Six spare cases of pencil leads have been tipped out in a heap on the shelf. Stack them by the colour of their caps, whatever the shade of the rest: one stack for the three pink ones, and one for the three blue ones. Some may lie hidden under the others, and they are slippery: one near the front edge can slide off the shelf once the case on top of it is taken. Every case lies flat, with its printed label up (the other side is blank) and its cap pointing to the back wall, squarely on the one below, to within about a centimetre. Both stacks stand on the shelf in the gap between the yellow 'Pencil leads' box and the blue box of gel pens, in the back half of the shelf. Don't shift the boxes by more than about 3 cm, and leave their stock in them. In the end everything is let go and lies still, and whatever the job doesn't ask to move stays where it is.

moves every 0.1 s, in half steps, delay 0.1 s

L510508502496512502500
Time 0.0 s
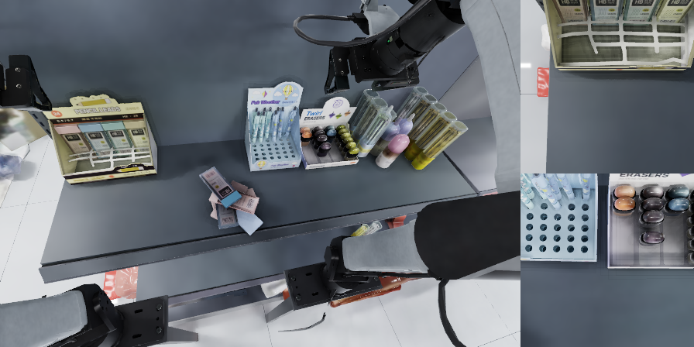C554 R551562350488588546597502522098 L417562320487588546597501526098

L522514503494522506500
L548532506487550511500
L568546507481572515500
L584556510479600521491
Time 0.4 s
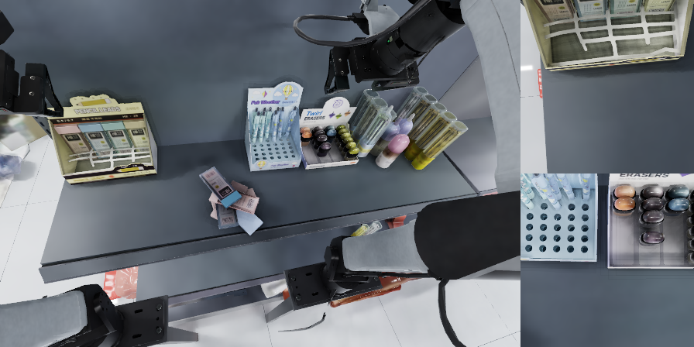C554 R551562350488588546597502522098 L423567321493590542600505507098

L592558510479616525491
L598564513481626527487
L601568515481630525491
L599568515483628521488
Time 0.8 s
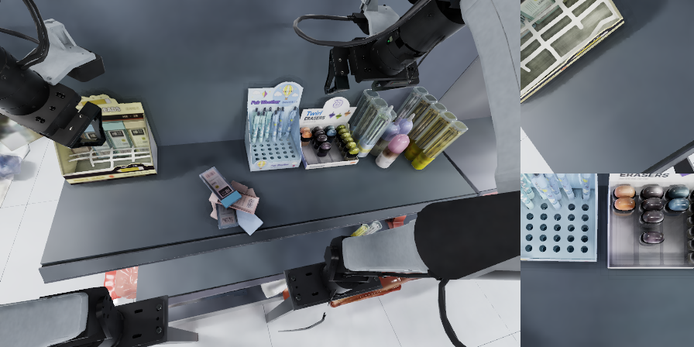C554 R551562350488588546597502522098 L439576323504595532584514448082

L599568515485626517492
L600568513485626513491
L602568509485626511495
L602568507484626507500
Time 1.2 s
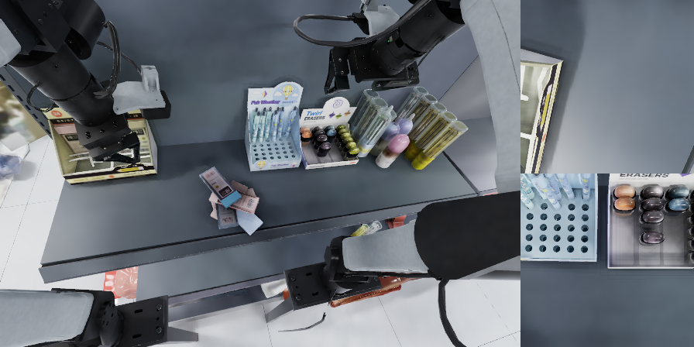C554 R551562350488588546597502522098 L457588327512598516527513405070

L602570503484626505500
L602568501482626503500
L602564501482626499500
L596554503484614497500
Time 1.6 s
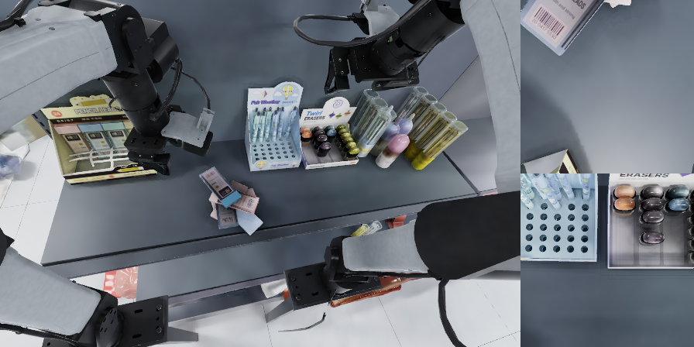C554 R551562350488588546597502522098 L471600328512599500472504404070

L588548500484602495500
L566534497486576493500
L550524494486554493500
L529510489488532495500
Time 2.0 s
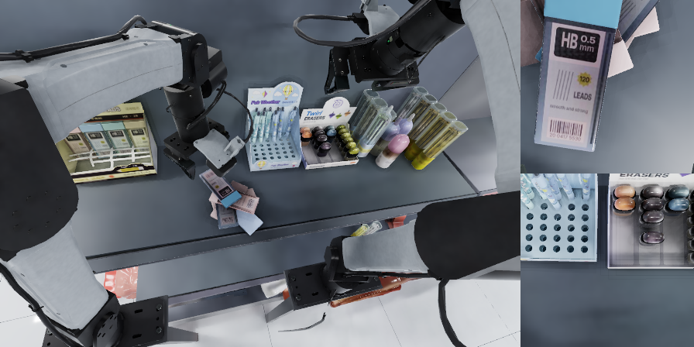C554 R551562350488588546597502522098 L483608331510599491433500426070

L517500487490518496500
L507496480490510498500
L505498480490506498500
L505498480488504497500
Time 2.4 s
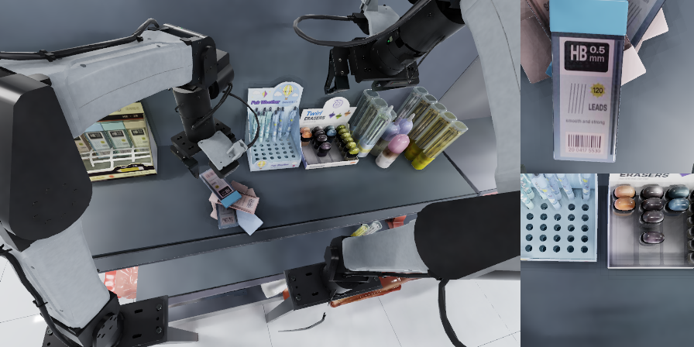C554 R551562350488588546597502522098 L484608332510599491430500429070

L505498480488504497500
L505498480490502498500
L503500482490500500500
L501500486492500500500
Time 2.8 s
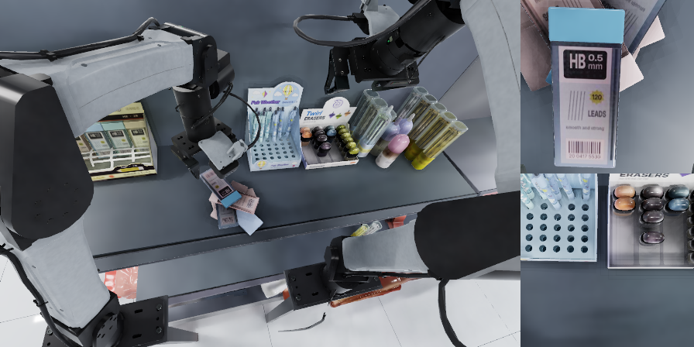C554 R551562350488588546597502522098 L484607330511599487429499430070

L498500492
hold
hold
hold
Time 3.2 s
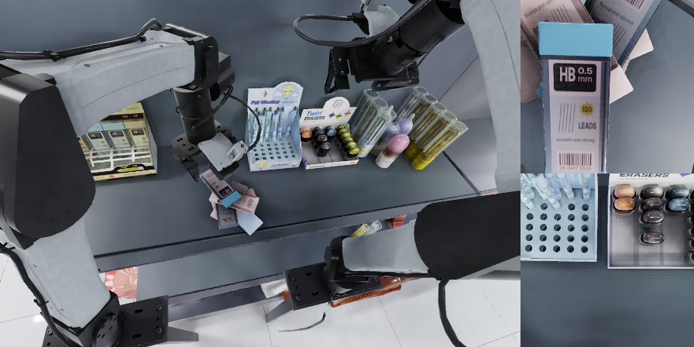C554 R551562350488588546597502522098 L484607329511598485429497430070

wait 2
L497512514504500500500
L495524526
L492550550512506501500
L489572570520510501500
L489584568522508499500
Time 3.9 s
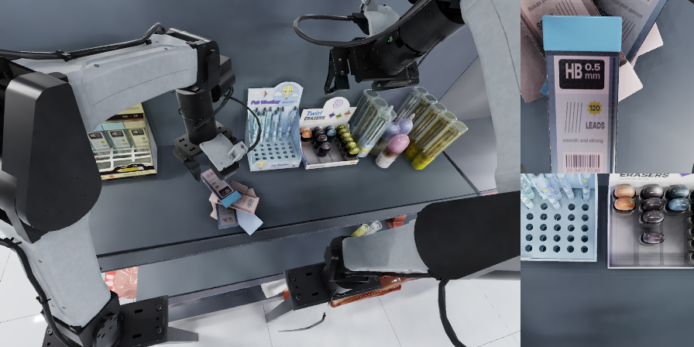C554 R551562350488588546597502522098 L484612333511598487427499431070

L491588560522508501500
L496578542518506501500
L497566530516504501500
L495550520510502502500
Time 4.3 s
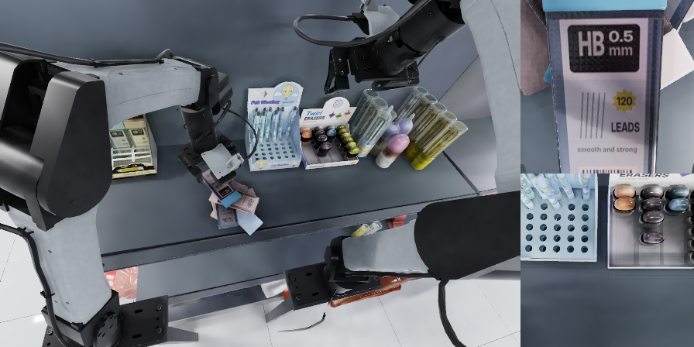C554 R551562350488588546597502522098 L484624337512599491425503434070

L493538512508500504500
L493524512506500504500
L492518506504500504500
L492514506
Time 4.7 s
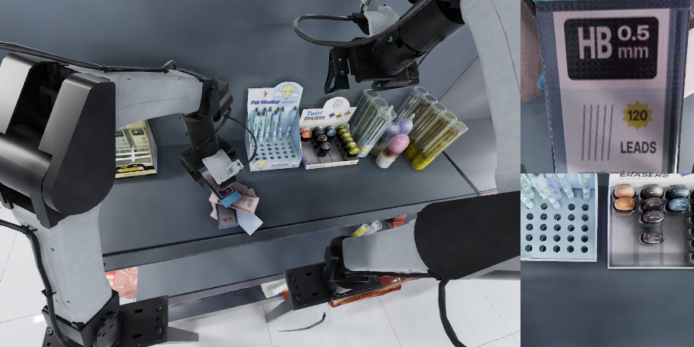C554 R551562350488588546597502522098 L484627338512599492425504434070

L492512506
L492512504
L492512504
L492510502
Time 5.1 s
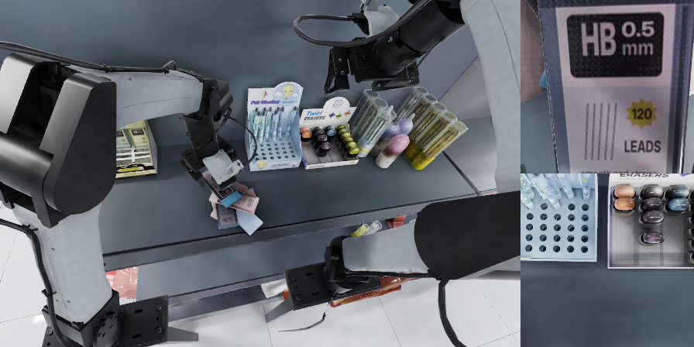C554 R551562350488588546597502522098 L484628339511599493425504434070

L494508502
L496504502
hold
hold
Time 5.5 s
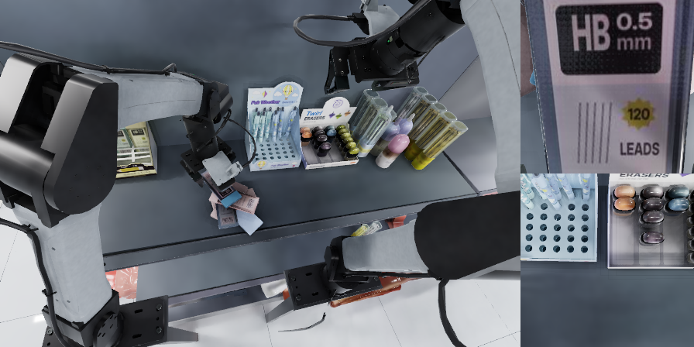C554 R551562350488588546597502522098 L483629339510599494425504434070

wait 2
L498494500500498500493
L498488500500498500493
L498488500500498500470
L500488500500498500473
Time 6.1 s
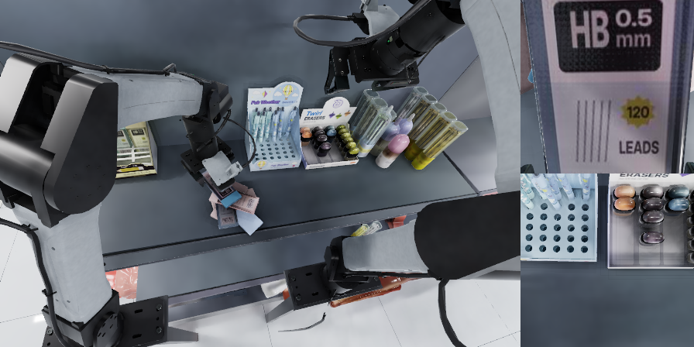C554 R551562350488588546597502522098 L483629339510599494425504434050

L500488500500500500486
L500488500500500500490
L500488498500500500490
L500488500500500500490
L500470500
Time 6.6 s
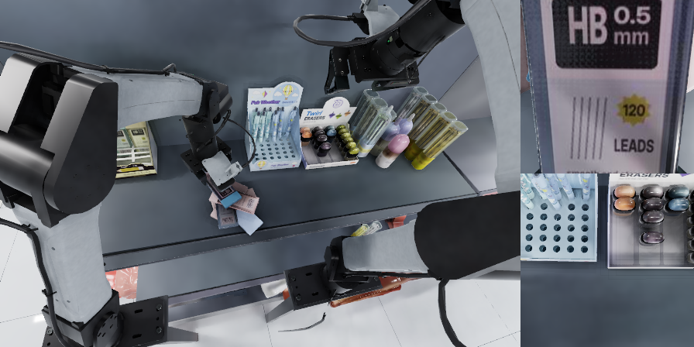C554 R551562350488588546597502522098 L483629338510599493425503434047

L502452502
L492440506500466502490
L478434505500432506490
L468446504498392508490
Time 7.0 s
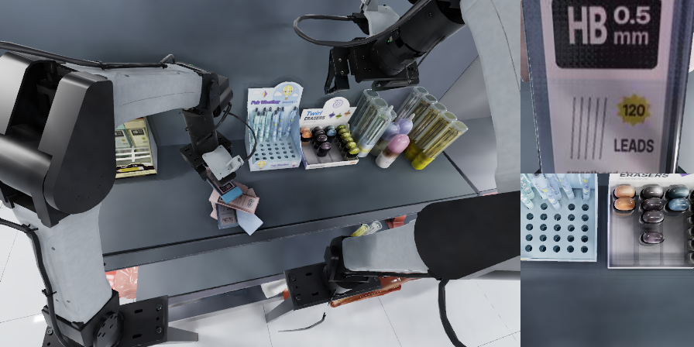C554 R551562350488588546597502522098 L481623340509599494437500423047

L464454506500364510490
L465464510502354508490
L467470512504350508490
L467476512506352506490
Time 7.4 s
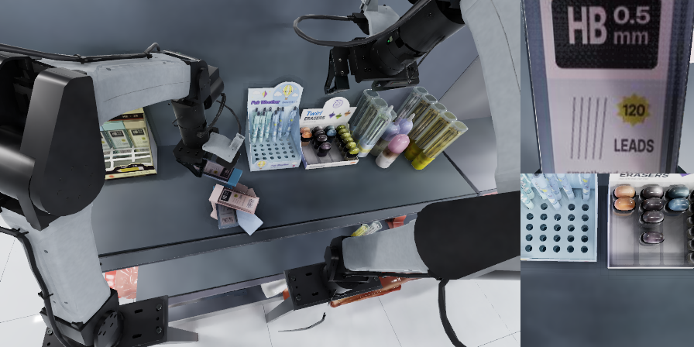C554 R551562350488588546597502522098 L476620341505600497499497400047

L467480512506354506490
L467486512508354504490
L469490517510354502490
L469494521514354503490
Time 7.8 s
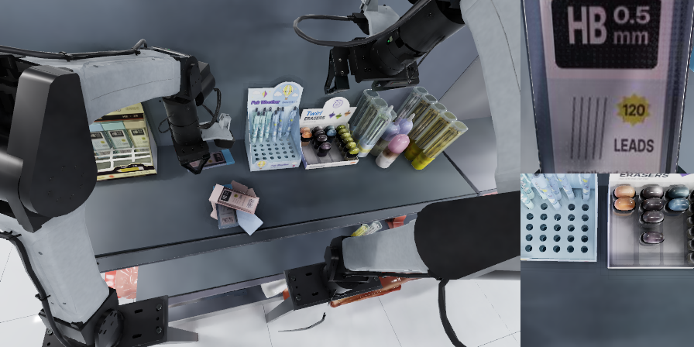C554 R551562350488588546597502522098 L470620342501600499563498422047

L473494527518354501490
L477498529520356501490
L479502529520358499490
L484508533522370497490
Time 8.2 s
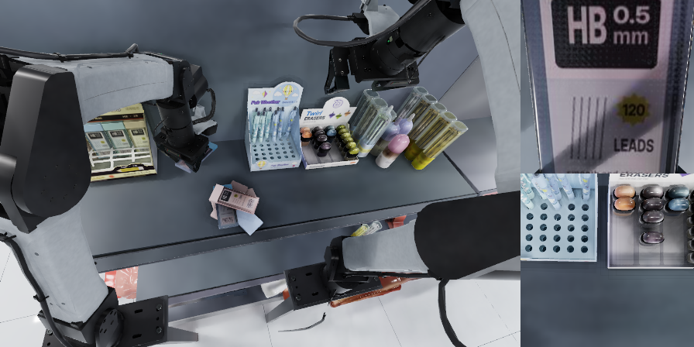C554 R551562350488588546597502522098 L467622343499600501596502471047

L488512535524382497490
L492528536522416499490
L494542536518446499490
L493546530512470501490
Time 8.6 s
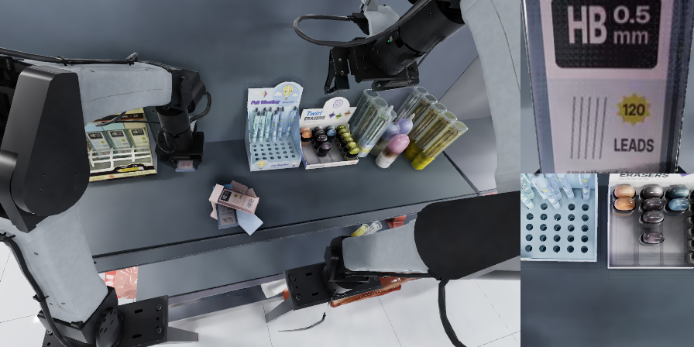C554 R551562350488588546597502522098 L466627345497600505599502516047

L491546522508482502490
L493534516506490502490
L495520514506494502490
L497510516508496502490
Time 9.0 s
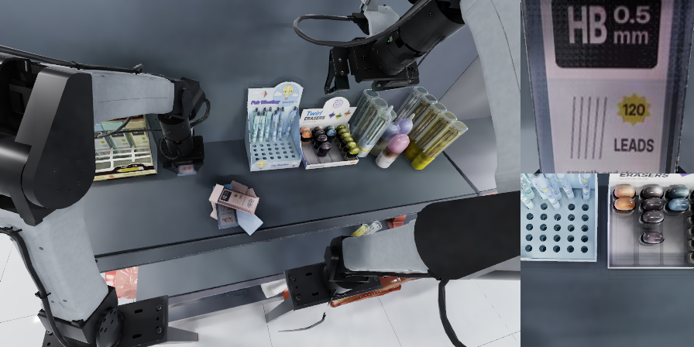C554 R551562350488588546597502522098 L465631346497600506598502521047

L495508514506496502490
L495508512506496502490
L496508510506496504490
L496508508504496504490
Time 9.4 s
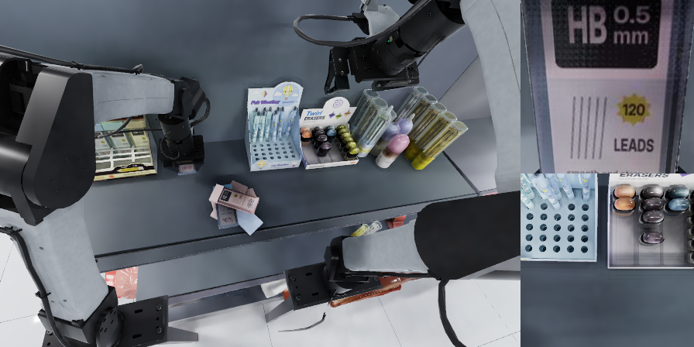C554 R551562350488588546597502522098 L465632347497600507597502522047

L498506504
L500504502
hold
hold
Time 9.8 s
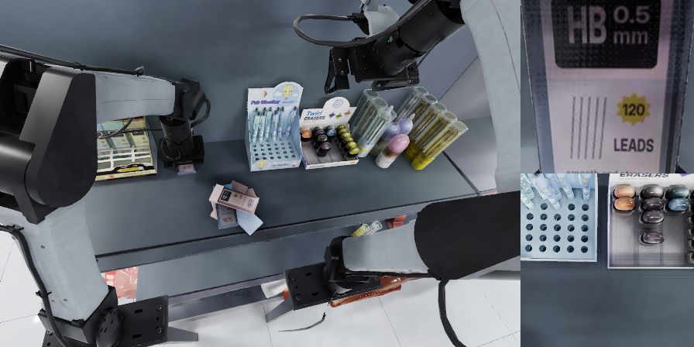C554 R551562350488588546597502522098 L464633348495600508597503524047

hold
hold
L500502494500500500490
L499504488502496500490
L499504484504494502490
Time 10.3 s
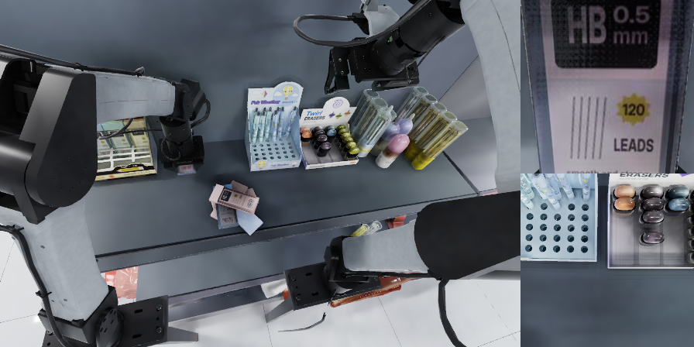C554 R551562350488588546597502522098 L464634347495600507597503524047

L501498488506494502490
L504490502510496500490
L507486512512498499490
L507486516512500497490
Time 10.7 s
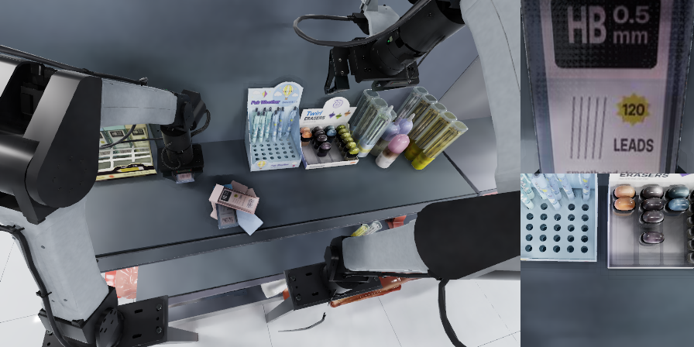C554 R551562350488588546597502522098 L463638344493600506596505527047

L505490514510500496490
L505492512510500498490
L506496510508500498490
L506498508506500498490
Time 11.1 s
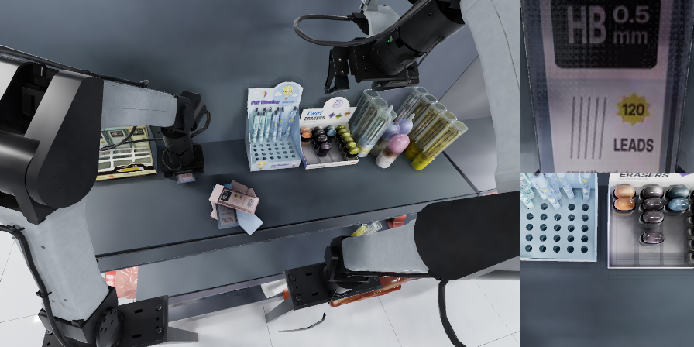C554 R551562350488588546597502522098 L463639345493599508596504528047

L506500508506500498490
L504504506
L504508504
L504510504
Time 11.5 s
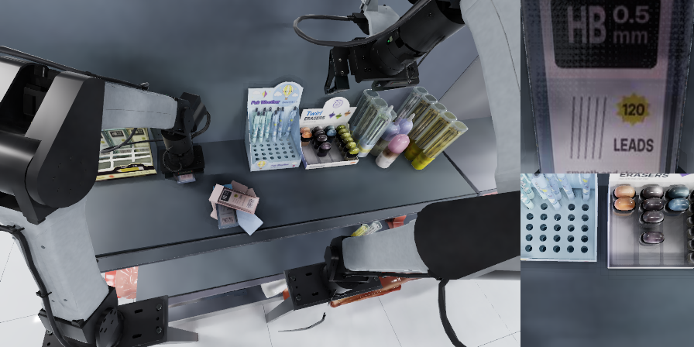C554 R551562350488588546597502522098 L463639345494599509596504528047

L500500500500500500490
hold
L500498500
L500496500
L502494500
L502492502
L502490502
L502488500
L502486500
L502488500
L502488500502500500516
L502488500502500500516
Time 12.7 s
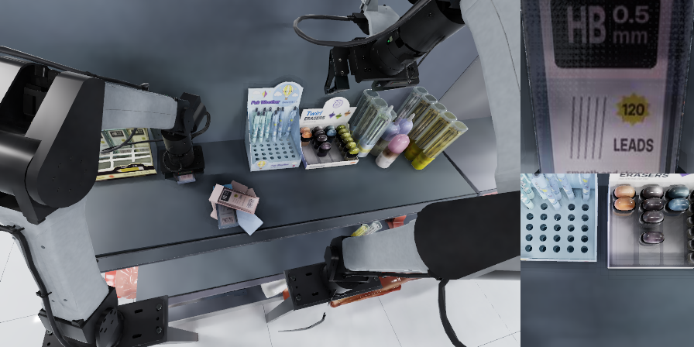C554 R551562350488588546597502522098 L463639345493599509596504528051

L502488500502500498511
L504488500
L504488500
L504488500
R490512494500492500500 L504472500
R479522487500486498500 L504458500
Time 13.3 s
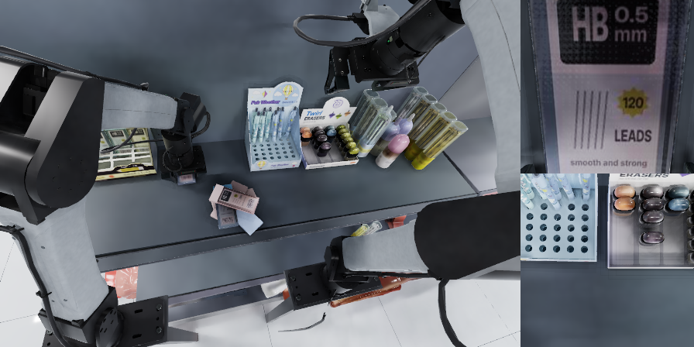C554 R551564350488588545597502523098 L463638345493599509596504528062

R453548470500466498494 L509424488500502496500
R432562459502450496494 L513398477498502494500
R410578452508434496484 L505384438493508470500
R396584453512422499487 L493384402486514447500
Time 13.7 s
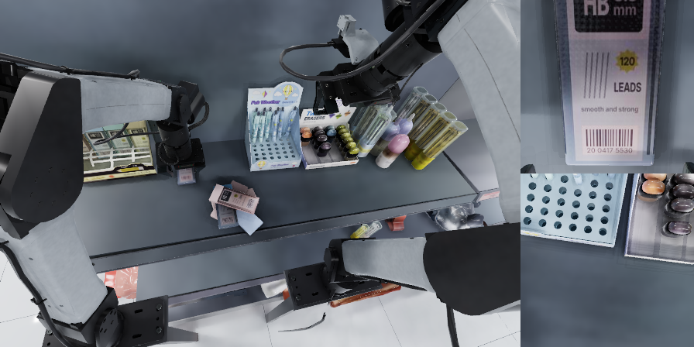C554 R543574343482590540591500542087 L465626343497599510596500527062

R388588455514418501483 L464398380493518432505
R384588458516418503489 L440412377502522424505
R382590456516418503492 L431422383523520427500
R382592452514420505500 L435420395543520430500
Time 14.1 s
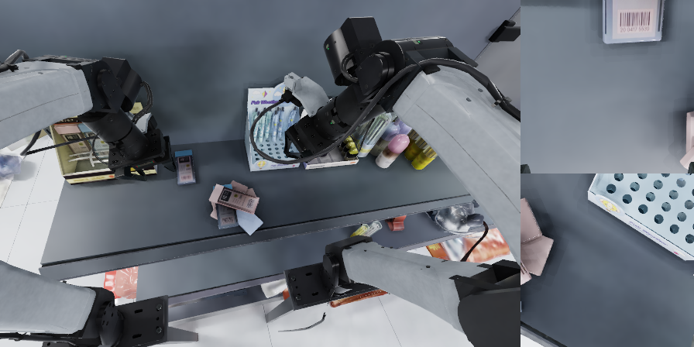C554 R524594332467590529560497580069 L449608323532594516590465527066

R394586451510428504500 L438430407547512448500
R404580449506434504500 L440438421544504464500
R430560459504452504500 L458454450531504477500
R449548468500464504500 L471466471521506485500
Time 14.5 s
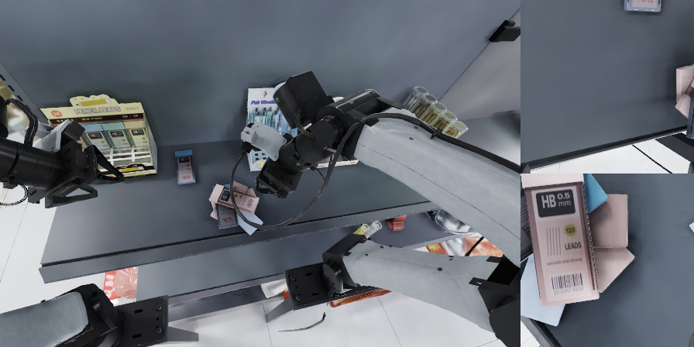C554 R512608323461590517532495595069 L435600310542584535582448526066

R473524483500480504500 L492478490514510491500
R482510491498488504500 L502482502512510493500
R488502493498494504500 L506486508510508494500
R490504492496494504500 L504488510508504494500
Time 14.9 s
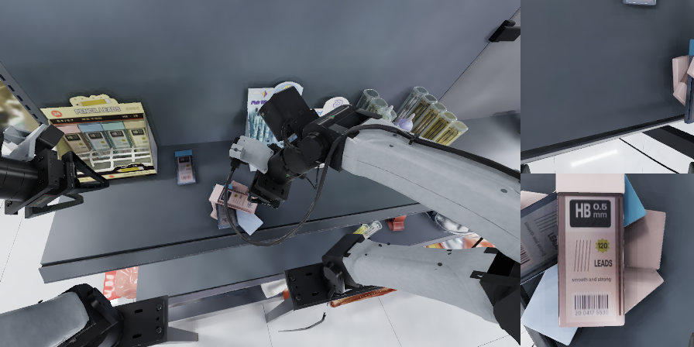C554 R510610322459590517527495596069 L435599308544582535582447522066

R492504490496494504500 L502488510508502494500
R494504490496494502500 L501488512508502494500
R496504490 L502490510506502494500
R498504492 L500494508
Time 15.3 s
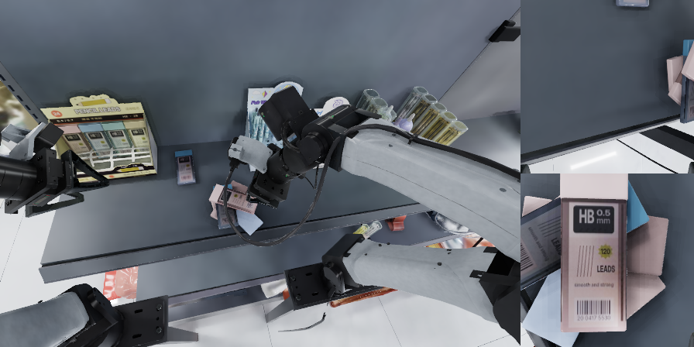C554 R509610322458589515525496597069 L435597309546581537581445519066

R500504494 L500498504
R502504496
R502502496
hold
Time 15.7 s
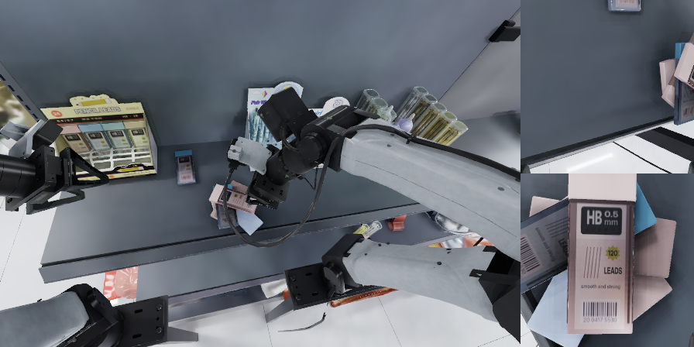C554 R509610321458589514525496597069 L435597310547580538580444519066

hold
R490510504498502500500
R480520507498502502500
R457540516496506506500
R441552525493510512500
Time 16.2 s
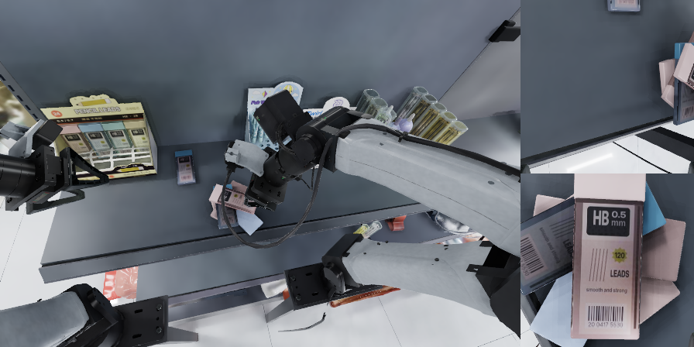C554 R506615321459591510524500597069 L435597310547580537580444519066

R440556531497510516500
R448552534501510520500
R463540528505508518500
R473532523507506514500
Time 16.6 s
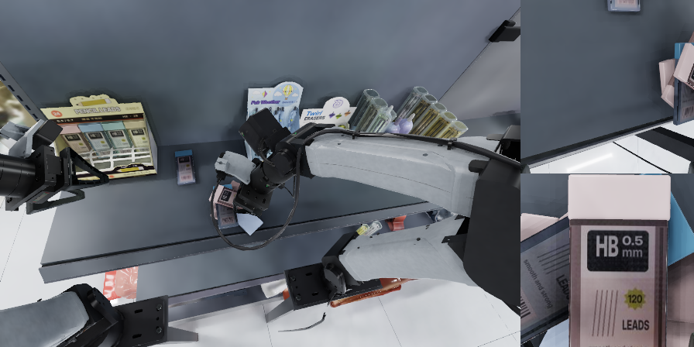C554 R501626322456590508526504596069 L435597310547580537580444519066

R481522517506506510500
R487516511504504506500
R490506510504504506500
R490500510504504504500
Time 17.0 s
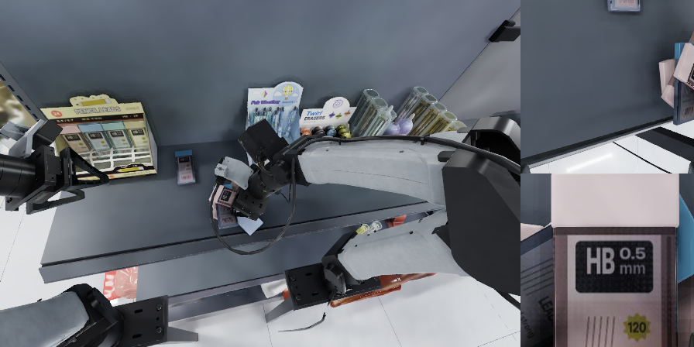C554 R500630323455589509527504596069 L435597310547580537580444519066

R492496508502504504500
R492496510
R494496510
R494496510
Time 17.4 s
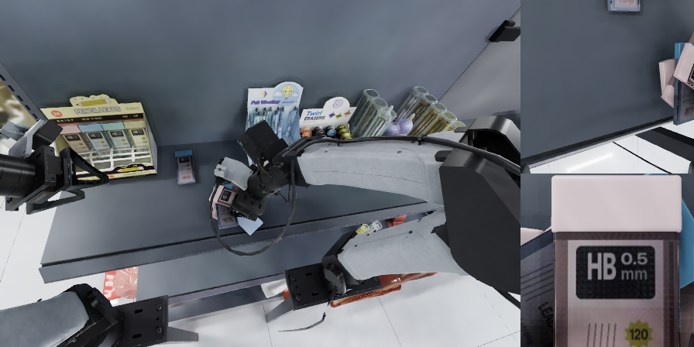C554 R500630323455589509527503596069 L435597310547580537580444519066

R496494508
R496496506
R498496506
R498496504
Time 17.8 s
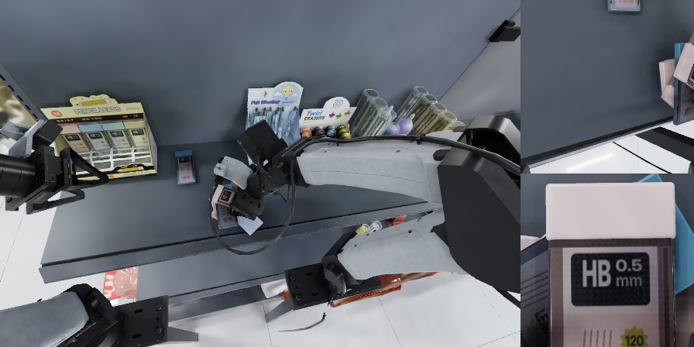C554 R499630324454588510528504596069 L435597310547580537580444519066

R500498504
hold
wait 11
R500500500500500500468
R500500498500500500468
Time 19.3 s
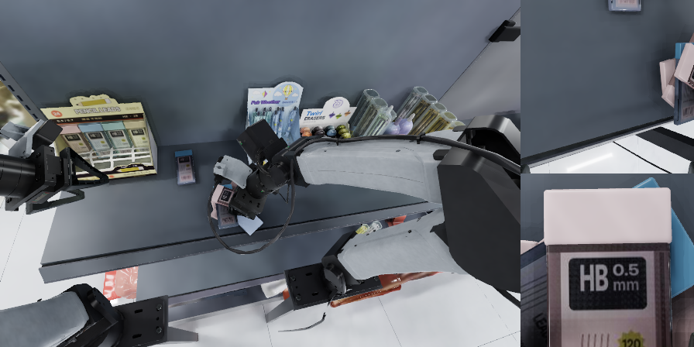C554 R499629324454588510528503596053 L435597310547580537580444519066

R500500500500500500484
R500500500500500500490
R500500500500500500490
R500500500500500500490
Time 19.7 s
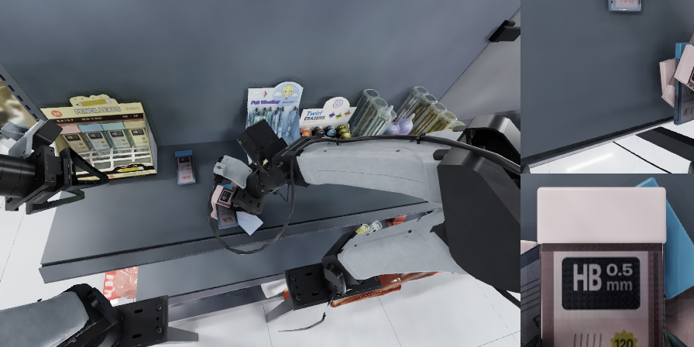C554 R499629324454588510528503596047 L435597310547580537580444519066

R500482500
R500466500
R483448525498518496490
R468438551494536492490
R454454584493580486490
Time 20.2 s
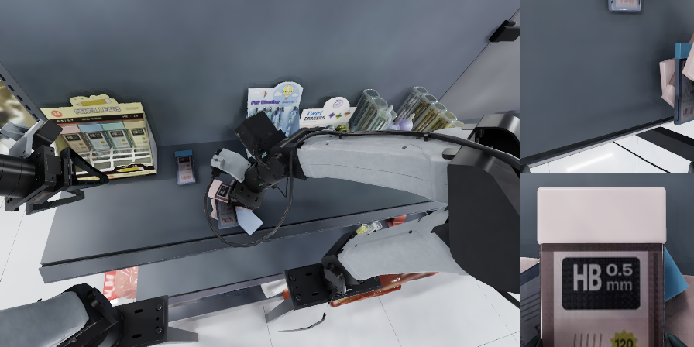C554 R495622328453587513533503594047 L435597310547580537580444519066

R455484600487618479490
R459512606491638484490
R461518614499646488490
R457524612508622498490
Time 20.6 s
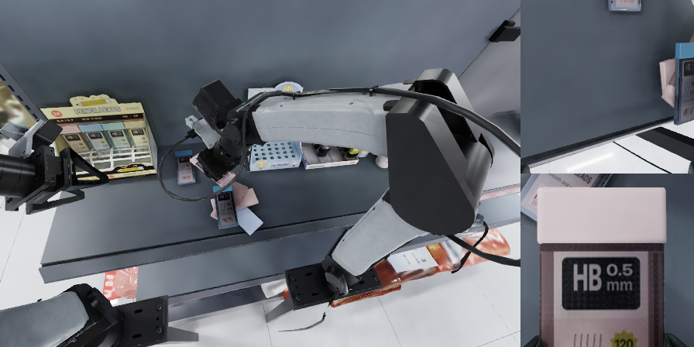C554 R482620344471591528576505564047 L435597310547580537580444519066

R449528608516598505490
R476548577514564503490
R499562554512540499490
R519556531508524494490
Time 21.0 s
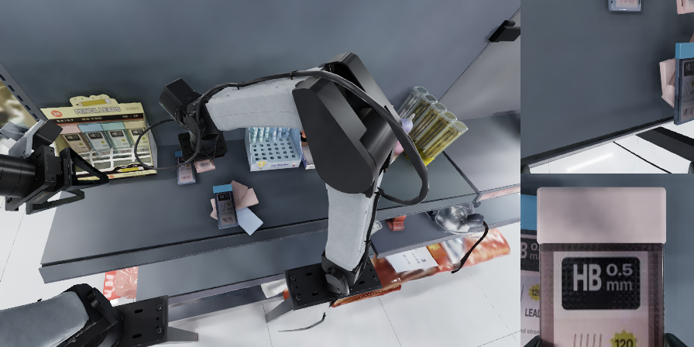C554 R474627356482590539594504533047 L435597310547580537580444519066

R525548521506516492490
R525534513504512492490
R526524509504510492490
R524516509506508492490
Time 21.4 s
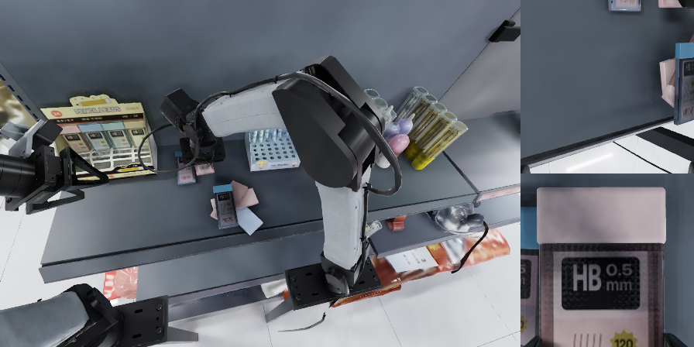C554 R474631357483590540595505530047 L435597310547580537580444519066

R522516507506508492490
R524516505504506492490
R524516503504506490490
R520512503502506492490
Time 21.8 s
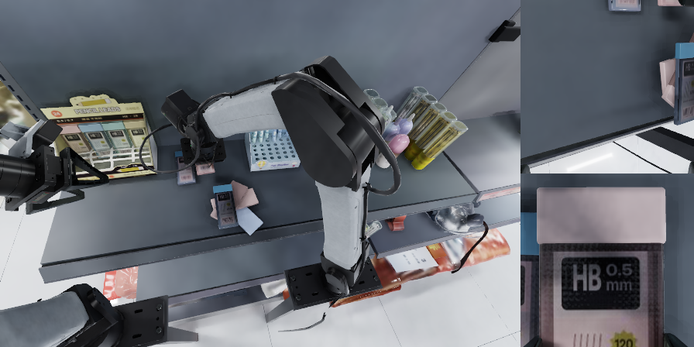C554 R475633357485590541596503529047 L435597310547580537580444519066

R514506505502504494490
R508504502
R506504500
R502504498
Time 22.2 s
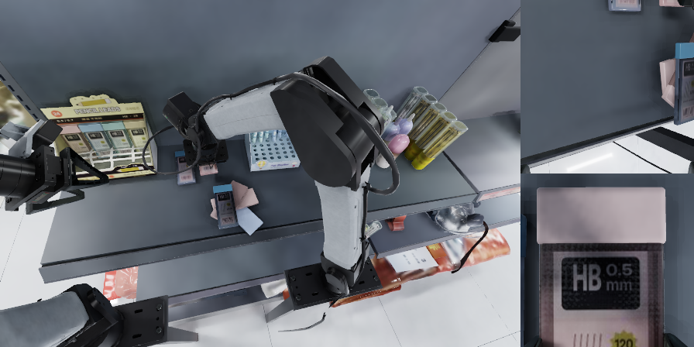C554 R476633358487590543596501527047 L435597310547580537580444519066

R502504498
hold
hold
hold
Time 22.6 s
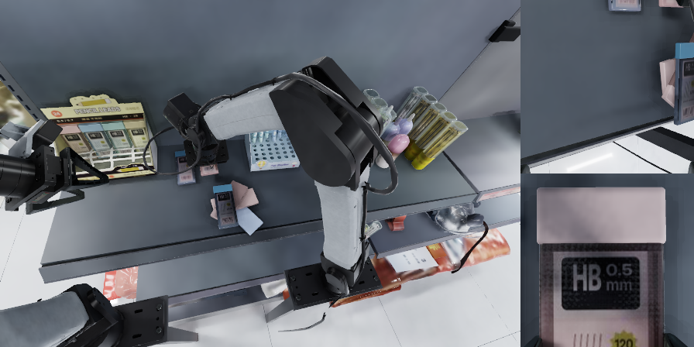C554 R477633358488590543596500527047 L435597310547580537580444519066

hold
R512500503
R526500505
R534502510498498500490
R531498512
R508492510502492506490
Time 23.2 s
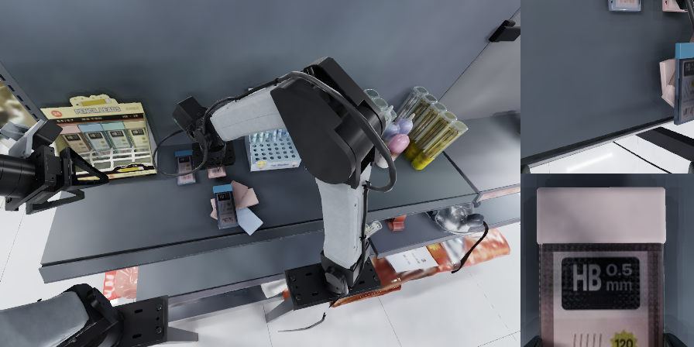C554 R484638359493591540597497525047 L435597310547580537580444519066

R490492506504492508490
R480490501504492508490
R482492497502492506490
R484492497500492506490
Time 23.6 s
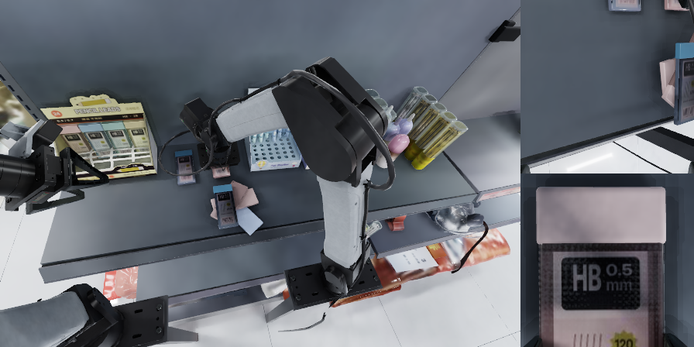C554 R484639360492591541597497525047 L435597310547580537580444519066

R486492497500494506490
R486492497500494506490
R486492497500494504490
R486492497500494504490
R486492497500494504490
R488492499500494504490
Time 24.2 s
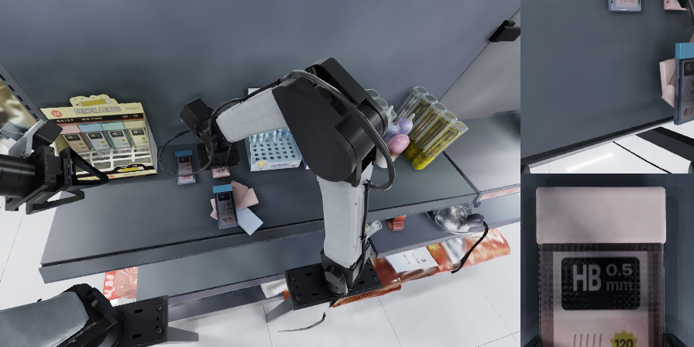C554 R484639360491591541596498526047 L435597310547580537580444519066

R490492500
R492492500
R494492500
R496492502
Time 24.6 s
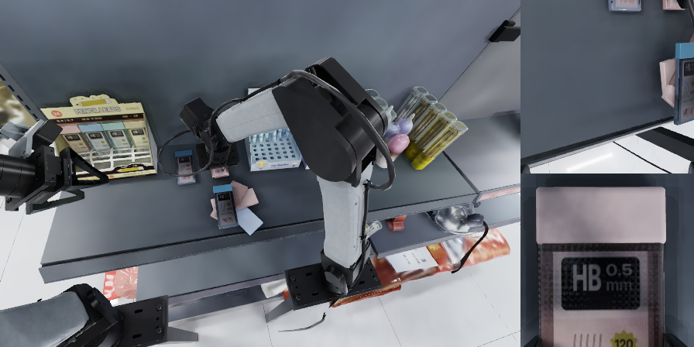C554 R483639360489591540596499528047 L435597310547580537580444519066

R496492502
R498492502
R498492502
R498492502
R498492502
R498494502
R498492502
R498494502
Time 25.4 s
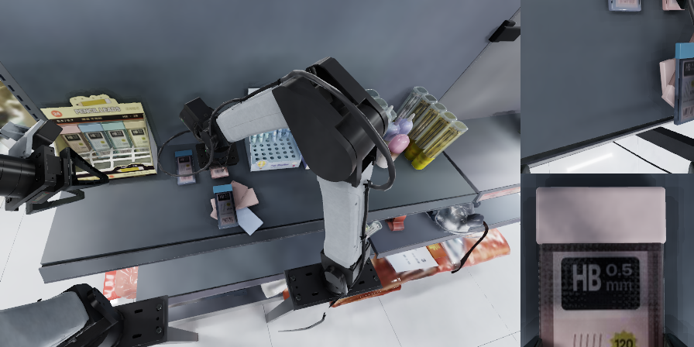C554 R483638360489591540596499528047 L435597310547580537580444519066

R500494502
R500496502
hold
hold
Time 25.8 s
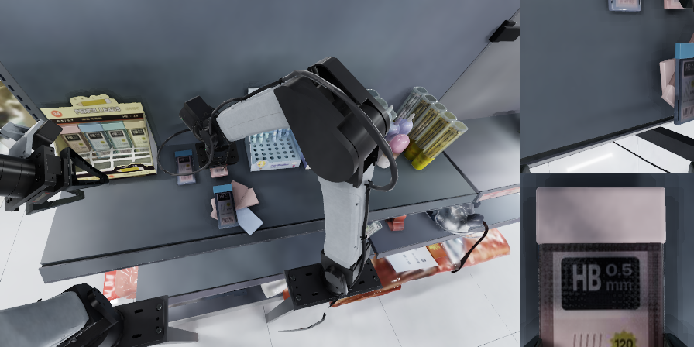C554 R483638360488591540596500528047 L435597310547580537580444519066

hold
R500502502500502500516
R500502500500502500516
R500502500500502500512
hold
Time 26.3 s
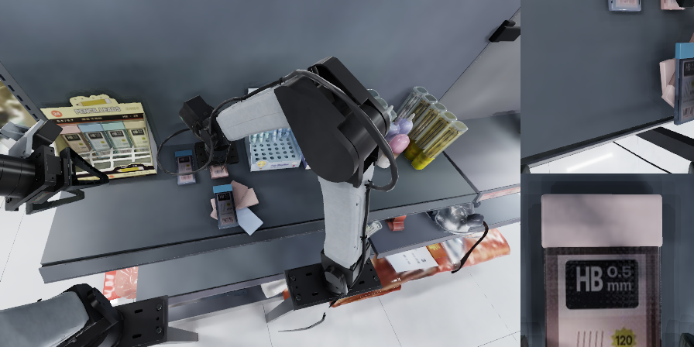C554 R483637360488591540596500528061 L435597310547580537580444519066

hold
hold
R502486500
R502468500
R509428480
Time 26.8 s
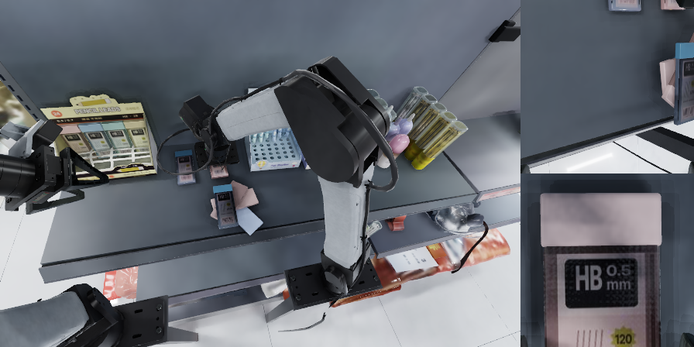C554 R483635360489591540596500528061 L435597310547580537580444519066

R514394461498502500500
R532396407492506498500
R548416368486510495500
R570456333480512489507
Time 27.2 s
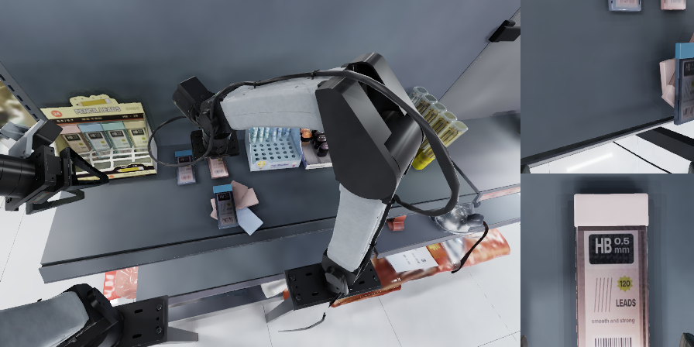C554 R483617350484590541596504528061 L435597310547580537580444519066

R589488320477514483507
R582502336481512481500
R569498355487510483500
R551500396495506488500
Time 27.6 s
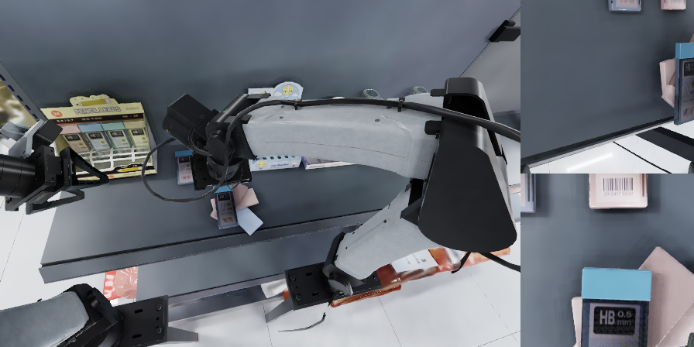C554 R490611323486593534596504528068 L435597310547580537580444519066

R542504426496504490500
R536514466498506490500
R529518485498506490500
R524520497500506490500
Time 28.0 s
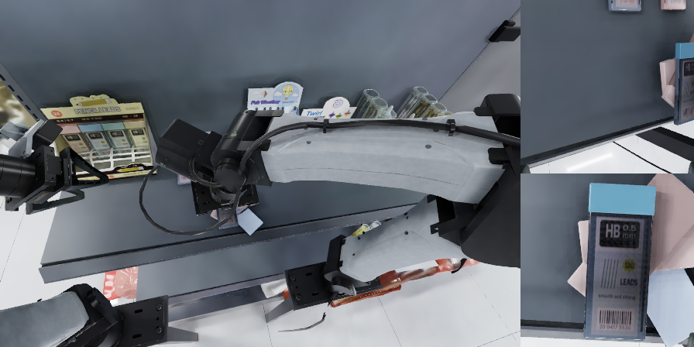C554 R493609314486593533596504528068 L435597310547580537580444519066

R522518499500504490500
R520518499500502490500
R520518499500502490500
R516514499500500492500
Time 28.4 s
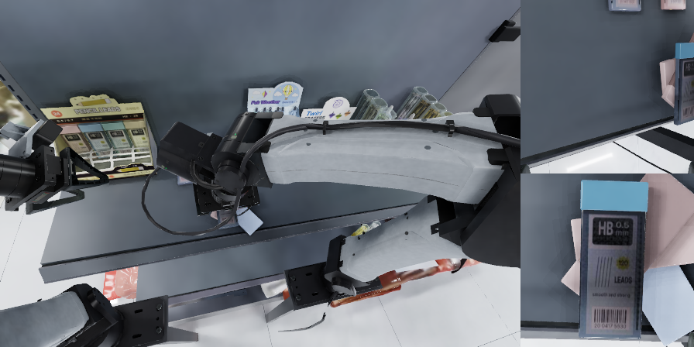C554 R494610314488593534596503526068 L435597310547580537580444519066

R508508500
R504504500
hold
hold
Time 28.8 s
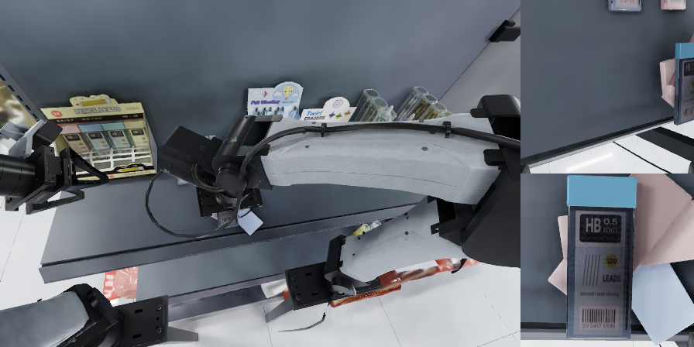C554 R495612314490594534597500526068 L435597310547580537580444519067

R498514508498500498500
R493526516498502500500
R487550529496504504500
R478568541494506508500
R470572535493504512500
R461568524495500516500
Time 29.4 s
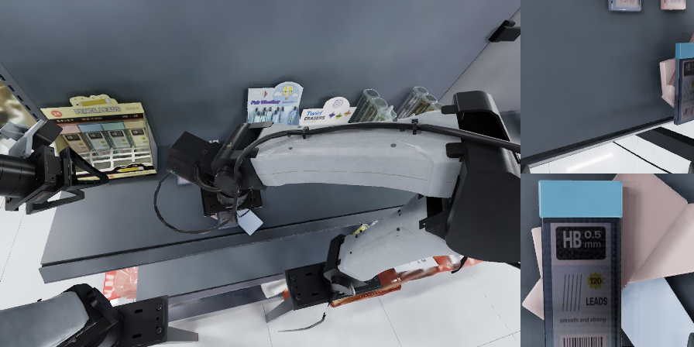C554 R496621319495594533598498521068 L435597310547580537580444519067

R463556510497498516500
R468546506497498514500
R474534503497498512500
R482526501496498508500
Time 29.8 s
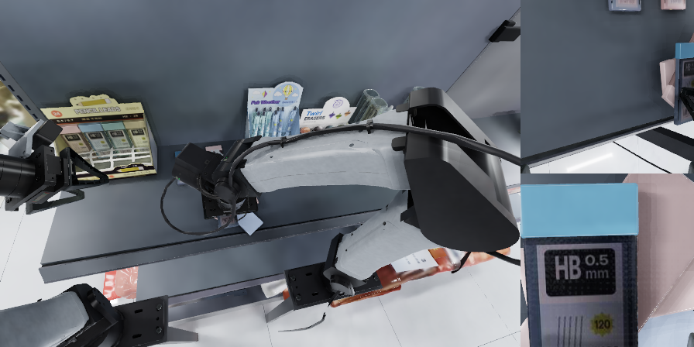C554 R494629320492594533598501521068 L435597310547580537580444519067

R484516499496498506500
R486510497496498506500
R486506497496496506500
R490506498496498506500
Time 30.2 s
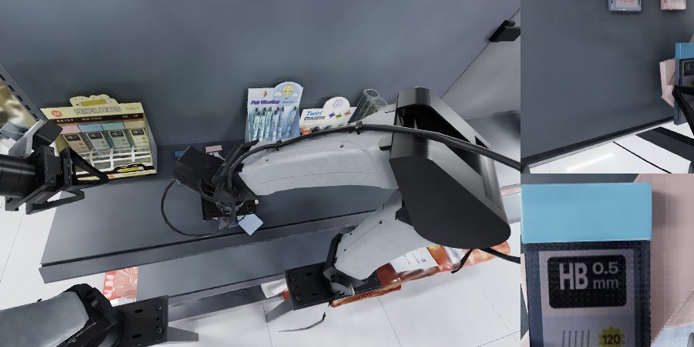C554 R494631320491594533598502521068 L435597310547580537580444519067

R490504498496498504500
R490504498496498504500
R490504498496498504500
R492502500
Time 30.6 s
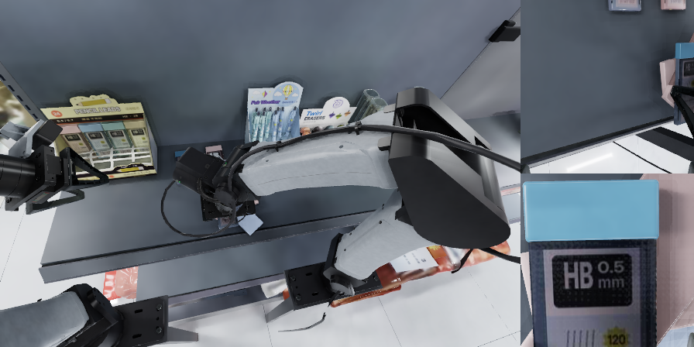C554 R493631319490594532597503522068 L435597310547580537580444519067

R494502500
hold
hold
hold
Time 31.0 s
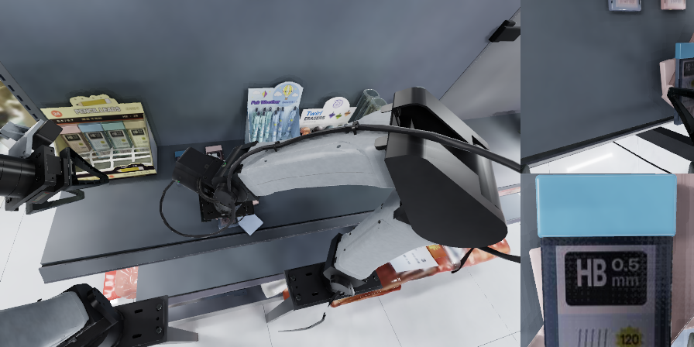C554 R492632319489595531597504523068 L435597310547580537580444519067

hold
hold
R500498502500500500468
R500498502500500500468
R500498500500500500483
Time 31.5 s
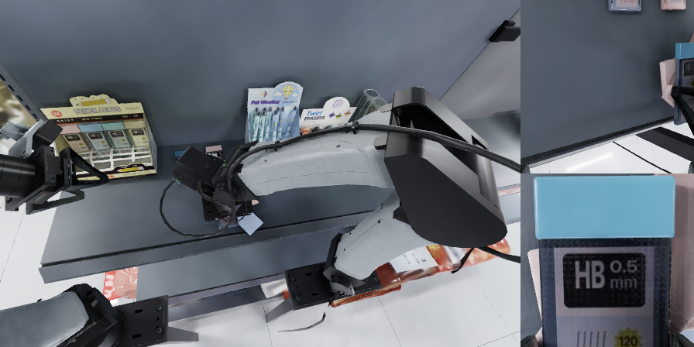C554 R493632319489595531597504522047 L435597310547580537580444519067

R498498500500500500490
R498498500500500500490
R498498500500500500490
R498478500
R498460500
R478442533500498500490
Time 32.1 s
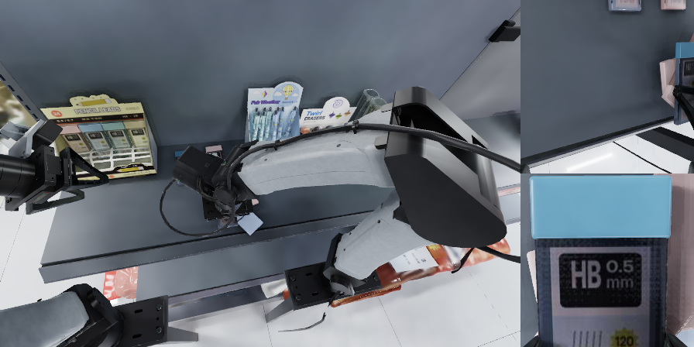C554 R492629320490595530597503523047 L435597310547580537580444519067

R461432566502496498490
R439450609502494494490
R432480627499490488490
R432512627497488486490
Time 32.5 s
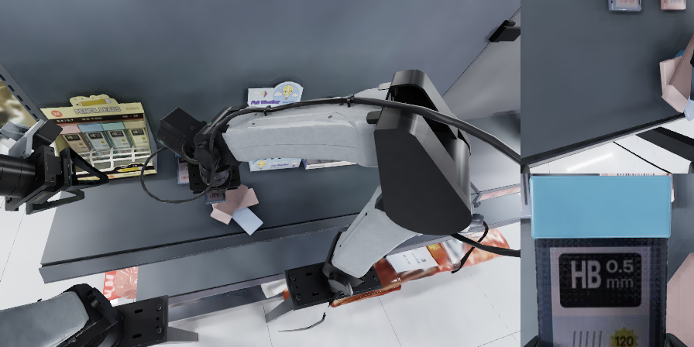C554 R481621336489594533598504522047 L435597310547580537580444519067

R432522619498488490490
R444534587500490496490
R455544562502494500490
R477548529498496498490
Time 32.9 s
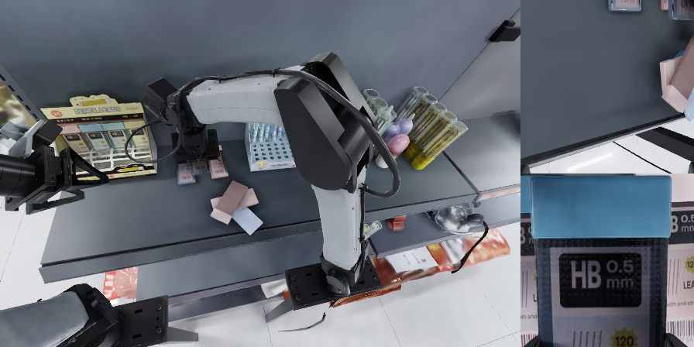C554 R472628354492595531597500525047 L435597310547580537580444519067

R483542515
R488520509
R490504510
R492496508
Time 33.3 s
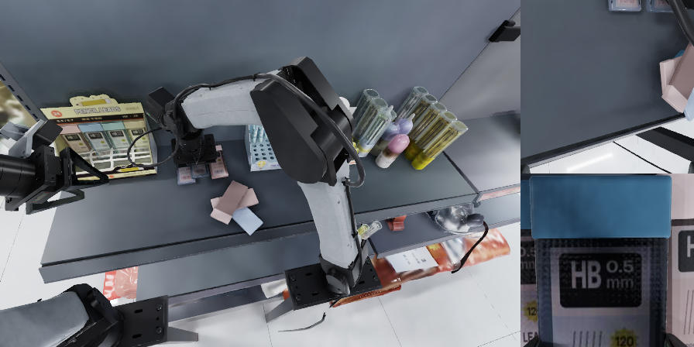C554 R471632354493595530597499526047 L435597310547580537580444519067

R494498506
R496498506
R496498506
R496498504
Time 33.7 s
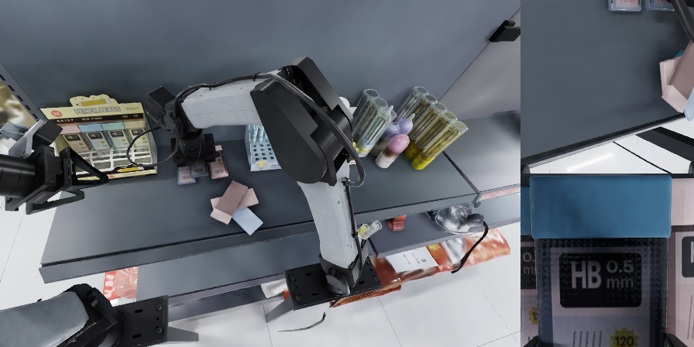C554 R470632355492595531597499526047 L435597310547580537580444519067

hold
hold
hold
hold
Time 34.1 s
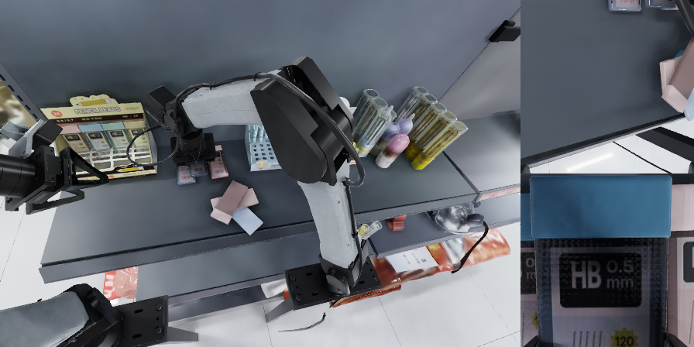C554 R470632355492595531597500526047 L435597310547580537580444519067

hold
R488500495
R474500493
R462500490
R457504484498500498490
R463510478
R471516481
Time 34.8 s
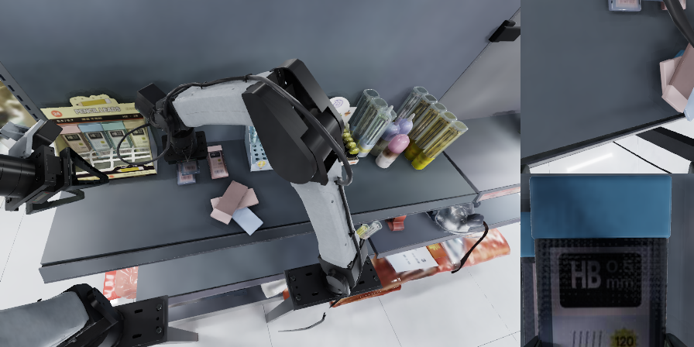C554 R462631355489594532596502527047 L435597310547580537580444519067

R489522485496502496490
R502524492498502496490
R510522492498502496490
R512522493498502496490
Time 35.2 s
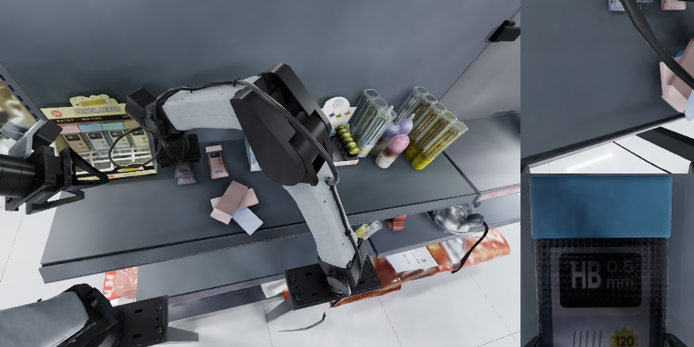C554 R460633354489594531596502528047 L435597310547580537580444519067

R512522493496502494490
R512520493496504494490
R510518492498502494490
R510516492498502496490
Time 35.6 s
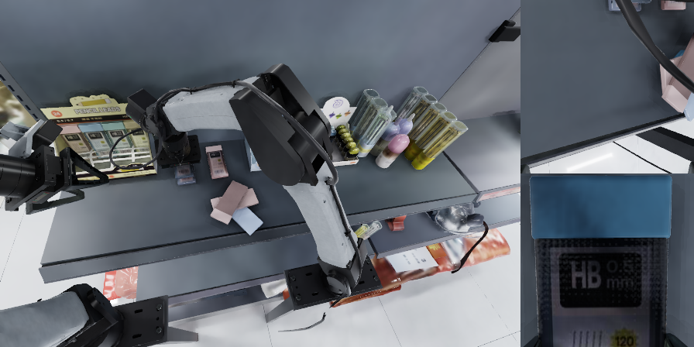C554 R460634354489595531596502528047 L435597310547580537580444519067

R510514492
R510514492
R510512494
R508508496
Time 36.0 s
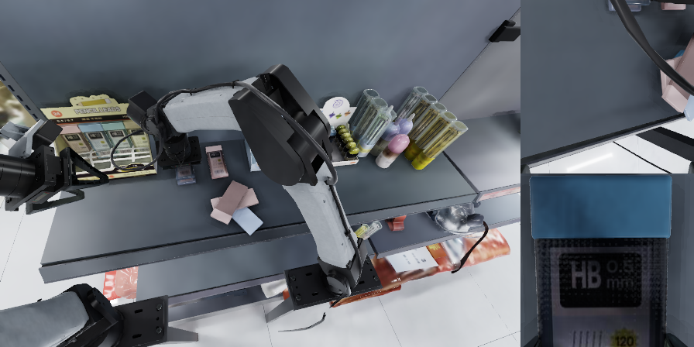C554 R461635353490595530596501527047 L435597310547580537580444519067

R504506498
R502504498
hold
R502502500500500498516
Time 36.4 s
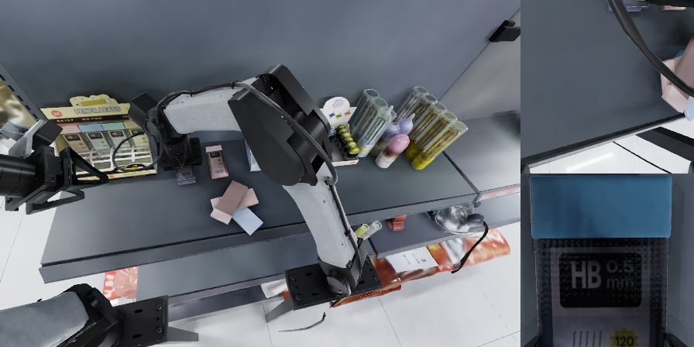C554 R461635353491595530596501527047 L435597310547580537580444519067

R500500500500500498516
R500500500500500498512
hold
hold
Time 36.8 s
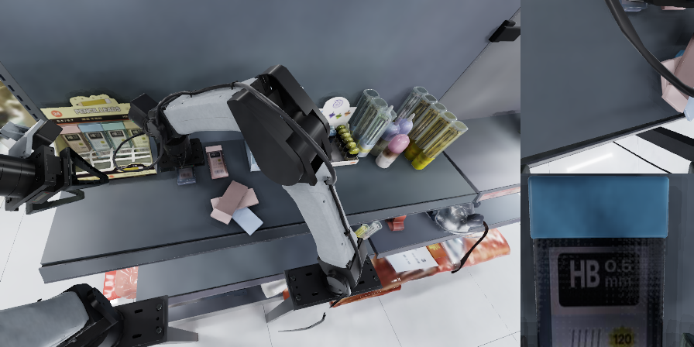C554 R462636353492595530596500527061 L435597310547580537580444519067

R500496500
R498478500
R498462502
R503426486498506502500
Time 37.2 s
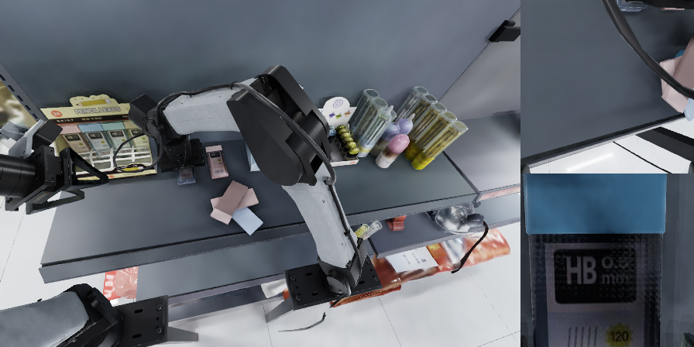C554 R462634353493595529596499526061 L435597310547580537580444519067

R508396468496512502500
R547388430482538507500
R581384402469562513500
R623404390459582512507
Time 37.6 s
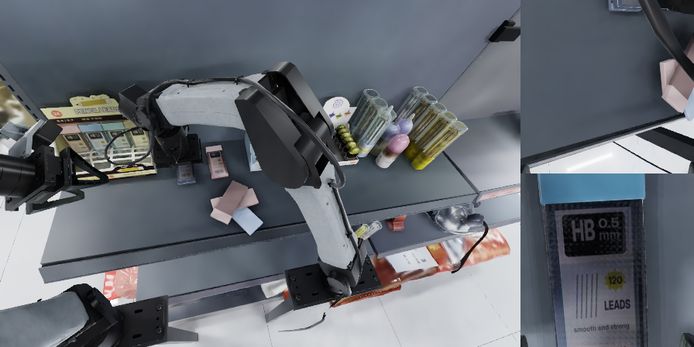C554 R465623346495597525599502514061 L435597310547580537580444519067

R650436385452590508507
R647466401456578504500
R638476420464566502500
R599478441478542503500
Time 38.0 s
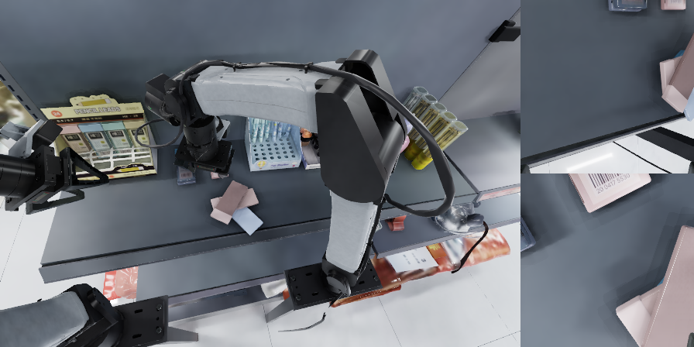C554 R489615331501600507596501472068 L435597310547580537580444519067

R568478453486524505500
R536482468492512506500
R519488477492506506500
R511490484494504504500
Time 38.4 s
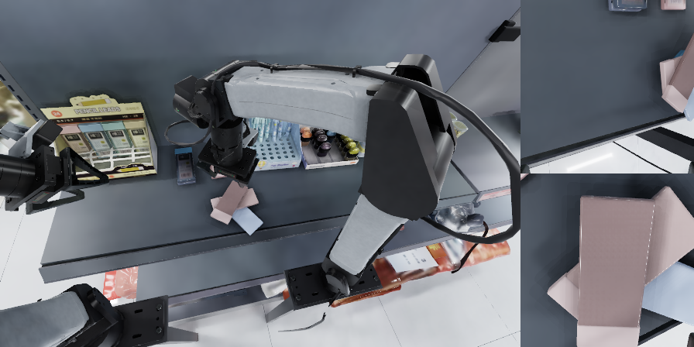C554 R494614328500600505594501465068 L435597310547580537580444519067

R509492486494502504500
R509492486494502504500
R509492486494502504500
R511492488
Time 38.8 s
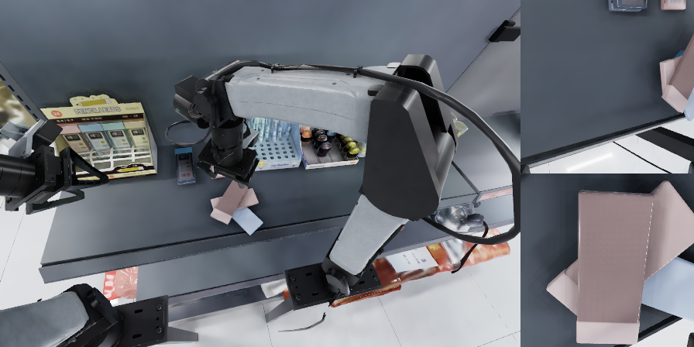C554 R495613327499600503594502465068 L435597310547580537580444519067

R508492492
R504496494
hold
hold
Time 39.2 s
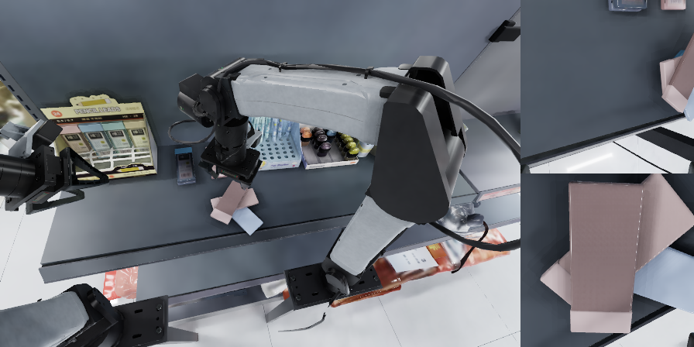C554 R496613326498600502593502464068 L435597310547580537580444519067

hold
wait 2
R494512492
R489524483500502500500
R477548471498506504500
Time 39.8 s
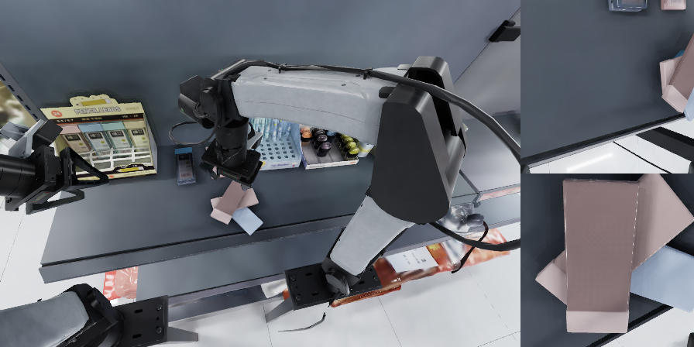C554 R496615324500600500593500463068 L435597310547580537580444519067

R464566462498508508500
R459574472497510512500
R457576488499510514500
R464568502501508512500
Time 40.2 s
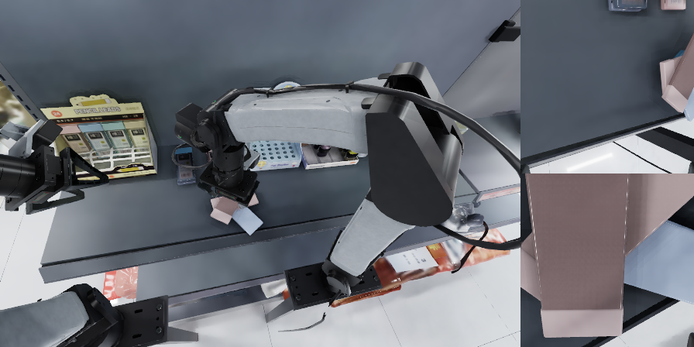C554 R494624319498600498592501460068 L435597310547580537580444519067

R472564505502504508500
R480550503
R484538503500500502500
R486526501
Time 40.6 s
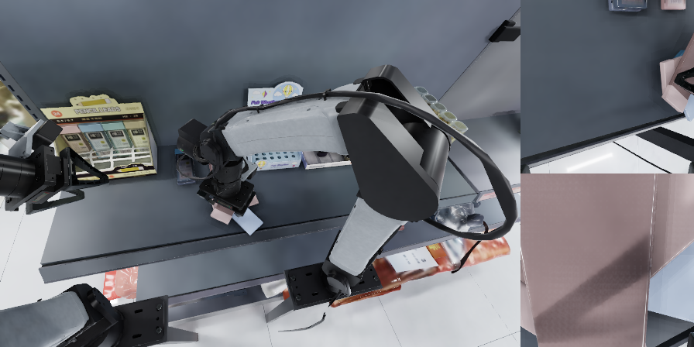C554 R493632319496600498591503458068 L435597310547580537580444519067

R488518501
R490512502
R492512500
R492512500
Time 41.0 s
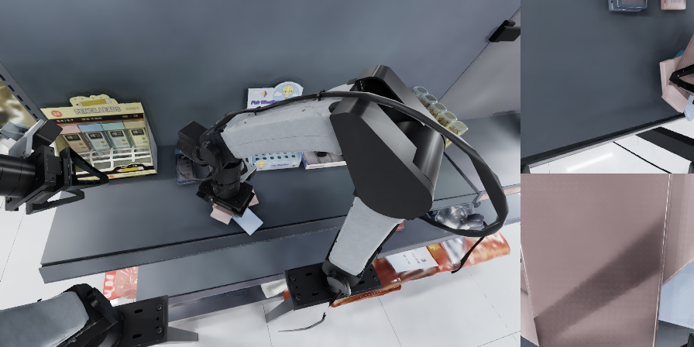C554 R493632319496600498591503458068 L435597310547580537580444519067

R492512500
R494510500
R494506500
R496502502
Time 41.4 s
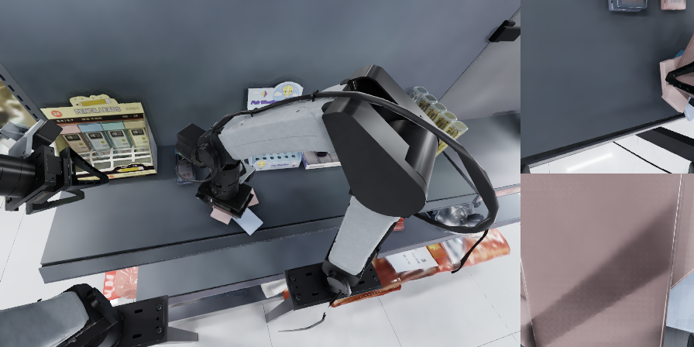C554 R492634319496600498591502458068 L435597310547580537580444519067

hold
hold
hold
R500498500500500500469
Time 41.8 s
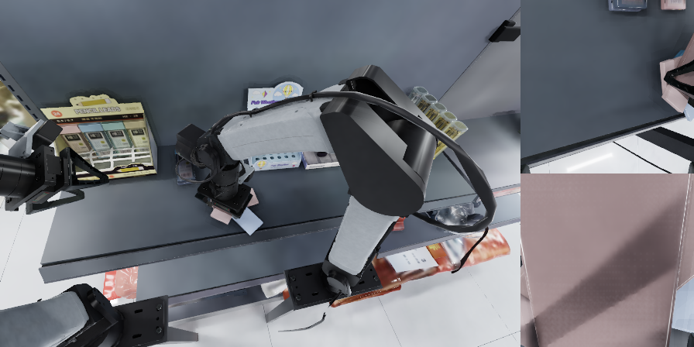C554 R492634319496600498591502458068 L435597310547580537580444519067

R498498500500500500469
R498498500500500500483
R500498500500500500490
R500498502500500500490
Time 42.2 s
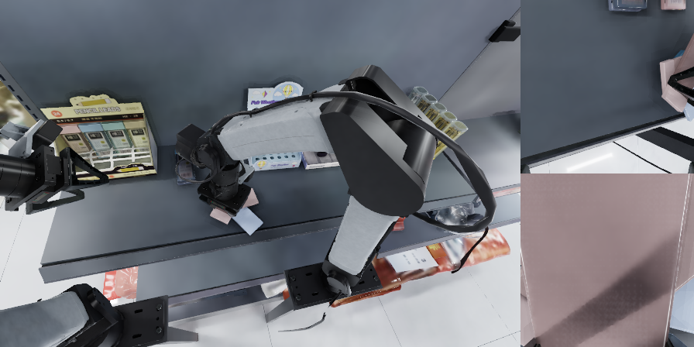C554 R492634319496600498591502458047 L435597310547580537580444519067

R500498500500500500490
R498482500 L506500502502496500500
R498464500 L510500504504492498500
R496432502499484512490 L522500509508486494500
R498406500499470522490 L529498513514480493500
R494404502508434546490 L543492528521470483505
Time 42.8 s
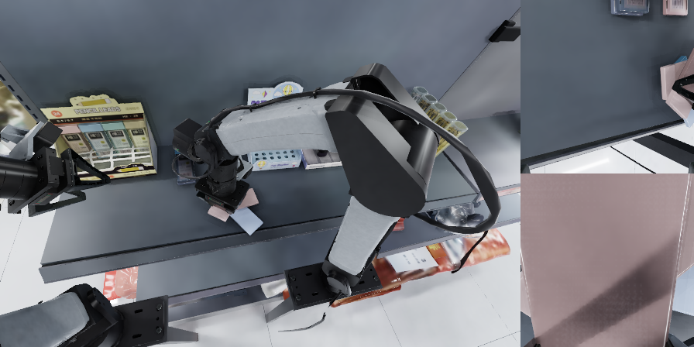C554 R490626319490599497594508466047 L437598310545578543578442523068

R486412507517404567490 L548486542529462475505
R484434507532386576490 L553476557534460462507
R480450507544380576490 L555466569540460450505
R476454509558382577490 L557460569541468444507
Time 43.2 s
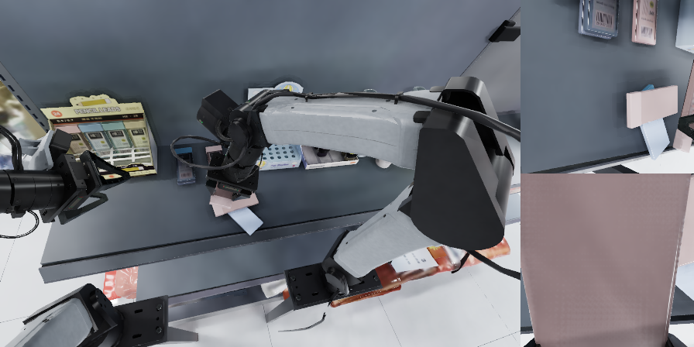C554 R492617320460592495591540512047 L447598314548564560562427528076

R471448517572388578490 L559458563539478440500
R473444519584396576490 L559454555537490442505
R473440521593400574490 L558454549533500443500
R475438523603406571490 L556454543530508449500
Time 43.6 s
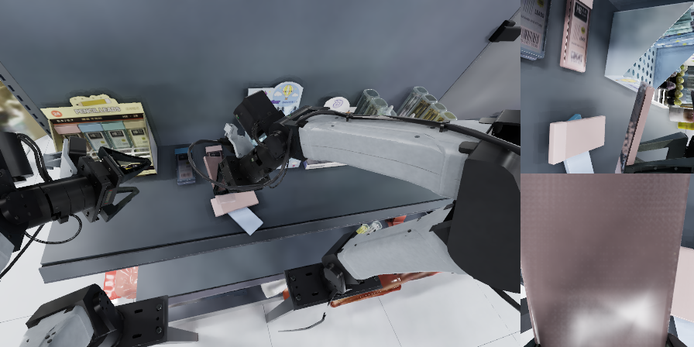C554 R492614323434575498558552563047 L457598320559542569537410523082

R477436525611412569490 L552454537528512453500
R479436521617418566490 L551454530526516457500
R481434521623422564490 L547456526524518461500
R483432521629428560490 L545458522522522465500
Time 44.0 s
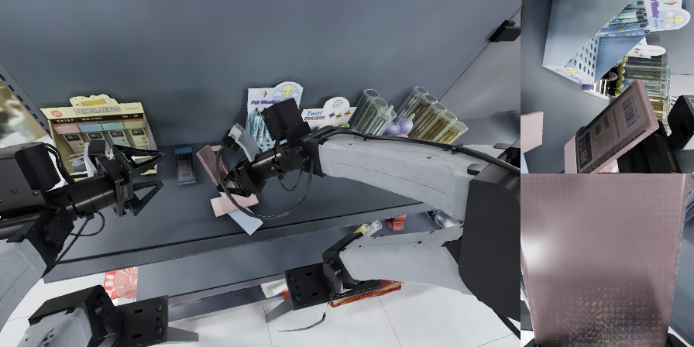C554 R492611326418558501523530593047 L464597323569526568519403518082

R487432519633432556490 L543458518519522469500
R489432518640438553490 L543458514519524471500
R491434516642442549490 L542456510519526473500
R493442512642446545490 L540464508515526477500
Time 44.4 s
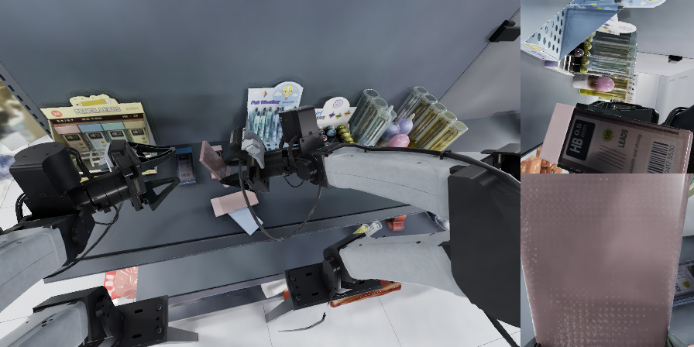C554 R491606330407536504495476597047 L470598326579514560503402519082

R498444508642450541490 L538470506513524479500
R502448506642456539490 L534474502513522485500
R504450502640460537490 L530478499511520486500
R506460502625466532490 L522480499510516490500
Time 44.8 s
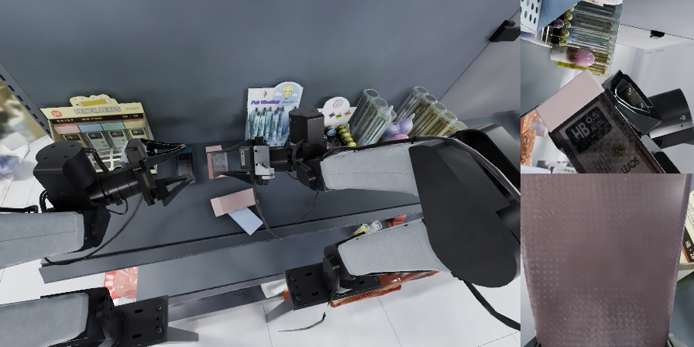C554 R491602334402517501486420558047 L475598328586506550494403523082

R508464504609472527490 L518482501510512494500
R508464508581480520490 L512480501512508497500
R507464512559486515490 L508476500514506499500
R506466508540490510490 L506478500514504501500
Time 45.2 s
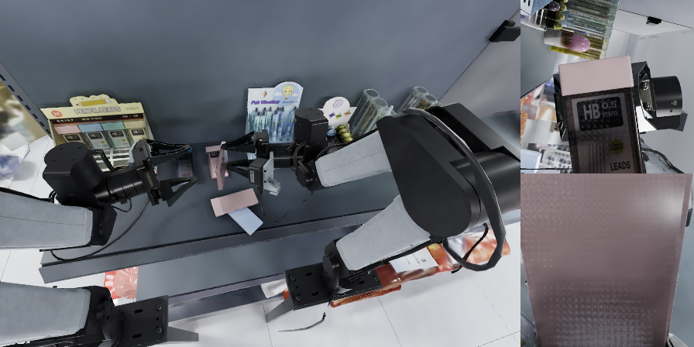C554 R491600336401511497489405529047 L476599328588504547492403524082

R504472506528492507490 L506480500514502501500
R504482498518494505490 L506480502512502501500
R504486496512496505490 L506482502512502501500
R504488496510496504490 L504486502510502500500
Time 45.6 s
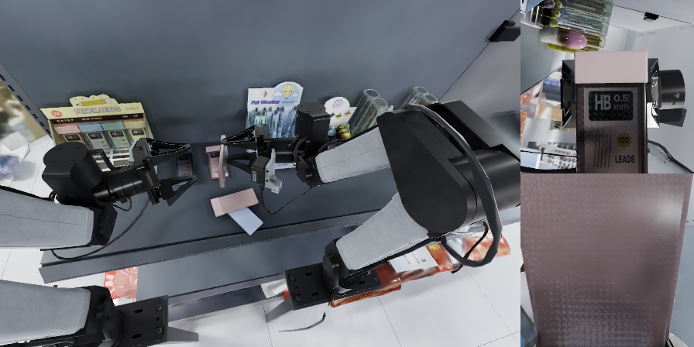C554 R491598337400509496490403521047 L477597328588503547492403521082

R504488496510498504490 L502490502508500502500
R504490498508498502490 L500496500
R502492498506498502490
R502496498
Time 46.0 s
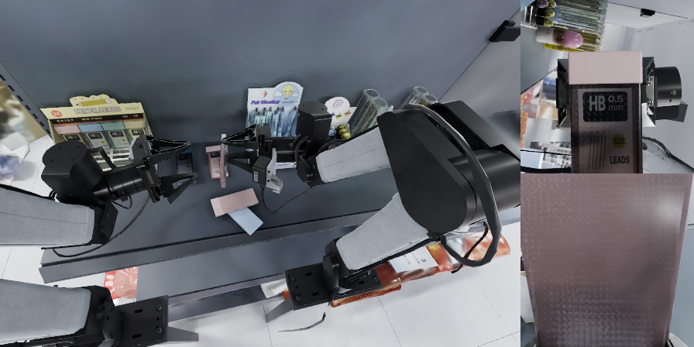C554 R492597337400508495492402518047 L477596328589502546492402519082

R500496498
hold
hold
hold
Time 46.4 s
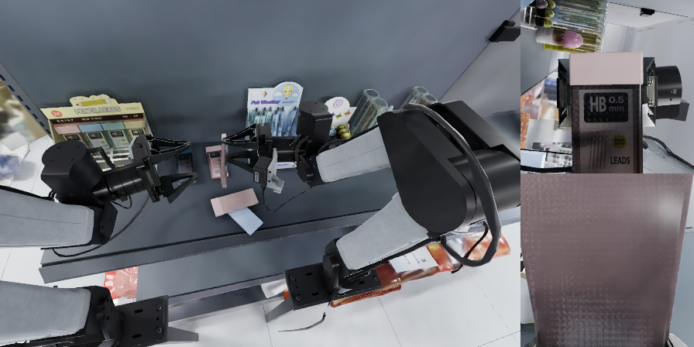C554 R492597337400507495492402517047 L477596328589502546493402518082

hold
hold
hold
L514498497
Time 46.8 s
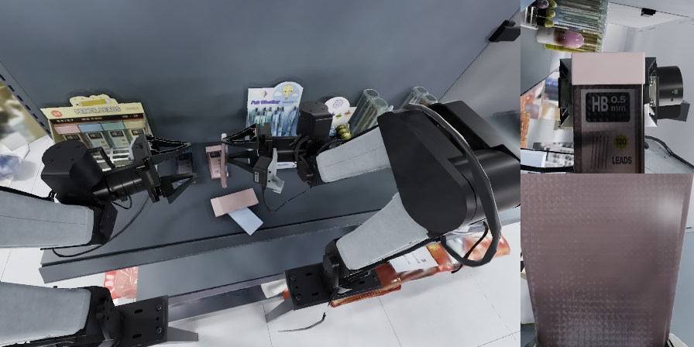C554 R492597337400507495492402517047 L477596328589502546493402518082

L530498491500498498500
L553496488500494498500
L563500489498490496500
L556496499498486496500
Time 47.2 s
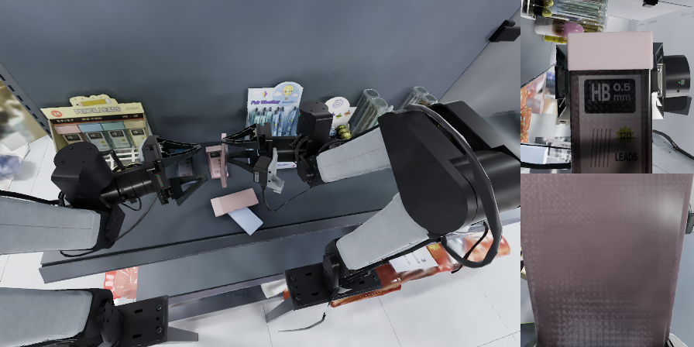C554 R492596337400507495492402517047 L486595325590502543494402518082

L543496512498482494500
L525496515498484494494
L518498511498488496494
L506502510496490496500
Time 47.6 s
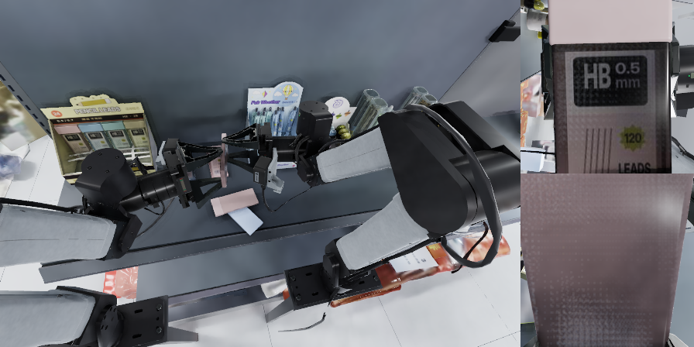C554 R492596337400507495492402517047 L493594325588501547492402517077

L500506508496492498500
L498504506496494498500
L498506504
L498506502
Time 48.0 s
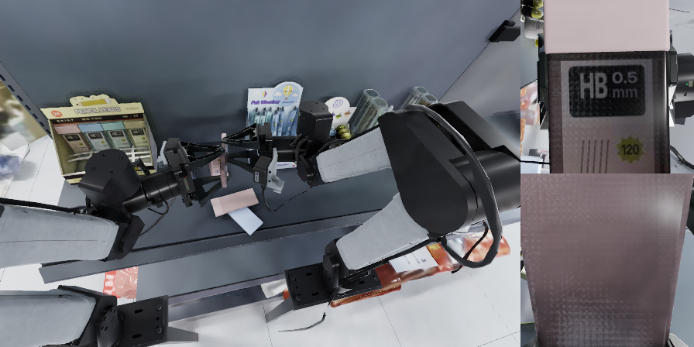C554 R492596337400507495492402517047 L493594326587501549492402517077

L498504500
L500504500
L500504498
L500506498
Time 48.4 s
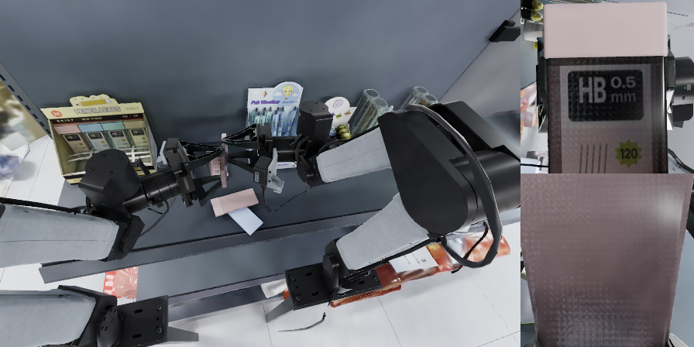C554 R492597337400507495492402517047 L493595326587501549491402518077

L500504498
hold
hold
hold
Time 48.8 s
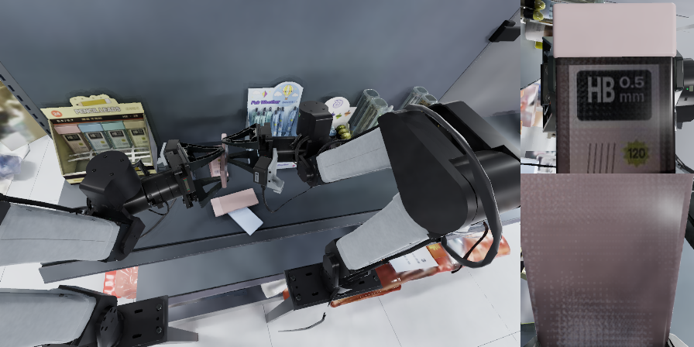C554 R492597337400507495492402517047 L493595326587501550491402518077

L500500500500500500460
L500500500500500500460
L500500500500500500479
L500504498500502500490
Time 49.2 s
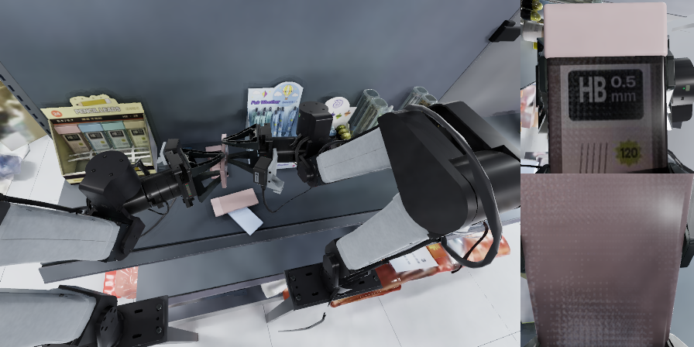C554 R492597337400507495492402517047 L493595326587500550490402517047

L500504498500500500490
L500502500500500500490
R500498500500500500522
R500498500500500500522
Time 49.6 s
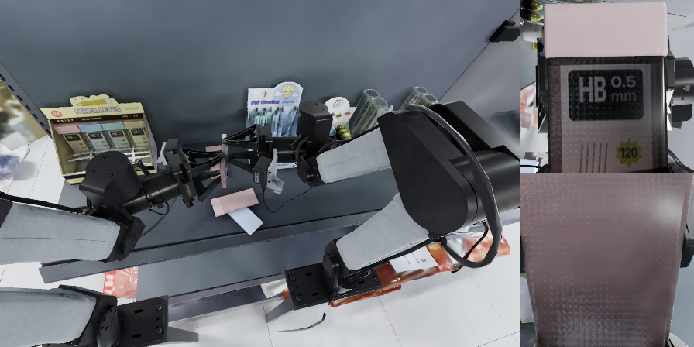C554 R492597337400508495492402517052 L493595326587500550490402517047

R500498500500500500515
hold
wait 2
R516500503 L484500499
R532498504 L466502498
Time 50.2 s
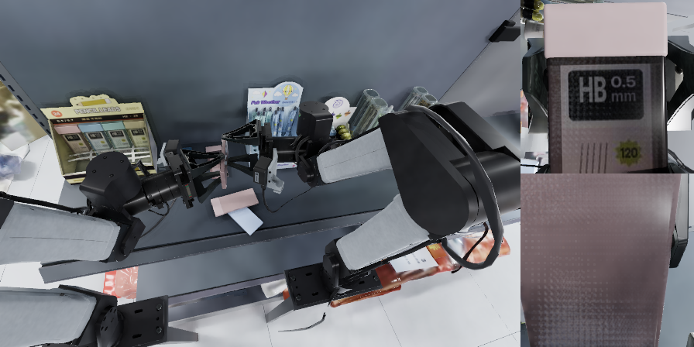C554 R493597337400508497492402517067 L492595326587501550490402518047

R548500502474512495500 L451518514495490512490
R554504495448520490500 L447530530493480524490
R555518485407536484500 L450556536484472549490
R555540479371550478500 L450576542475462571490
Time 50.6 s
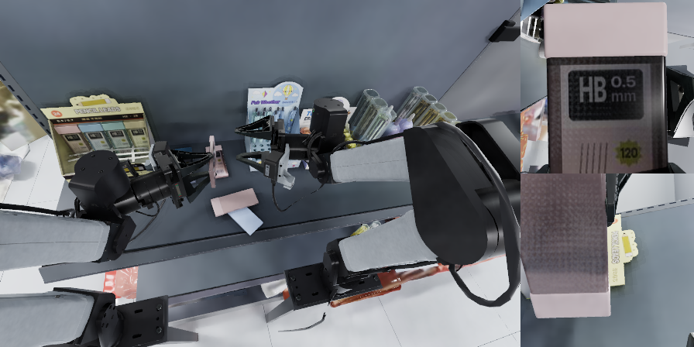C554 R501593339401510506492405531067 L486599329582509557497402521047

R555558477351560479500 L440588543469460599490
R557566477345566479500 L432602537464462620490
R557558479353568483500 L435596529462476632490
R557542481363570485500 L433582523462490636490
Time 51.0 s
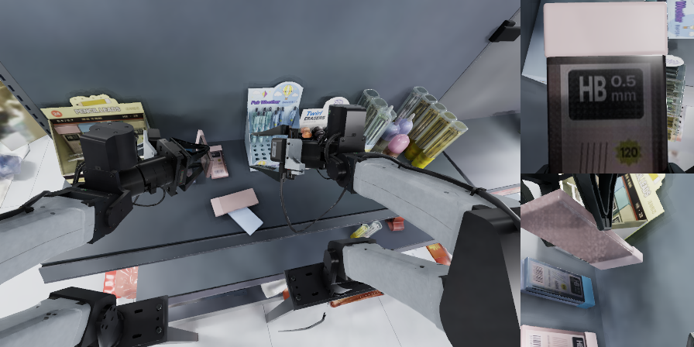C554 R510598336409532525506449586067 L480605340553553567542416533047

R551524484386560489500 L433572519462504636490
R547514484404552491500 L431566515460514636490
R543510490432538495500 L439556513460524630490
R538504496456528498500 L445546515460532624490
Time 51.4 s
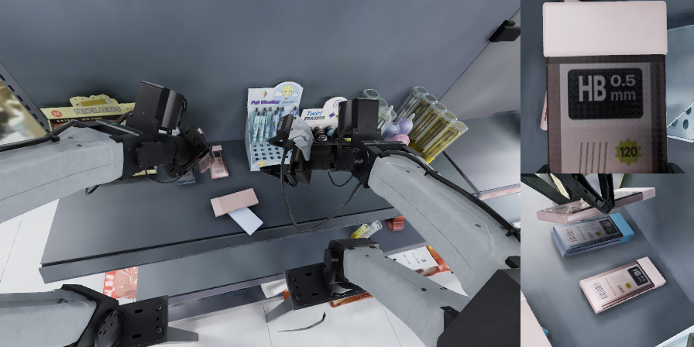C554 R516598335417546531527484595067 L477612346520581555580454538047

R524502495474514499500 L464550532471528595490
R510498494486506499500 L484558549481522569490
R502496496492500500500 L482568535486514543490
R500496498 L483570523491508528490
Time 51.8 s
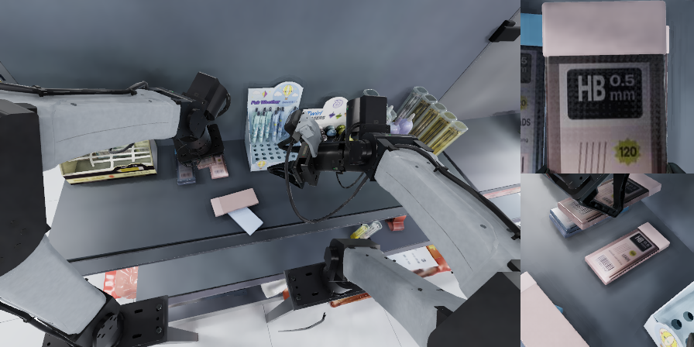C554 R520599335420550532533494594067 L477623354494590543595492530047

R500494500 L482550509495504518490
R500494502 L486538509497502512490
R500494502 L486524503498500510490
L486514499498500510490
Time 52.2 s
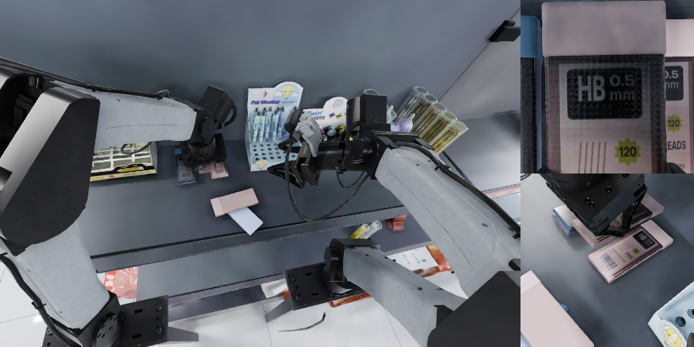C554 R520598335420551531534495594067 L476630356491590542596497528047

L484506497498500508490
L484506495498500508490
L484506495496500508490
L486506493496500508490
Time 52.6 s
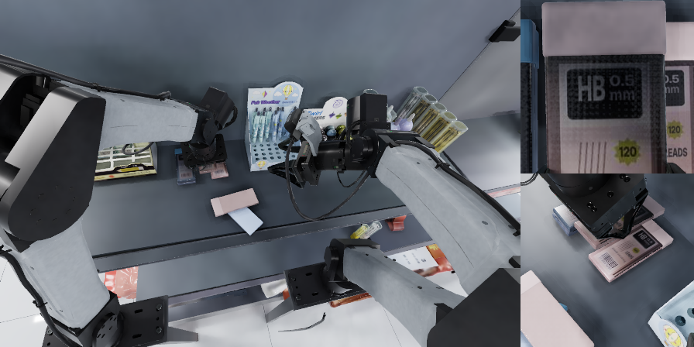C554 R520598335420551531533495594067 L476630356490590542596497528047

L486506493496500508490
L490506492496500506490
L492504494
L496504494
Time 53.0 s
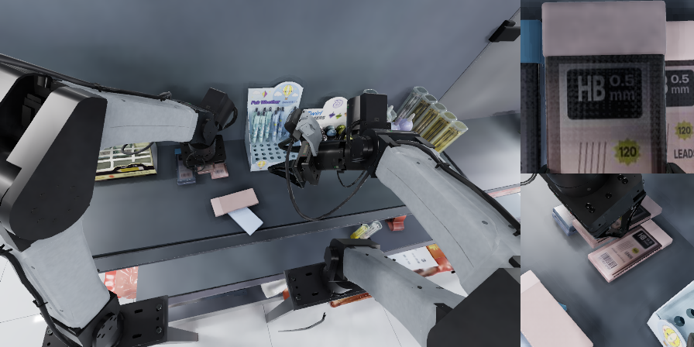C554 R520598335420551531533495594067 L475631356488590542596500528047

L498502496
hold
hold
hold
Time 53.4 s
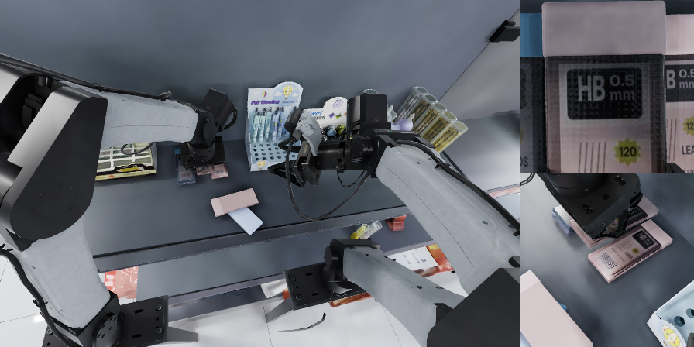C554 R520598335420551531533495594067 L475631355488591541596501528047

hold
L514500507
L527500511
L541498518502498498490
L553492527504496496490
L549494526508496494490
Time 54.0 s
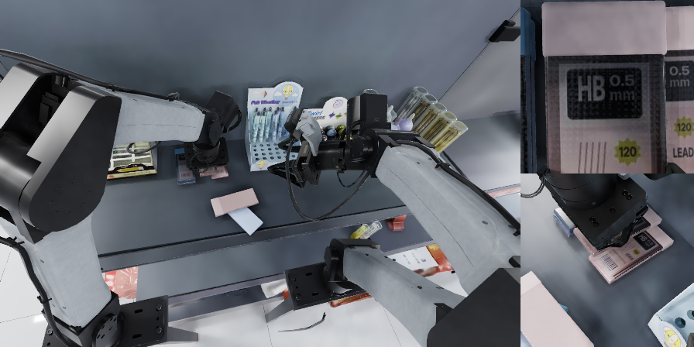C554 R520598335419550531533495594067 L480633357488591540596502526047

L539504526508494492490
L519512517506494494490
L511512517506494494490
L507506514508496494490
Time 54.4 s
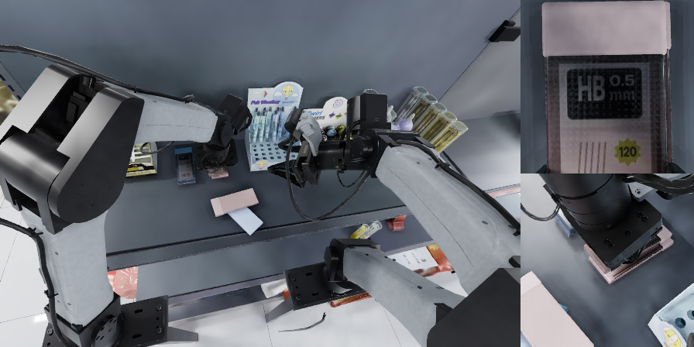C554 R520598335419550531533495594067 L482636357488591539596501527047

L505502512506496494490
L504502508504496496490
L504502506504496496490
L504500506504496496490
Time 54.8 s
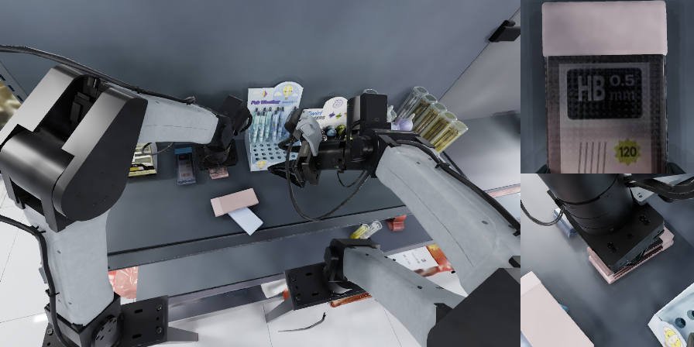C554 R520598335419550531533495594067 L483636358488591540596501527047

L504500506504496496490
L502500506
L504500504
L502500504
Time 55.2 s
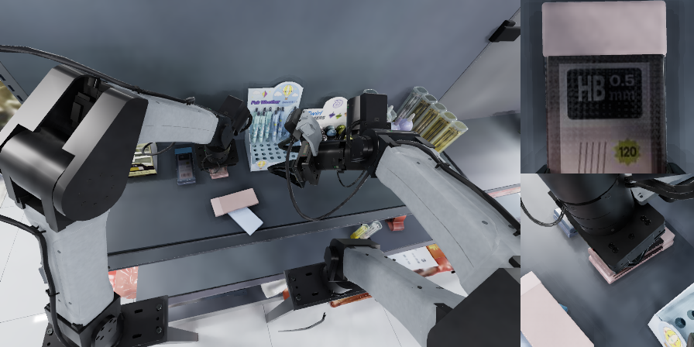C554 R520598335419550531533495594067 L483636358488590541596499528047

hold
hold
L500500500500500500516
L500500500500500500516
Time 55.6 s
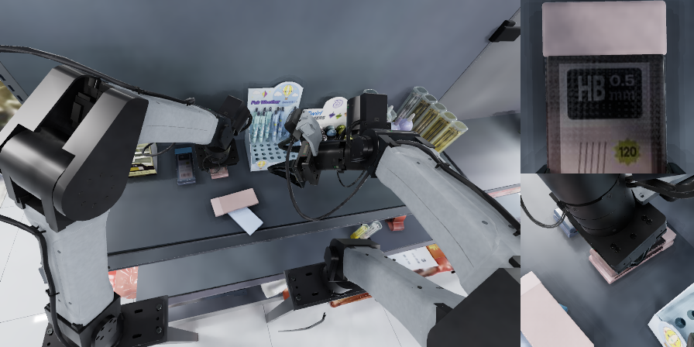C554 R520598335419550531533495594067 L483636359489590542596498529056

L500500498500500500512
hold
hold
hold
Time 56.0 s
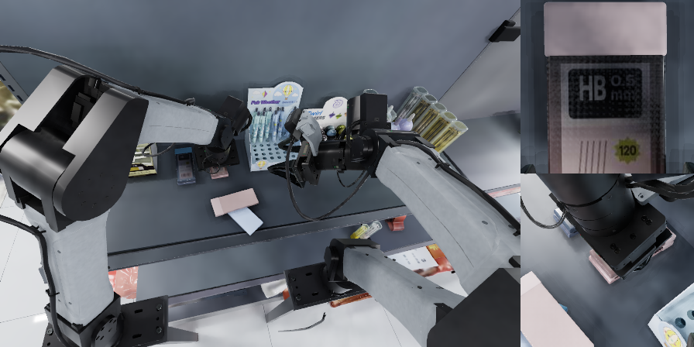C554 R520598335419550531533495594067 L483636359489590542596498529062

R506500500492506500500 L500480500
R512502499484512499500 L500462500
R528502497464526498500 L503426482492518506500
R540508492442538497500 L510390466487536511500
R557518483416554494500 L521384441475576519500
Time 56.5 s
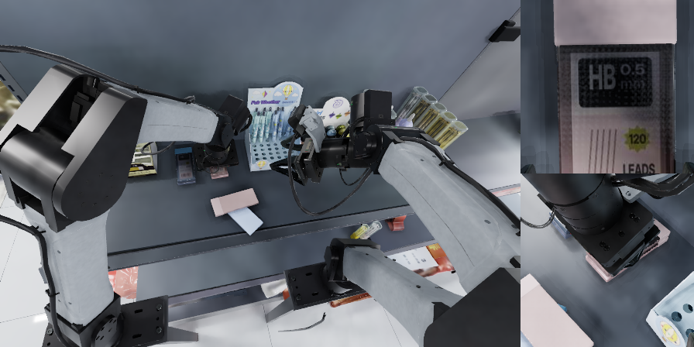C554 R523596336422552533541504591067 L482633357487592538597503526062

R567528471394564493500 L528398417461610526500
R572534457382570492500 L535432398451630530505
R575534447374574492500 L537456388447638530505
R566528451388566493500 L541464388447638524500
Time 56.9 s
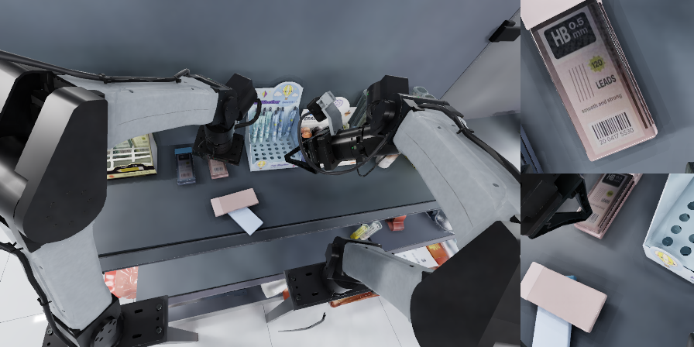C554 R534596336434570527570545556067 L488621345492597524592517464066

R558522459404556493500 L545460394451636518500
R542518466430540495500 L548460408457620510500
R531514471448528494500 L550466416464602506500
R517512473466516494500 L544476426472572503500
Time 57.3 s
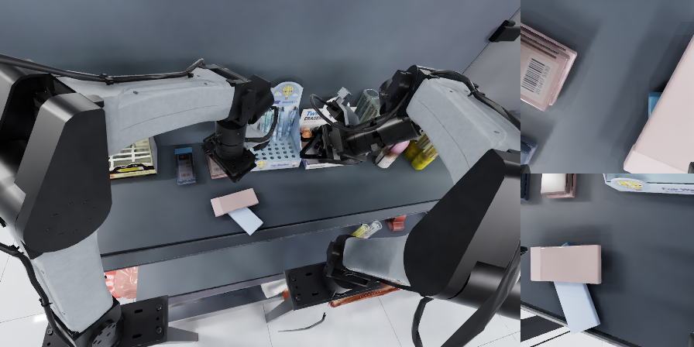C554 R541597335438577518578556527067 L495616335495599513560513421066

R509510474476508495500 L539484436480548501500
R505510476482504495500 L524490453484528499500
R505510478486502495500 L513490471488516497500
R505508480488502495500 L507490482490508496500
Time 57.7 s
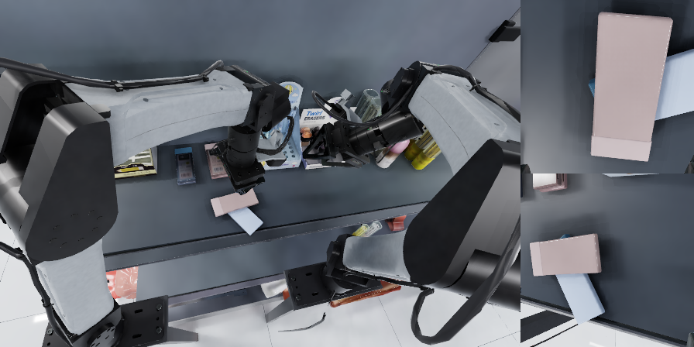C554 R541597334439578516579557521067 L500615328494600508544509411066

R505508482488502495500 L507490486492506496500
R503508484490500496500 L507490488492504496500
R502506490494500498500 L507490488494504496500
R500504494 L504492490494504496500
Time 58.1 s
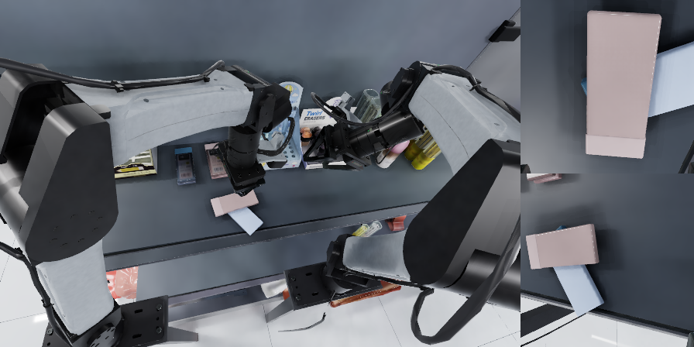C554 R542598332441579513580557519067 L500615328495600506543508410066

R500502496 L502494492
L502494496
L502496500
hold
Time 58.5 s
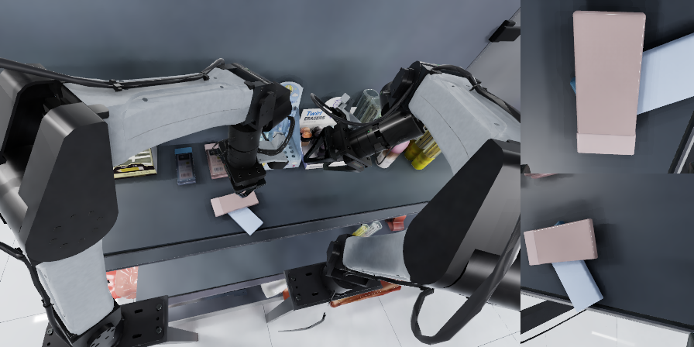C554 R542598332441580513580557518067 L501614326497600504542505409066

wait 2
L492514500
L484528497
L470556495498502496500
L462574496496506492500
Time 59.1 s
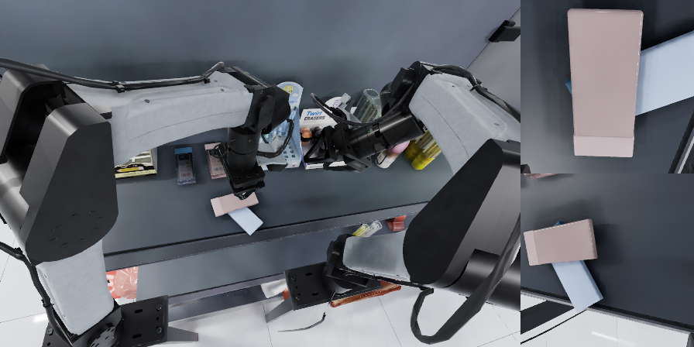C554 R542598332441580513580557518067 L499619325495600501541503409066

L474574507503506488500
L493566518509506484500
L509554520511506484500
L511548519511504488500
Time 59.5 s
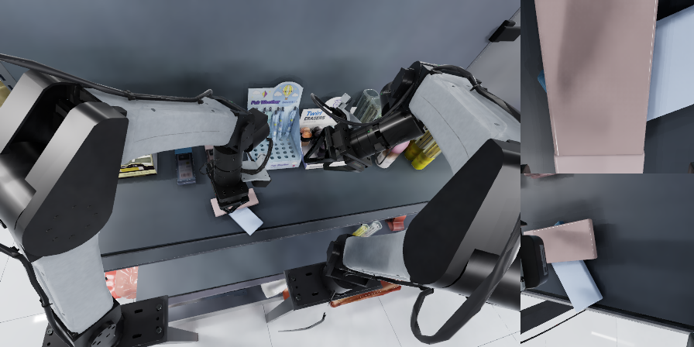C554 R542598332441580513580557519067 L493631324497600498539500408066

L507538512506500492500
L502534504
L498528502
L496522500
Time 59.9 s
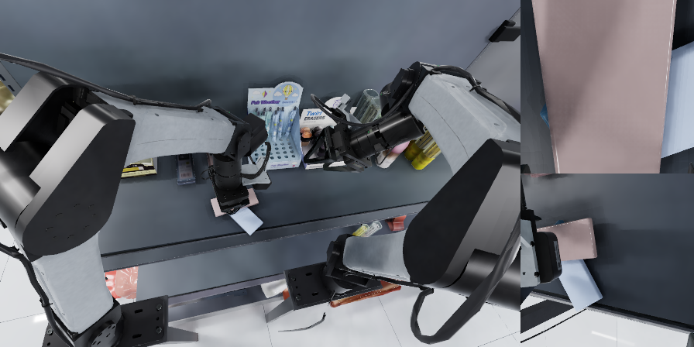C554 R542598332441580513580557518067 L495634325501600502538501408066

L496518500
L494518498
L494518496
L494518496
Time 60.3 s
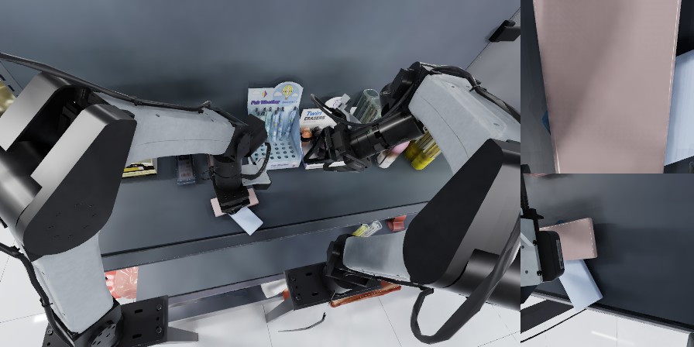C554 R542598332441580513580557518067 L495635325501600502538501408066

L494514496
L496508500
hold
hold
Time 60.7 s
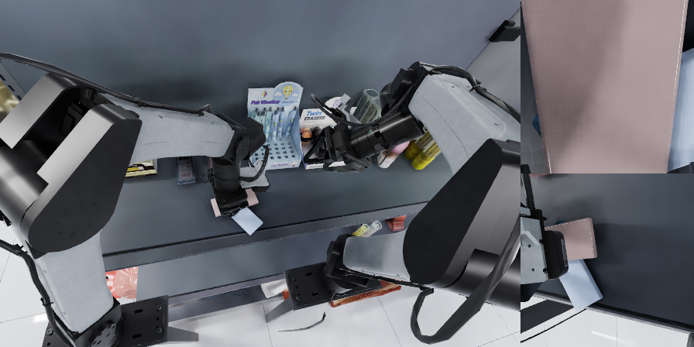C554 R542598332441580513580557518067 L494636325501600501539501408066

hold
hold
hold
L500500498498502502470
L500500498498502502470
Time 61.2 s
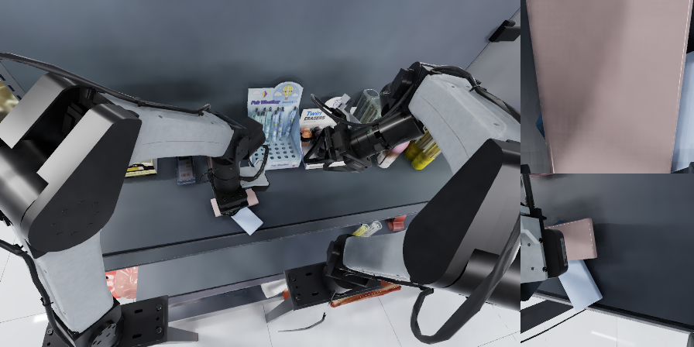C554 R542598332441580513580557519067 L494637325501600501539501408052

L500500498500500502484
L500498498500500502490
L500498498500500502490
L500498500500500502490
R486500501502508504500 L500480500
R474498501506518508500 L498462500
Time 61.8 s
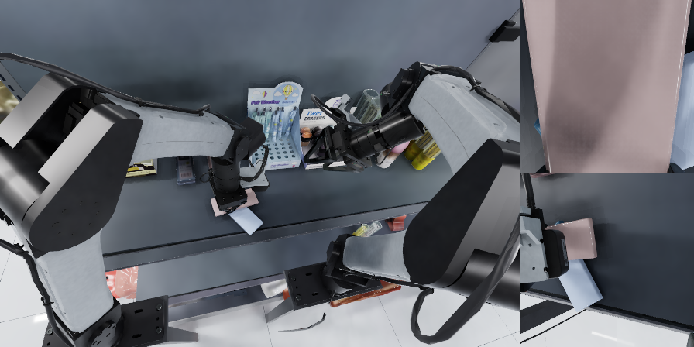C554 R542598332441579513580557518067 L494637325500600501539501408047

R446494503511534527505 L502426504505506482490
R421486510516548541505 L508392508512510463490
R397468525513550571510 L517374519536530426490
R384446545512550595508 L525370527557546395490
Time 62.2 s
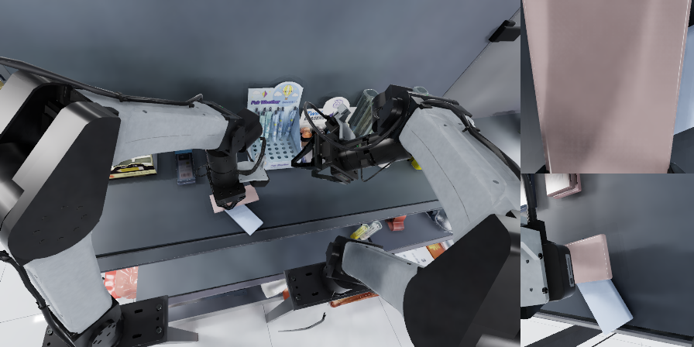C554 R531600328433568528573568509075 L494626326513599504536499407047

R386432549505530604509 L521384525579562390490
R388420541503510606505 L528386535601572393490
R399418529500492594500 L528382541621574408490
R407420518498478584500 L518374539636572420490
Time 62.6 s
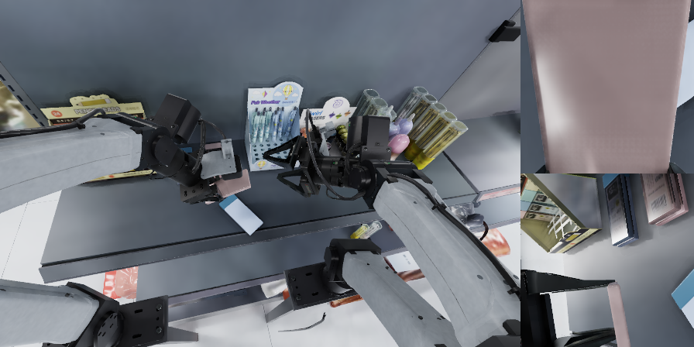C554 R513598330411531534533594498083 L489616326564572527516522404047

R416430504495468572500 L508372534647568439490
R420436496493462564500 L499372524654564451490
R426450493490460552500 L493378516658562465490
R430462491488460543500 L488384507661558476490
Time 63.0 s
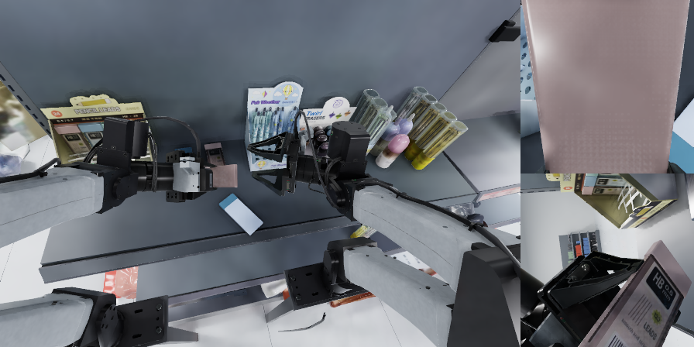C554 R503599330402512517510598485083 L486607329585534541506571430047

R444470493490468532500 L486406501641550487490
R458476498495476522500 L482430493620542494490
R476470501505488516500 L478434495590530498490
R488464505513496513500 L476438501566520501490
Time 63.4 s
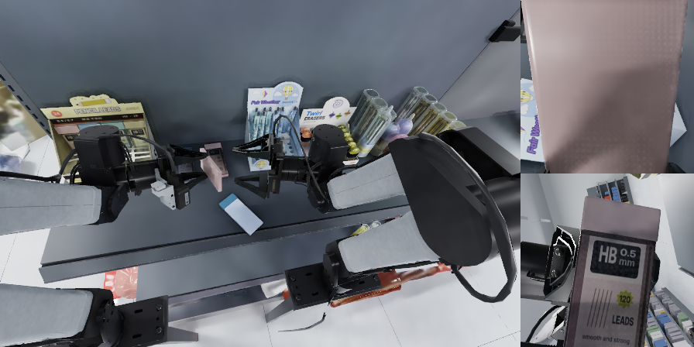C554 R497600329400505504504597475083 L482603331592513538502594465047

R492466508516500509500 L486446497546512502490
R494474508514500507500 L494458498532510502490
R494480508510502504500 L500468494524508501490
R494482510510502504500 L500470496520506501490
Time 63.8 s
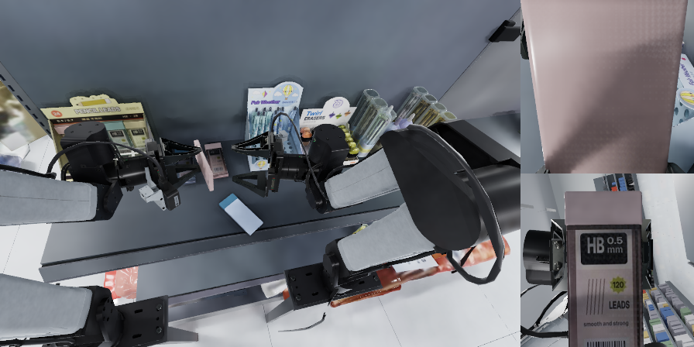C554 R497597328400502503501598479083 L480599331593508536500597477047

R496486510508502502500 L500472498518504501490
R497490512506504502500 L498474500516502501490
R498492510 L498476500514502501490
R500496506 L498480500510502500490
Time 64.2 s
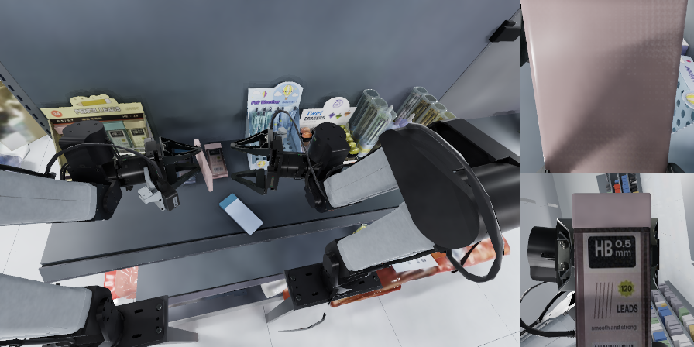C554 R497596329400500502500598482083 L480598331593507535500598481047

R500500506 L500486500508500500490
R500500506 L500494500
R500502504
hold
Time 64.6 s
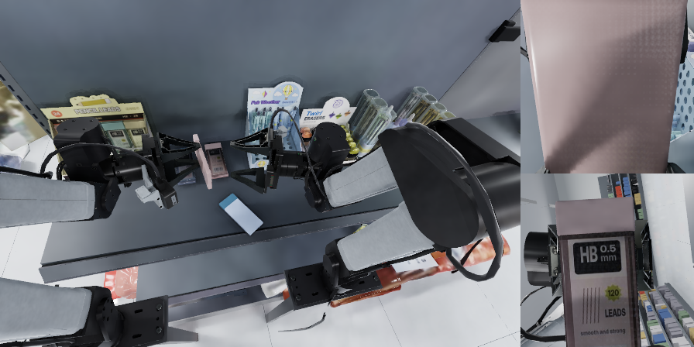C554 R496596330400500503500598482083 L480595331594505535500599486047

L500504500
L500504500
L500504500
L500504500
L500504500
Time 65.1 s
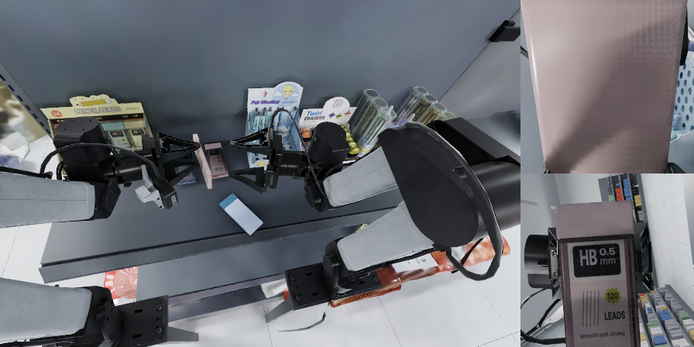C554 R496596330400500504500598482083 L480595331594505535500599486047

L500504500
L500504500
L500504500
hold
hold
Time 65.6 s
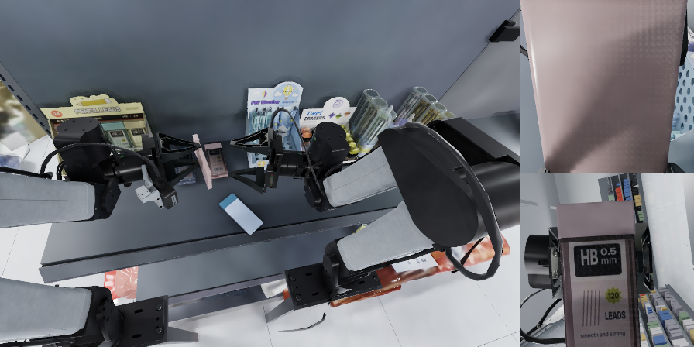C554 R496596330400500504500598482083 L480596331594506535500599485047

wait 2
R486498491
R473496485502500500500
R455492478504502502500
R447490479506506504500
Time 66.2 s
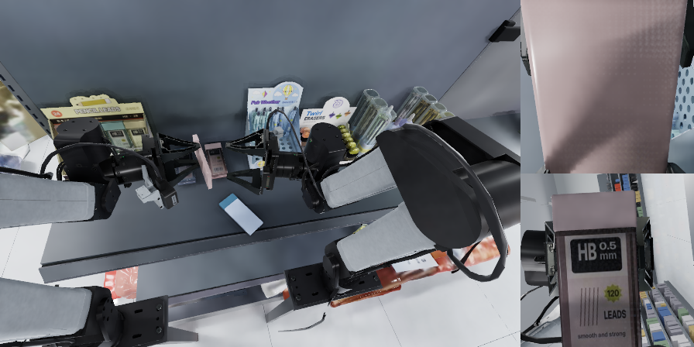C554 R492596327400500501500598482083 L480596331593506535500599485047

R451488486508510504500
R458486494508512506500
R474492501504512504493
R482494501502508504493
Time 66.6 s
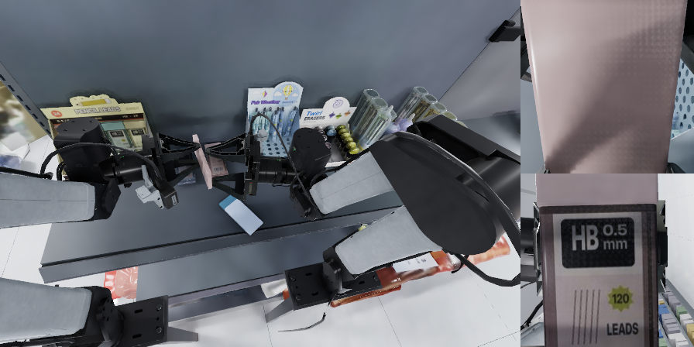C554 R484595323400499502499599485079 L480596331593506535500599485047

R492496504502508502500
R496496504502506502500
R500496504
R502496504
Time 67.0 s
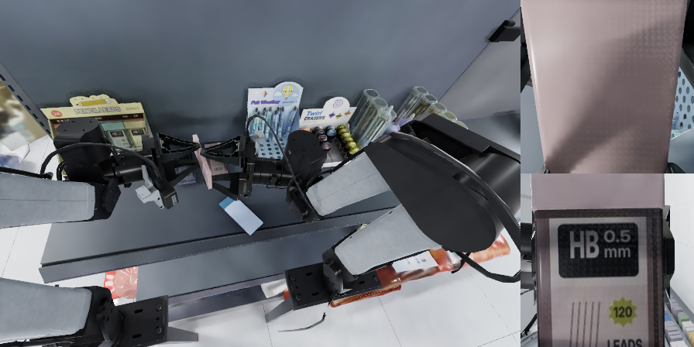C554 R483595323400499504498599485077 L480596331593506535500599485047

R502496502
R502496500
hold
hold
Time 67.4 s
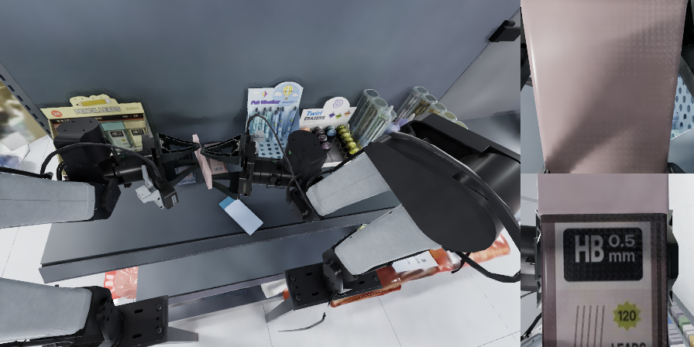C554 R483594324400498505497599486077 L480596331593506535500599485047

hold
hold
hold
hold
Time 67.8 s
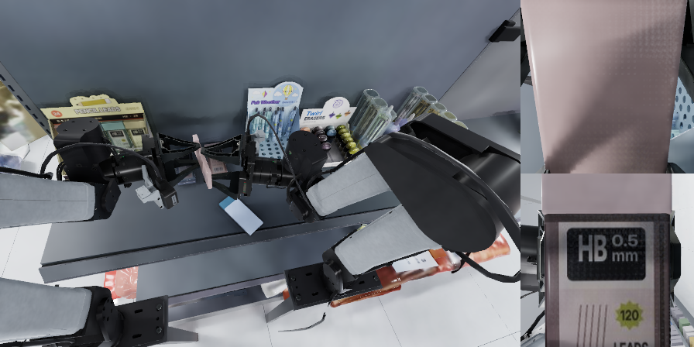C554 R483594324400498505497599486077 L480596331593506535500599485047

R500500500500500500460
R500500500500500500460
R500500500500500500479
R500496500500500502490
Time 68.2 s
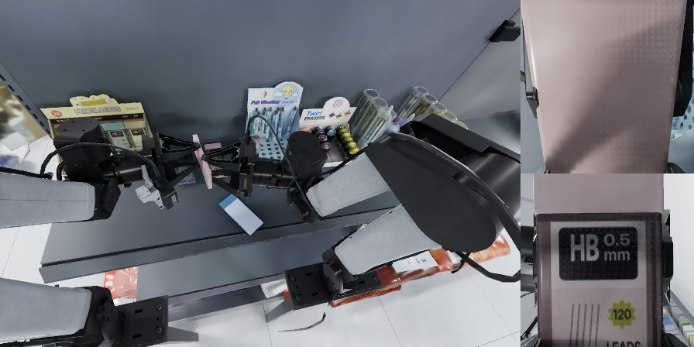C554 R483595323400498505498599485047 L480596331593506535500599485047

R500496500500500502490
R500496500502500502490
L500502500498500500522
L500502500498500500522
L500502500500500500515
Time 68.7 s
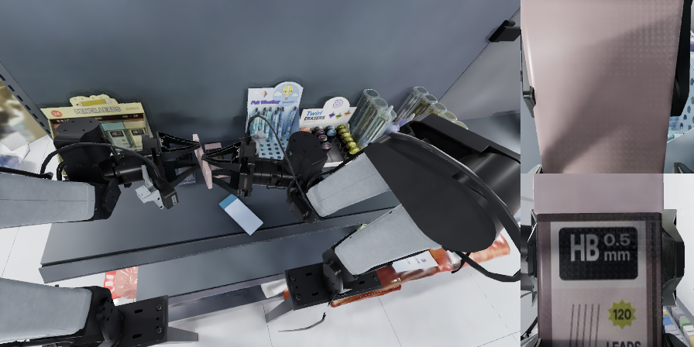C554 R483594323400497505496599486047 L480596331593506535500599484067

hold
R500506502
R500508502
R516508507 L486498495
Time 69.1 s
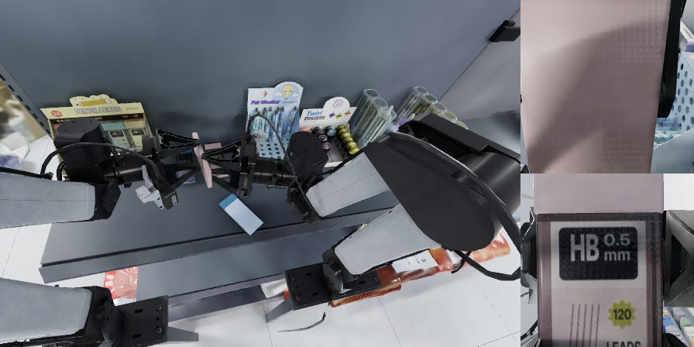C554 R483594323400497505496599487047 L480596331593506535500599484067

R531508514 L475496489
R522524533499510486490 L461498484476490495500
R506540548499518474490 L457496476454482490500
R494566552503528444490 L459508470417466480500
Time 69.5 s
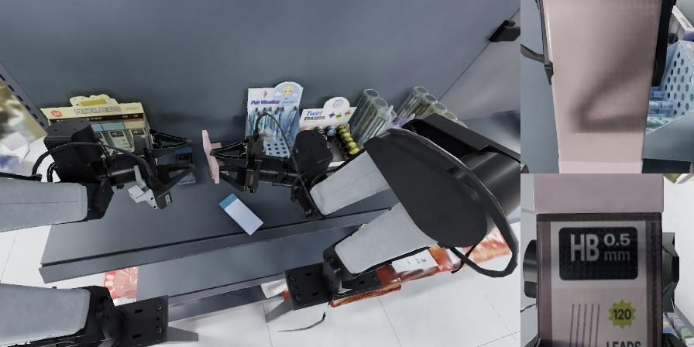C554 R486597328401502511500599484047 L474595331591507541502598479068

R491582560508540420490 L461526468383452470500
R497590554517538395490 L461540468366442464500
R510608549520534373490 L457546470362436459500
R516604545525518361490 L459536472382442464500
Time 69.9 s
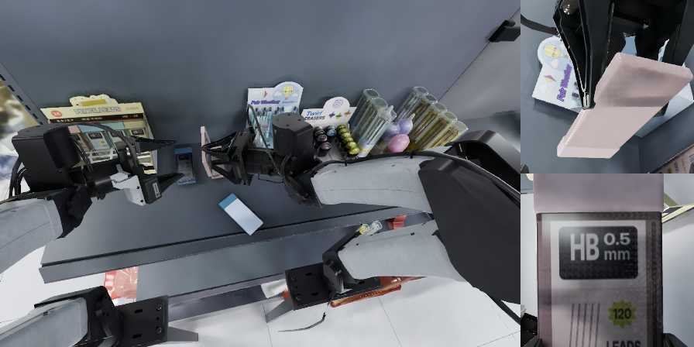C554 R481602337410534528533594491047 L468596326581520555524574438068

R522586539529504357490 L465520476403450469500
R526574535527488359490 L469500486437464479500
R533568530527478359490 L470490493463474486500
R533560528524468365490 L478490495480484493500
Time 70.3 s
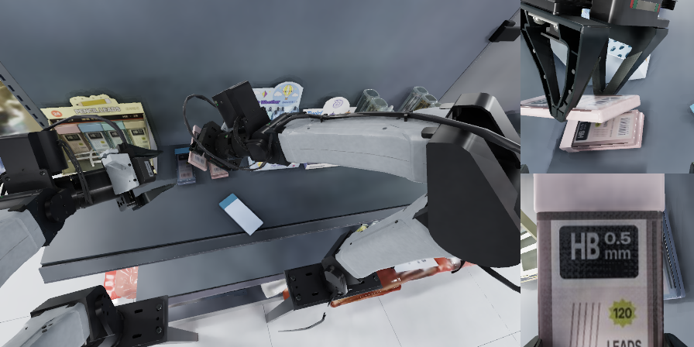C554 R474611345449578537585552509047 L463599323571534562547543422068

R531548525522462369490 L488488497490492496500
R510552537519466401490 L496484500
R488556547517470431490 L496482504
R508570538508482454490 L496480506
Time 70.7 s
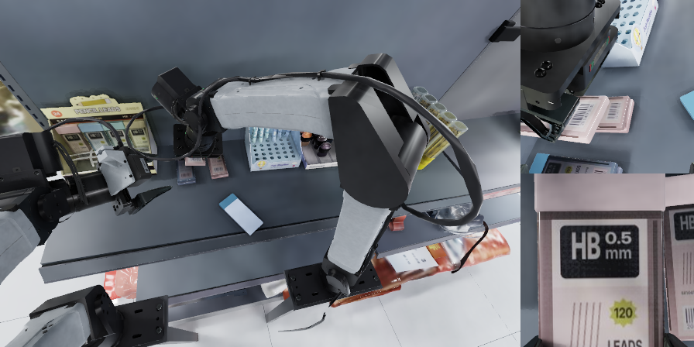C554 R470618351478589539596513526047 L462600322570536561549538421068

R523574529503490470490 L496478506
R531556517501496480490 L496480506
R527542513499498486490 L498488502
R524526509498500490490 L500496500
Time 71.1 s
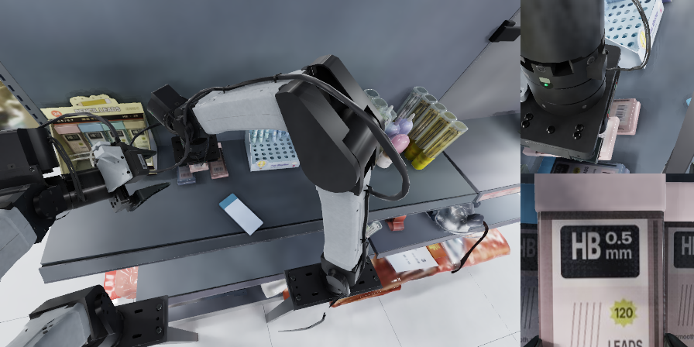C554 R472628354486591539595502530047 L462597323569536563549540423068

R520518505498500492490
R518510501498500492490
R516508499498500492490
R516508499498500492490
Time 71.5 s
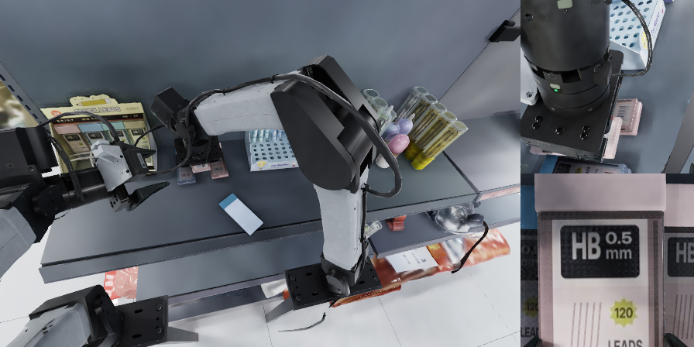C554 R472629355486591539595502530047 L462597323569536563549540423068

R516508499498500492490
R516508499498500492490
R514508499498500492490
R512506497498500494490
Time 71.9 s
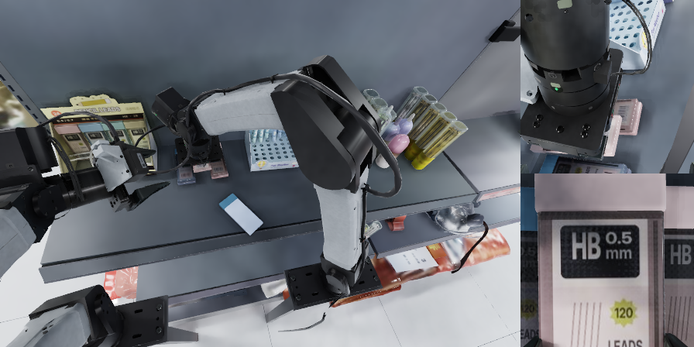C554 R473630355488591539595499530047 L462597323569536563549540423068

R508504496
R504502498
R502500498
hold
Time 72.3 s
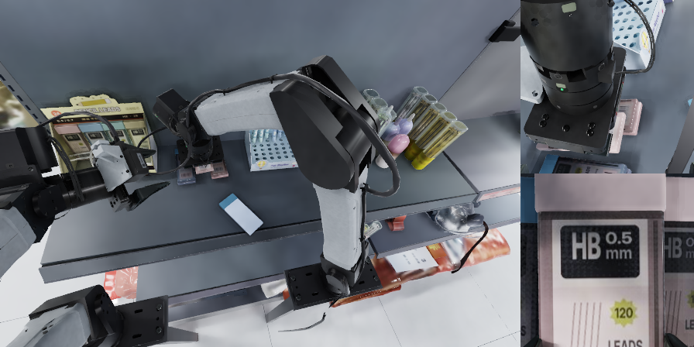C554 R474630355489592539595498530047 L462597323570535562549540423068

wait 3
R510498504
R524498509
R535496514502502502490
R537486520504502506490
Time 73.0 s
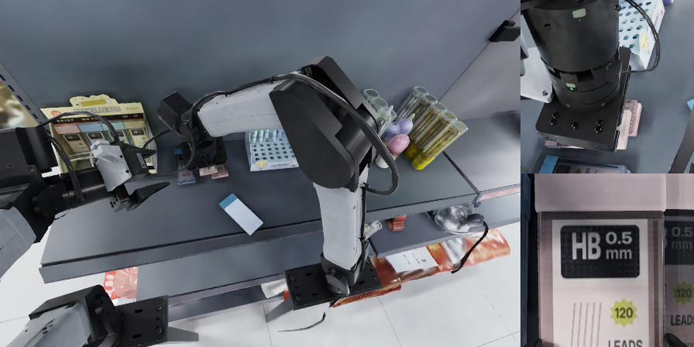C554 R480633355493593537596496529047 L462597323570535562549540423068

R527480519508502510490
R519482517508502510490
R501490512506500510490
R492496508504498510490
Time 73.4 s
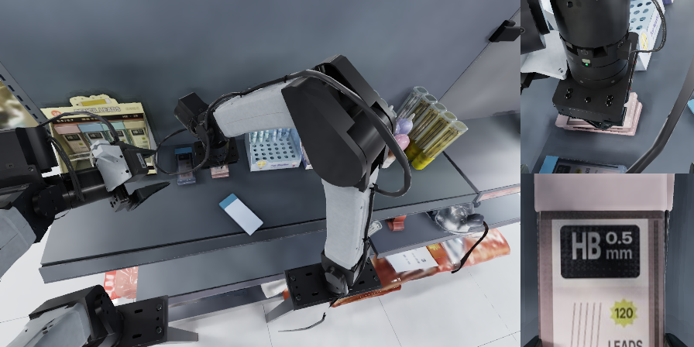C554 R484634357493592539596496527047 L462597323570535562549540423068

R490498502504498508490
R490500500502498506490
R492500498
R492498498
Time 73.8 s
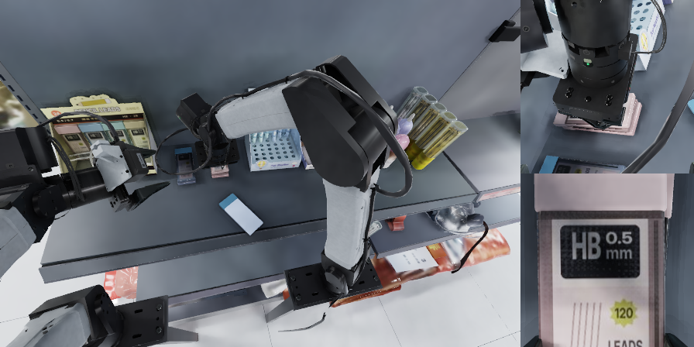C554 R484634358492591540596497527047 L462597323570535562549540423068

R492498498
R492498498
R492498498
R492498498
R494498498
R494498498
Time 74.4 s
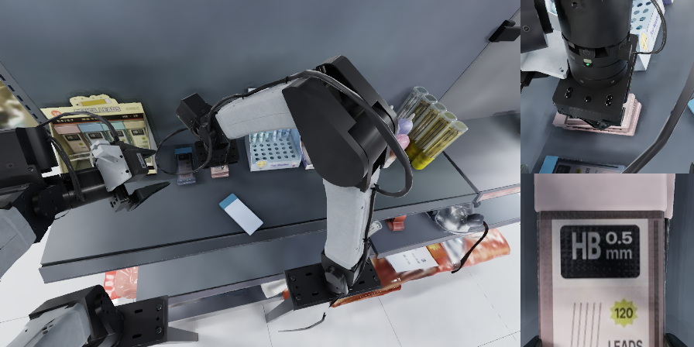C554 R484634358491591541596497527047 L462597323570535562549540423068

R494498498
R496498498
hold
hold
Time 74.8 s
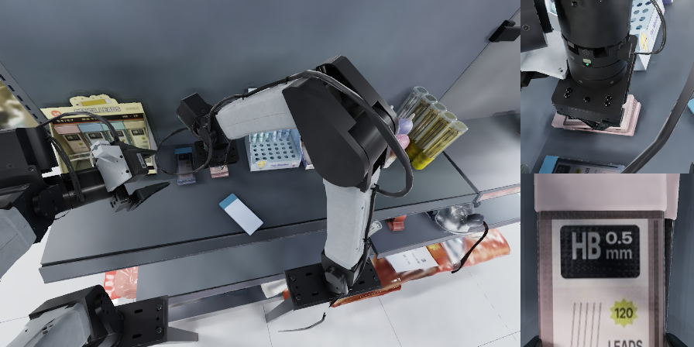C554 R483634358490591541596498528047 L462597323570535562549540423068

hold
R500498498498500500516
R500498498500500500516
R502498500500500500512
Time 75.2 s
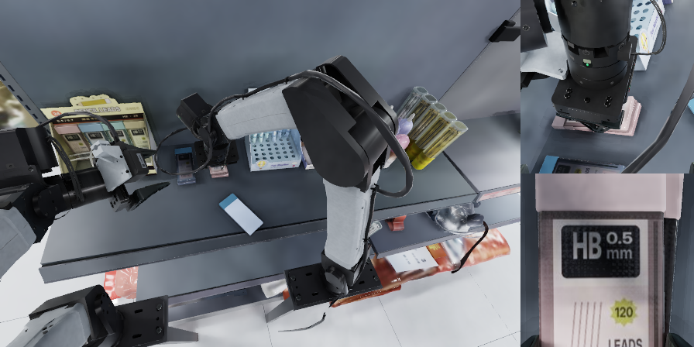C554 R483634357489591540596499528061 L462597323570535562549540423068

hold
R502496502
R500496502
R500480502
R500466502
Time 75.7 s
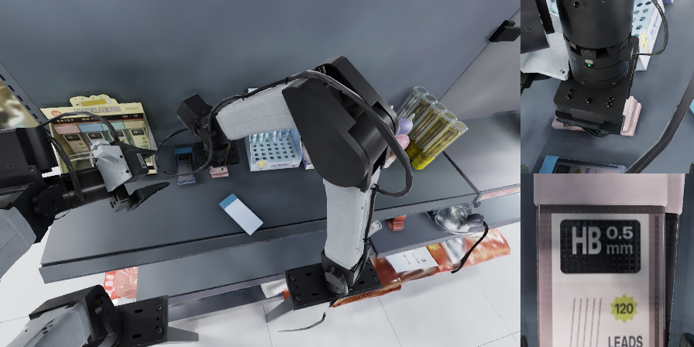C554 R484634357490592539596499528061 L462597323570535562549540423068

R502432490498498498500
R503400480496494496500
R521394431481468485500
R544410382463442472500
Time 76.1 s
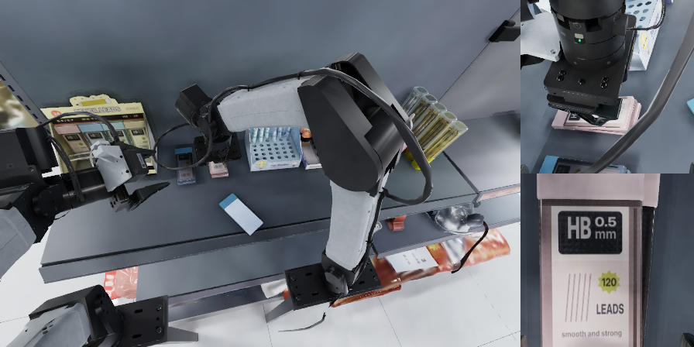C554 R485623355490592537595498531061 L462597323570535562549540423068

R568452341448424461507
R580480326440418457507
R573498347448432465500
R566502367457448474500
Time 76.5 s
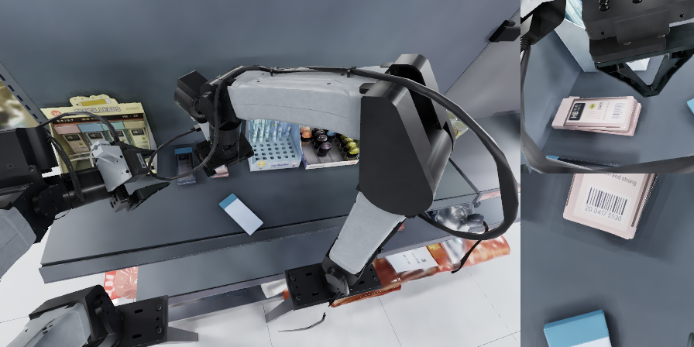C554 R495616332497599511575495565068 L462597323570535562549540423068

R553504400471468483500
R538502426482480489500
R522500455490488496500
R511502475494494496500
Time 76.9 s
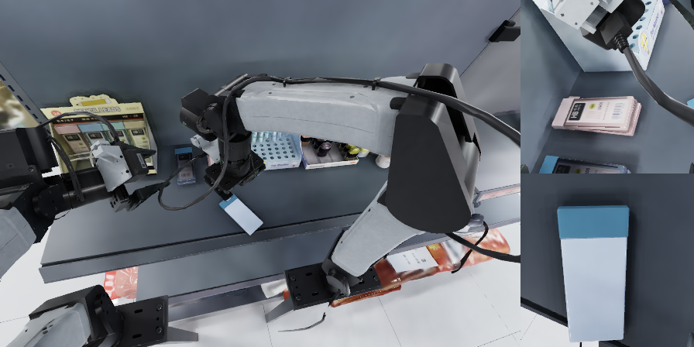C554 R500616322501600504568496573068 L462597323570535562549540423068

R507500486494498498500
R504502490496498498500
R504502490
R504502490
R504502490
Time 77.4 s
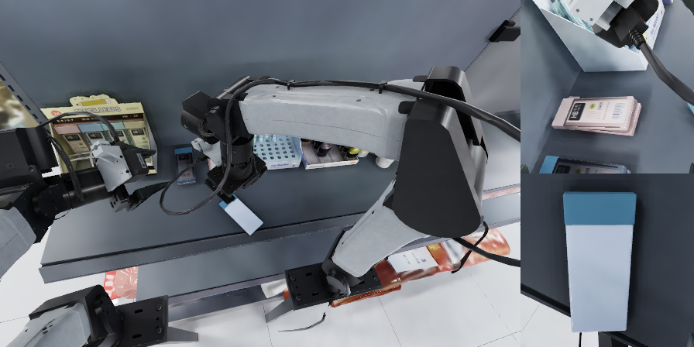C554 R500616321502600503567497574068 L462597323570535562549540423068

R502502492
R502500496
hold
hold
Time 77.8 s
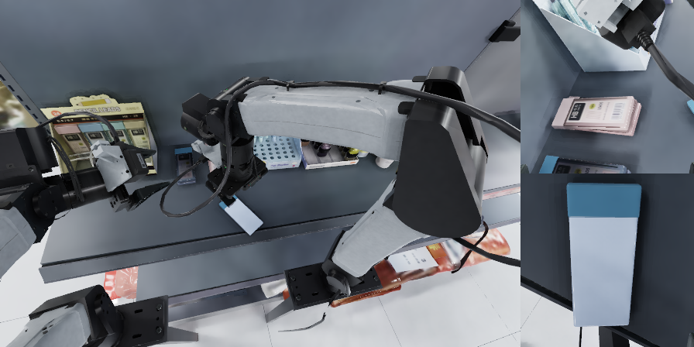C554 R501616320502600502567497574068 L462597323570535562549540423068

hold
hold
R500516502
R498530504498502502500
R496560508498504506500
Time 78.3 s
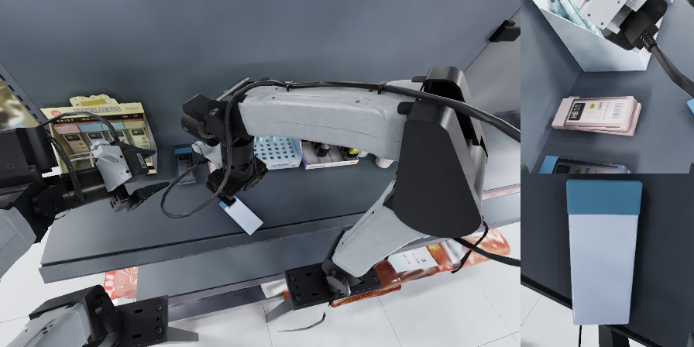C554 R502617319503600501567497574068 L462597323570535562549540423068

R487582515497508512500
R481592519497508514500
R473588525501506516500
R471572525503504514500
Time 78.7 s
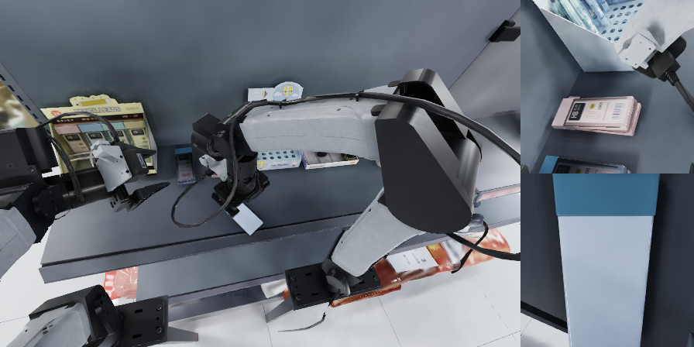C554 R503630319501600498569501573068 L462597323570535562549540423068

R473560521503502512500
R481544517504502508500
R489536512502502504500
R494524510
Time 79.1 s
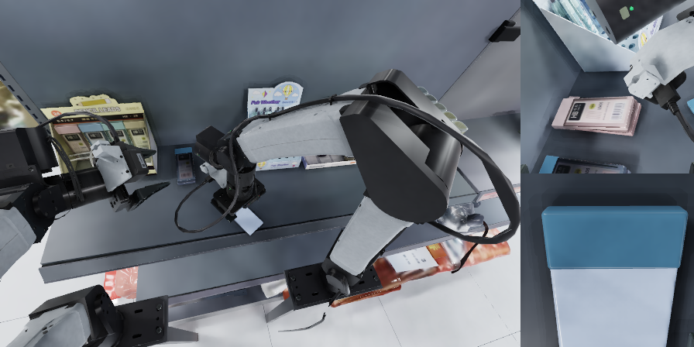C554 R501637320497600499569503572068 L462597323570535562549540423068

R494518508
R496514508
R496512506
R498512506
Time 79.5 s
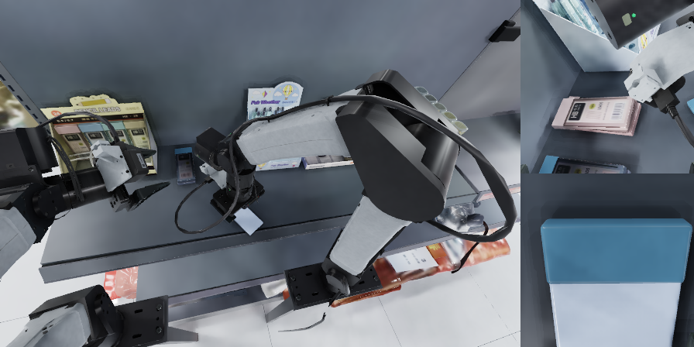C554 R500637320497600499569503572068 L462597323570535562549540423068

R498512504
R500510504
R500506504
R500502502
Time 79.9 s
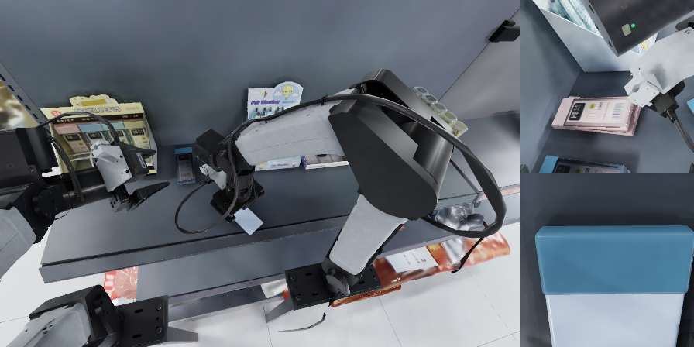C554 R500638321497600499569503572068 L462597323570535562549540423068

hold
hold
hold
R500502498498500498468
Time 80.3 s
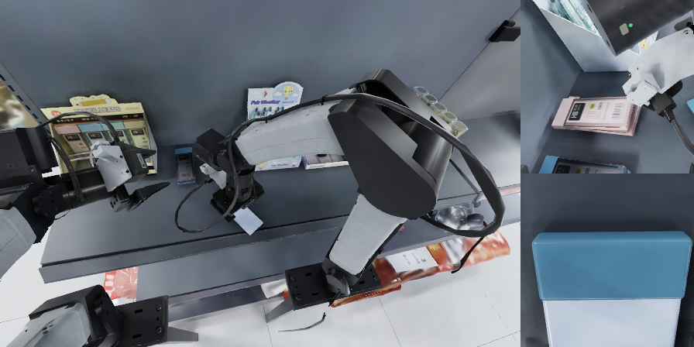C554 R500639321497600499569503572068 L462597323570535562549540423068

R500502500500500500468
R500500500500500500483
R500500500500500500490
R500500500500500500490
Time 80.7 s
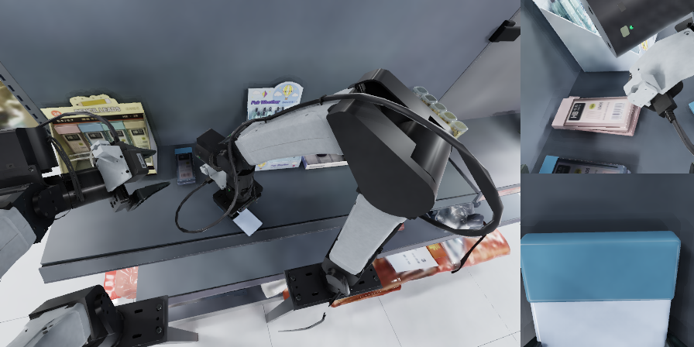C554 R500639321497600499569503572047 L462597323570535562549540423068

R500500500500500500490
R500482500 L504498502492496490500
R500466500 L508498502485492479500
R496432500498510510490 L516498505466484454500
R490396504497522522490 L522496507449478436500
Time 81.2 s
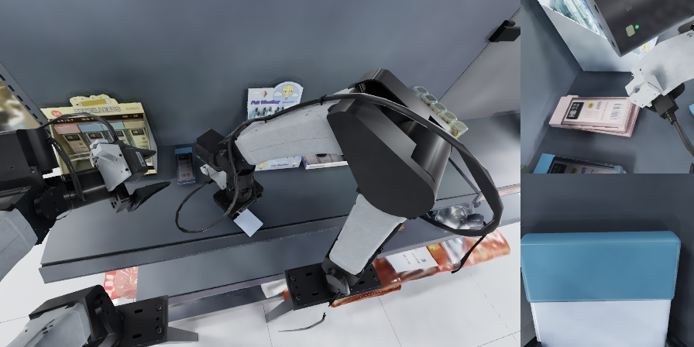C554 R501636320497600497571505571047 L462598323570533563558526422068

R473384511491548554490 L530488509432476415508
R461390512484570579490 L531480514423474400508
R459406510471576597490 L531470517411478390510
R454416506465574604490 L531464519403482383506
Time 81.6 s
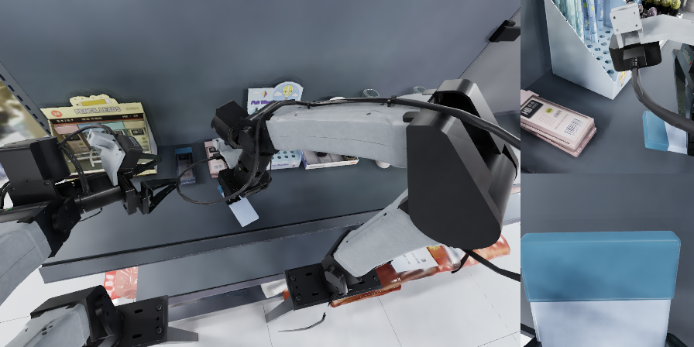C554 R500622322461592497584536541047 L467598324575523561566468432079

R447406516463562612490 L531456519399488383506
R445388525466554619490 L535454516395494383500
R450374536470540623490 L537460512391502387500
R456364536474526625490 L538464510387508391500
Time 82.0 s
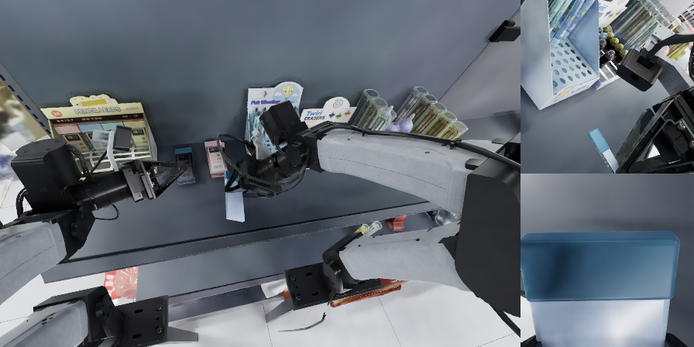C554 R497615324425566502566575506047 L471596326581513558543420458083

R464372532481508613490 L536474508390510403500
R473378527487494600490 L536482506396514415500
R477394521490486578490 L528486505419512436500
R483414515491482560490 L520490505444508457500
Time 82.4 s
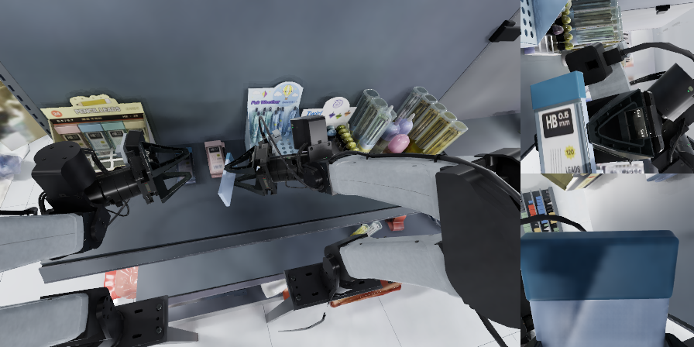C554 R494606330403523502523596482047 L476597327588505548500401510083

R485422515500482542490 L510484504473504477500
R489428520507486528490 L506488504489502487500
R493438514513490519490 L504492504496500494500
R493446512517494513490 L502494504
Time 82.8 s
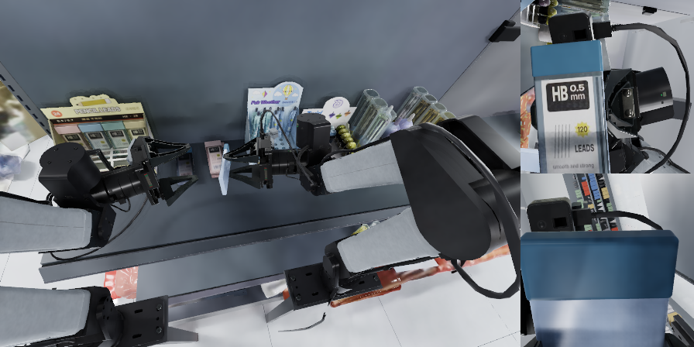C554 R493601331401512497512596477047 L477596327589502546493402518083

R496458510518496509490 L502496504
R496466508516496507490 L502498504
R496466508516498507490 L502500504
R496468510516498507490 L500502504
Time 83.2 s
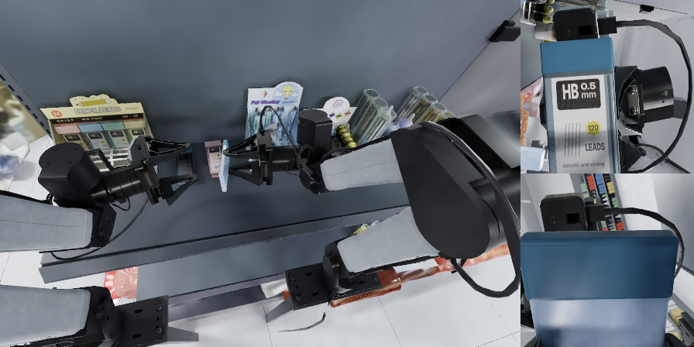C554 R493599332401511496511597478047 L477596326589502546492402518083

R498472508514498507490 L500502506
R498480504510498504490 L500500504
R500488502506500502490
R500494500
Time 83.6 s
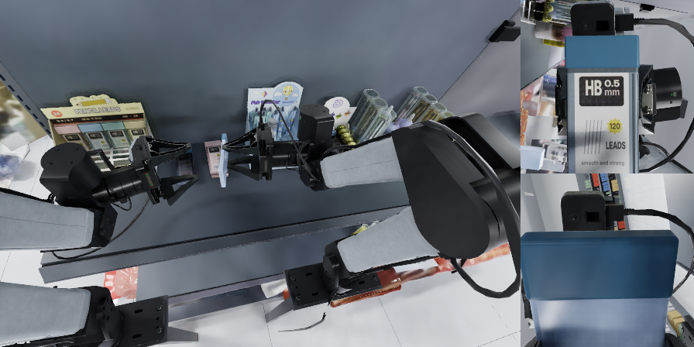C554 R492596333400508496509598483047 L477596327589502546492402518083

hold
hold
hold
hold
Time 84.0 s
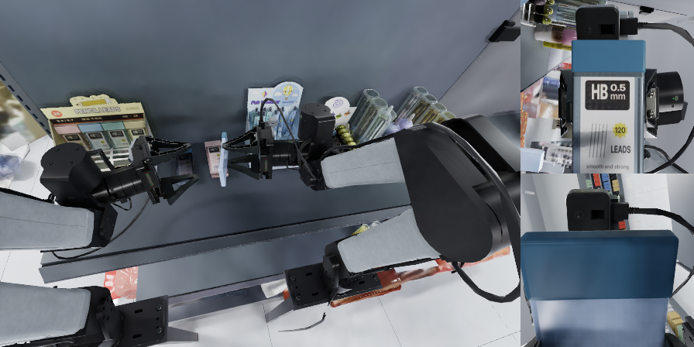C554 R492596332400508496509598484047 L477596327589502546492402518083

hold
L514500497
L530498495
L552498494502500498500
L562494497504498496500
L556492505504494496500
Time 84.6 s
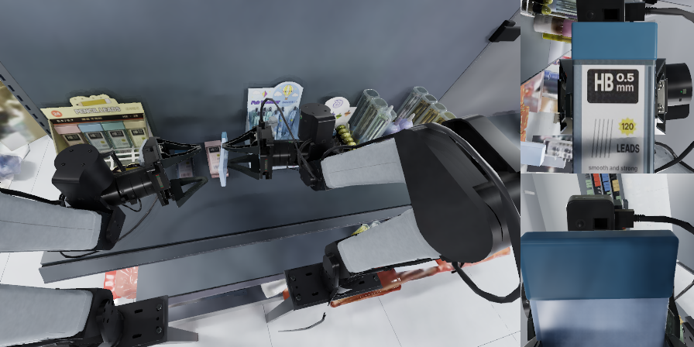C554 R492596332400508496509598484047 L487596324591501542493402518083

L543492514504490494500
L525494515502490496493
L517496513502492496493
L506494510502494498500
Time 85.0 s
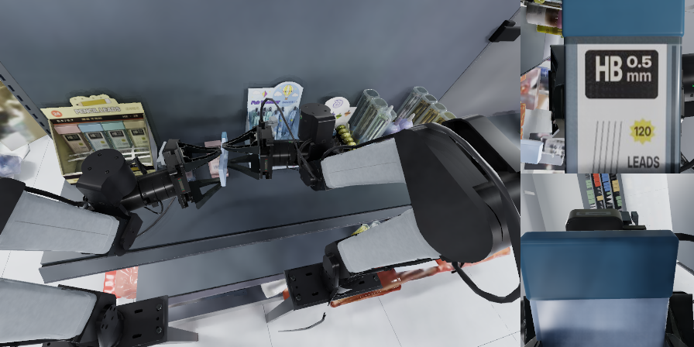C554 R492596333400508496509598484047 L493595325590500544491402517077

L502494508
L498496508
L500496506
L500496504
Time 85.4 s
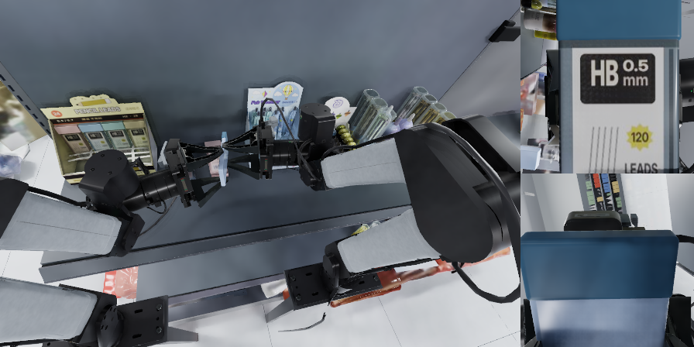C554 R492596333400508496509598484047 L493595325589500545491402517077

L500496504
L500496504
L500496504
L500496504
L500496504
hold
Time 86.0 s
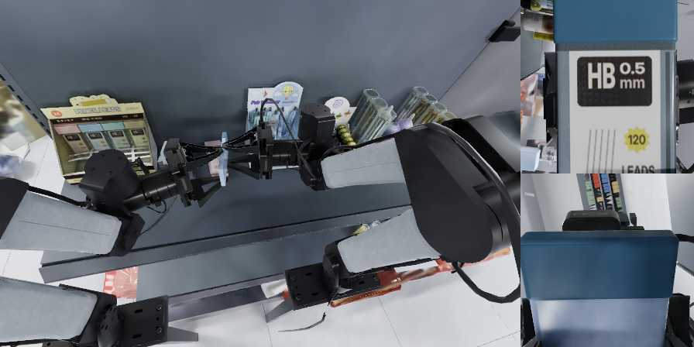C554 R492596333400508496509598484047 L493595326589499545491402517077

hold
hold
hold
hold
L500500500500500500460
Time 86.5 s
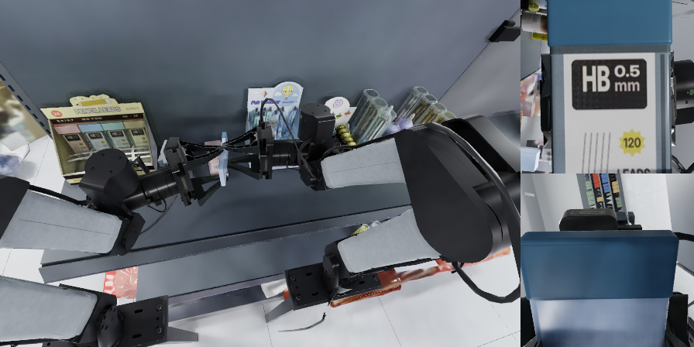C554 R492596333400508496509598484047 L493595326589499545490402517077

L500500498500500500460
L500500498500500500479
L500502498500500500490
L500502498500500500490
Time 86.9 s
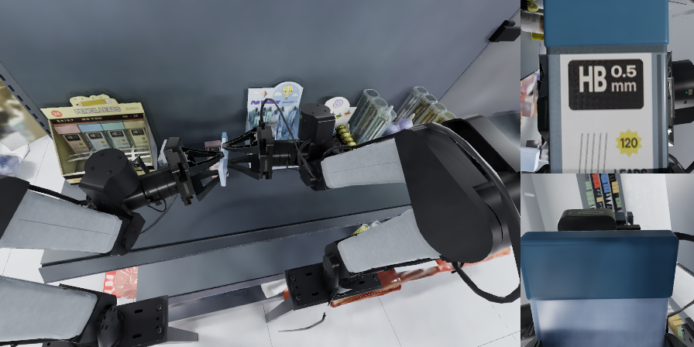C554 R493596333400508496509598484047 L493595326589499545490402516047

L500502498500500500490
R500500500500500500522
R500500500500500500522
R500500500500500500515
hold
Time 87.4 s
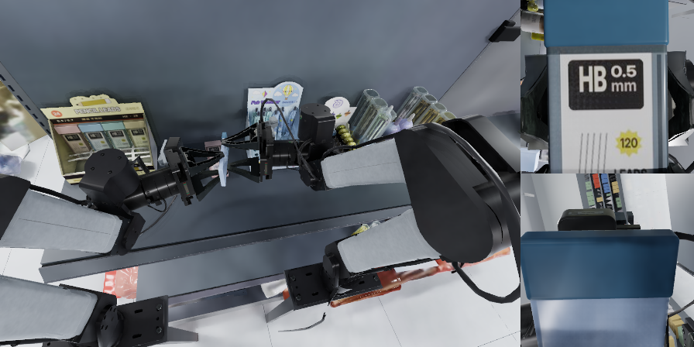C554 R493596333400508496509598483067 L493595326589499545490402516047

hold
hold
R514498501 L482504499
R526498501 L466508498
R542500500506508494500 L453522516495488512490
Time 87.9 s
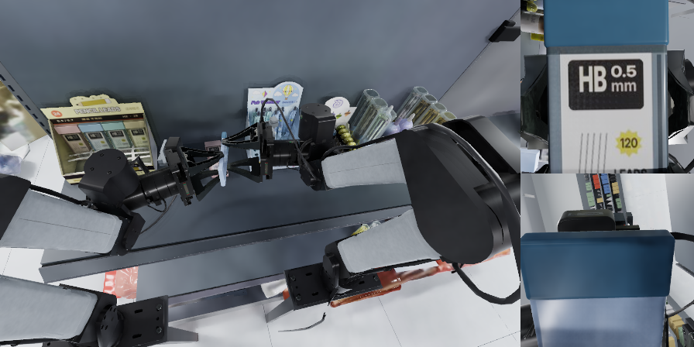C554 R494596334400508498509598483067 L491595327588499547490402516047

R550504494511512488500 L451536530491478524490
R559520487517524469500 L454562534480466547490
R565542485520534451500 L452582540473456569490
R561544485521532445500 L446594541467454597490
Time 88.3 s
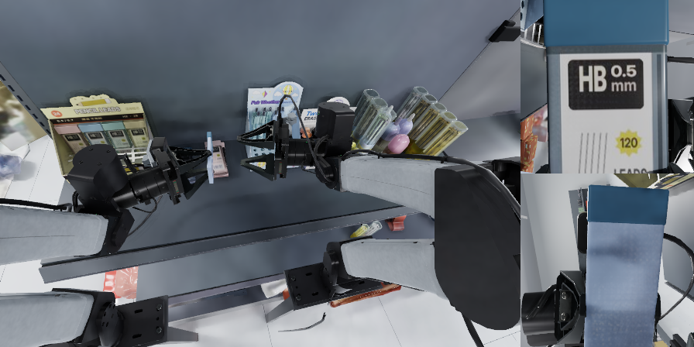C554 R503594333402517512516599494067 L484598332579513560502402518047

R559540489519526443500 L438608535460456618490
R548528500512516457500 L439600527458472632490
R540514506507510470500 L435582521459484640490
R526512505503504484500 L433570513459502640490
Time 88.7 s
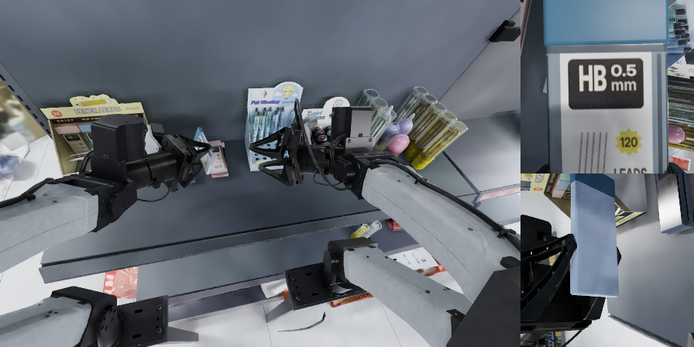C554 R510596333410534527536593500067 L480605342550554567547417532047

R512506501500500490500 L432572503455512640490
L436568499452524636490
R502496502 L440554499454532630490
R502492504 L457552522465530602490
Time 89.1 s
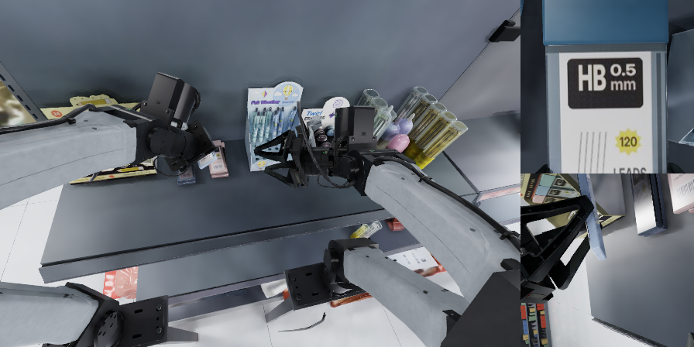C554 R512598332411538527539592499067 L477613348512585552587466535047

R500490506 L470554541478528575490
R500492506 L465568526484518549490
R500496504 L457574510486510531490
L460556496489504520490
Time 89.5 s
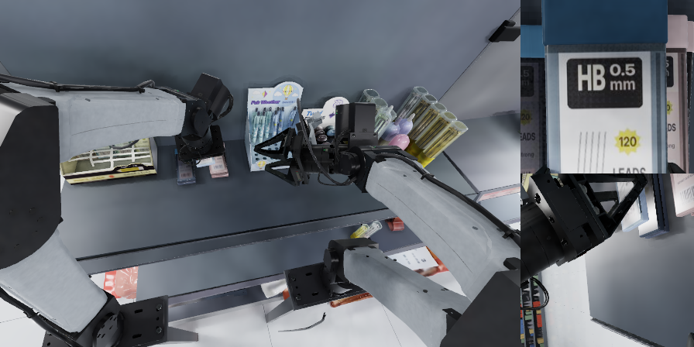C554 R512597333412538527540592501067 L475624354492590543596496526047

L464546492491500514490
L470528493493498512490
L478516493494500510490
L482508493496500508490
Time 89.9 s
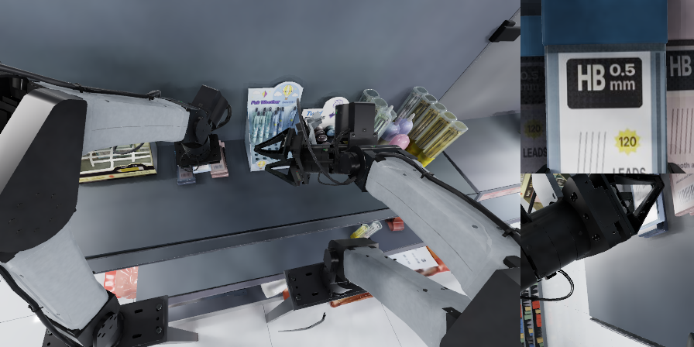C554 R512597333412538527540592500067 L473629354490590542597499525047

L482508493496500508490
L480508491494498508490
L480508489494498508490
L482508489494498508490
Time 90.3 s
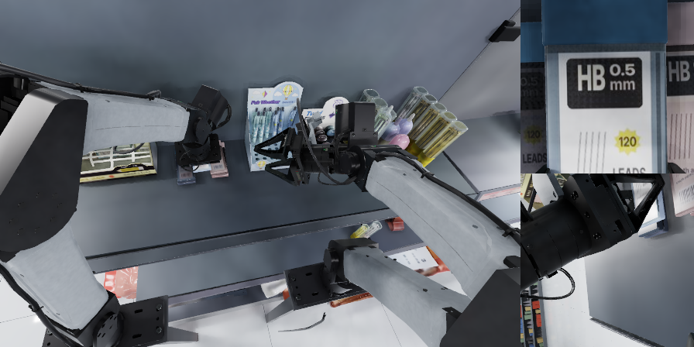C554 R512597333412538527540592500067 L472629355489590542597500526047

L486508489494500506490
L492506490494500504490
L496504492
L498502496
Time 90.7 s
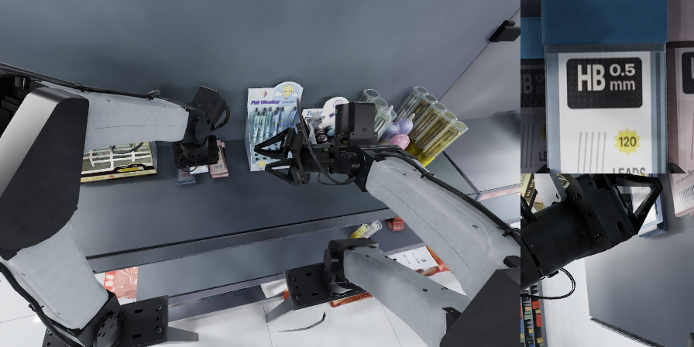C554 R512597333412538527540592500067 L471629353487591540597503526047

hold
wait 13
L490498500
L478498495
L464498492
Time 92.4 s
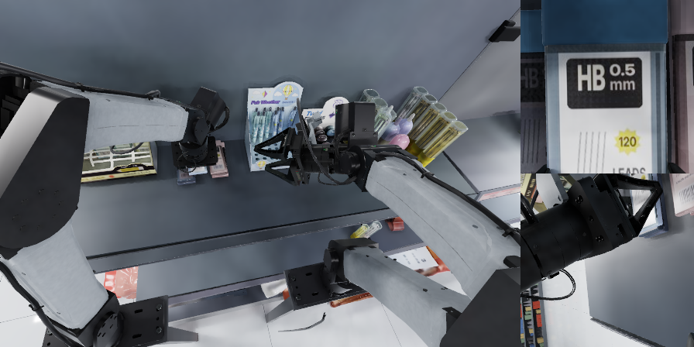C554 R512597333412538527540592500067 L469630353486591539596504527047

L459498486502500498490
L467496488506502496490
L476490495510502494490
L494492502510504494490
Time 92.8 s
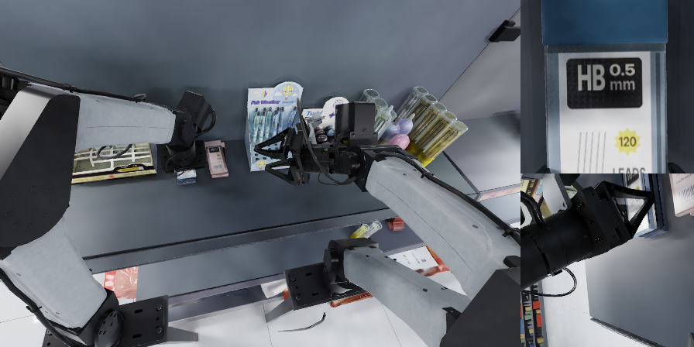C554 R512597333412538527540592500067 L461633351484592537596505529047

L504498504508504494490
L510498502506504494490
L510500500504502496490
L508500496
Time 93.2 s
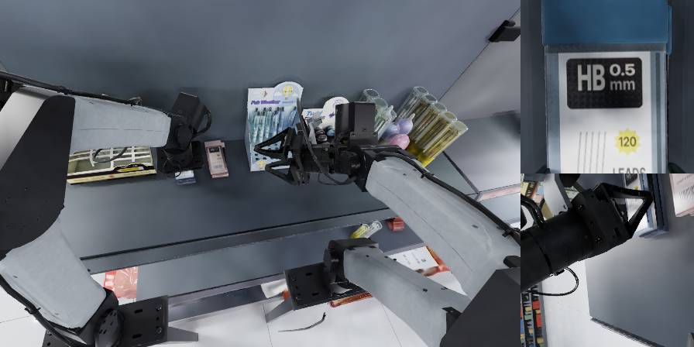C554 R512597333412538527540592500067 L461633352485591539596504528047

L508500496
L506500494
L506500494
L506500494
L506500494
L506500496
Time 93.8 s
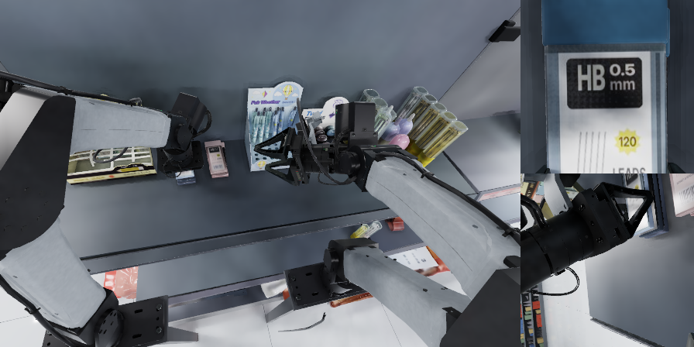C554 R512597333412538527540592500067 L461634351485591539596504528047

L506496498
L504496498
L502496498
L502496498
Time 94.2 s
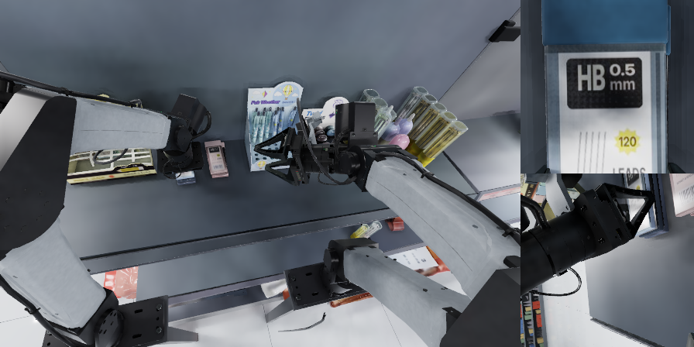C554 R512597333412538527540592500067 L461634351485591539596503528047

L502496498
L500496498
L500496500
hold
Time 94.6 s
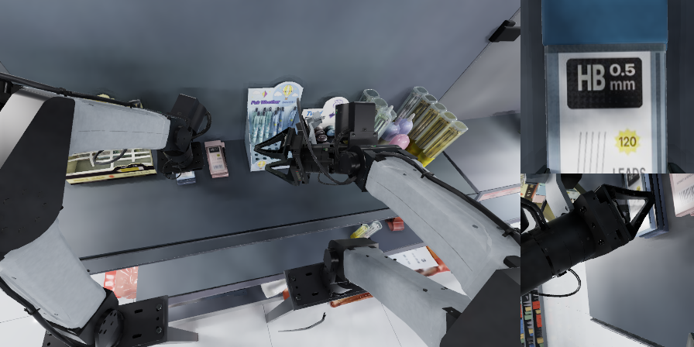C554 R512597333412538527540592500067 L462633351486591540596502528047

L500498500500500500516
L500498500500500500516
L500498500500500500512
hold
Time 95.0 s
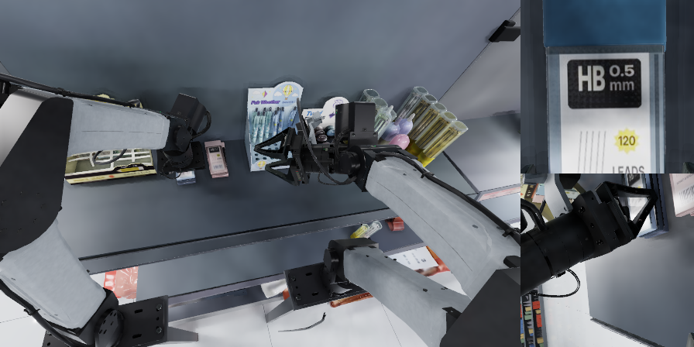C554 R512597333412538527540592500067 L462633351486591540596502528062

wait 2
L500486500
L500470500
L500432498
L502396498
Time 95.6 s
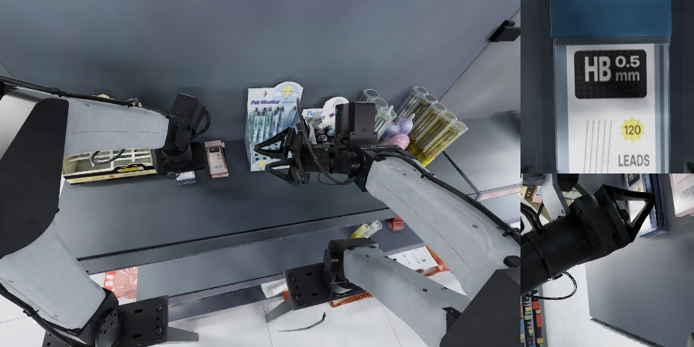C554 R512597333412538527540592500067 L461628350486591539596503528062

L502376490500500500500
L501376476494500502500
L501408472492500504500
L499440476492500504500
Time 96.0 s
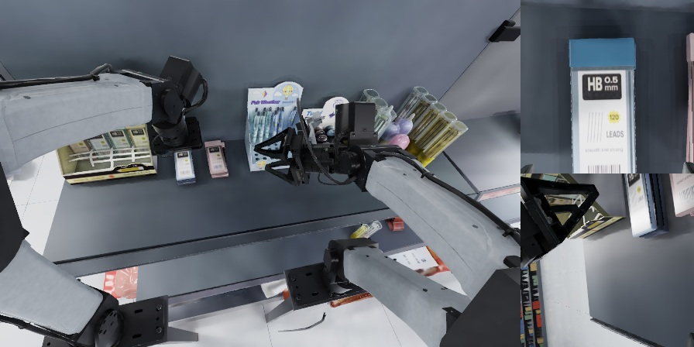C554 R512597333412538527540592500067 L463609351488589543596500527062

L497476480492498504500
L497494488494498502500
L498496496
L500494502
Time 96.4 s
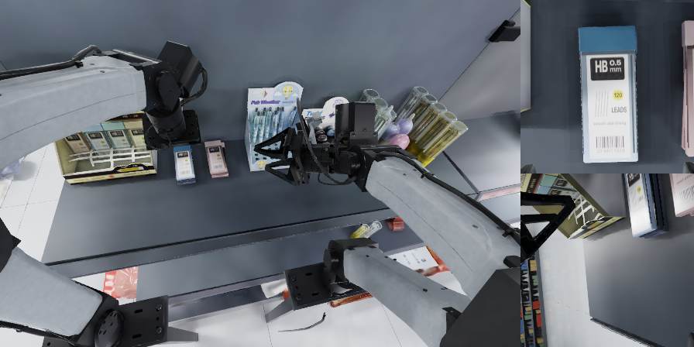C554 R512597333412538527540592500067 L462607348487591539596502527062

L500494504
L500494506
L502492506
L502494506
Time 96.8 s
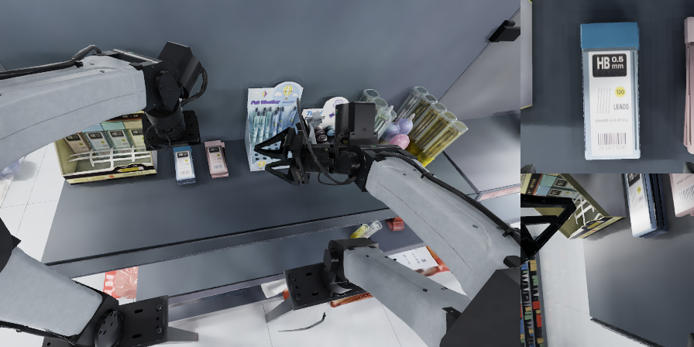C554 R512597333412538527540592500067 L462606348487591539596502527062

L500496504
hold
hold
hold
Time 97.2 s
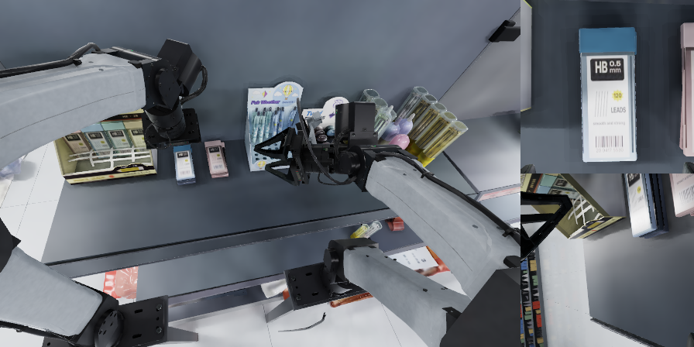C554 R512597333412538527540592500067 L462606348487591540596502527062

hold
hold
hold
hold
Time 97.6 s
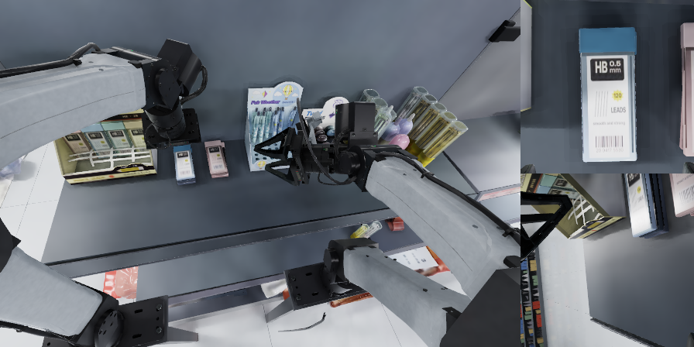C554 R512597333412538527540592500067 L462606348487591540596502527062

hold
hold
hold
hold
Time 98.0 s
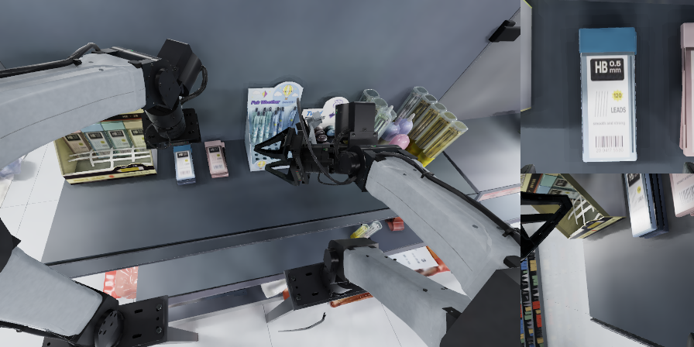C554 R512597333412538527540592500067 L462606348487591540596502527062

hold
hold
hold
hold
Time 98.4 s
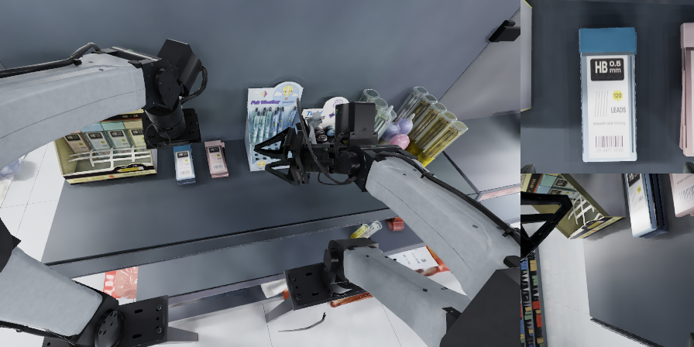C554 R512597333412538527540592500067 L462606348487591540596502527062

done
